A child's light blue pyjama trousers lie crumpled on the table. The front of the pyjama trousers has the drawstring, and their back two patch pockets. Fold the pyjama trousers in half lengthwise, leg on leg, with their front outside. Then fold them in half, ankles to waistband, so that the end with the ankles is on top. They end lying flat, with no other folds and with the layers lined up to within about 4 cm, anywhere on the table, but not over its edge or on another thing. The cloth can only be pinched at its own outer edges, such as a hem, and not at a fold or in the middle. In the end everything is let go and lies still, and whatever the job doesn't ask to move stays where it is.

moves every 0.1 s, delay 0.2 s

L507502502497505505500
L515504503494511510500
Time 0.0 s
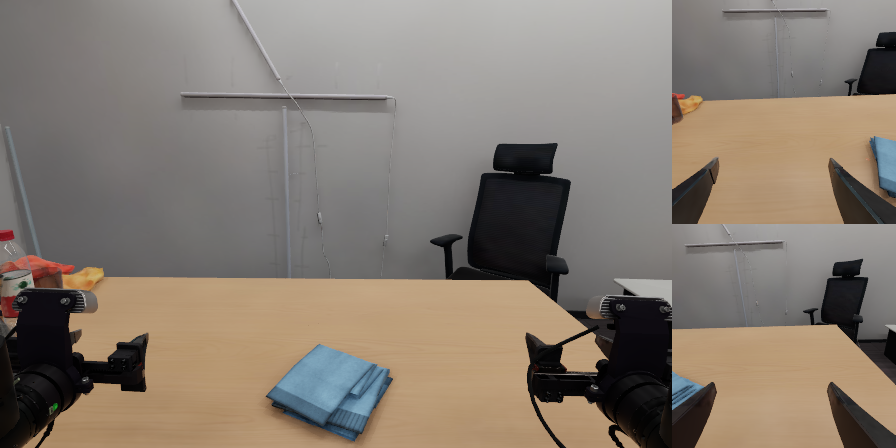C514 R574564359498499600600504502088 L424565362503503600600503497088

L520503504493514514494
L521502503493515515494
L521503503493515515493
L521504503493515515495
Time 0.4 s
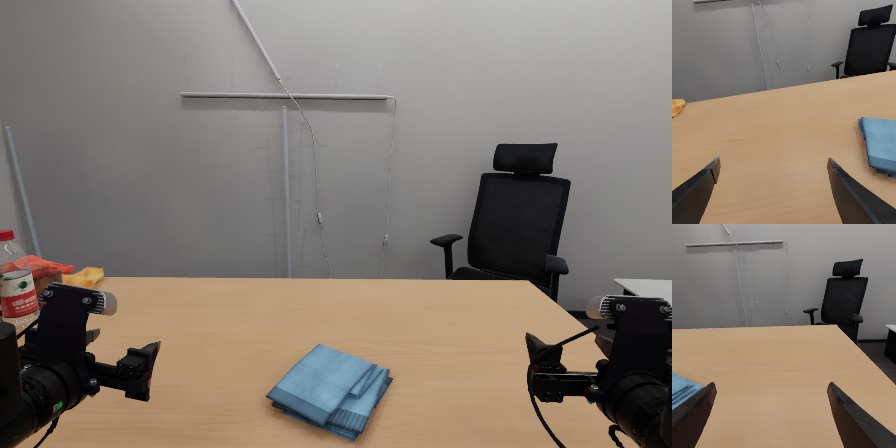C514 R574564359498499600600504502088 L429567363514512598598514484085

L520504504493515515494
L520504504493515515500
L521503503493515515494
L521504503492515515500
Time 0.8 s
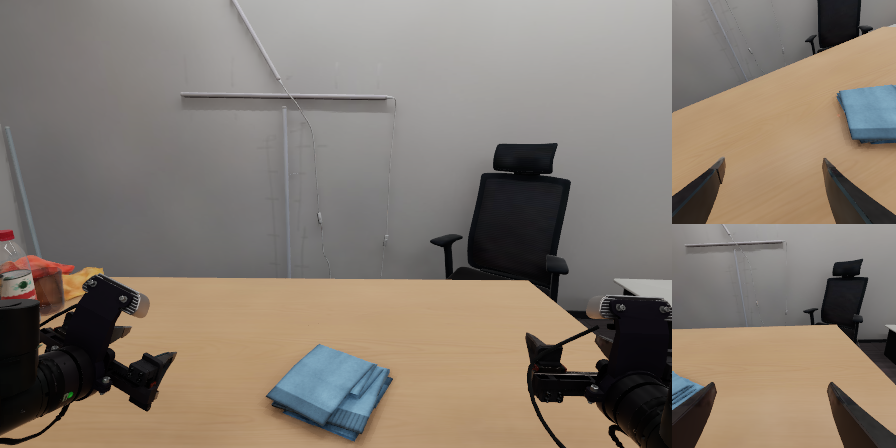C514 R574564359498499600600504502088 L436569365528526592589528465077

L520504503492515515494
L519505503492515514500
L519505502493515514495
L519505502493515514500
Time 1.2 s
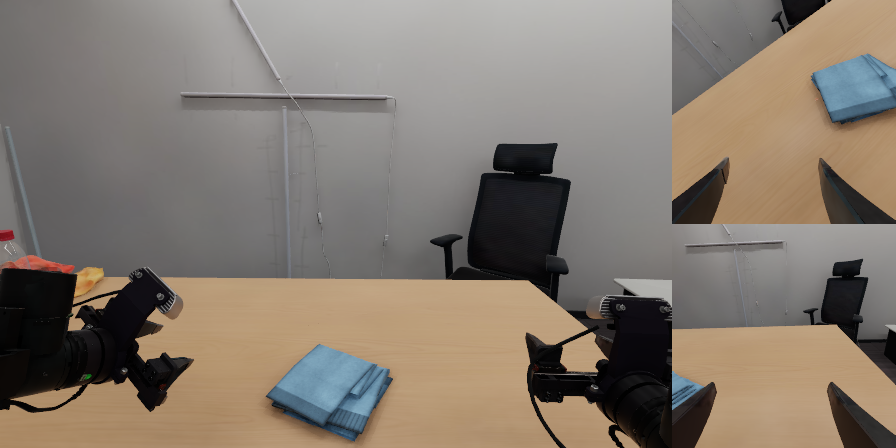C514 R574564359498499600600504502088 L444571366538542582575539446070

L519505502493515515494
L518505503492515515500
L517506503492514515494
L517506502492514515500
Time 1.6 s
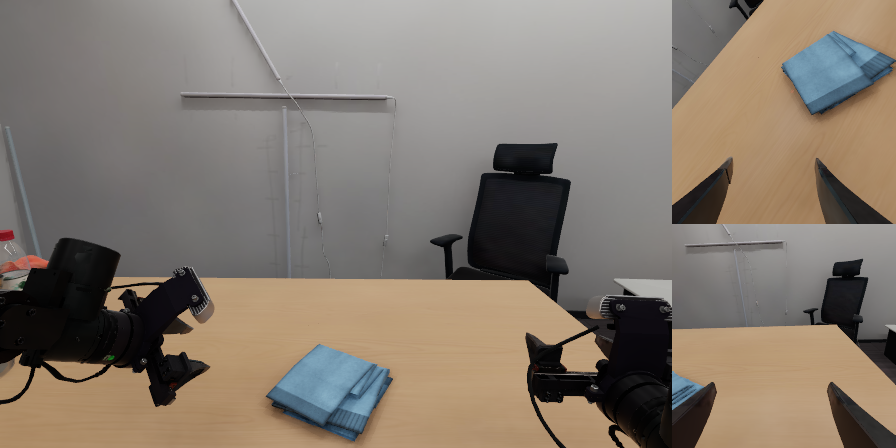C514 R574564359498499600600504502088 L451573368544557569555544429064

L517506501492514515495
L517506502492514514500
L516507502492514514494
L516507501492514515500
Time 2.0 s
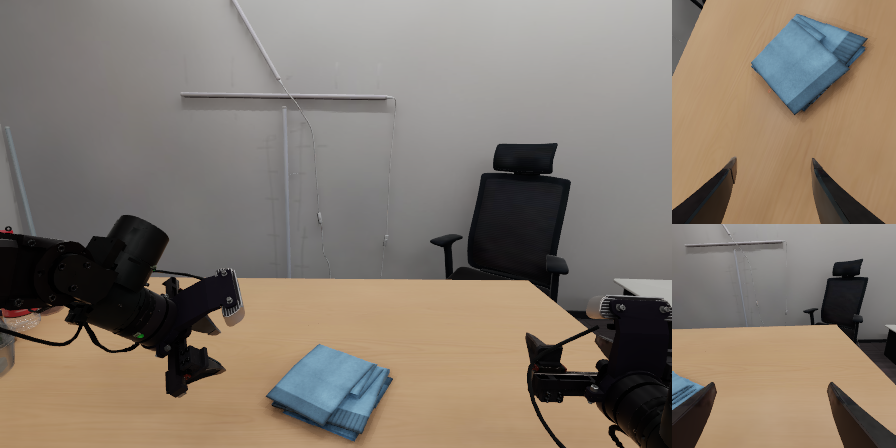C514 R574564359498499600600504502088 L458575369544570556535544417059

L516506501492514515494
L516506501491514515500
L515506501491514515495
L515507500491515515500
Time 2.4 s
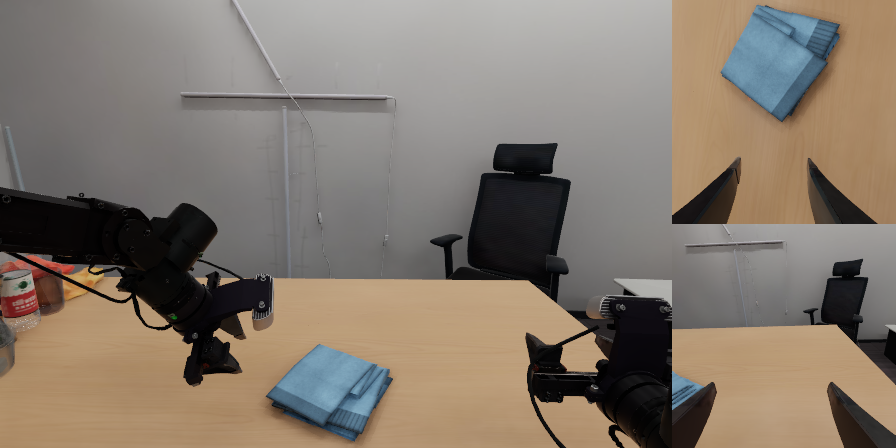C514 R574564359498499600600504502088 L466577371538584539509539408051

L514507499491515515494
L514507499491514515500
L514506499491514515494
L514506499491514515500
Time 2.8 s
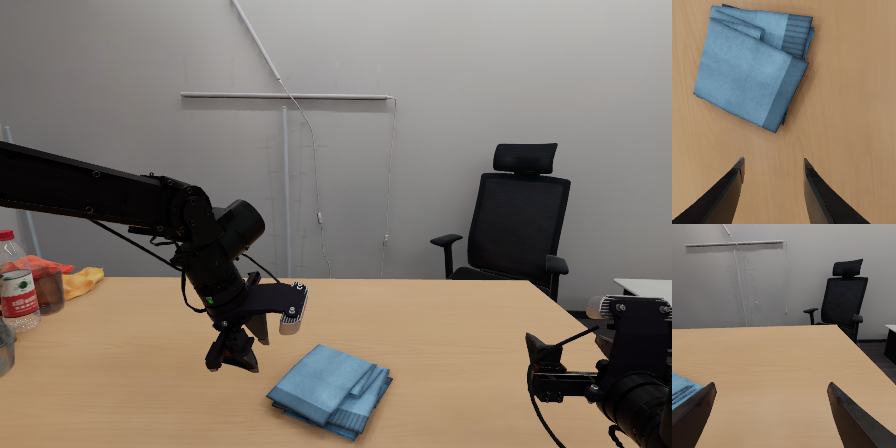C514 R574564359498499600600504502088 L472579372529592526488530405046

L512505498491513514495
L509504498492512512500
L506503497493510511500
L501502497495506507500
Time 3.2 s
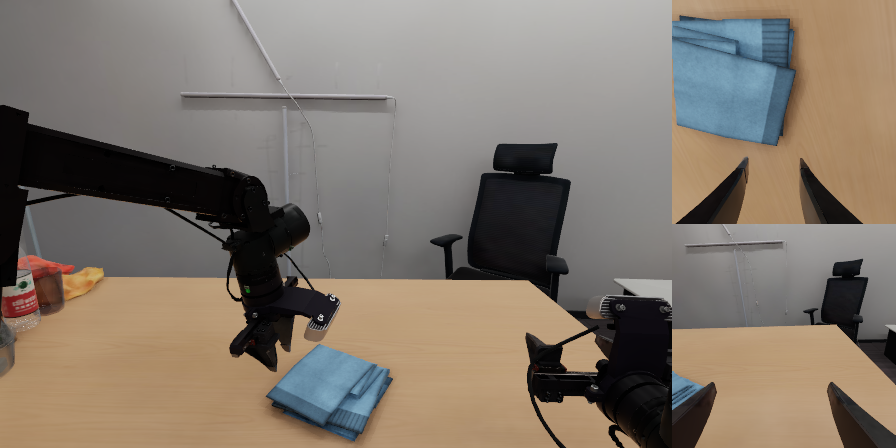C514 R574564359498499600600504502088 L479581374516598512467517407040

L501501496496504506500
L502500497496505506500
L504502498496506507500
L504502497495506507500
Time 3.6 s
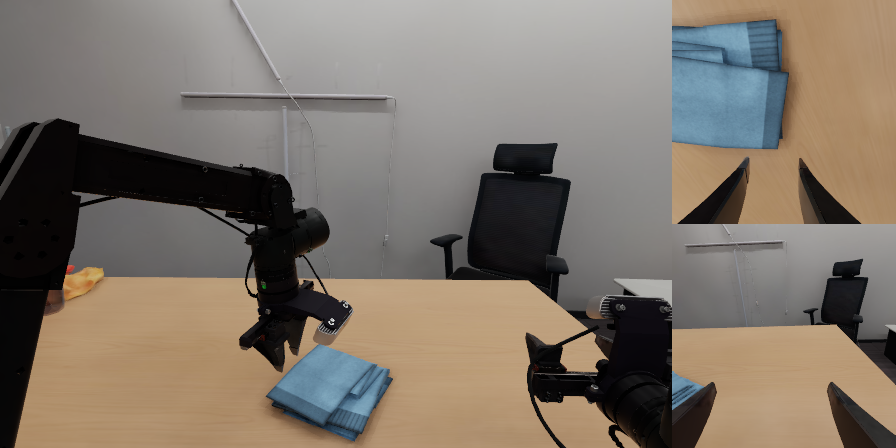C514 R574564359498499600600504502088 L482582374506600506457508410038

L503502497495506507500
L500500497496504505500
L497500496498502503500
L496499497
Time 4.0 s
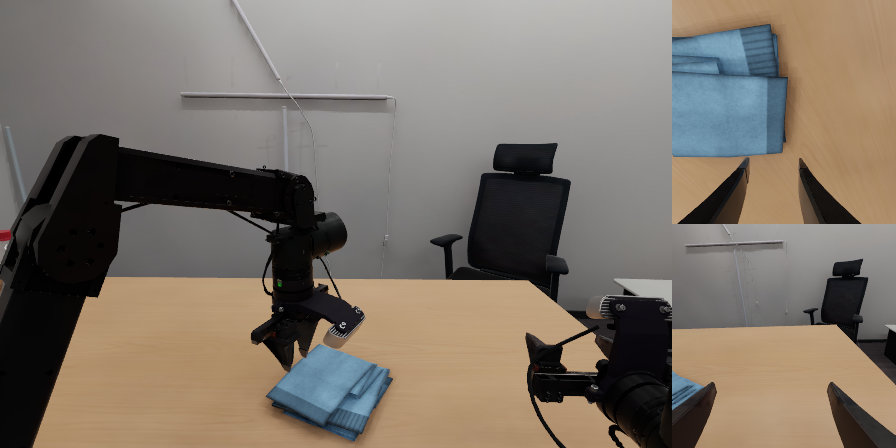C514 R574564359498499600600504502088 L485583375500600501450501413038

L497499497
L497498496
L497498496
L498498497
L499498498
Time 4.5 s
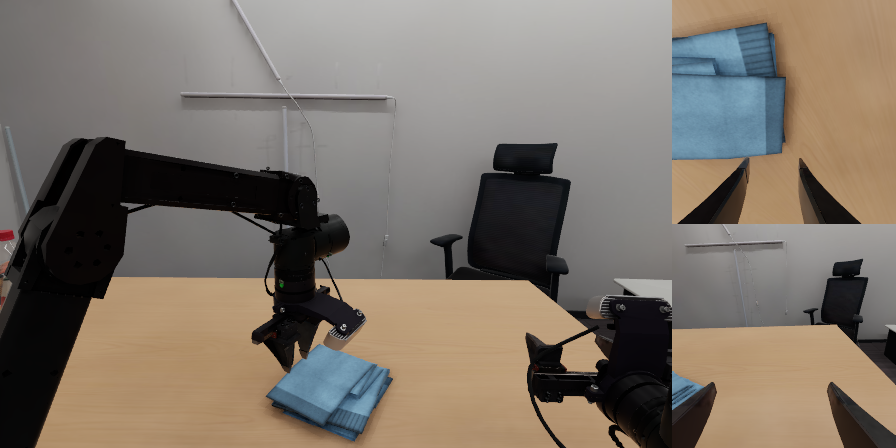C514 R574564359498499600600504502088 L485584375499600501449500414038

hold
hold
hold
hold
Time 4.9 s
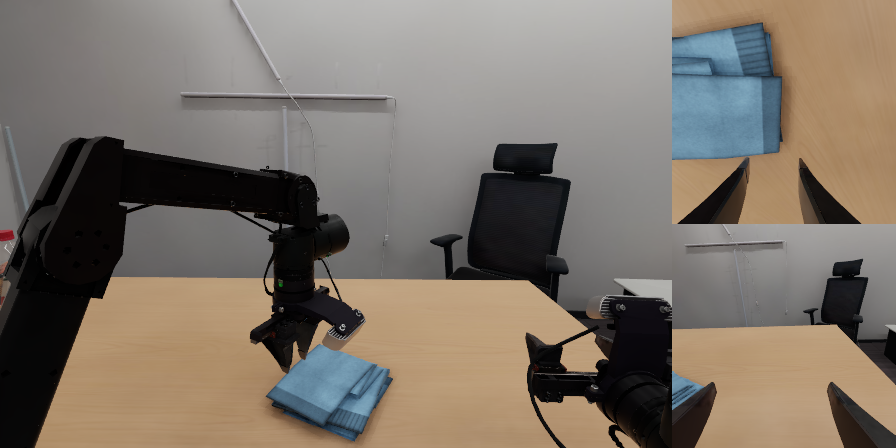C514 R574564359498499600600504502088 L485583374498600500449499414038

hold
L501515498
L502530496500502500500
L504529498
L506529500501502499500
L506533499501502499500
L504530498
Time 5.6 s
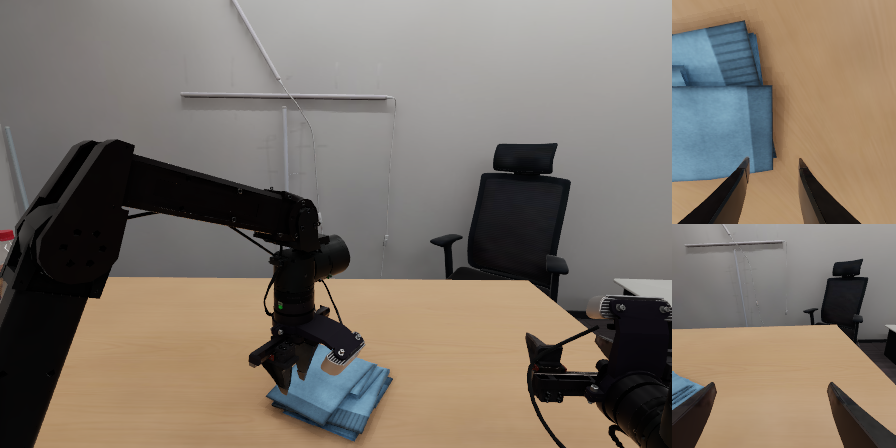C514 R574564359498499600600504502088 L484592372497600499447498415038

L503517500
L503506502
L501503502500500499462
L501503501500500500462
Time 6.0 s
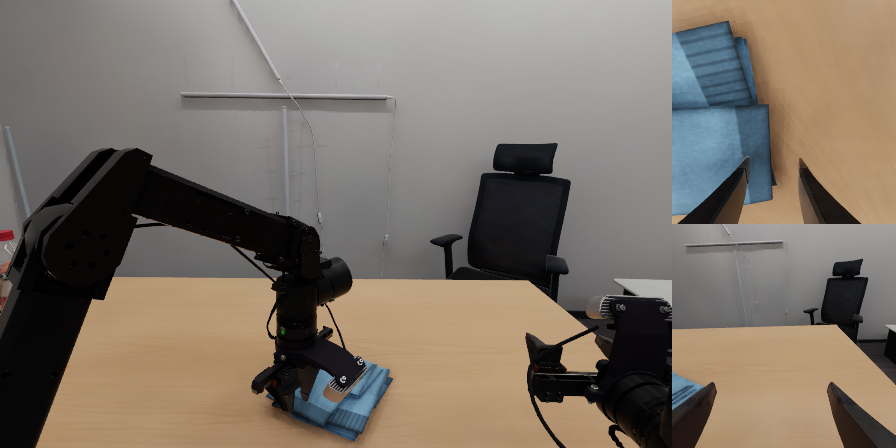C514 R574564359498499600600504502088 L485599371498600500446499416038

L501503501500500500477
L500503500
L500503500
hold
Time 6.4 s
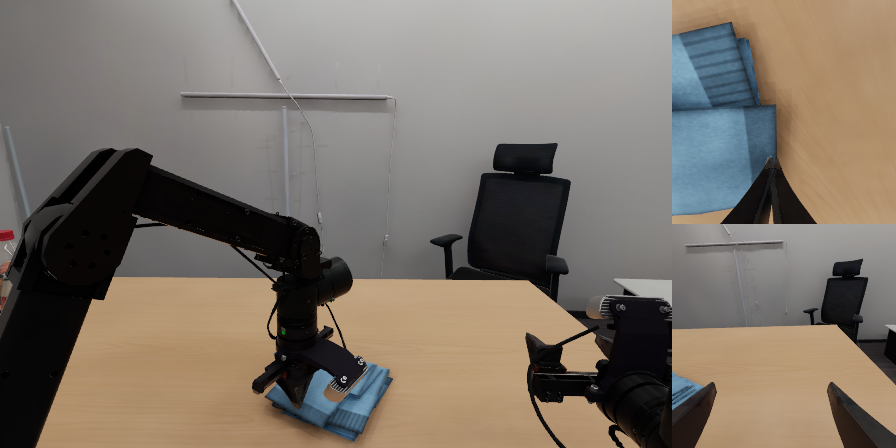C514 R574564359498499600600504502088 L486599371498600500446499416000

hold
L502488504
L503475507
L504467508
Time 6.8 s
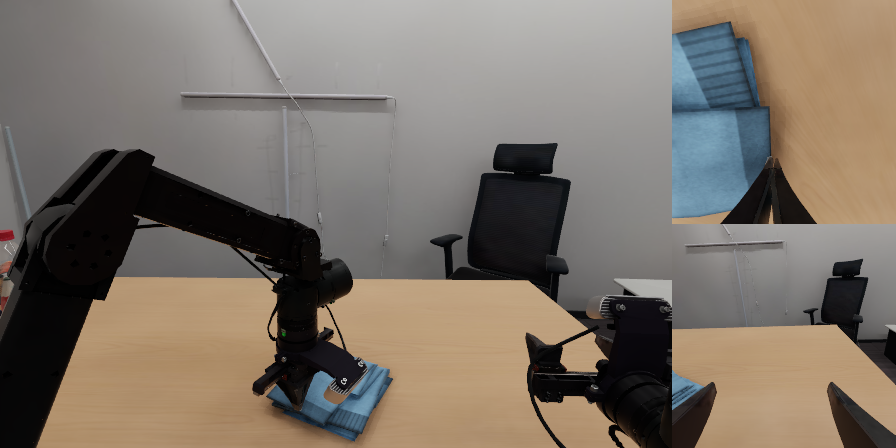C514 R574564359498499600600504502088 L486600371498600500446499416000

L502467506
L499481502
L498493499
L498500497
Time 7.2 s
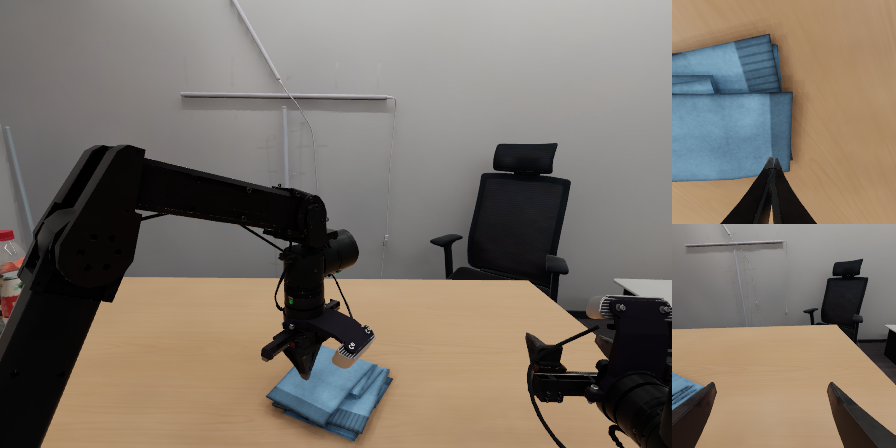C514 R574564359498499600600504502088 L489589375499600502446501416000

hold
hold
L499498500
hold
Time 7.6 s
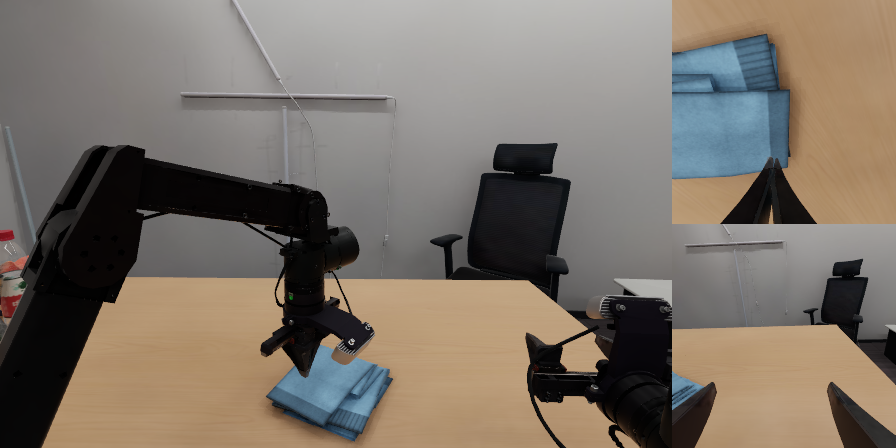C514 R574564359498499600600504502088 L488588374498600501446500416000

hold
hold
hold
L497512493500500500533
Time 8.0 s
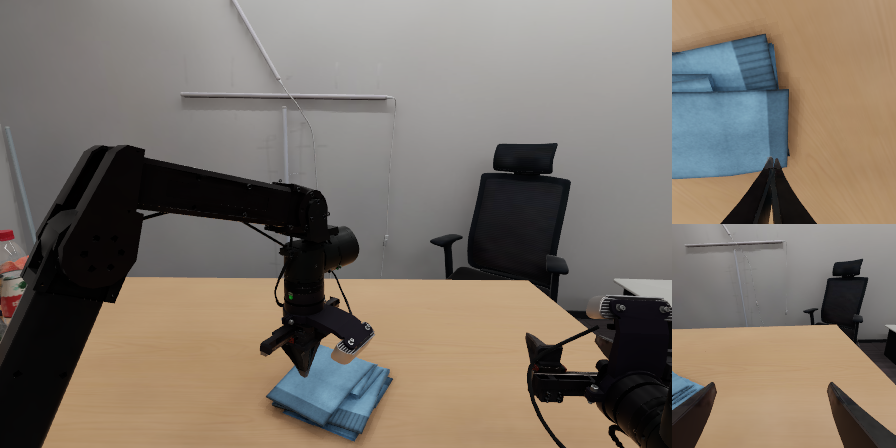C514 R574564359498499600600504502088 L488588374498600500446499416000

L493525487500500500533
L495527491500500499524
L501520500502500498506
L504516503
L502517501
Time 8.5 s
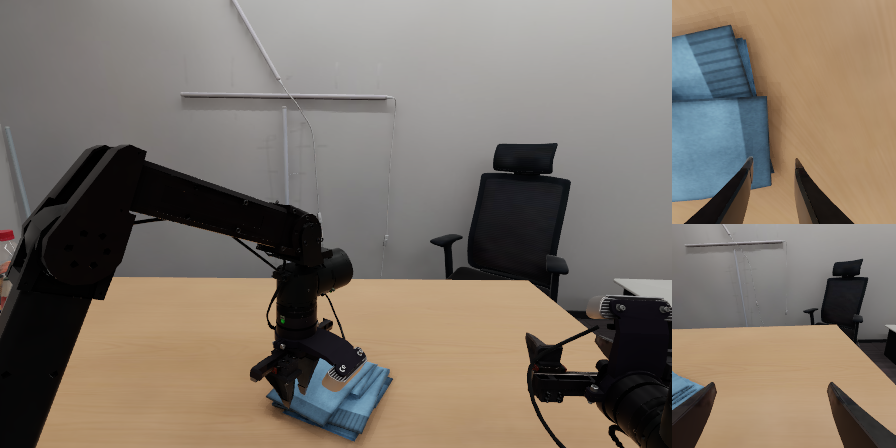C514 R574564359498499600600504502088 L485596371497600499445497416033

L501512501
L501506501
L501502501500500500467
L501502500499500500467
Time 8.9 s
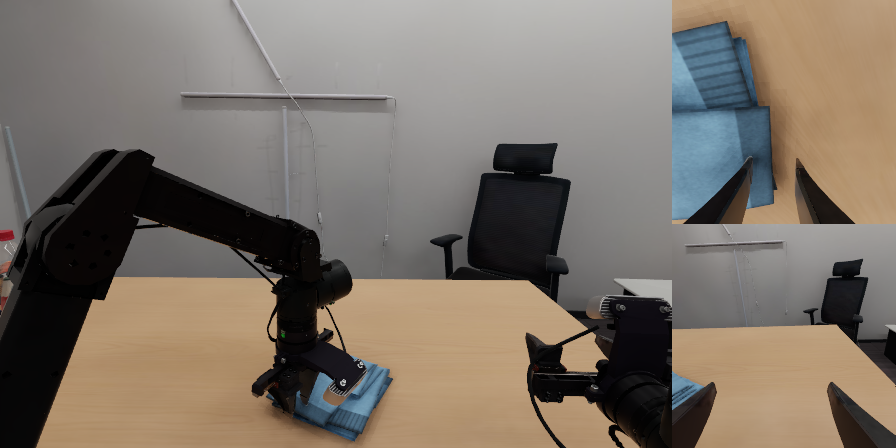C514 R574564359498499600600504502088 L486601371498600500445499416033

L500502500499500500481
L500502499499500500490
L501501499500500500490
L500501499500500500490
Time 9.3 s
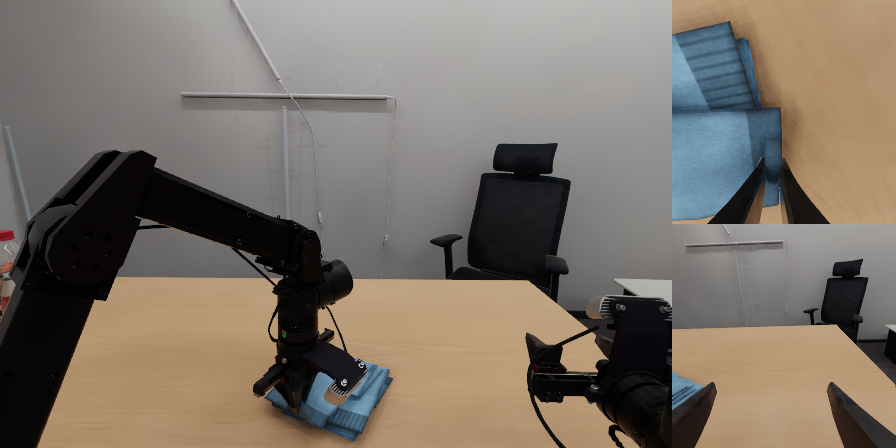C514 R574564359498499600600504502088 L486601371498600500445499416012

L501489503
L503476506
L505467508
L503467507
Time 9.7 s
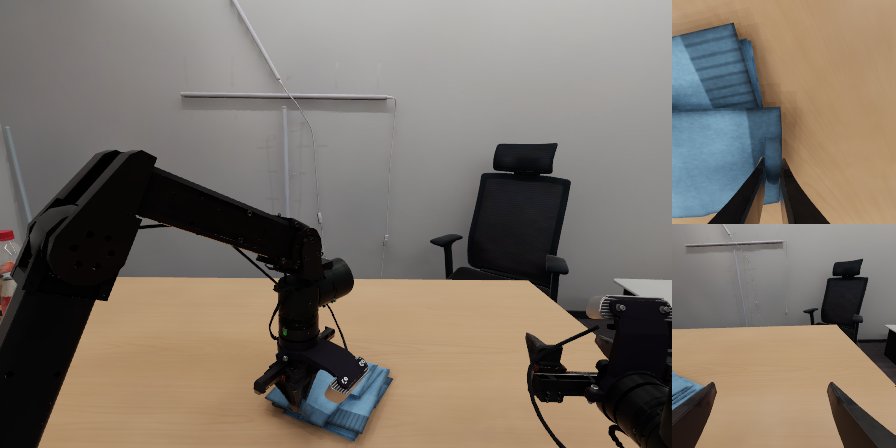C514 R574564359498499600600504502088 L487598372498600501445500416012

L500481503
L499493499
L499500498
hold
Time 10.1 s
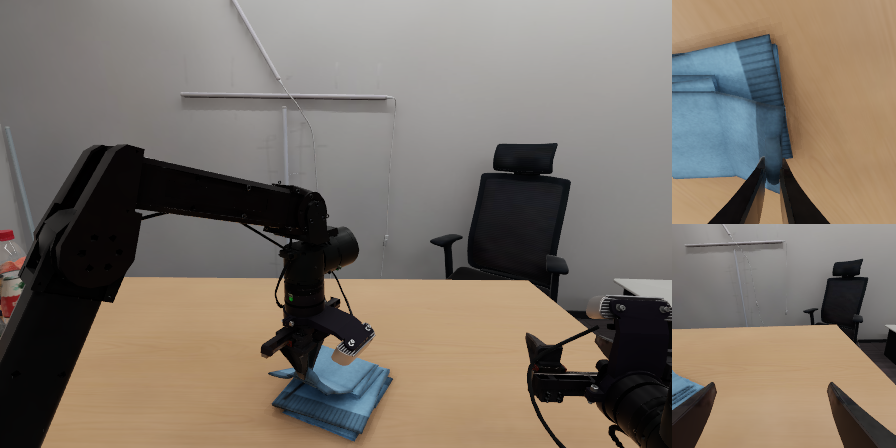C514 R574564359498499600600504502088 L488589375499600501445500416012

hold
hold
hold
hold
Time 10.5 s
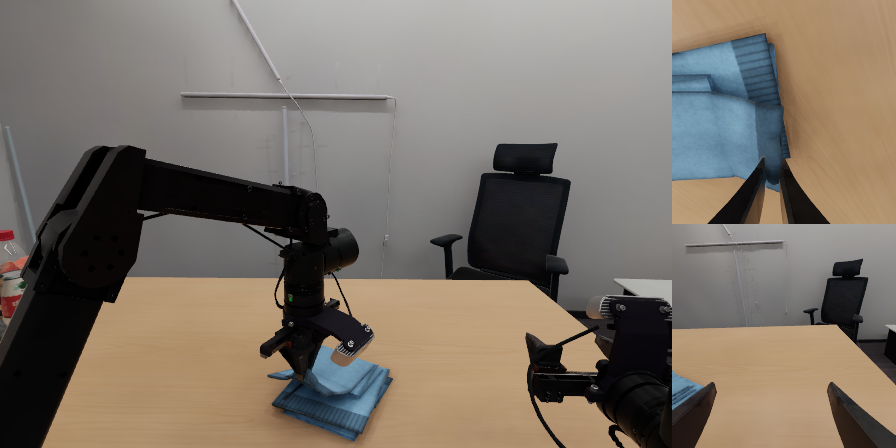C514 R574564359498499600600504502088 L488589374498600500445499416012

L507483515506500496490
L514467530512499492490
L519459541517499489490
L518462543518499490490
L517473541516500491490
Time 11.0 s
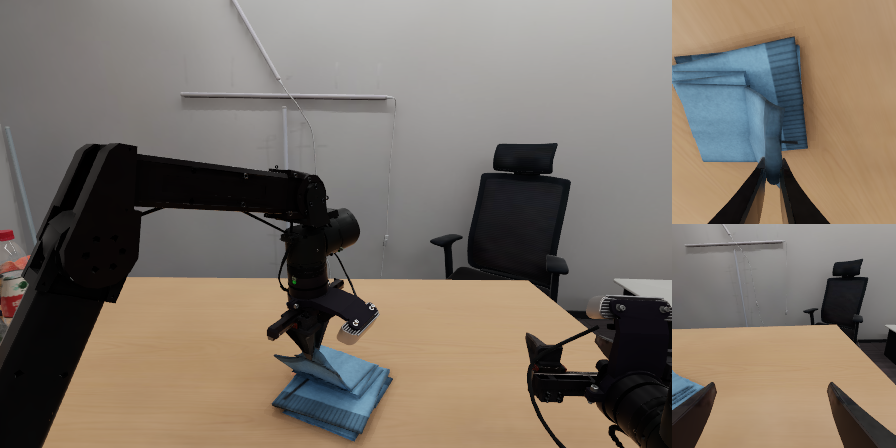C514 R574564359498499600600504502088 L492581381505599509446511417012

L516480538515500492490
L515484535513500493490
L516483535514500493490
L517483537514500492490
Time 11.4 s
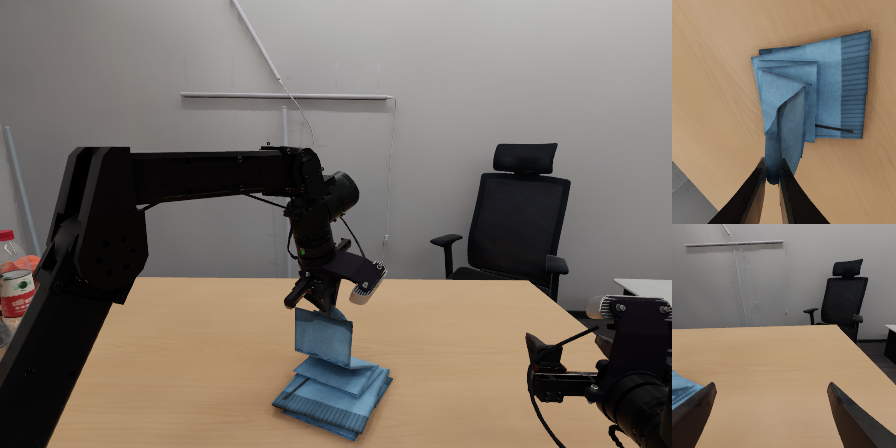C514 R574564359498499600600504502088 L498571395517595527449532420012

L516484536514499492490
L517488538514499492490
L518490540515499492490
L518492538514500492490
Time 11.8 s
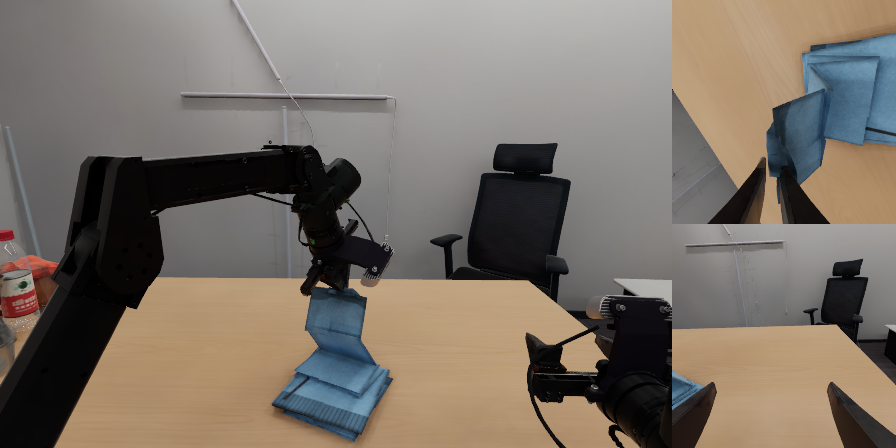C514 R574564359498499600600504502088 L504566406526588540452548426012

L517494539514500492490
L518496540515499491490
L519497540515499490490
L519500539514500491490
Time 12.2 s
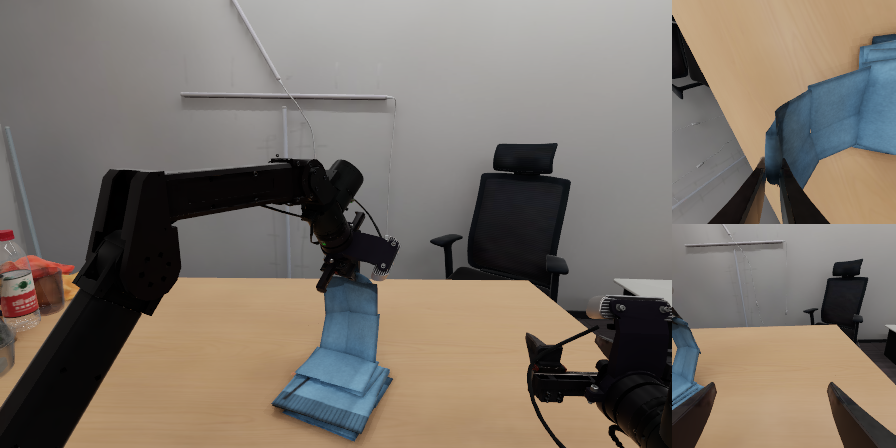C514 R574564359498499600600504502088 L510566419533578553457562434012

L518505538513500492490
L519506538513500492490
L513499525510500494490
L510503522508500495490
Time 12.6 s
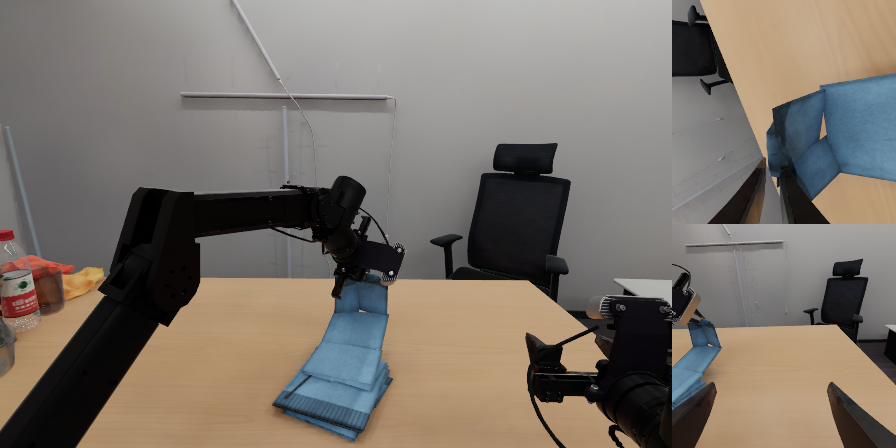C514 R574564359498499600600504502088 L516571432539568562463574443012

L511510523507500495490
L513520527507499495490
L509513518505499497490
L506510514504499497490
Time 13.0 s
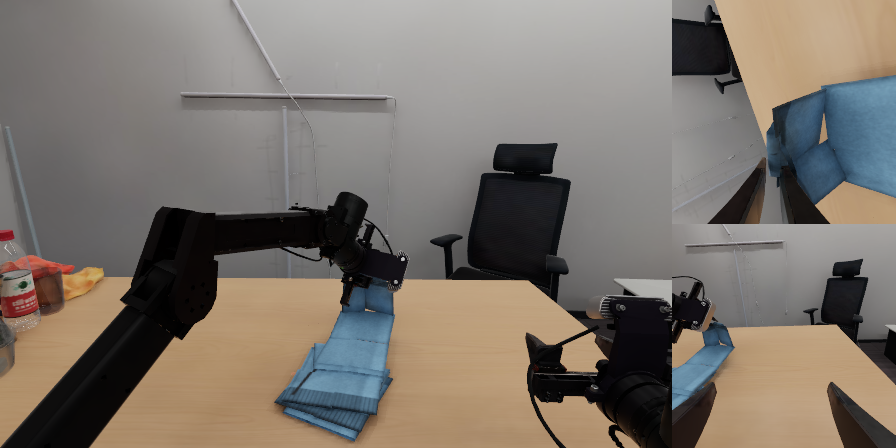C514 R574564359498499600600504502088 L520577440542562566466579448012

L505510513504500497490
L505517512503500498490
L505517509
L503506507
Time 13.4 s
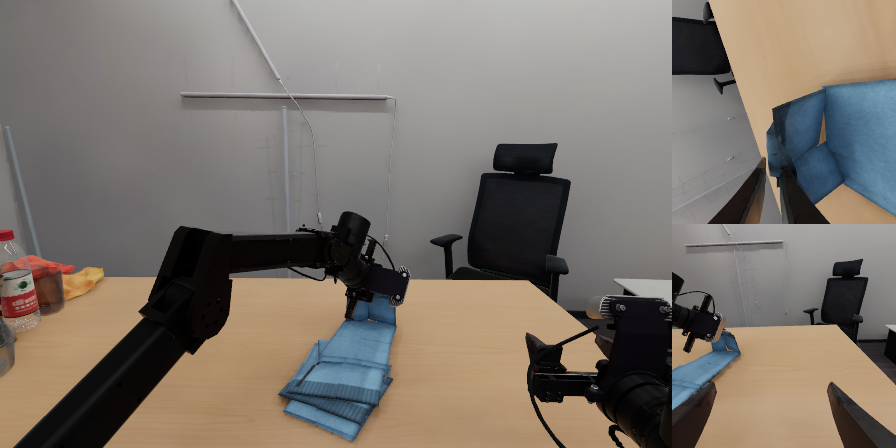C514 R574564359498499600600504502088 L522586444543561567467580449012

L501509503
L500513501499499501490
L499516500
L497518498
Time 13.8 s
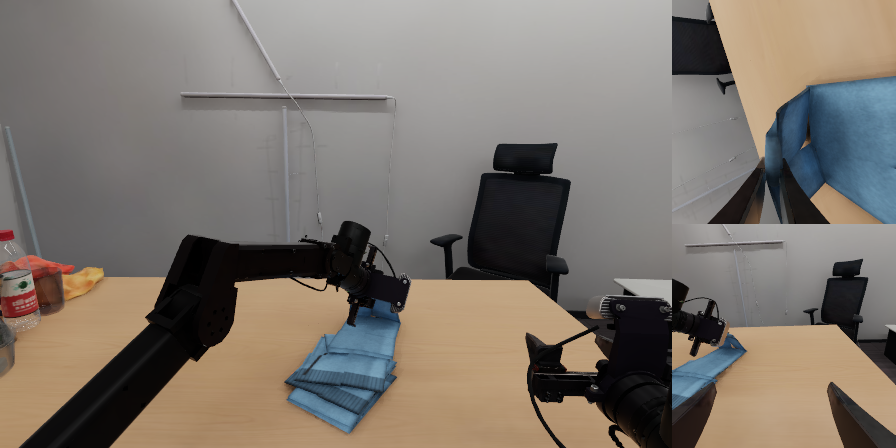C514 R574564359498499600600504502088 L523588446544558569469582451012

L496520498497499502490
L495522496496499503490
L495524495495499503490
L495526495495499504490
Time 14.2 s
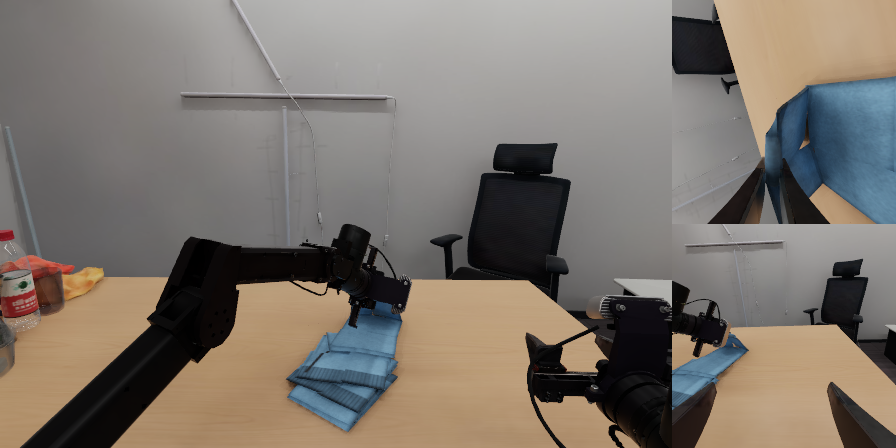C514 R574564359498499600600504502088 L524589447545555570470583453012

L495525494494499504529
L494525494494499504529
L495519496496499503522
L499499502
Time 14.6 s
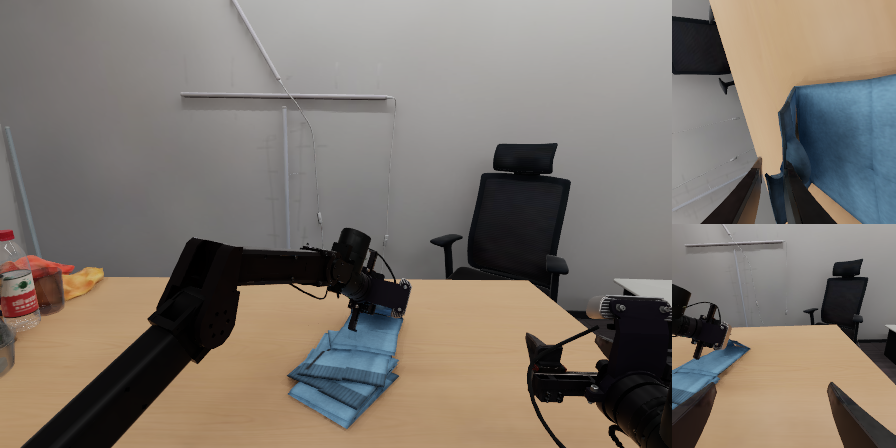C514 R574564359498499600600504502088 L523594446543559568468581451027

L500495503
L500494503
L500495502
L500496501
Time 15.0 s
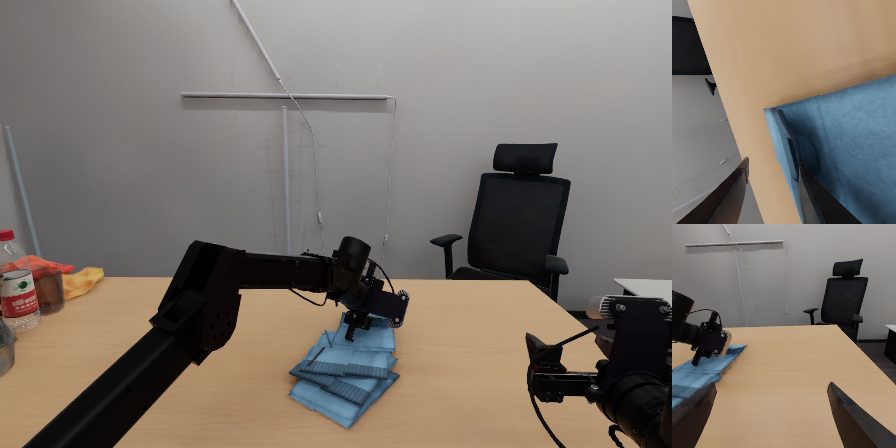C514 R574564359498499600600504502088 L522597446542561567467579448039

L500497501
L500497500
L500497500
L500497500
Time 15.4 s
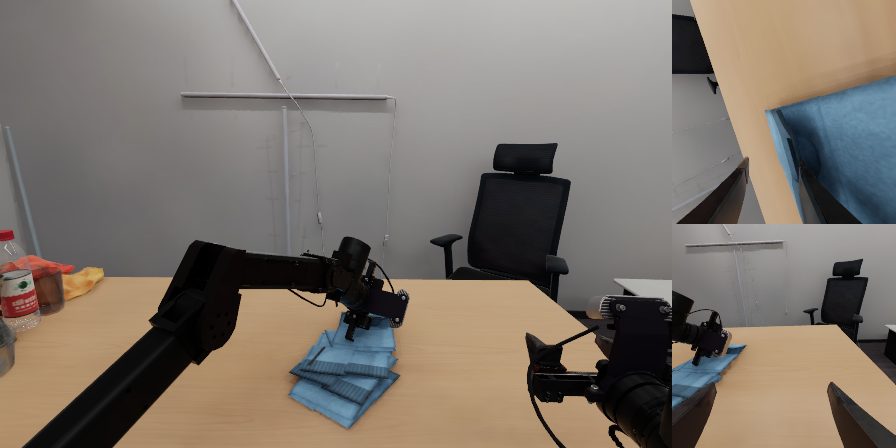C514 R574564359498499600600504502088 L522597446542561568467580449039

L500498500
hold
hold
hold
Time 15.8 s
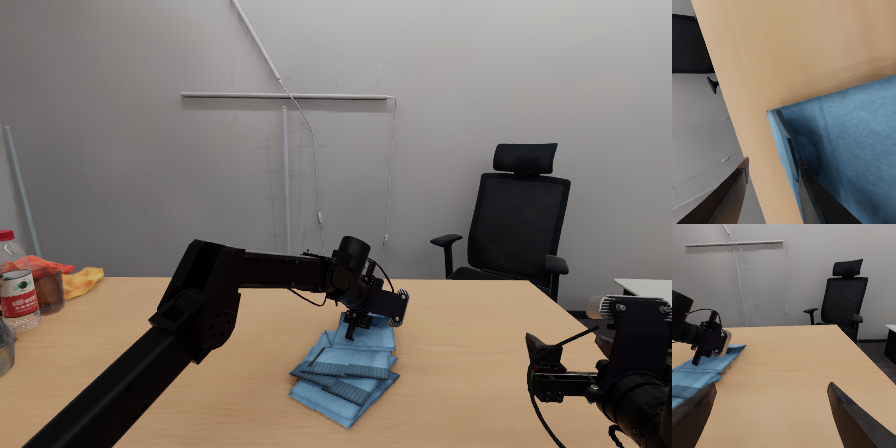C514 R574564359498499600600504502088 L522596446542560568467580449039

hold
hold
hold
hold
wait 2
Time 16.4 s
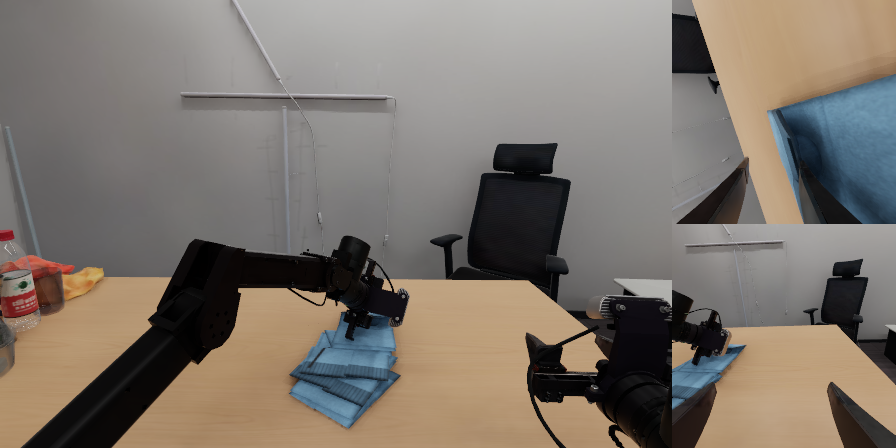C514 R574564359498499600600504502088 L522596446542560568468580449039

hold
hold
L490488484499500500500
L480477467497499501500
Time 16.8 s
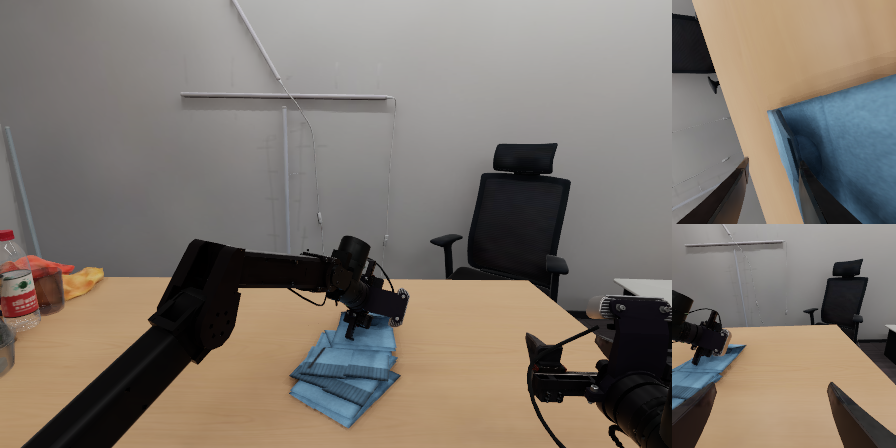C514 R574564359498499600600504502088 L522596446542560568468580449039

L479469465494496501500
L483472470491494502500
L486489474489495503500
L484498471484494505500
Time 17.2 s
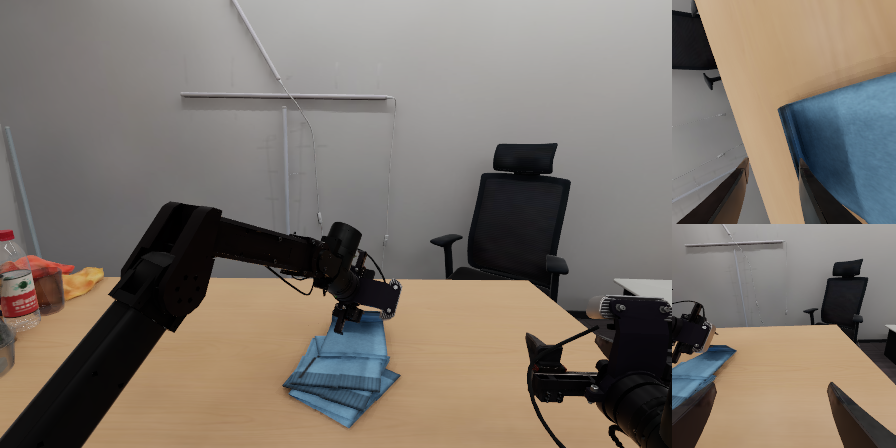C514 R574564359498499600600504502088 L515587436539564566468577444039

L481496469482492506500
L487495477487494505500
L487492476487494504500
L484493472484493505500
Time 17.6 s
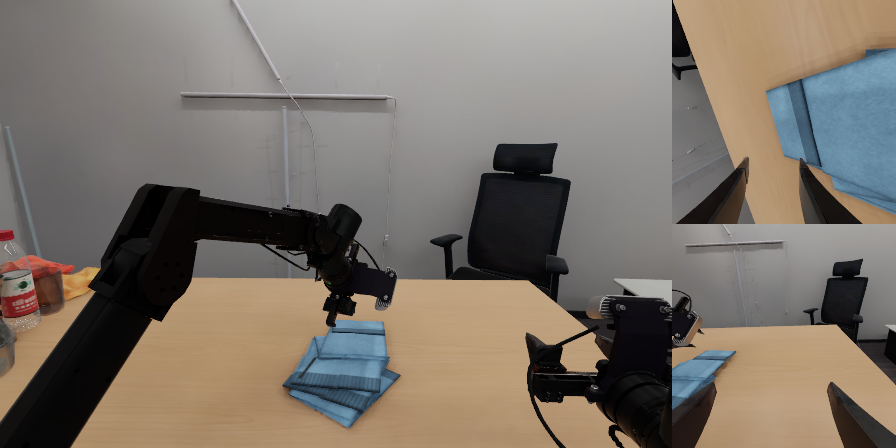C514 R574564359498499600600504502088 L510584428531575558470566431039

L480495465480491507500
L479497463480491507500
L479507461479491507500
L478515461478491508500
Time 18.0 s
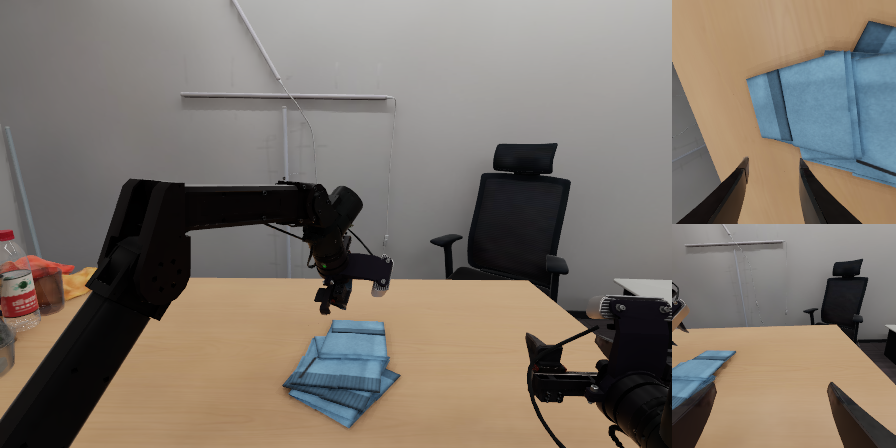C514 R574564359498499600600504502088 L504578418522586546474550417039

L482517464479491507500
L484519468482492506500
L487518473485494505500
L492513482490497503500
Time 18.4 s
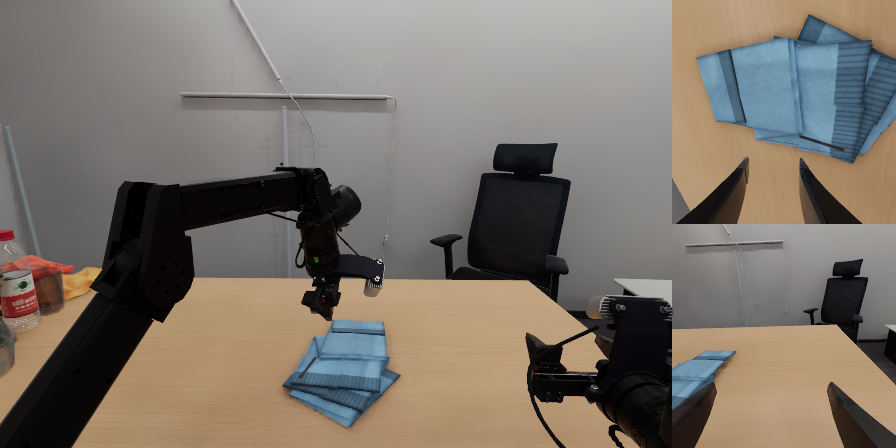C514 R574564359498499600600504502088 L497579406511596528482529406039

L494509485491498502500
L493509486491498502500
L493508485491497503500
L494508487492498503500
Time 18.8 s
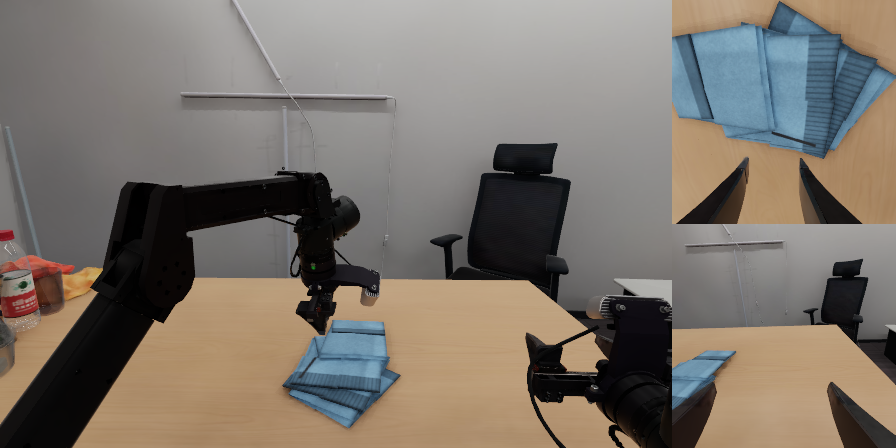C514 R574564359498499600600504502088 L494583401507598518486519403039

L494509488493498502500
L495509488493498502500
L495508488493498502500
L495506489494499502500
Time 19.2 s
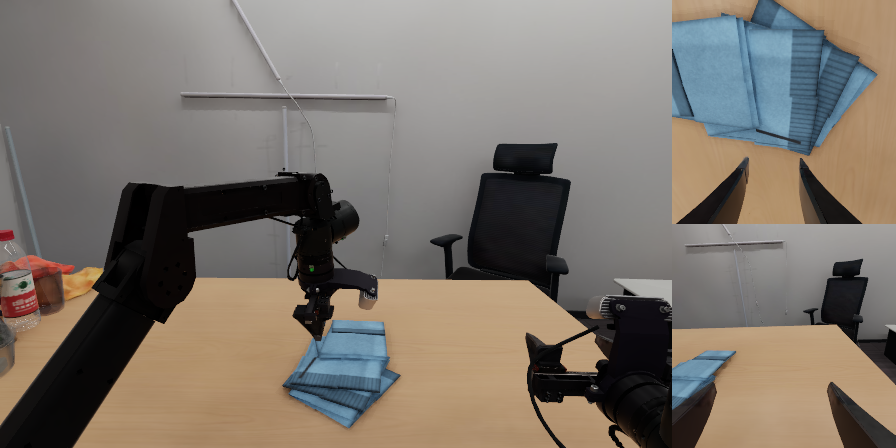C514 R574564359498499600600504502088 L493584397504599512488512401039

L496506491495499502500
L497505493496500501500
L498503495497500501500
L498502495497501501500
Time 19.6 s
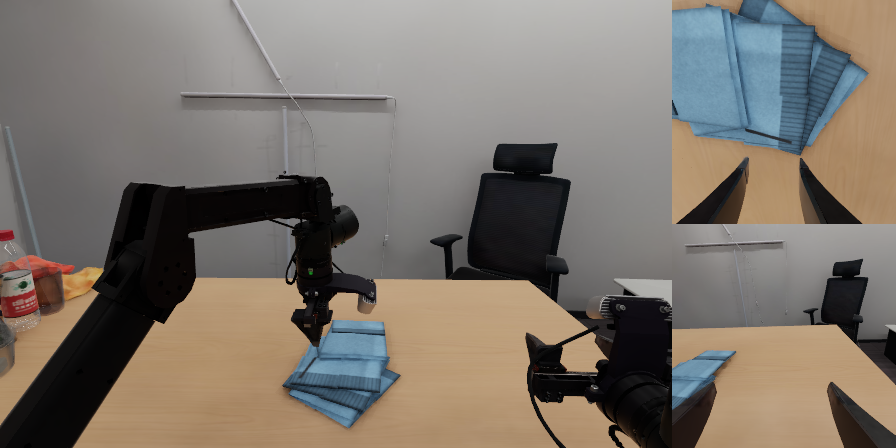C514 R574564359498499600600504502088 L492585396503600508490509401039

L498502496
L498503496497500501500
L499503497
L500503498
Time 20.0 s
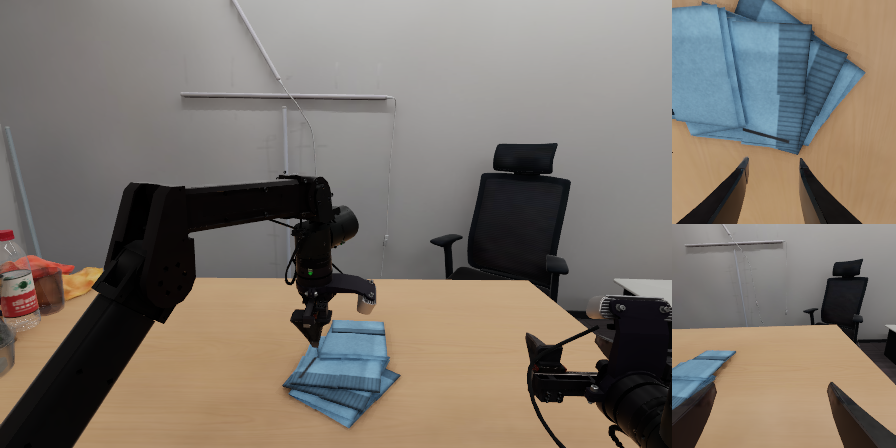C514 R574564359498499600600504502088 L492585395502600507490508401039

L500503499
hold
hold
hold
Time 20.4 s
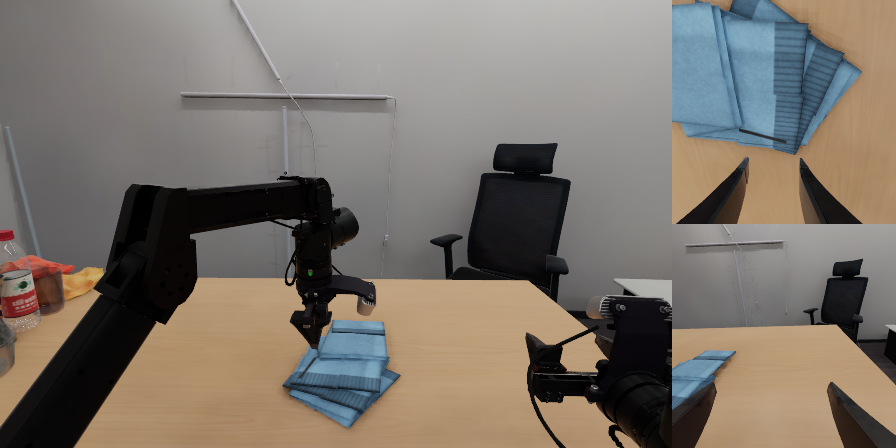C514 R574564359498499600600504502088 L491586394502600506490506401039

hold
L496510494498503501496
L492521488496506503500
L494515492497505502500
L497511496499504500500
L497512496500504500500
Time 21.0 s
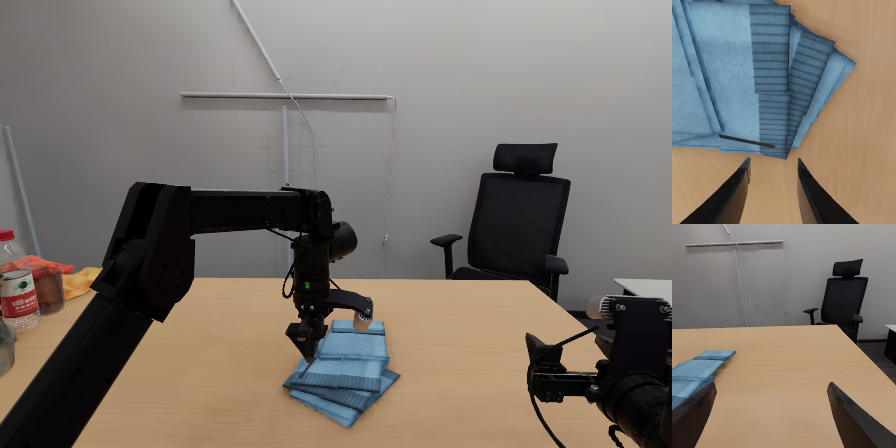C514 R574564359498499600600504502088 L489592391499600501487500401036

L496515494499504501500
L499507498
L500504501
L500505501
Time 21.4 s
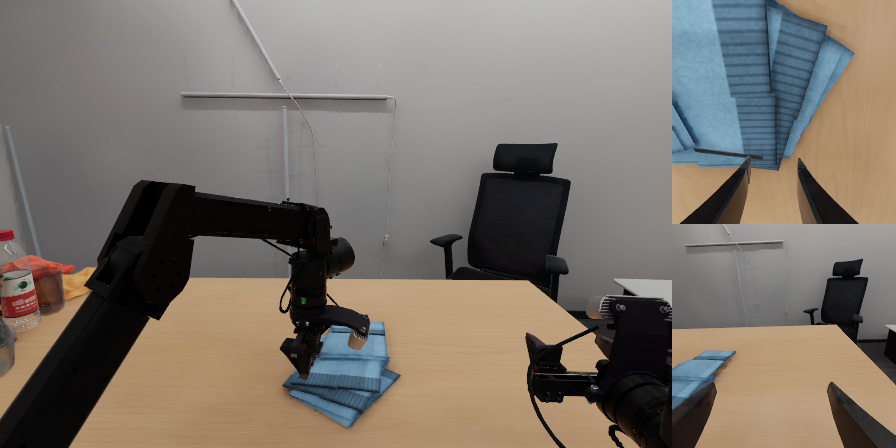C514 R574564359498499600600504502088 L488597389497600498483498401036

L500507501
L500505501
L501505501
L500505501
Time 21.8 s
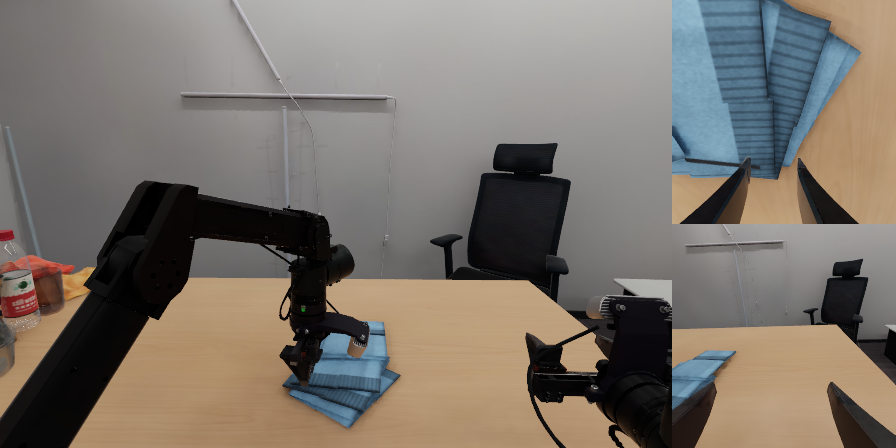C514 R574564359498499600600504502088 L488600389497600498482498402036

L500505502
L500503501
hold
hold
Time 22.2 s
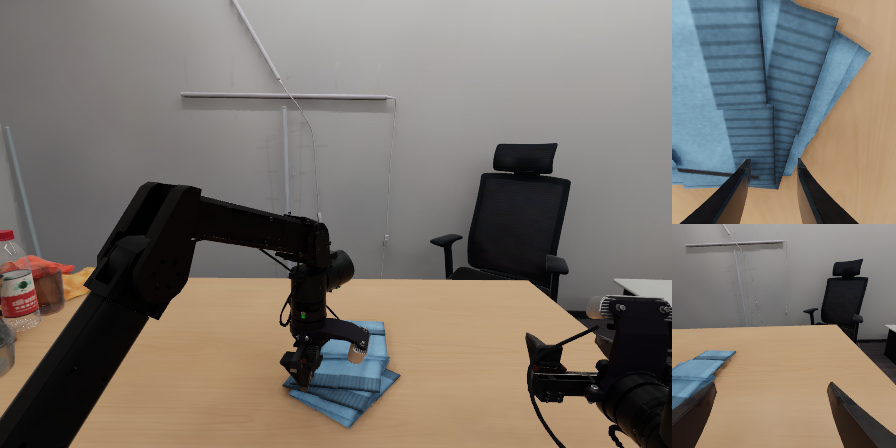C514 R574564359498499600600504502088 L488603389498600498482498402036

L500499501501501500464
L500499501501501500464
L499499500500500500478
L500499501500500500487
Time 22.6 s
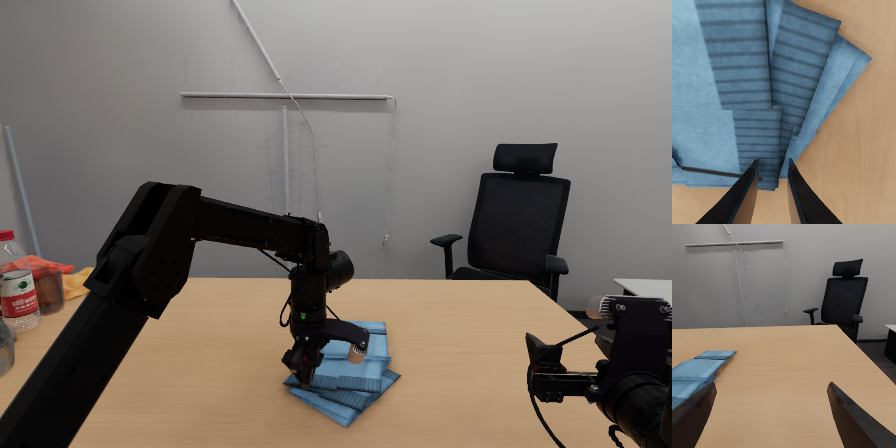C514 R574564359498499600600504502088 L488603389498600499482499402018

L500499500500500500487
L500499500500500500487
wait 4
L499480494502499500490
L498460488503498499490
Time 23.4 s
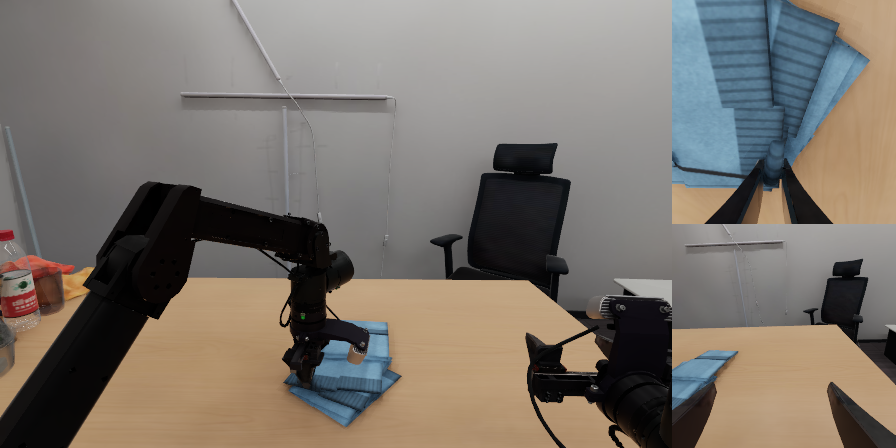C514 R574564359498499600600504502088 L488603389498600499482499402014

L496448485505497499490
L498449482505496500490
L498452479506495501490
L497453478507495500490
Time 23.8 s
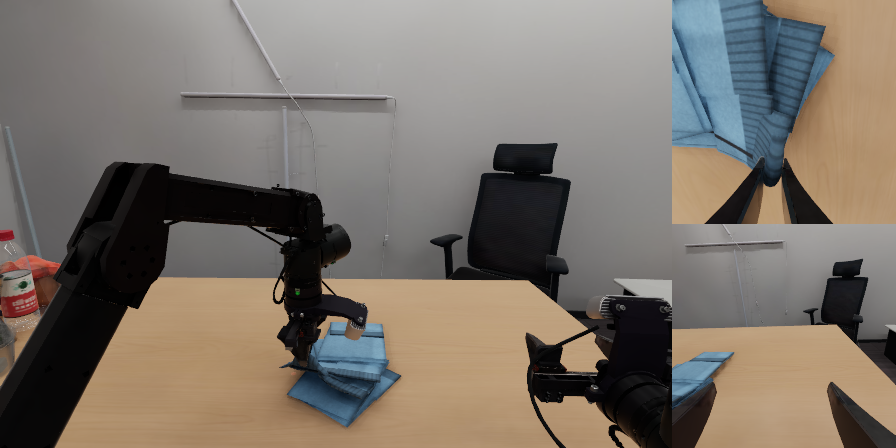C514 R574564359498499600600504502088 L487588386500600504484504401014

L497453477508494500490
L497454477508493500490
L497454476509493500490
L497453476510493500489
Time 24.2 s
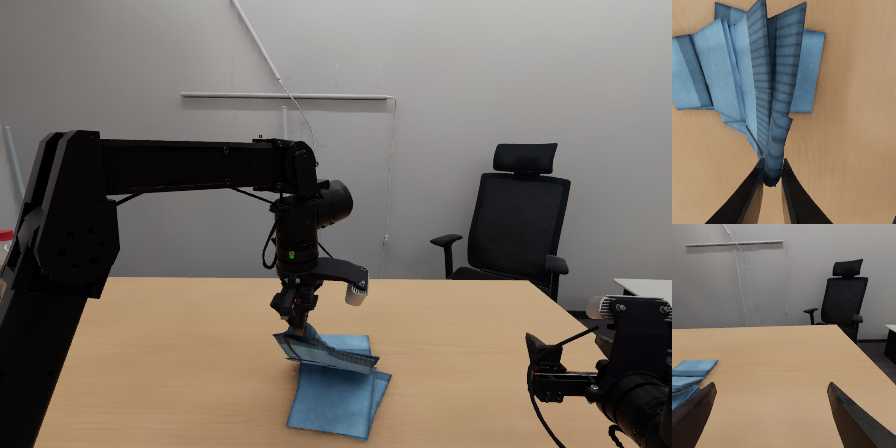C514 R574564359498499600600504502088 L486572379500599513488513401014

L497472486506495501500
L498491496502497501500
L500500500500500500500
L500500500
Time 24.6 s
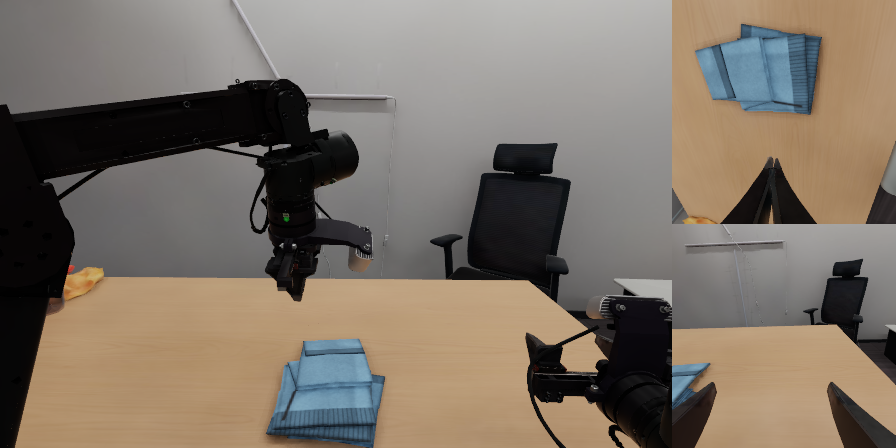C514 R574564359498499600600504502088 L486555370501597523494523403000

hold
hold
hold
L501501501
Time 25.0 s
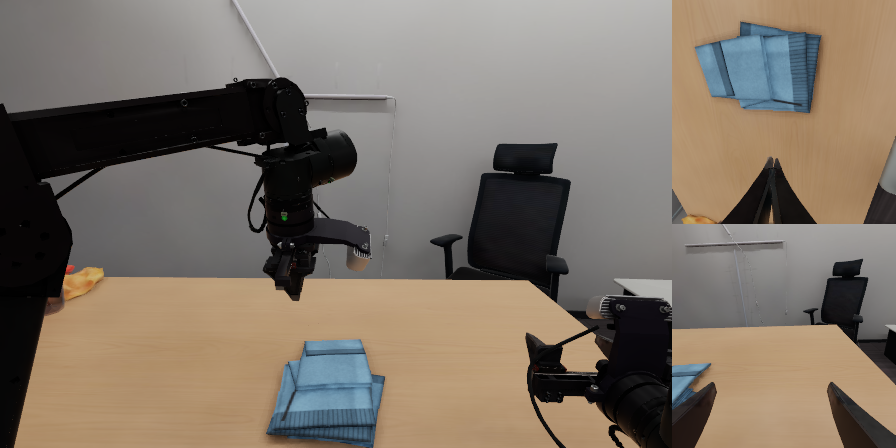C514 R574564359498499600600504502088 L486554369501597523494523403000

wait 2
L499516499497498500514
L498531497494496500514
L498530497494496500511
L499529498495496499515
L499532497494496499514
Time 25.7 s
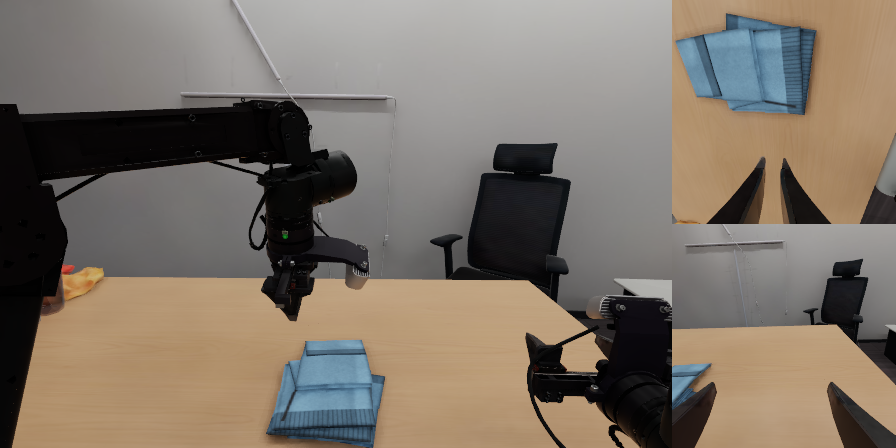C514 R574564359498499600600504502088 L485562369498598518496518402013

L499529497494496499508
L500529497494496499507
L500531497494496499507
L499531497494496500500
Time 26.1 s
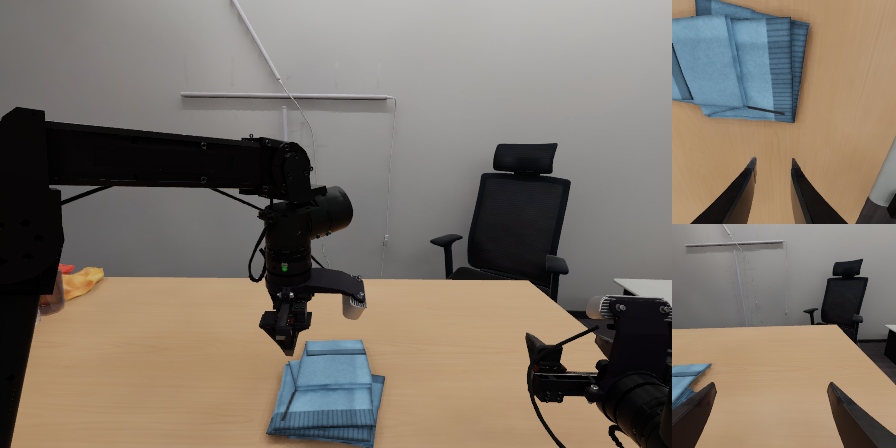C514 R574564359498499600600504502088 L484572367498599512499512401027

L500519499497497500500
L501515499497497499500
L500515498497498499500
L499516497496498500500
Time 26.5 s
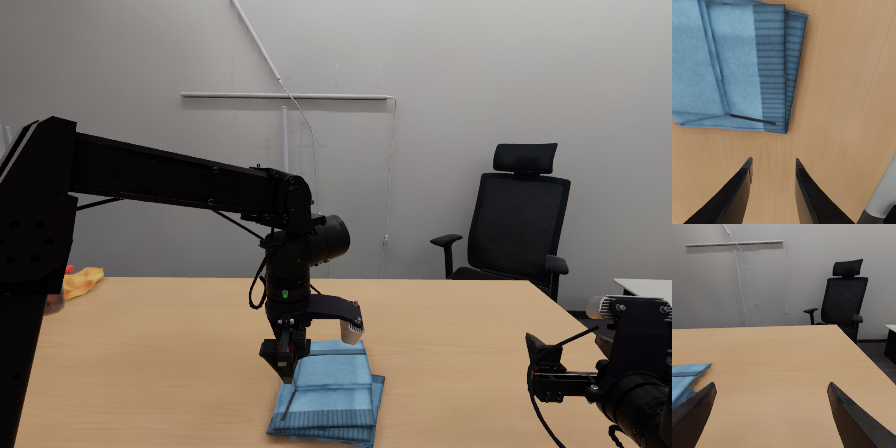C514 R574564359498499600600504502088 L483582367498600506503506400033

L499514498497498500500
L500511498497498500500
L500510498497498500500
L500510498
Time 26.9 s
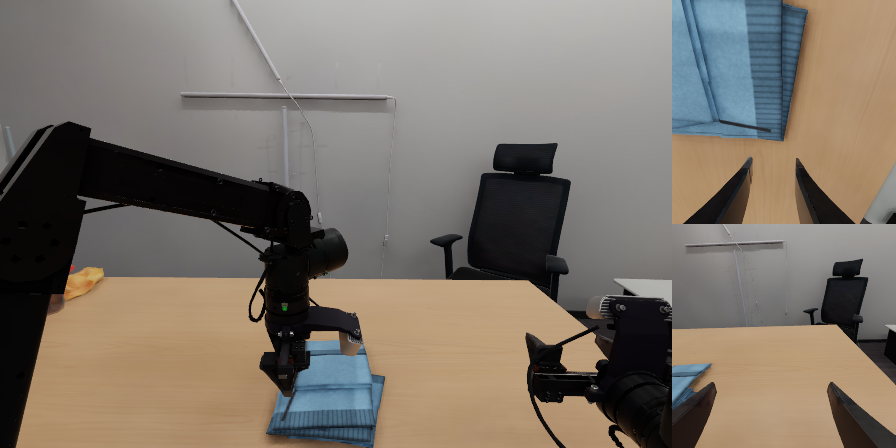C514 R574564359498499600600504502088 L483587366498600503505503400033

L500510498
L500510498498499500500
L500507499
L500504499
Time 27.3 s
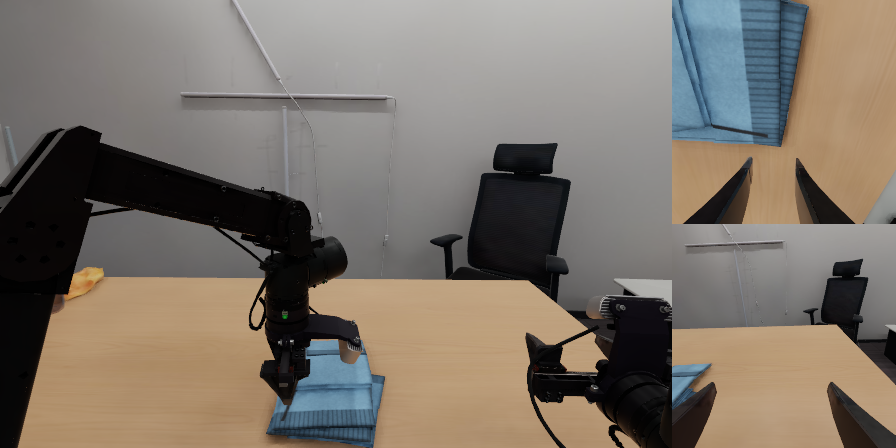C514 R574564359498499600600504502088 L483590366498600501506501400033

L500502499
L500502498
L500502498
hold
hold
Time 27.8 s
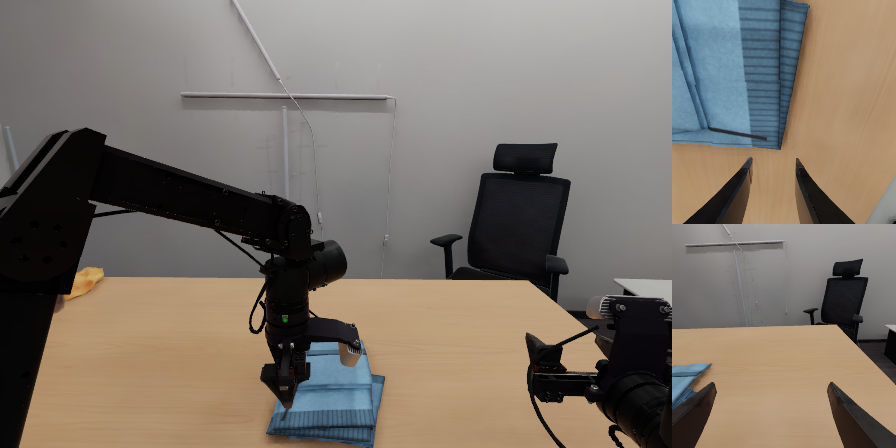C514 R574564359498499600600504502088 L483591366498600500507500400033

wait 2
L500513499
L500526499499502501500
L502534501
L503533502501503499500
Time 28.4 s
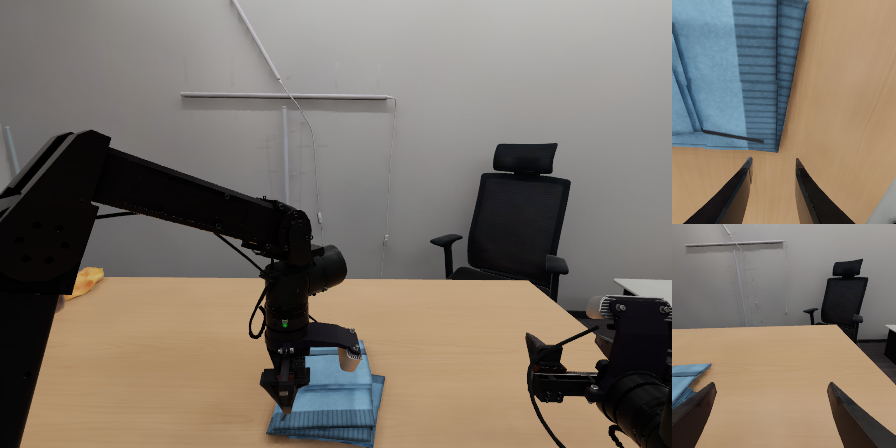C514 R574564359498499600600504502088 L482595365497600499507499400033

L503520503502503498500
L503507503502502499500
L501503501
L499503499499501501467
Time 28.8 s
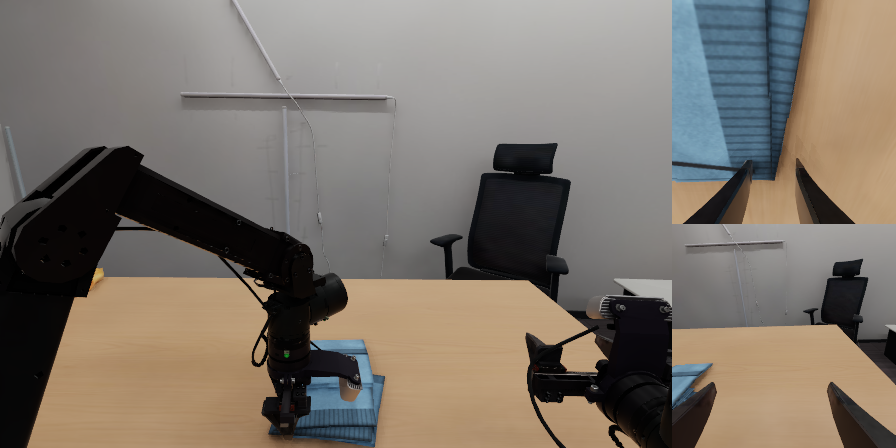C514 R574564359498499600600504502088 L483604365498600499505499400033

L498503499499501501467
L498503499499501501481
L499502499500500500488
L499502499500500500488
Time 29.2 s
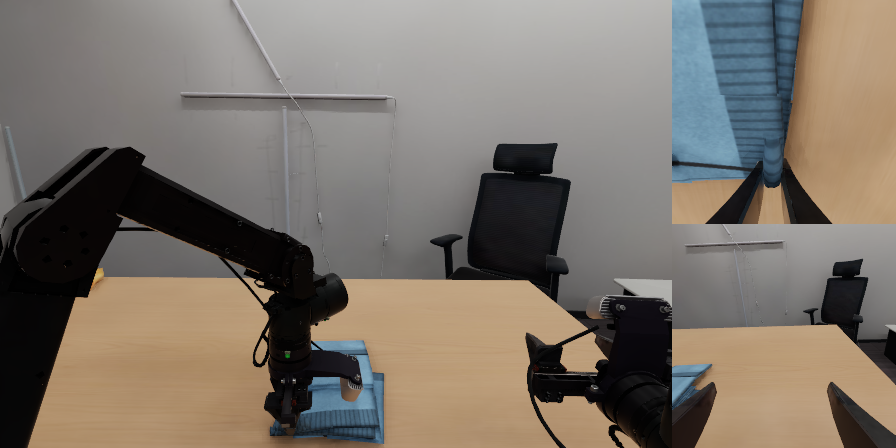C514 R574564359498499600600504502088 L483604365498600500504500400014

L499501500500500500488
L499488499
L499475499
L500465500
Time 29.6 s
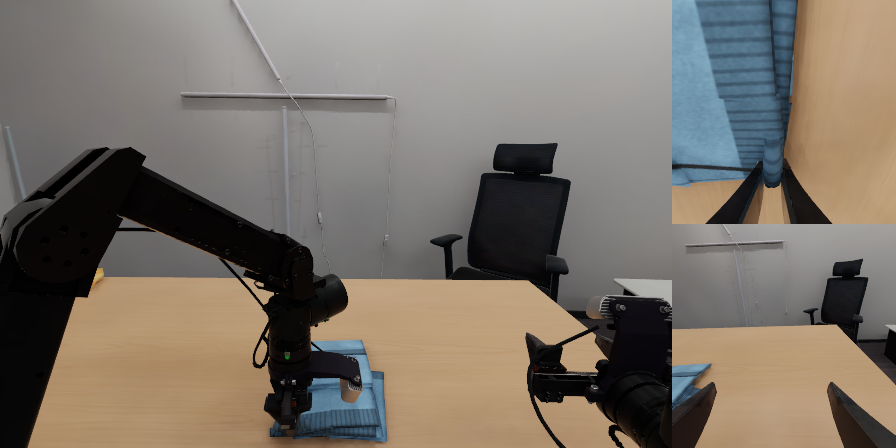C514 R574564359498499600600504502088 L483604365498600499504500400013

L502460502
L501473502
L500486501
L501494501
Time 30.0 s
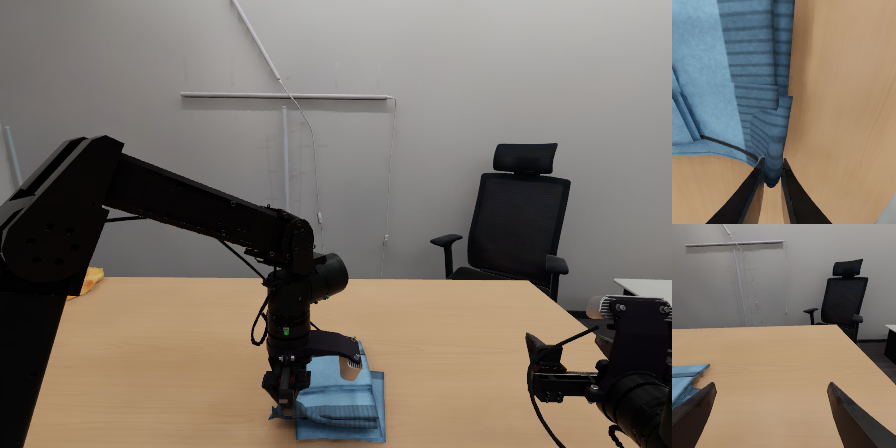C514 R574564359498499600600504502088 L483595365497600498504499400013

L502494503
L502494503
L502494503
L502495502
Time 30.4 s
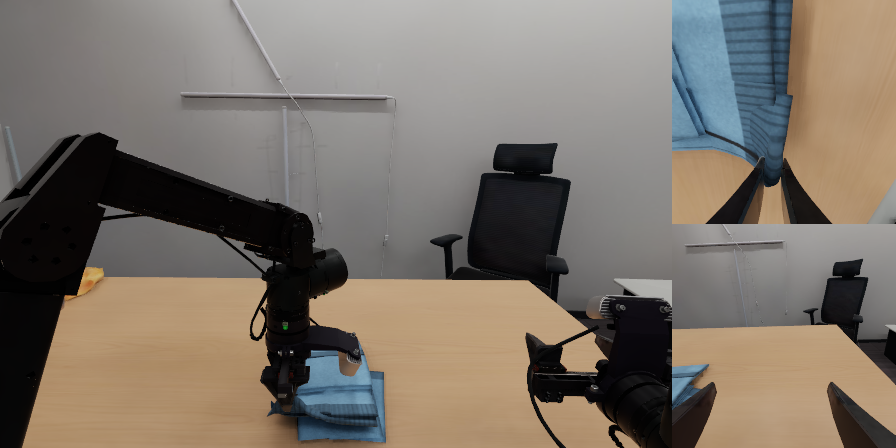C514 R574564359498499600600504502088 L482594365497600498504498400013

L501496501
L501498501
hold
hold
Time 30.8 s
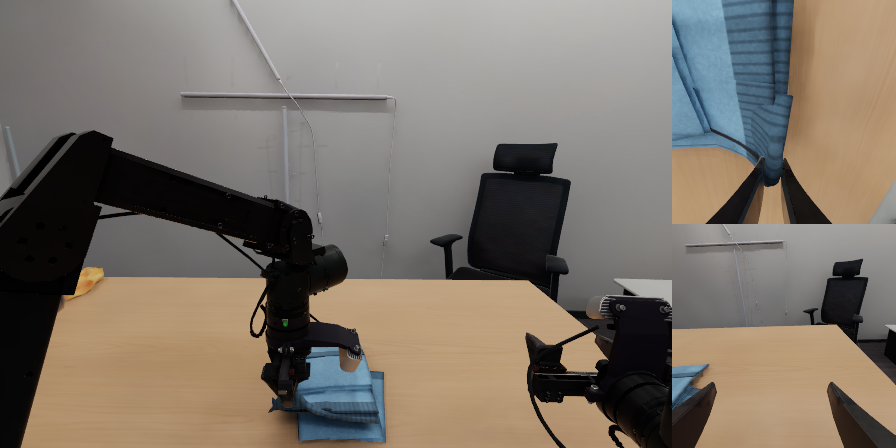C514 R574564359498499600600504502088 L483593365498600499504499400013

hold
hold
L500495501497492499490
L500491501494484498490
L501489500491480497490
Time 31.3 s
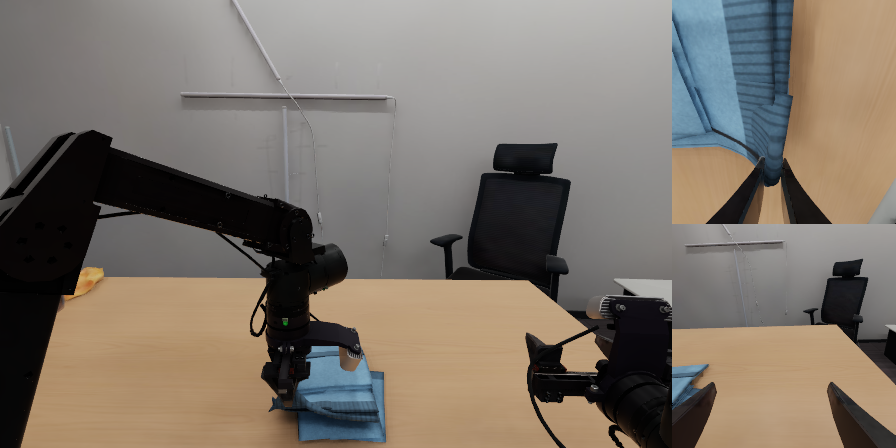C514 R574564359498499600600504502088 L483592365498600499505499400013

L500491498490479497490
L501490497490478497490
L501490498490478497490
L502490499490478496490
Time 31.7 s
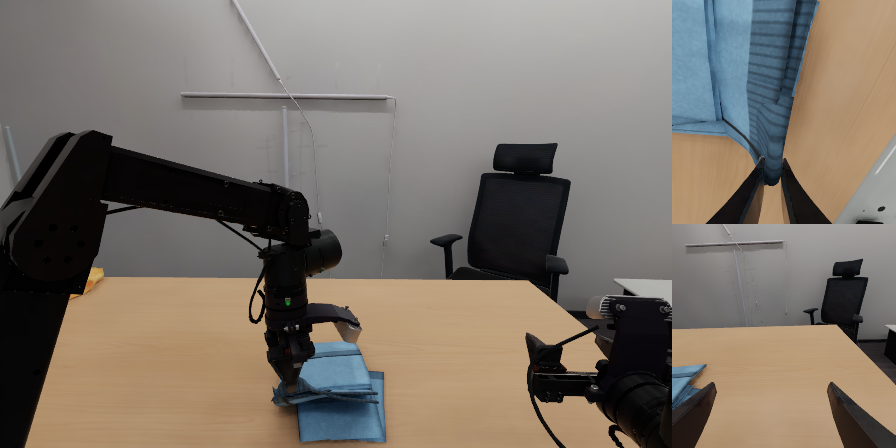C514 R574564359498499600600504502088 L483588366503600492525492403013

L502490499490478496490
L503489499490478496490
L503489499491478496490
R496500499497499508500 L504488499491478495490
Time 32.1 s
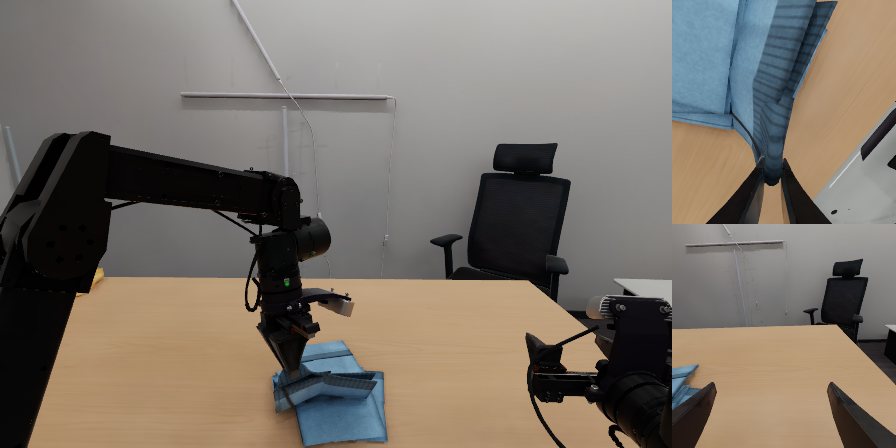C514 R574564359498499600600504502088 L483583367512598483552479417013

R492500498495497515500 L505487500492478494490
R491500497493497520500 L506484501492478493490
R491502497492497522500 L507483502493478493490
R491502497492497523500 L508482503494478492490
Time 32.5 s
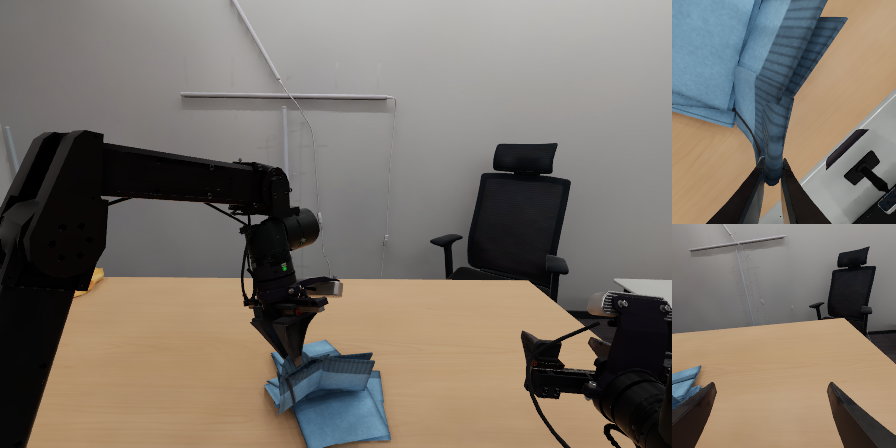C514 R571564359494502600599514505088 L484578367523595478571469437013

R491502497492498523500 L509482503494478492490
R491501497492497522500 L509481504495479491490
R491501497492497522500 L509482504495479492490
R490501496492497522500 L510482505495478491490
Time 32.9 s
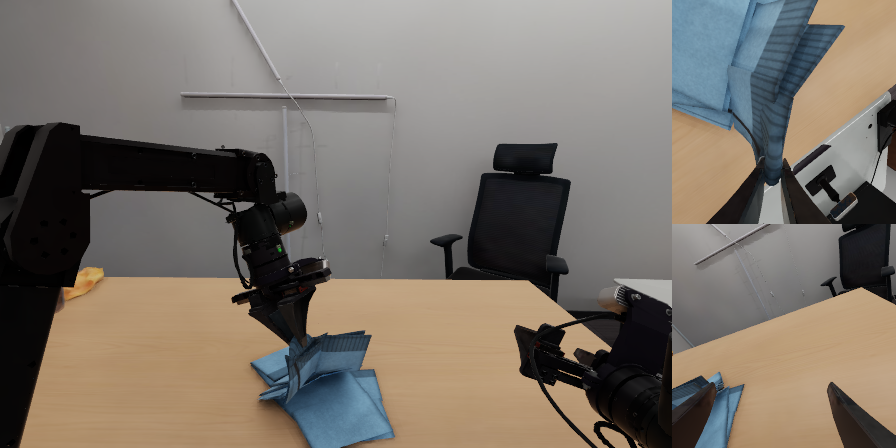C514 R568564358489509599591541507088 L486572368536591480582459461013

R488501496492496522500 L511482506495478490490
R488501496492496522500 L512480506495479489490
R488500497492496522500 L512479507495479489490
R489500497493496523500 L513478508495479489490
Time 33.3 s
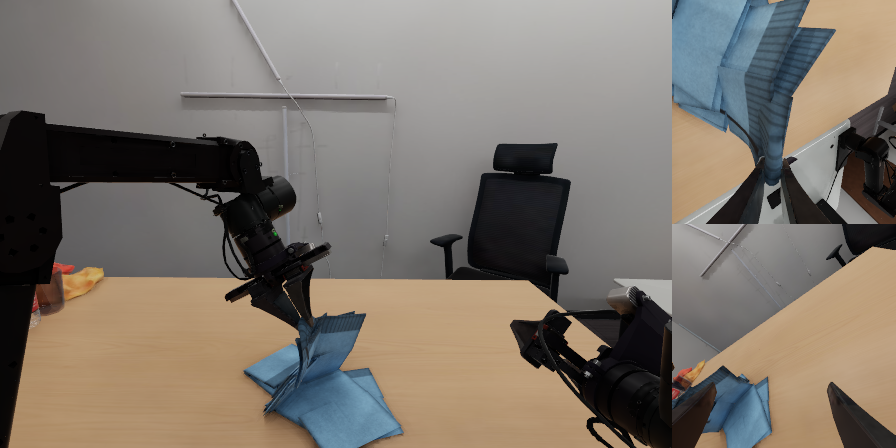C514 R564565356482514597577564505088 L489566370549586487585449487013

R489500496493496523500 L514477509496479488490
R488500496492497522500 L515476510496479487490
R487500496491497522500 L515475511497480487490
R488500497491497522500 L515475512497480487490
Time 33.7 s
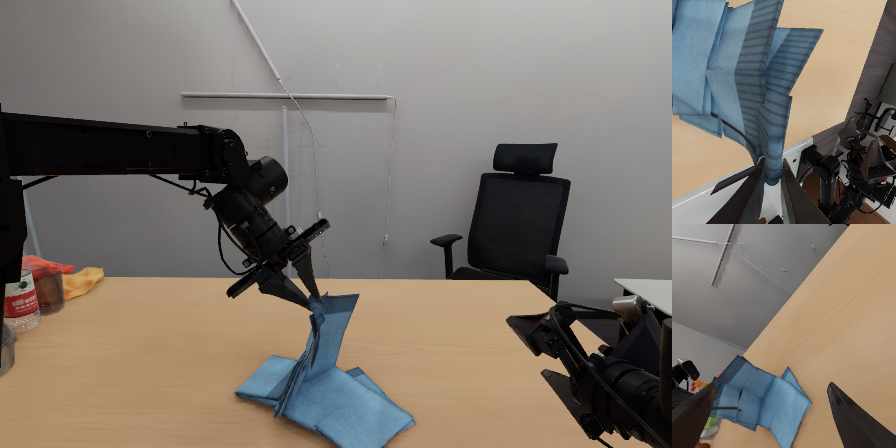C514 R559565355474516595556583501088 L493558372561579497579440512013

R488501498491497522500 L515475512497480487490
R486502497491497521500 L515473511497481486490
R486501498491498521500 L513472512497480486490
R487502499490499521500 L510469513497480486490
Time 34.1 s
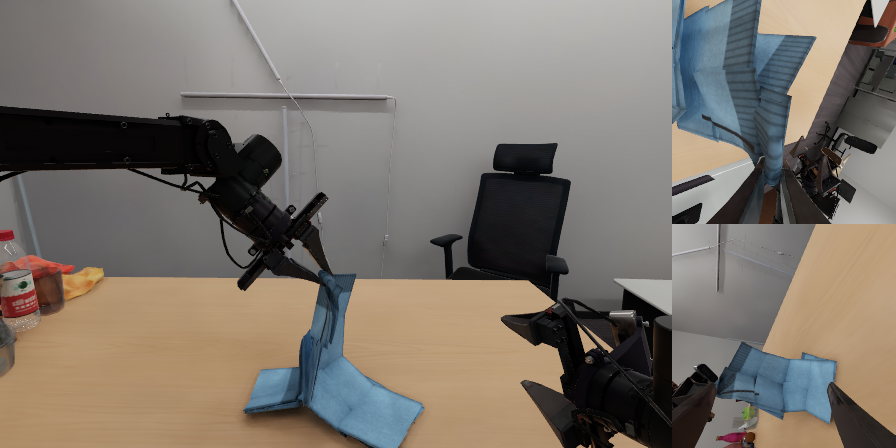C514 R555566354466519592532594493088 L497550375571570511564431534013

R487504500489499521500 L508467514497481485490
R486505500489500521500 L504463514497482484490
R485505499489500520500 L501461514496483483490
R486505500489500519500 L497459513496485483490
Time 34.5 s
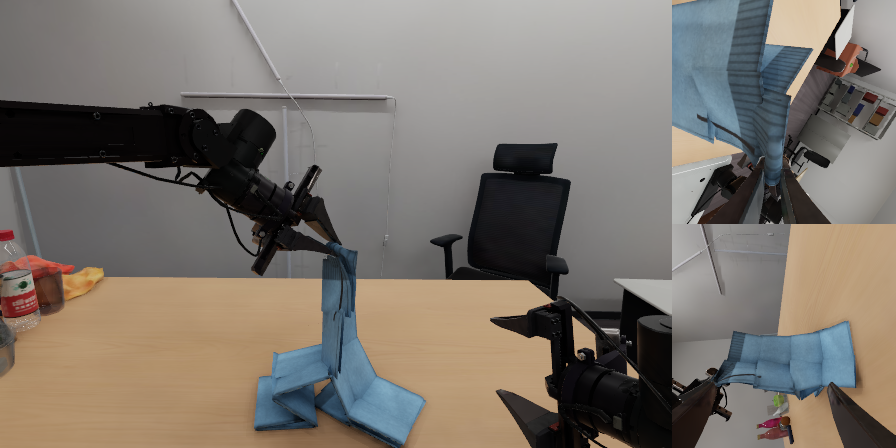C514 R550567353459520589511598483088 L500541378576560523544425549013

R487505501488501518500 L495457512496486483490
R491503501492501513500 L497466510498490487490
R491503501492501513500 L497465509499491487490
R489505502490501514500 L495463510498490485490
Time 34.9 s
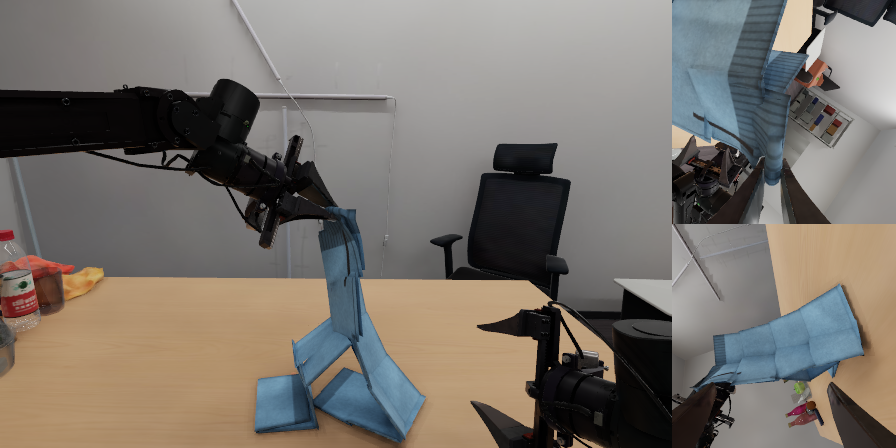C514 R543569353452523585487594467088 L499527382581547536517423562013

R490504501492500512500 L495467509499491487490
R491503501493501512500 L494463510500491487490
R489504501492500513500 L493461511500491486490
R489505501491500512500 L492461511501491487490
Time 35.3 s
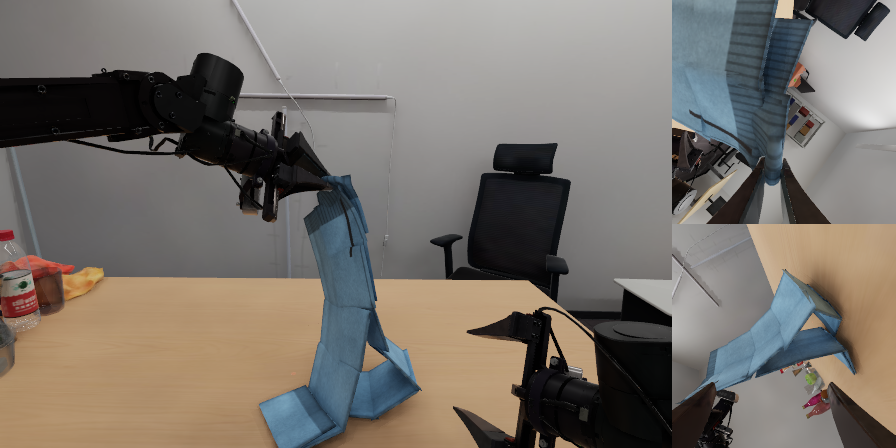C514 R539571353448525582475587458088 L498517384582538542501425566013

R490503501492500512500 L491459510503492487490
R489502500492500512500 L488458510504492487490
R489503500492500512500 L486455511505492487490
R493502500494500509500 L490465508505494490490
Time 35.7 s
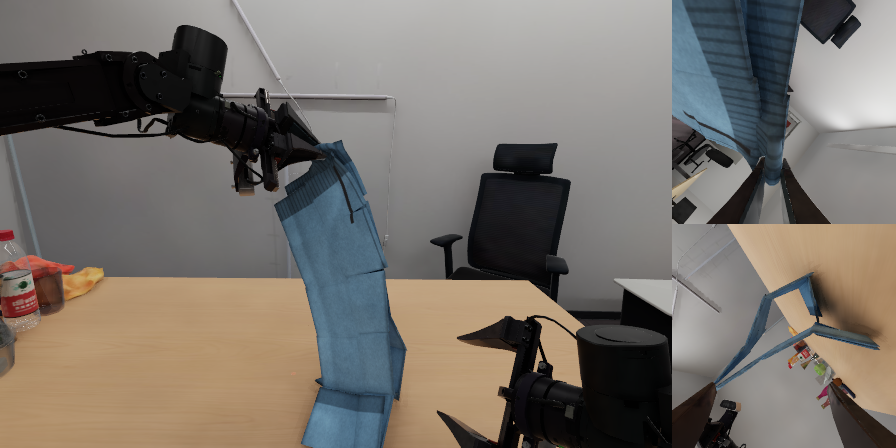C514 R535573353444526579462577448088 L495505387582526551481428567013

R493502501495500509500 L490465508505495491490
R491503501494500510500 L487463509506495491490
R488504500492499511500 L484457511507494489490
R491501500494500509500 L489468509506496492490
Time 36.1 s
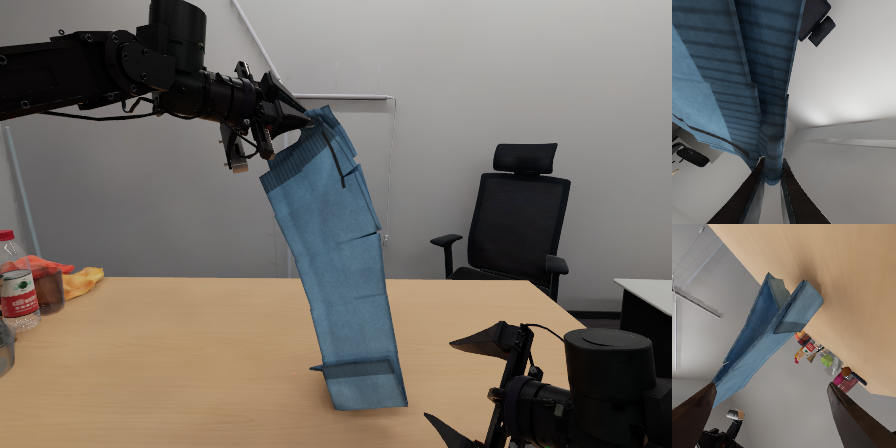C514 R532575353441526577454567442088 L490493390580516558468429563013

R492501499494500509500 L490468509506496492490
R491502500493500510500 L489464510507496492490
R490504501493500511500 L486459511508495491490
R492502500495499509500 L489466508508496493490
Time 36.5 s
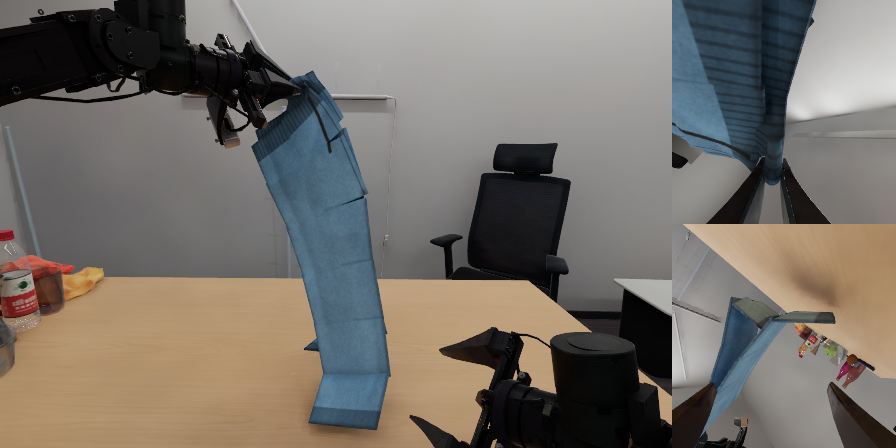C514 R528576353438526574447556436088 L485482393577505563458430557013

R493499500496499509500 L491472508507497494490
R493499500496499508500 L493475508507498495490
R494501499496500507500 L494476507507499496490
R495501499497500505500 L495478505507499497490
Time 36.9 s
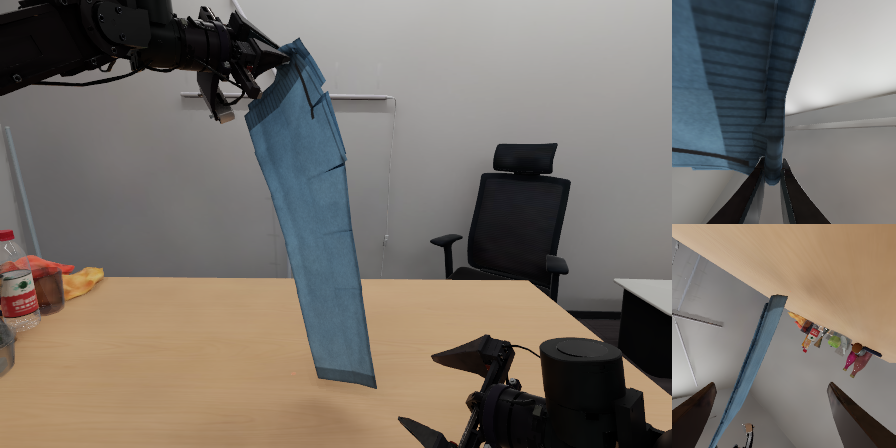C514 R525578353435525572442546432088 L481471396574496567450430551013

R496500500497500504500 L496482504506499497490
R498500501498500504500 L497485504505499497490
R498500501498500504500 L497486504505500497490
R497499500499500503500 L497486504505500498490
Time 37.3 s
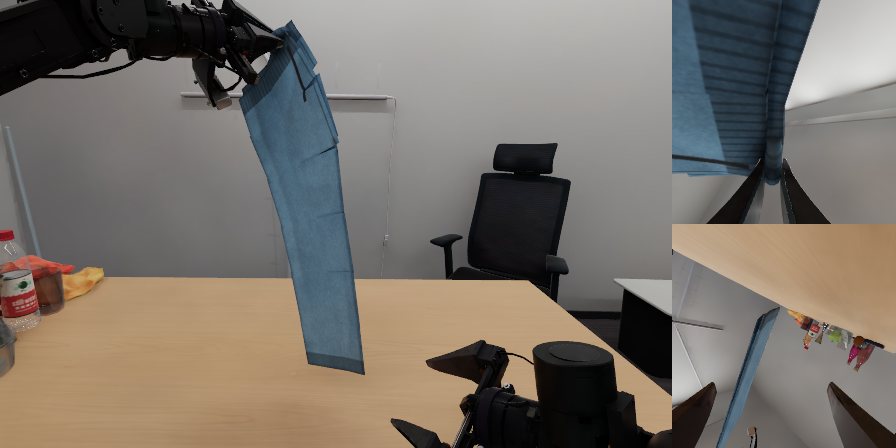C514 R523579353434525571440539430088 L479466398573491568447429547013

R497499499499500503500 L498486503505500498490
R498500500499500503500 L498487502504499498490
L498490502504499498490
L499493502503500499490
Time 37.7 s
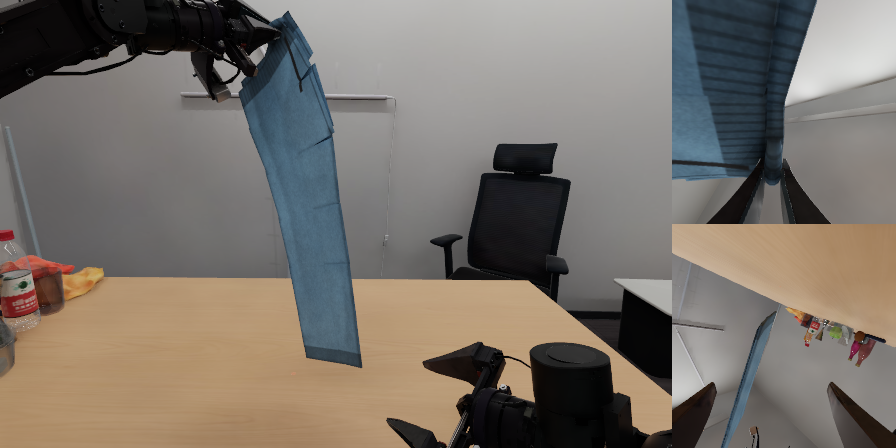C514 R522579352432524570439536429088 L478463399573488568446429545013

L499494502
L500495502
L500496501
L500496501
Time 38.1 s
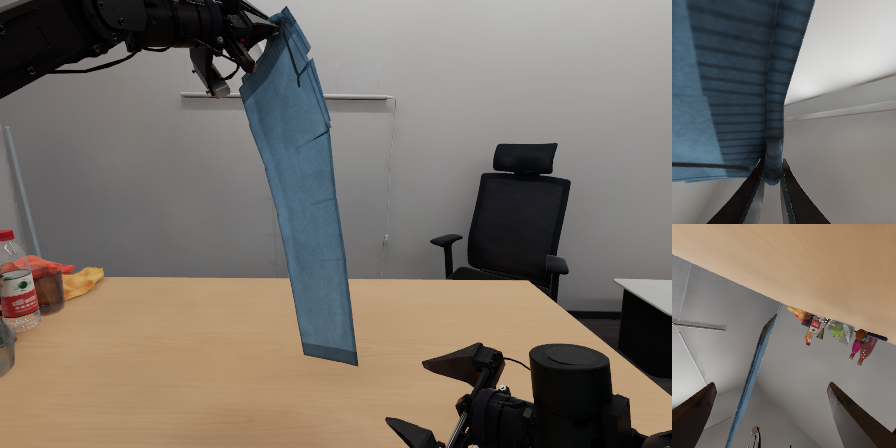C514 R522579353432523570439535429088 L478461399572486568445429544012

L500496501
L500496501
L500497500
L500498500
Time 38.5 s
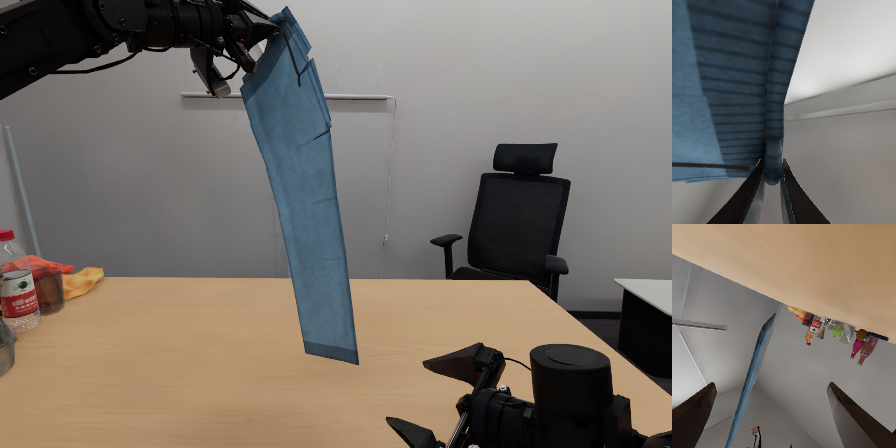C514 R522579353432523570438535429088 L478461400573486567445429544012

hold
hold
hold
hold
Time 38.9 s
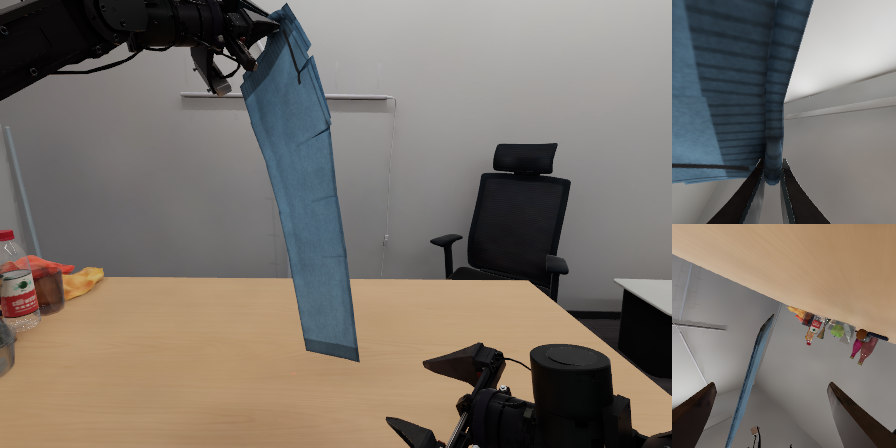C514 R522579353432523570438535429088 L478460400572484567445428543012

hold
hold
hold
hold
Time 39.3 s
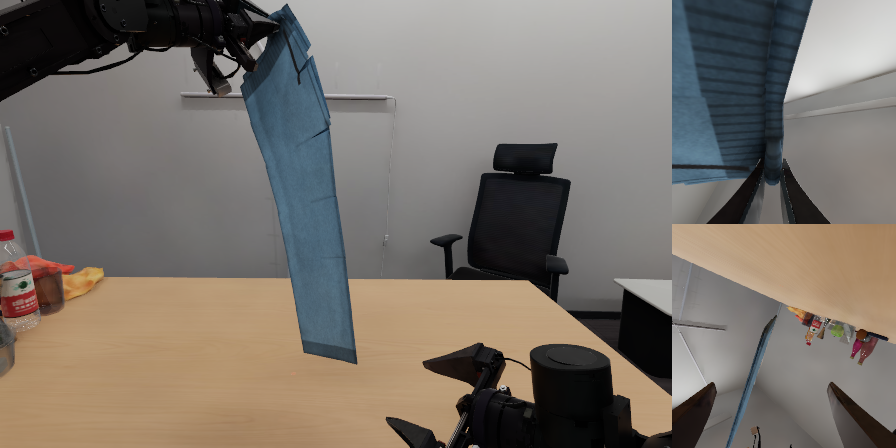C514 R522579353432523570438535429088 L478461400572485567445428543012

hold
hold
hold
hold
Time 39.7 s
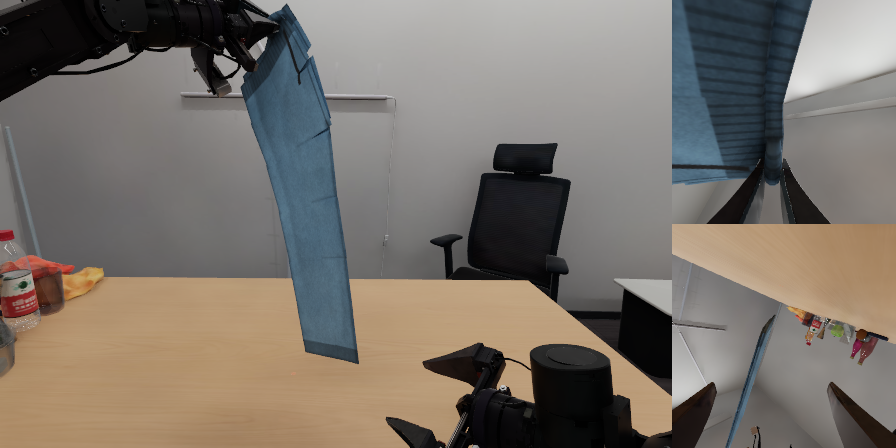C514 R522579353432523570438535429088 L478461400572485567445428543012

hold
hold
hold
hold
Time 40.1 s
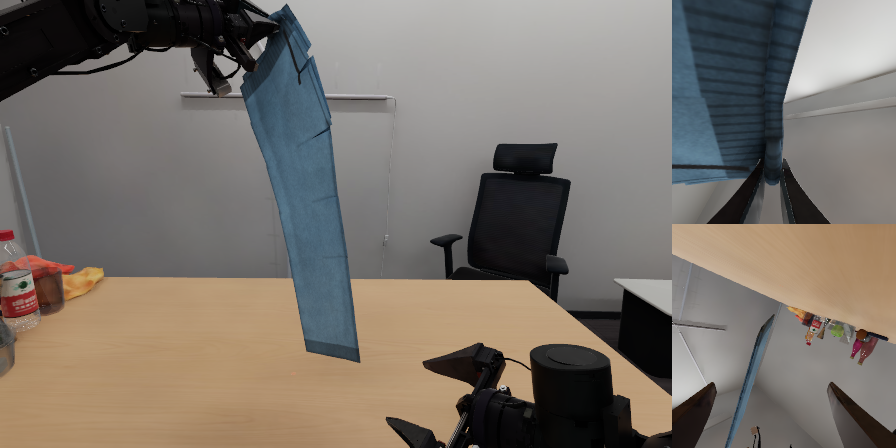C514 R522579353432523570438535429088 L478461400572485567445428543012

hold
hold
hold
hold
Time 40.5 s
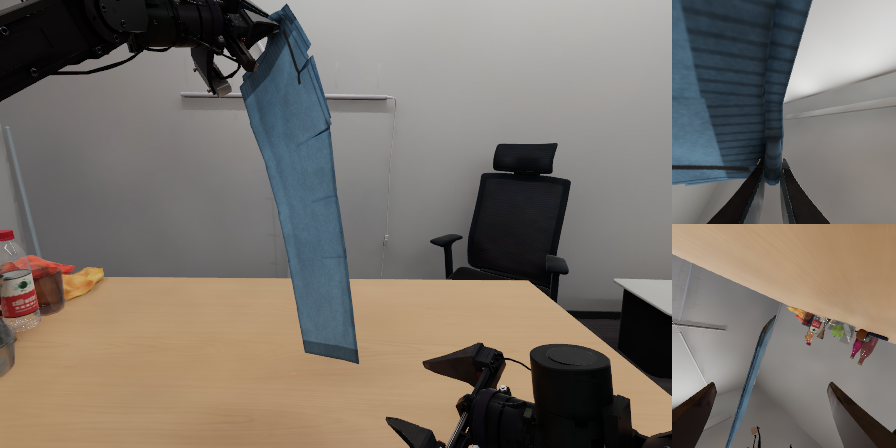C514 R522579353432523570438535429088 L478461400572485567445428543012

hold
hold
hold
hold
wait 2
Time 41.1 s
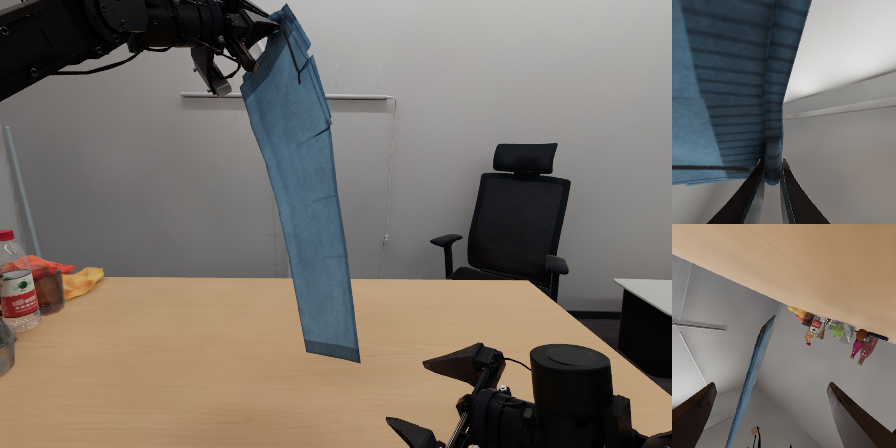C514 R522579353432523570438535429088 L478461400572485567445428543012

hold
R493497513499498500500
R486494526499497500500
R481488533501495501500
R486488522503496501500
R486491521503496501500
R482493527501496500500
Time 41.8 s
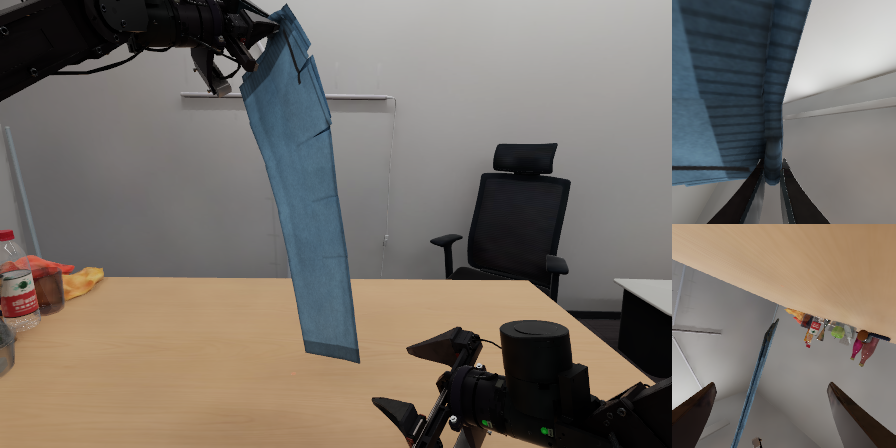C514 R518578360431525568440533427088 L478461400572485567445428543012

R480492531502496500500
R485493522502497500500
R486498515
R485499513
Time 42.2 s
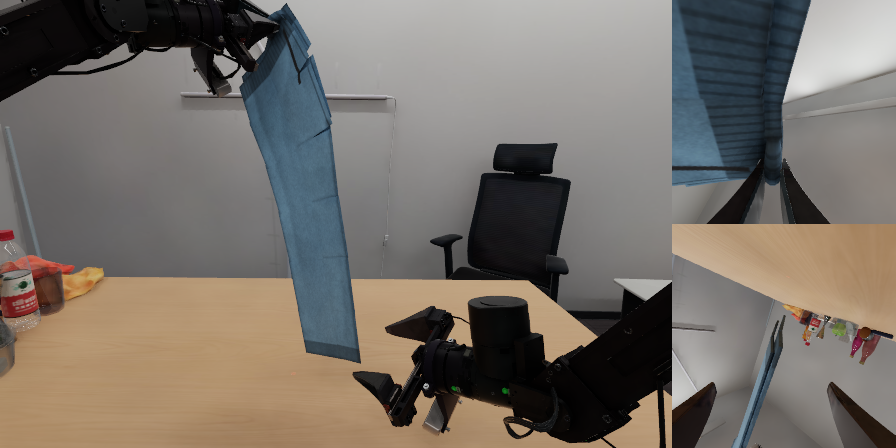C514 R512576371427524565444533424088 L478461400572485567445428543012

R485500513
R488499511
R491499510
R493498508
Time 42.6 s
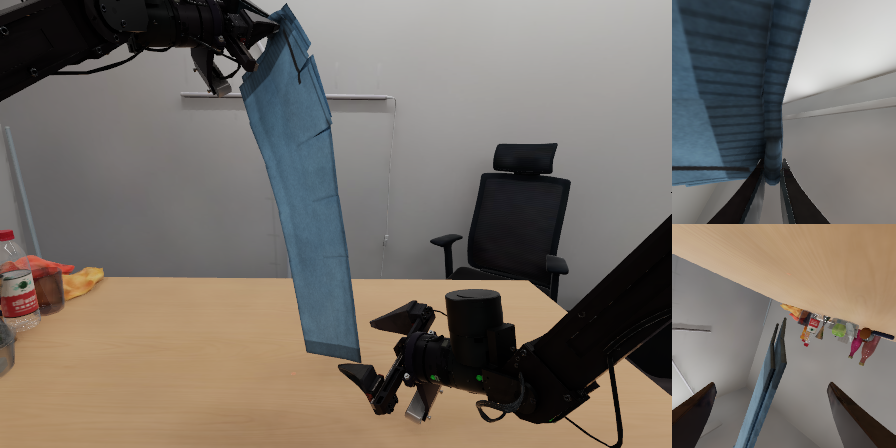C514 R507577376426524563445533423088 L478461400572485567445428543012

R494498507
R494498506
R493499506
R493499507
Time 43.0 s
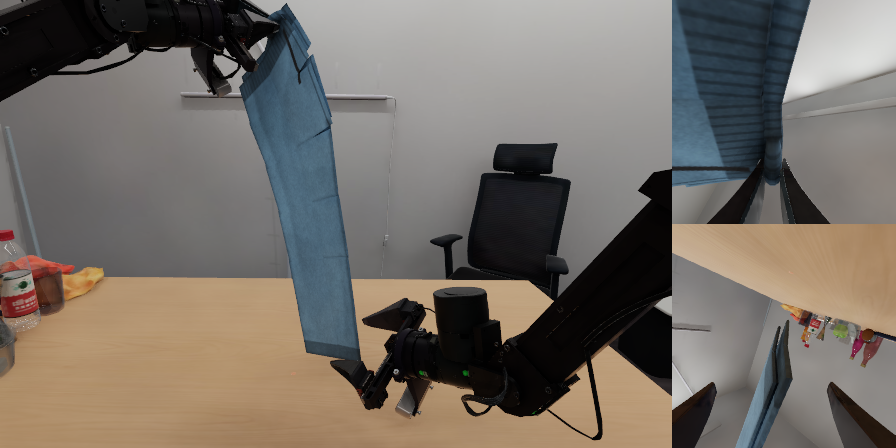C514 R504577379426524563445533423088 L478461400572485567445428543012

R496498505
R498498503
R499498502
R499498501
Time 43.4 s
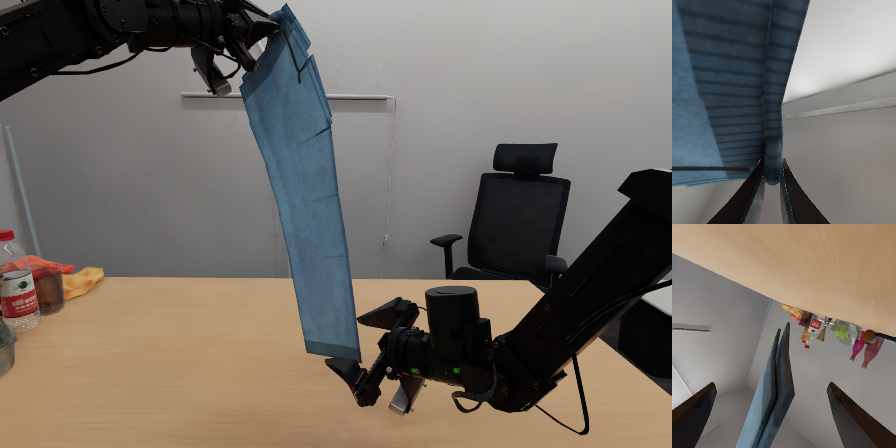C514 R502577380426524563445534423088 L478461400572485567445428543012

R500497501
R500497501
R500498501
R500498501
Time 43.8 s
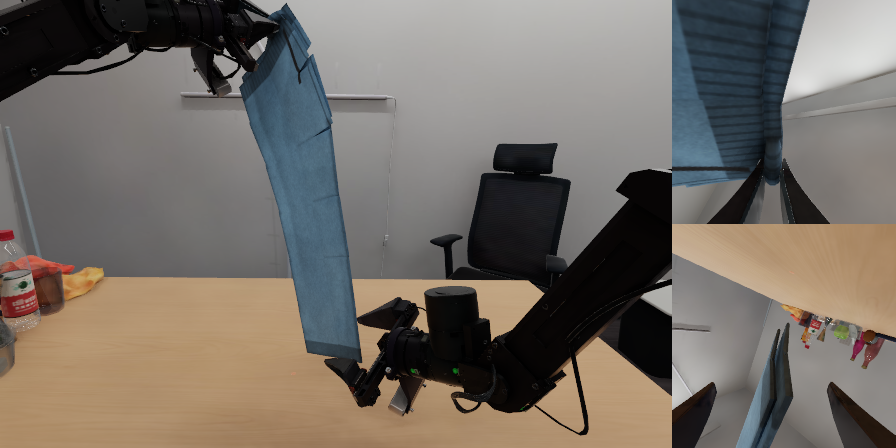C514 R502578380427524563445534424088 L478461400572485567445428543012

hold
hold
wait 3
R500500500500500500460
R500500500500500500460
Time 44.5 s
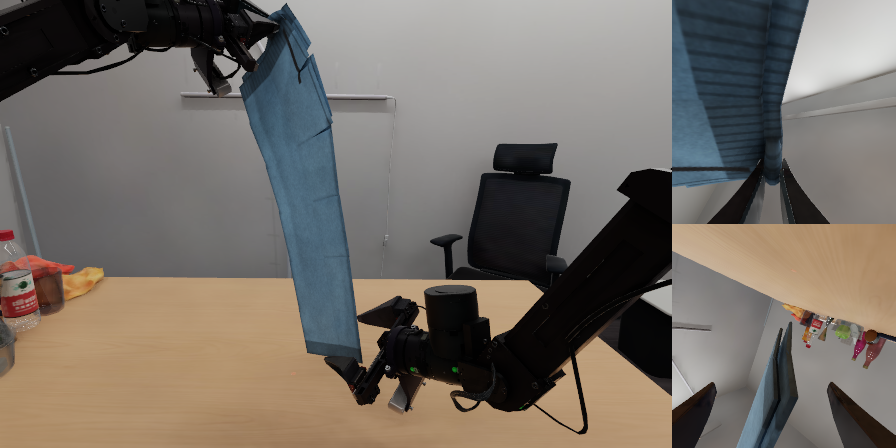C514 R502577381427524564445534424088 L478461400572485567445428543012

R500500500500500500460
R500500500500500500460
R500500500500500500460
R500500500500500500471
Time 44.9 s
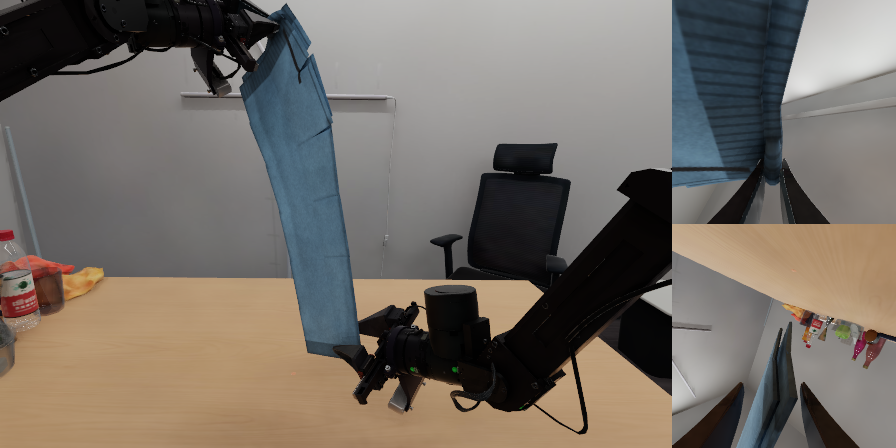C514 R502577381427524564445534424044 L478461400572485567445428543012

R500500500500500500490
R500500500500500500491
R500500500500500500491
R500500500500500500491
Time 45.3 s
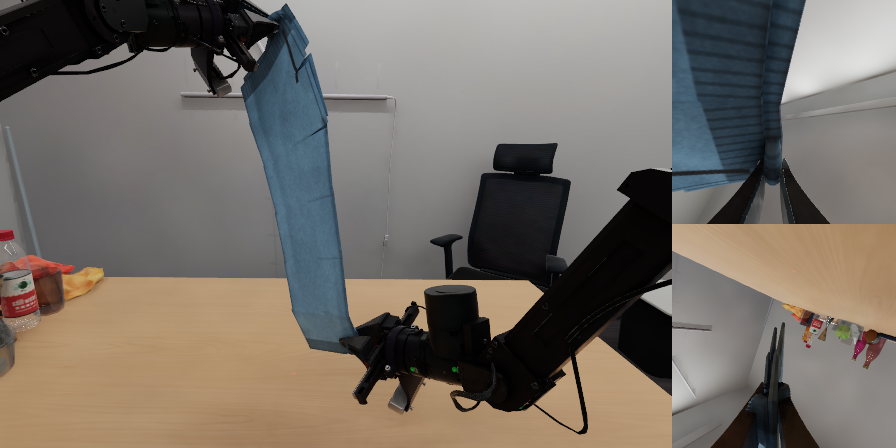C514 R502577381427524564445534424009 L478461400572485567445428543012

R508503512506499495491 L499512493499499503490
R517505524512499489491 L498525487499499507490
R514505520510499491491 L498518489500500506490
R513504519511497490491 L498517488501500506490
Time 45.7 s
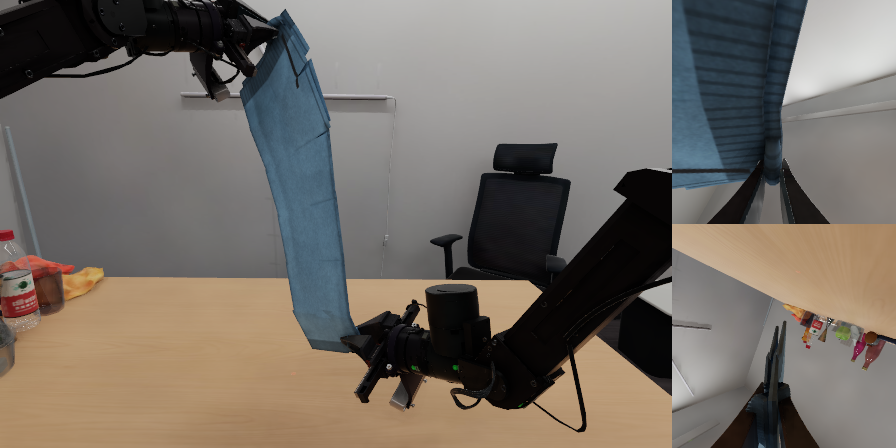C514 R504577383428524565446538425009 L477464399572488568446428544012

R515505523513496487491 L499525485500501507490
R514504519511498490491 L499519489500501506490
R513506518511497489491 L499519488501501507490
R515508522513496487491 L499527485500500508490
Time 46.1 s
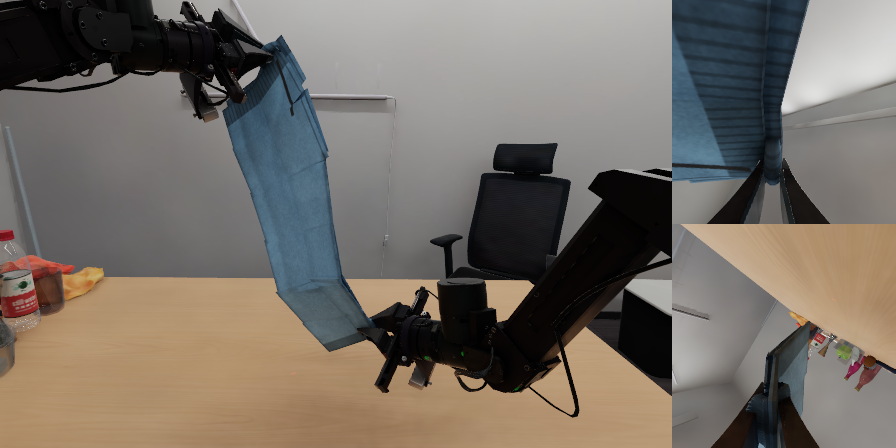C514 R510578391430524567451553431009 L476472395572493569451425545012

R513505519511498490491 L500520488499500506490
R512504518511497489491 L500521489500501506490
R514503522513495487491 L499529487499500508490
R514503518510497490491 L499523489499501506490
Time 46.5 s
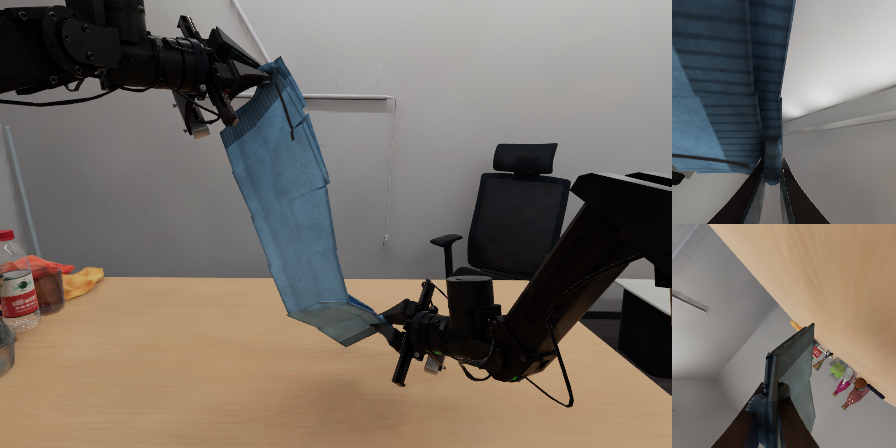C514 R516580400432524569461569439009 L475480390573499569457422545012

R513506516510497489491 L499522489500501506490
R512505518512495488491 L499529487500501507490
R512504517510496489491 L500525489499501506490
R512503516510496489491 L500524489500501506490
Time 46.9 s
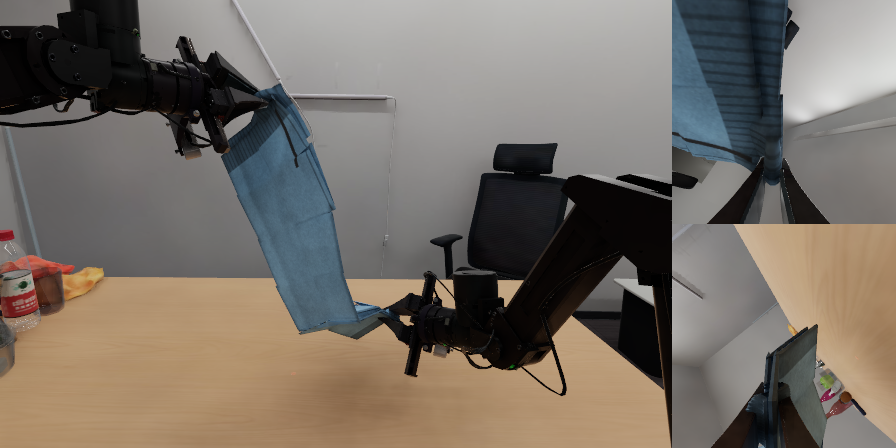C514 R521581408433523570473581448009 L475490385573506568463420547012

R511503517511495488491 L499530487500501506490
R512503515509496489491 L499527489500501506490
R513503515510496489491 L499526489500501506490
R512502517511495488491 L499529487500501506490
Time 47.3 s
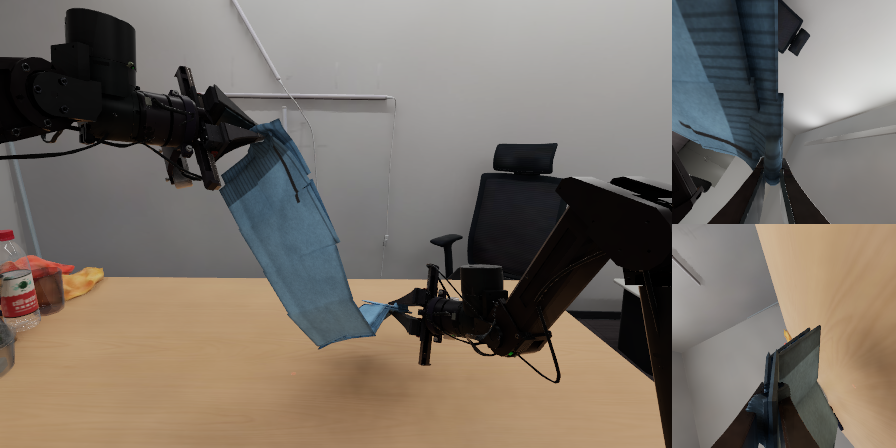C514 R526581415433522571486590459009 L474501381572513568469418548012

R511503515509496489491 L500527489500501505490
R512503516510496488491 L500527490500501505490
R512503517511494487491 L500530488500501506490
R511503514509495489491 L500526489500501506490
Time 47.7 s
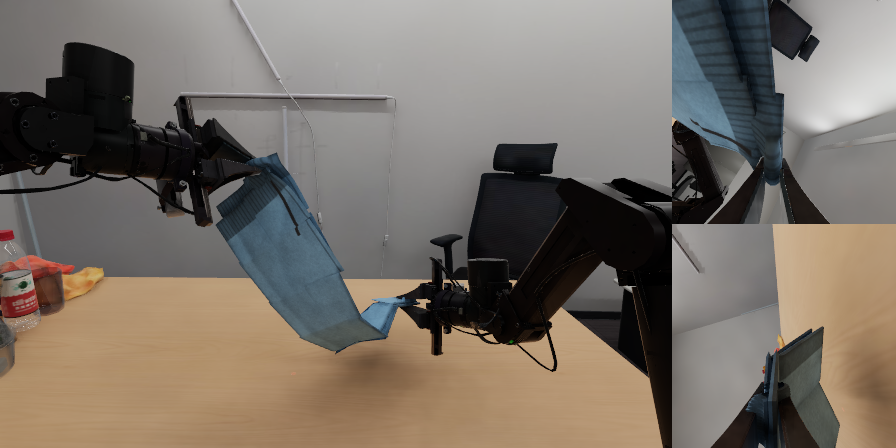C514 R531580421433522571499595470009 L473512376572518568474417550012

R510502513510496489491 L500527490500501506490
R509502513511495488491 L499532488500501507490
R508502512510495489491 L500530489499502507490
R508502510510496489491 L500529490499502507490
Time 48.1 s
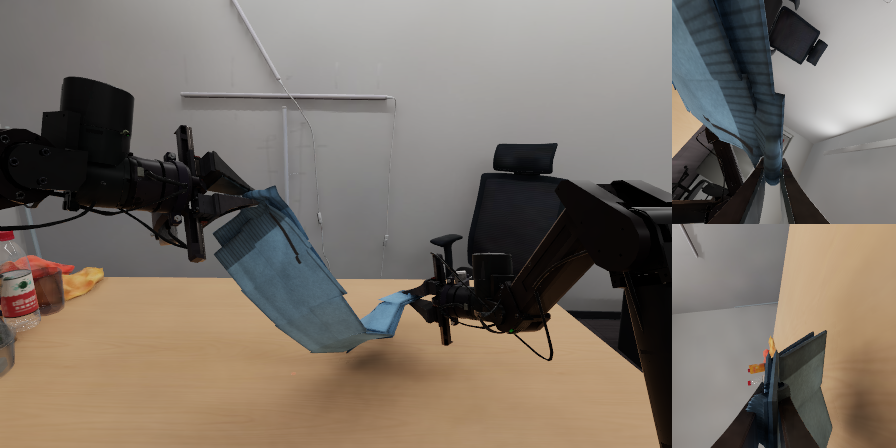C514 R535580428433522571514597483009 L473523372570524567480416551012

R505501508510496489491 L500534489499502508490
R504501507510496489491 L500534489499502508490
R504500506510496489491 L500533490500503509490
R503500505510495488491 L500534489500503510490
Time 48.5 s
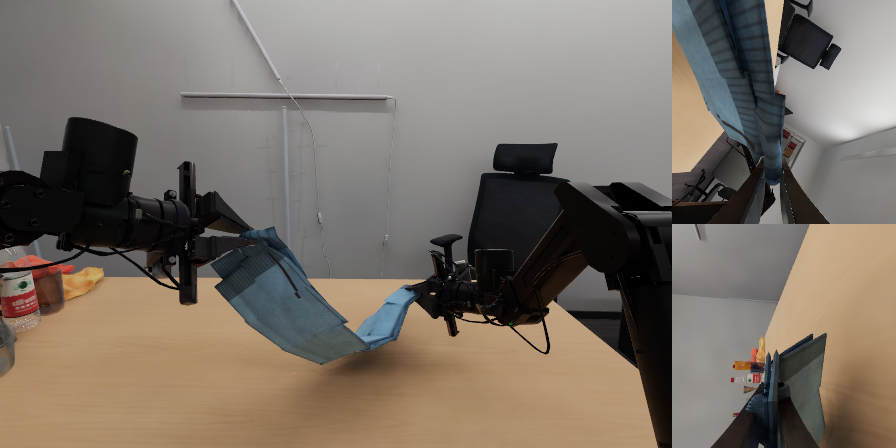C514 R537580432433522571527596496009 L472535367569531565488416553012

R502500504510495489491 L500534490499503509490
R501500503511496489491 L500536490499503510490
R500500503511496488491 L500538489499503510490
R500499503511496489491 L500535490500503510490
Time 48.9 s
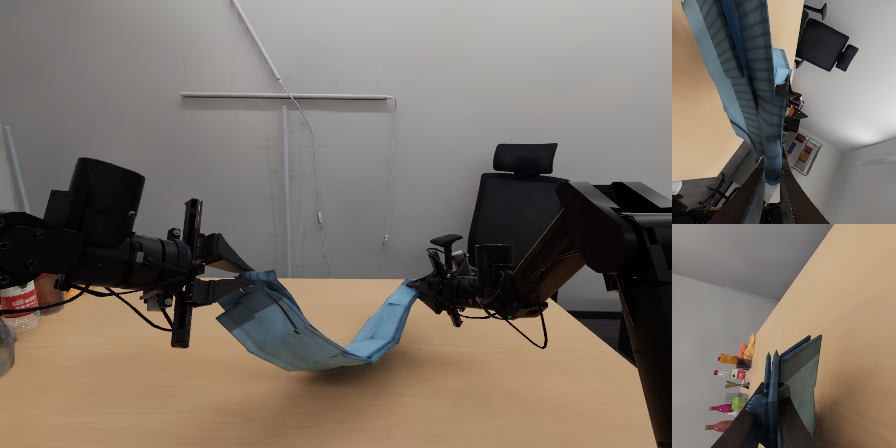C514 R538579434432522570539591509009 L472548363568539563499416554012

R499499501511496488491 L500534491500504511490
R498501499511496488491 L500536492501505512490
R498500499510496489491 L500533493501504511490
R495498496511496488491 L500534494501505512490
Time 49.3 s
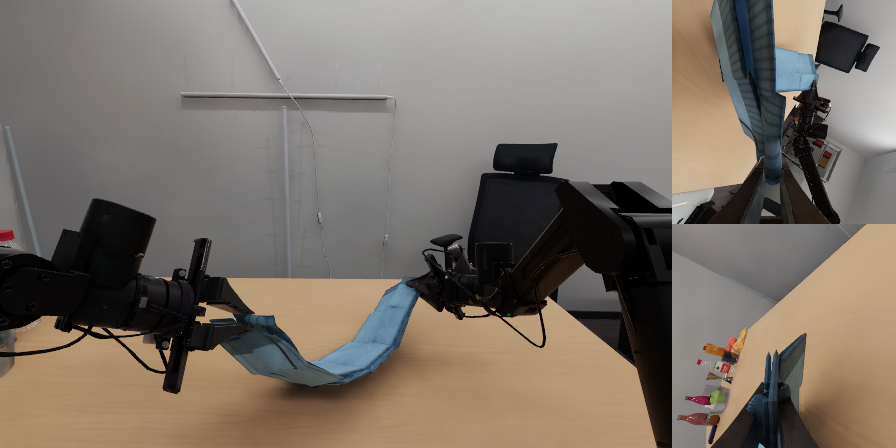C514 R538578435432522570549585521009 L472559360565546560509417555012

R494497494513496487491 L500536495501506513490
R494496493511496489491 L499533495501506512490
R491496490513496488491 L499533495501507512490
R488495487514496486491 L500536495501507513490
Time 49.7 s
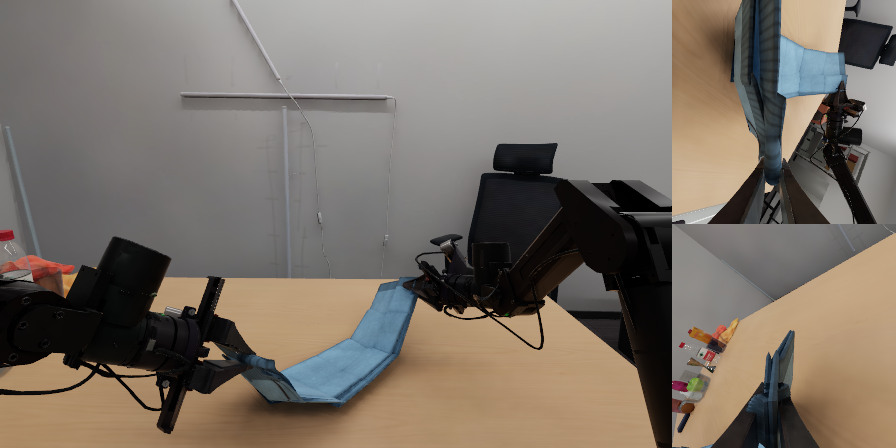C514 R536578433432523569560572535009 L472574357561556556526419553012

R490495490511497490491 L500528495500505510490
R486494486512496489491 L499526496500505509490
R483495481514496487491 L499529497500506510490
R486495486511497490491 L499524497500505509524
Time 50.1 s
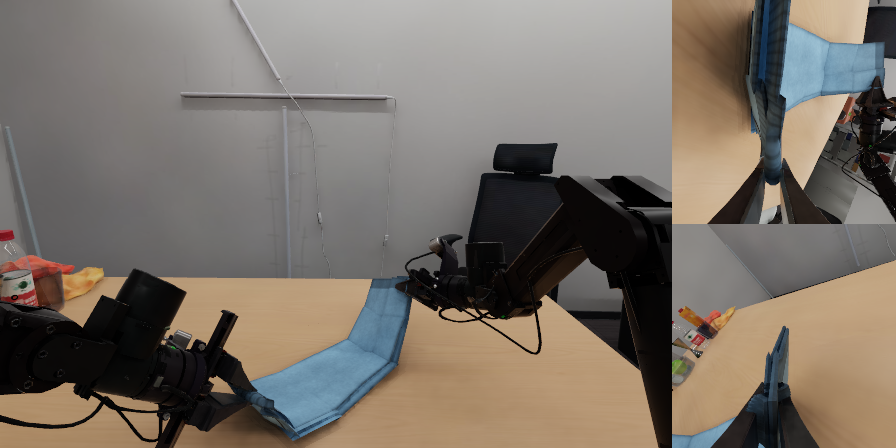C514 R532577429432523569567558547009 L472585355557563553539423550012

R493495494507498495491 L499511498500503505524
R502499500503500498491 L500502500500501502519
R502499500 L499503499
R502499500 L499503499
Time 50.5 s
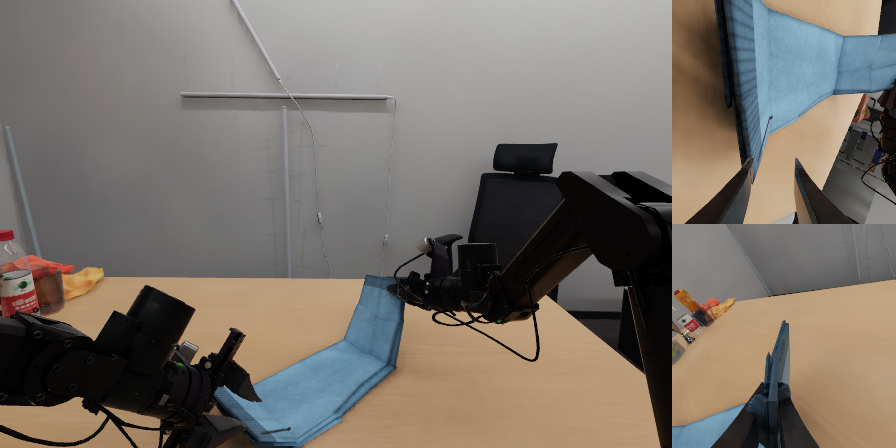C514 R527576425431523569570546555009 L472591355554567551547426548033

L500503498
L500502498
L492490492
L485479486498501502500
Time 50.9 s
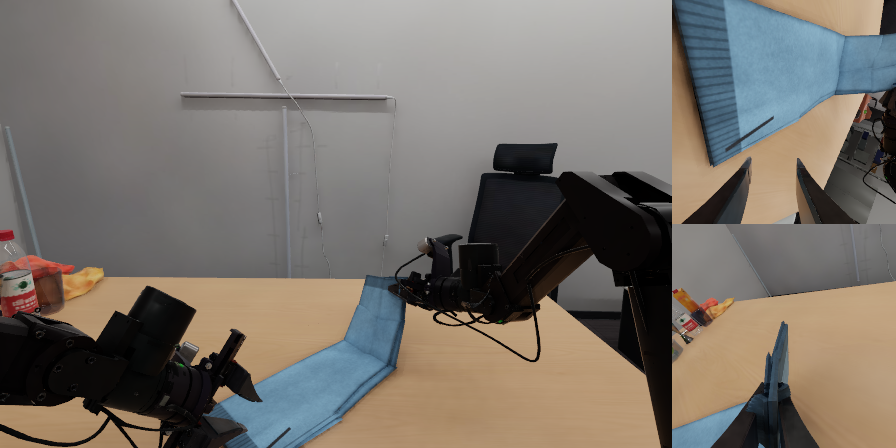C514 R528576425432523569571545555009 L472591355554567551547426548035

L486480486
L487481487495501503500
L488479488494501504500
L489477491495501504500
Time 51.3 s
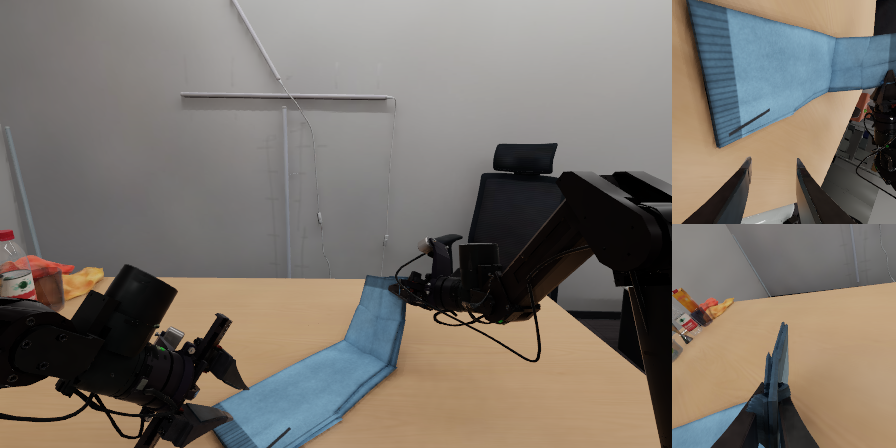C514 R528576425432523570571544555009 L467584351553568550549427548035

L493489492496501503500
L494493493496501503500
L495490495496500503500
L495488496497500502500
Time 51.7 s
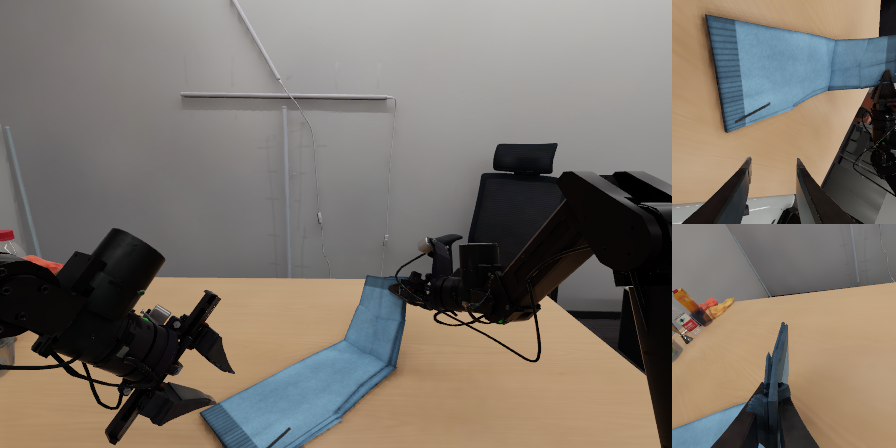C514 R528576425432523570571544555009 L464576349550573547552431551035

L495492496497500502500
L495495496497500502500
L497494497
L497494497
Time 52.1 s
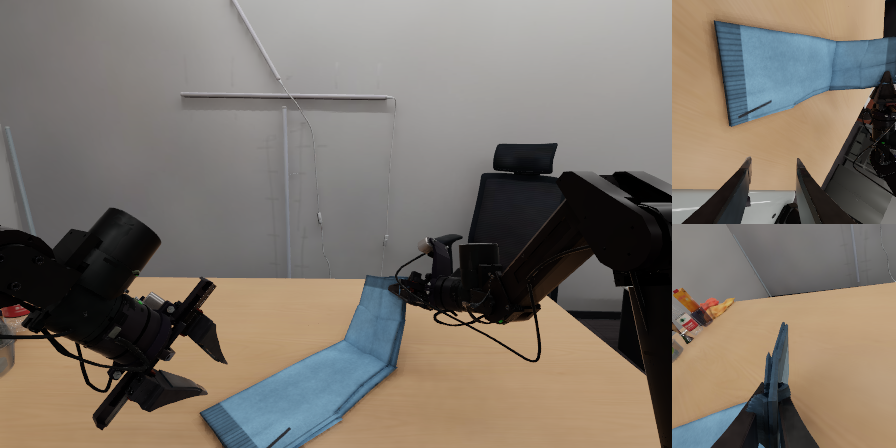C514 R528576425432523569571545555009 L462572348548575545553434553035

L497494497498501501500
L497494497
L499497497
L500500497
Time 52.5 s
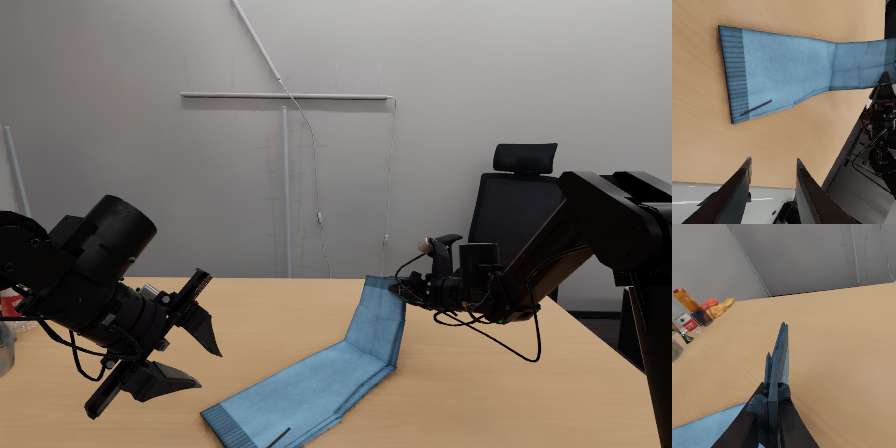C514 R528576425432523569571545555009 L461569348547576544554435553035

L500501498
hold
hold
hold
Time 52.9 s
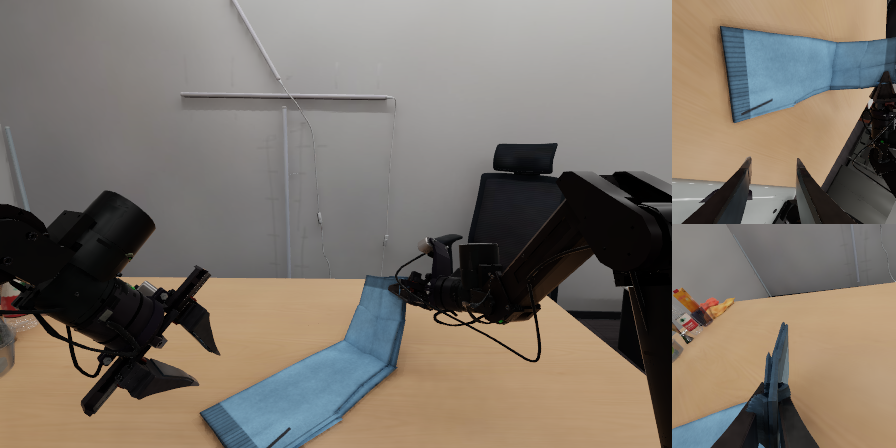C514 R528576425432523569571545555009 L461568348547577544555436554035

hold
hold
R491484485503500496491 L488487500497500503500
R482469471507500492491 L476473499495500505500
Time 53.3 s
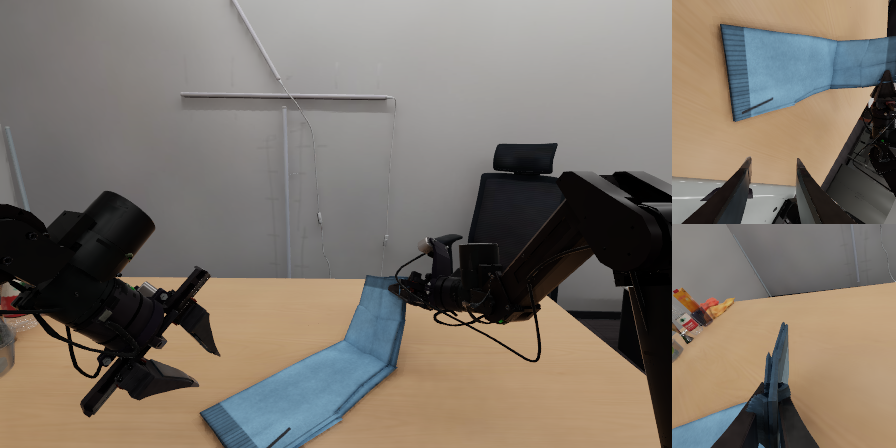C514 R528576425432523569571545555009 L461568347547577543555436554035

R473460464511500489491 L469466497494500507507
R472465464512500487491 L468469494492502507507
R476480469510500486491 L471472493492502507507
R477489474510499486491 L474475493492503506500
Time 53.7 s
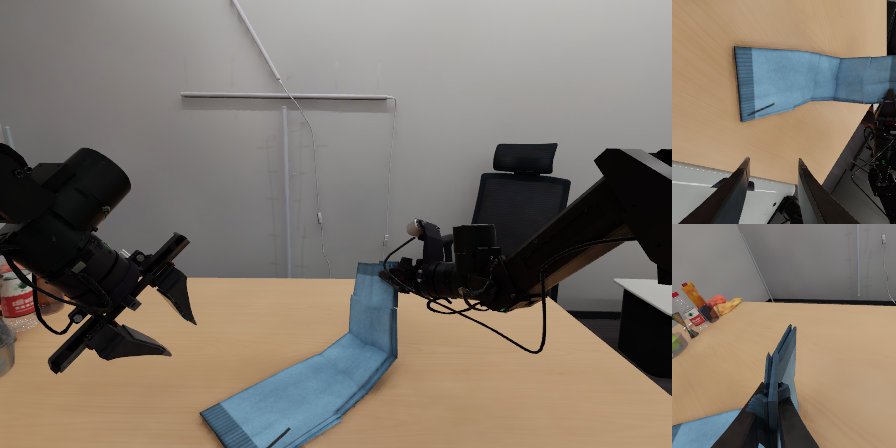C514 R520563414432521571573531561009 L452557349542581541557441558039

R483498482507500489491 L481482493494502504500
R481499482508499488491 L490493495496502502500
R478497480511498486491 L498499496498502501500
R482498484509499489491 L501501498
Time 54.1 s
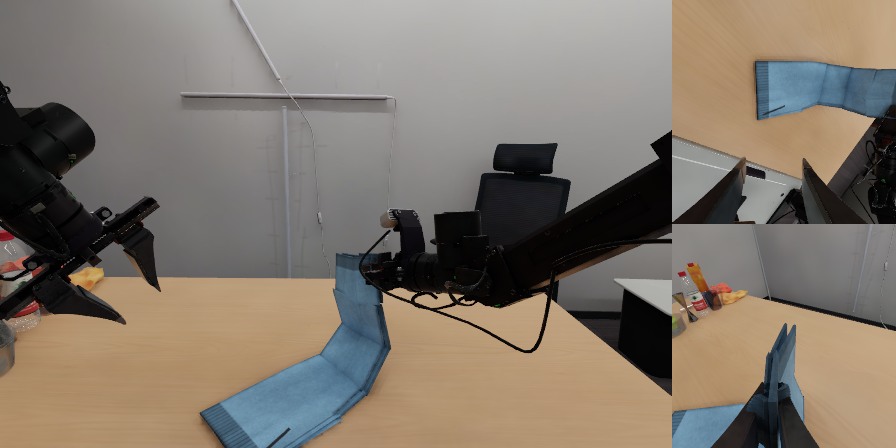C514 R511558404433522571574512566009 L443548348537586535561449561044

R482502484508499489491
R480505481510499487491
R481504483508498489491
R481506483509499490491
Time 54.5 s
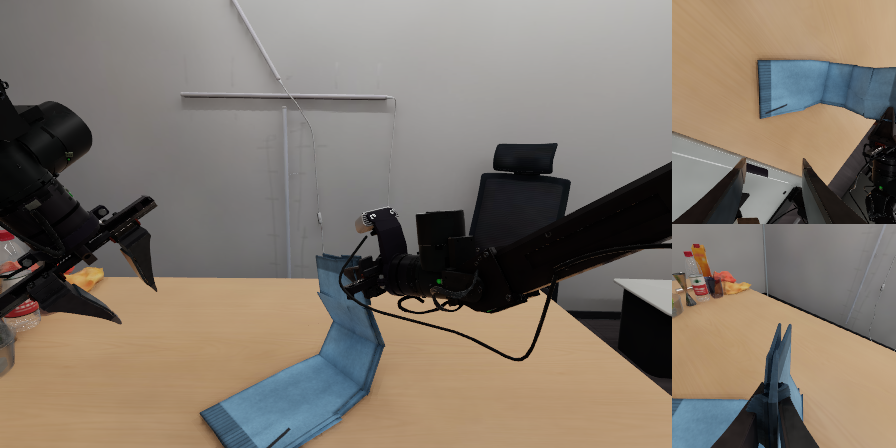C514 R505556399434522572573496569009 L442547347537587534562450561044

R480509482510500489491
R479508482509499490491
R480508483510499490491
R478512482511499488491
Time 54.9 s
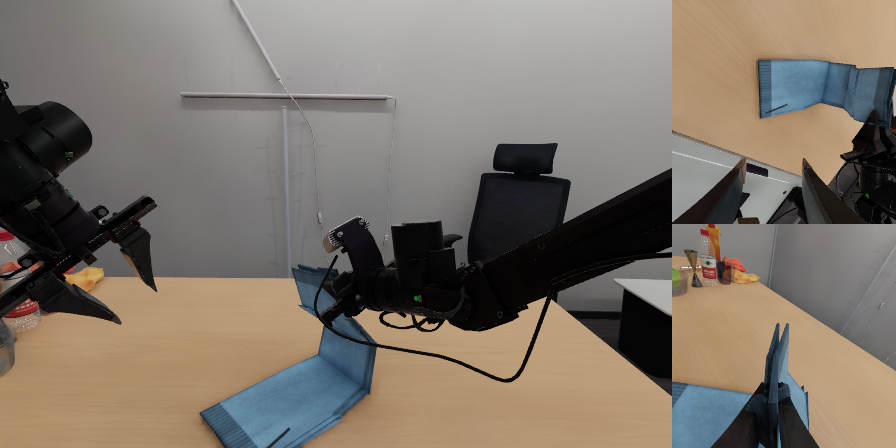C514 R496558390433523571567478570009 L442547347537587534562450561044

R479514482509499489491
R480516483509499489491
R480518483510499489491
R479520482509499489491
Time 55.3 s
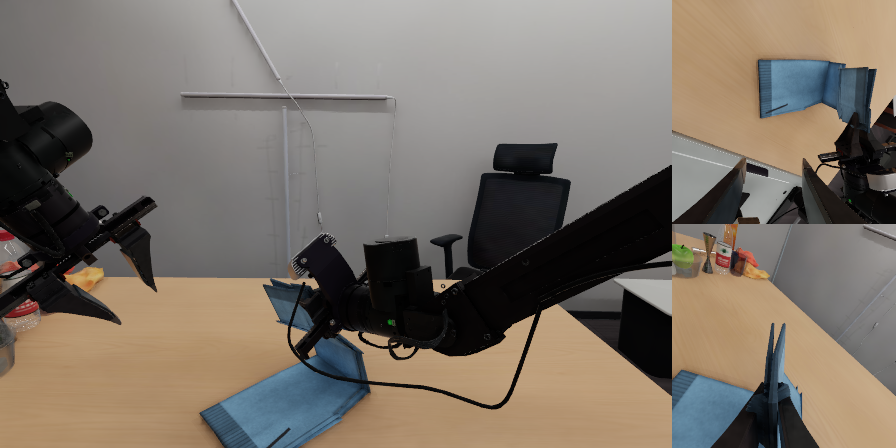C514 R486562381433523571559458569009 L442547347537587533562450561044

R480523483509499490491
R481526484509500490491
R481528483509499490491
R488518490507500494491
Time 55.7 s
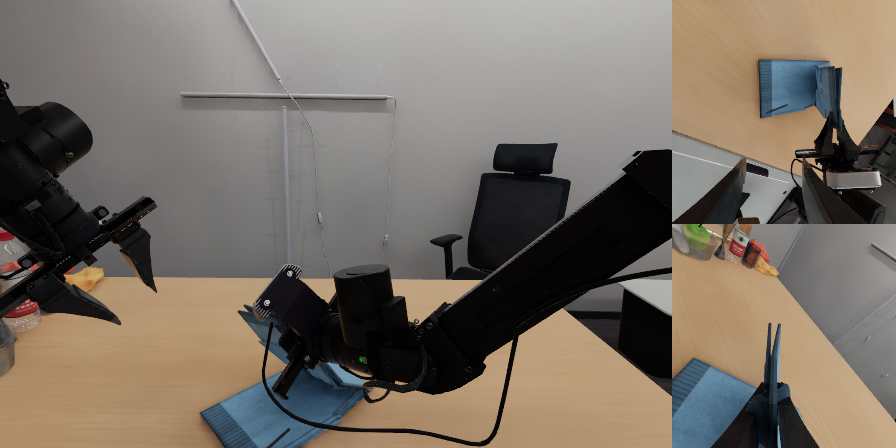C514 R478569374433523571550443566009 L442548347537587533562450561044

R489519491507500494491
R486524489508500493491
R487525488506500493491
R491524491505500494491
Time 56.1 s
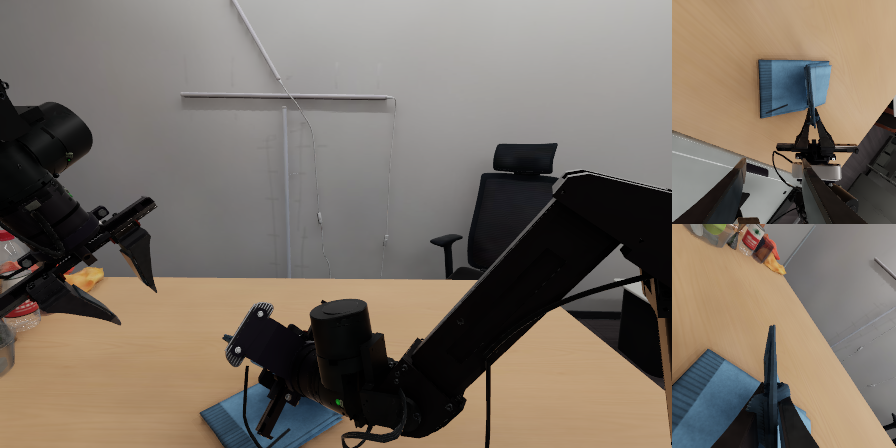C514 R472577369433523571542433561009 L442548347537587533562450561044

R493523495506501495491
R492529493506500494491
R492530492506500494491
R495517496504500497540
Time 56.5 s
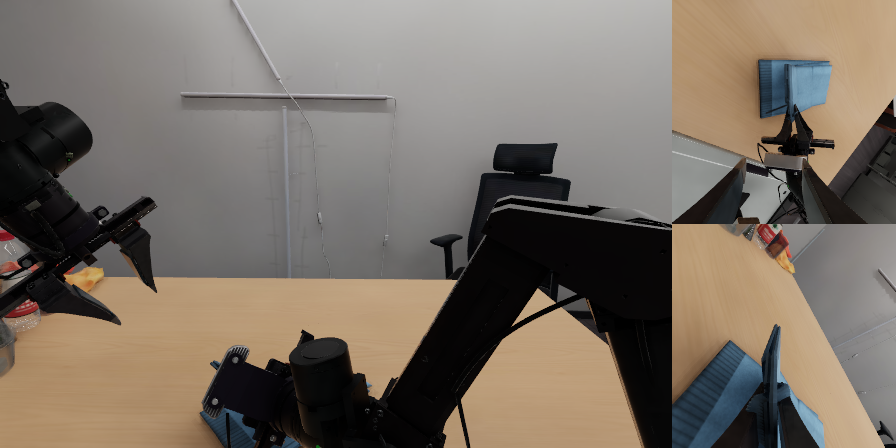C514 R468587365434523571535426557009 L442548347537587533562450561044

R497506499502501499540
R496498499501502501540
R495500496500502500537
R491502491499501499523
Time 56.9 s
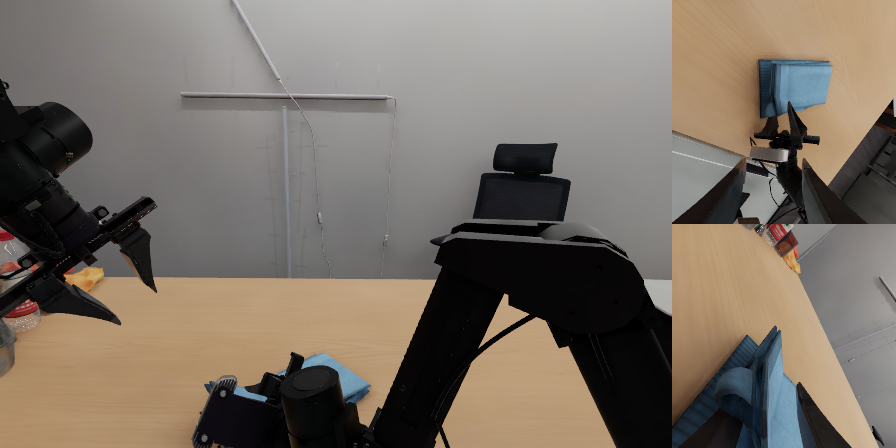C514 R466592363434523571531422554044 L442548347537587533562450561044

R489503489499501499511
R485501485
R482500483
R490488481
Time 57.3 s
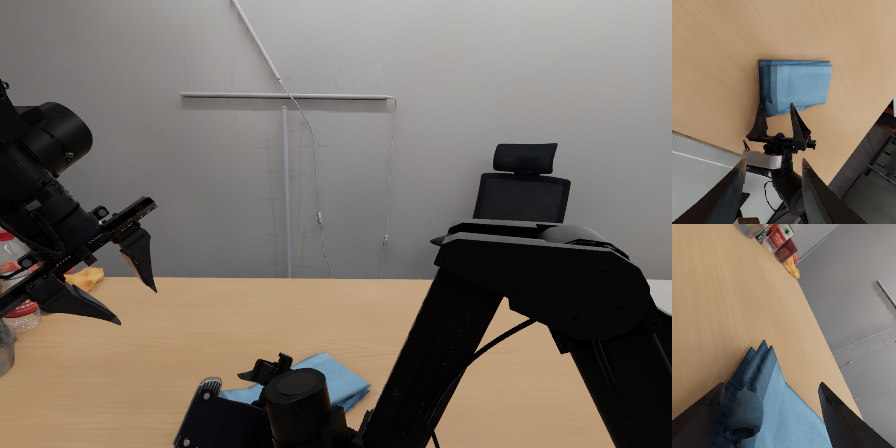C514 R462590360433522571532422553073 L442548347537587533562450561044

R500479482498502499500
R506471484498503499500
R506481489498503499500
R510485490492504499500
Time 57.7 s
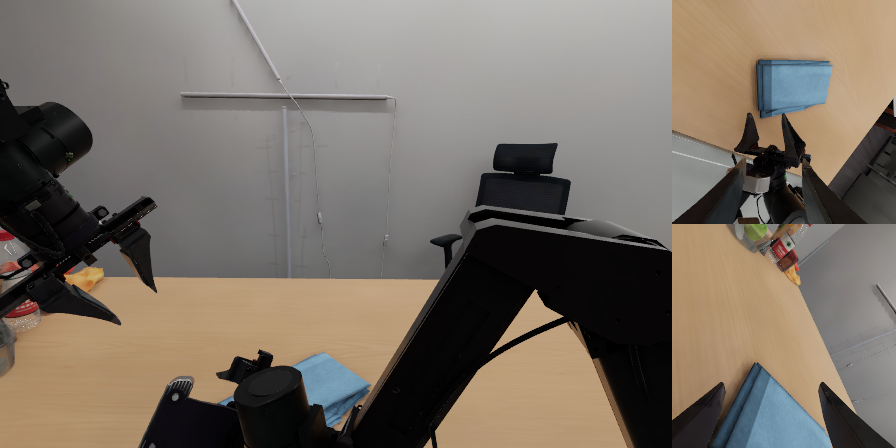C514 R458583353433522571532422554074 L442548347537587533562450561044

R515481490486505500500
R513479491486505501500
R514482492484506501500
R517485492481506500500
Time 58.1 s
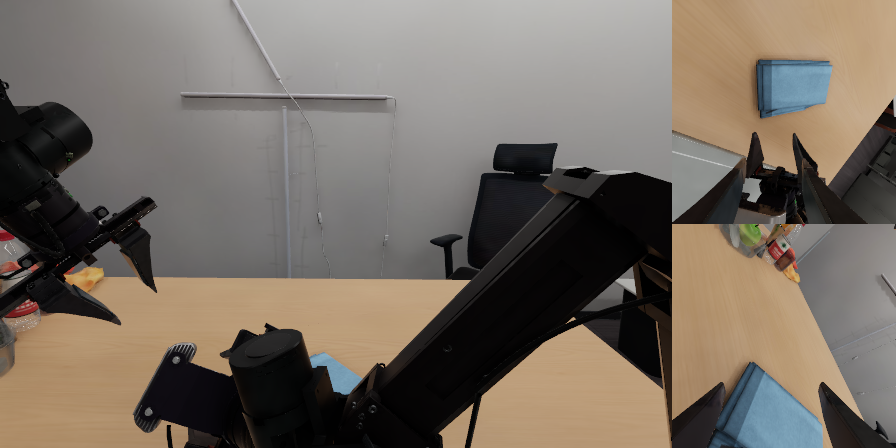C514 R461573348435527571534428560074 L442548347537587533562450561044

R513490495486505500500
R511491495486505500500
R511494493485504499500
R512487493486504501500
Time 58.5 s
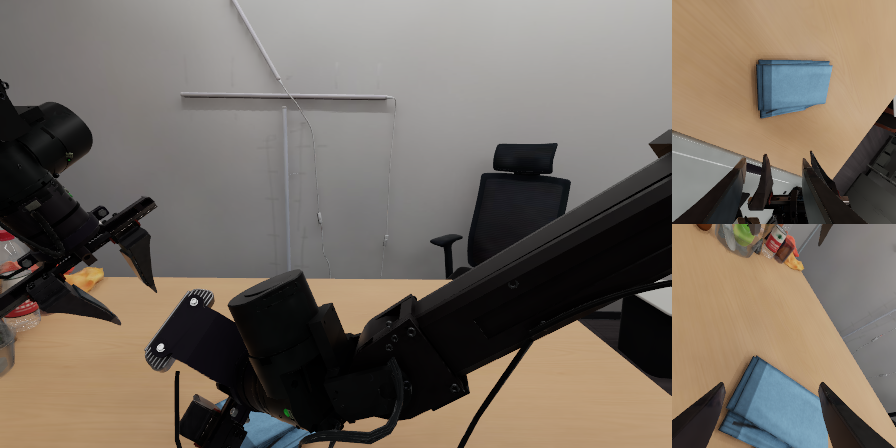C514 R466565346438538568540440570074 L442548347537587533562450561044

R507493495491503501500
R506498496492503500500
R506497496492502499500
R506493496492502500500
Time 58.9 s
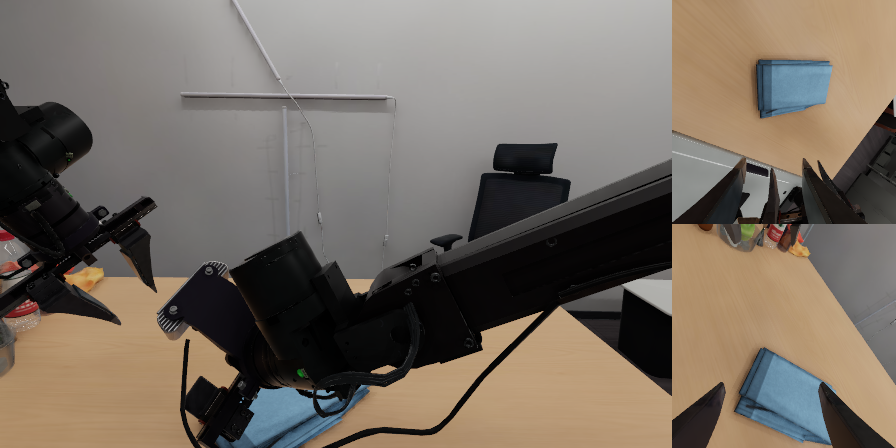C514 R469561344440546565543451575074 L442548347537587533562450561044

R505494497493503501500
R505497498494503500500
R505497498494502500500
R505495498494502500500
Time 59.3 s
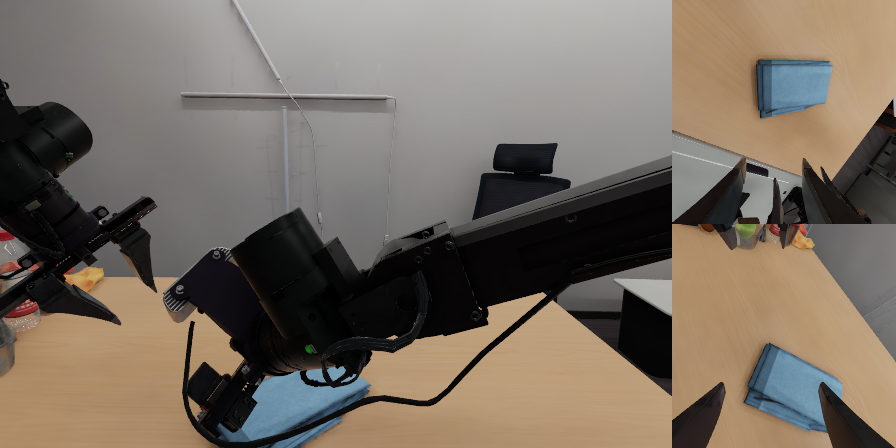C514 R471559343440551562545457578074 L442548347537587533562450561044

R504496499496502500500
R503499500497502500500
R502502500
hold
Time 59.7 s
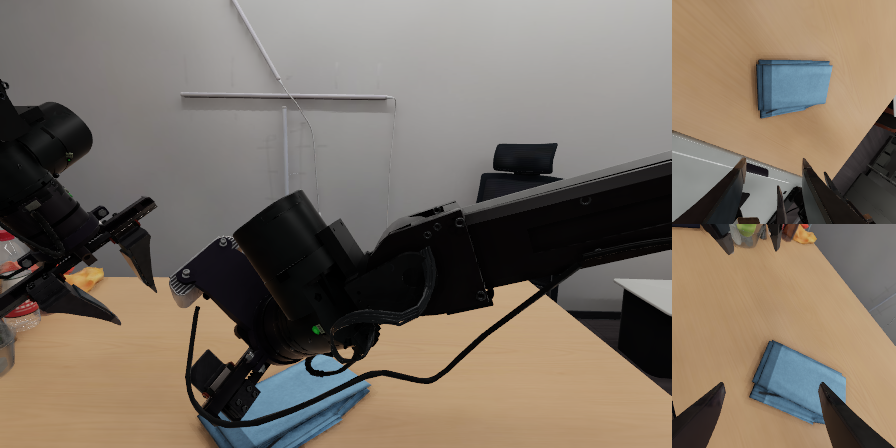C514 R472557342441554560546462580074 L442548347537587533562450561044

hold
hold
hold
hold
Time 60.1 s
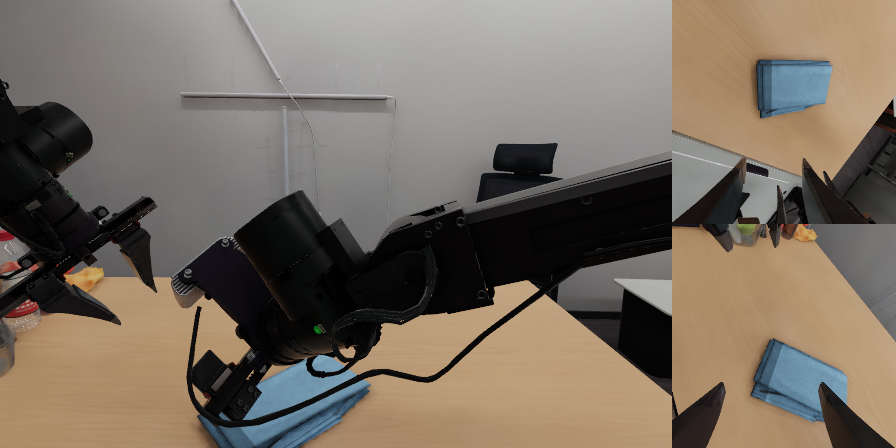C514 R472557342441554560547463580074 L442548347537587533562450561044

hold
hold
hold
hold
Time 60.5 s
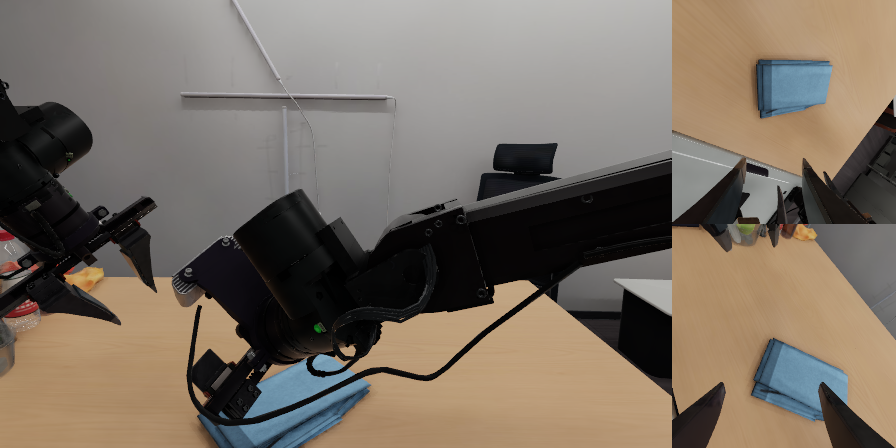C514 R472557342441555560547463580074 L442548347537587533562450561044

hold
hold
hold
hold
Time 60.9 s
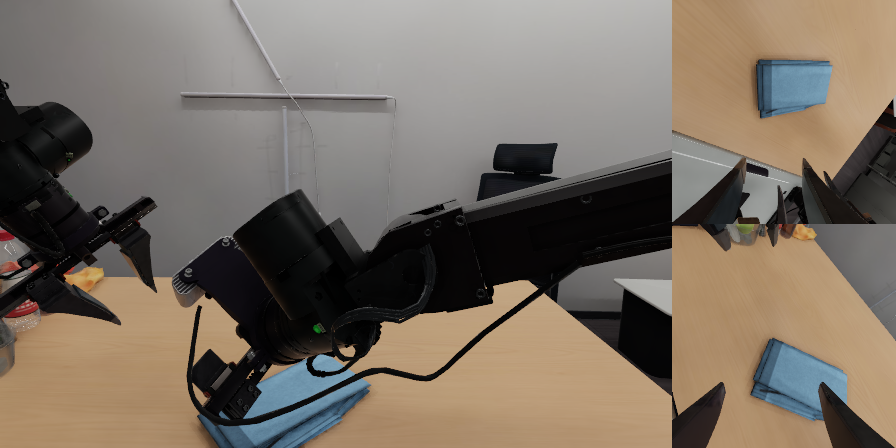C514 R472557342441555560547463580074 L442548347537587533562450561044

hold
hold
hold
hold
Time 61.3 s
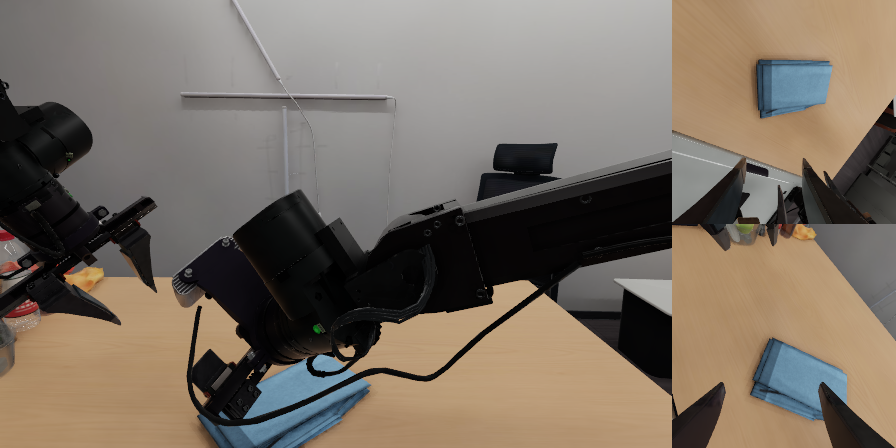C514 R472557342441555560547463580074 L442548347537587533562450561044

done
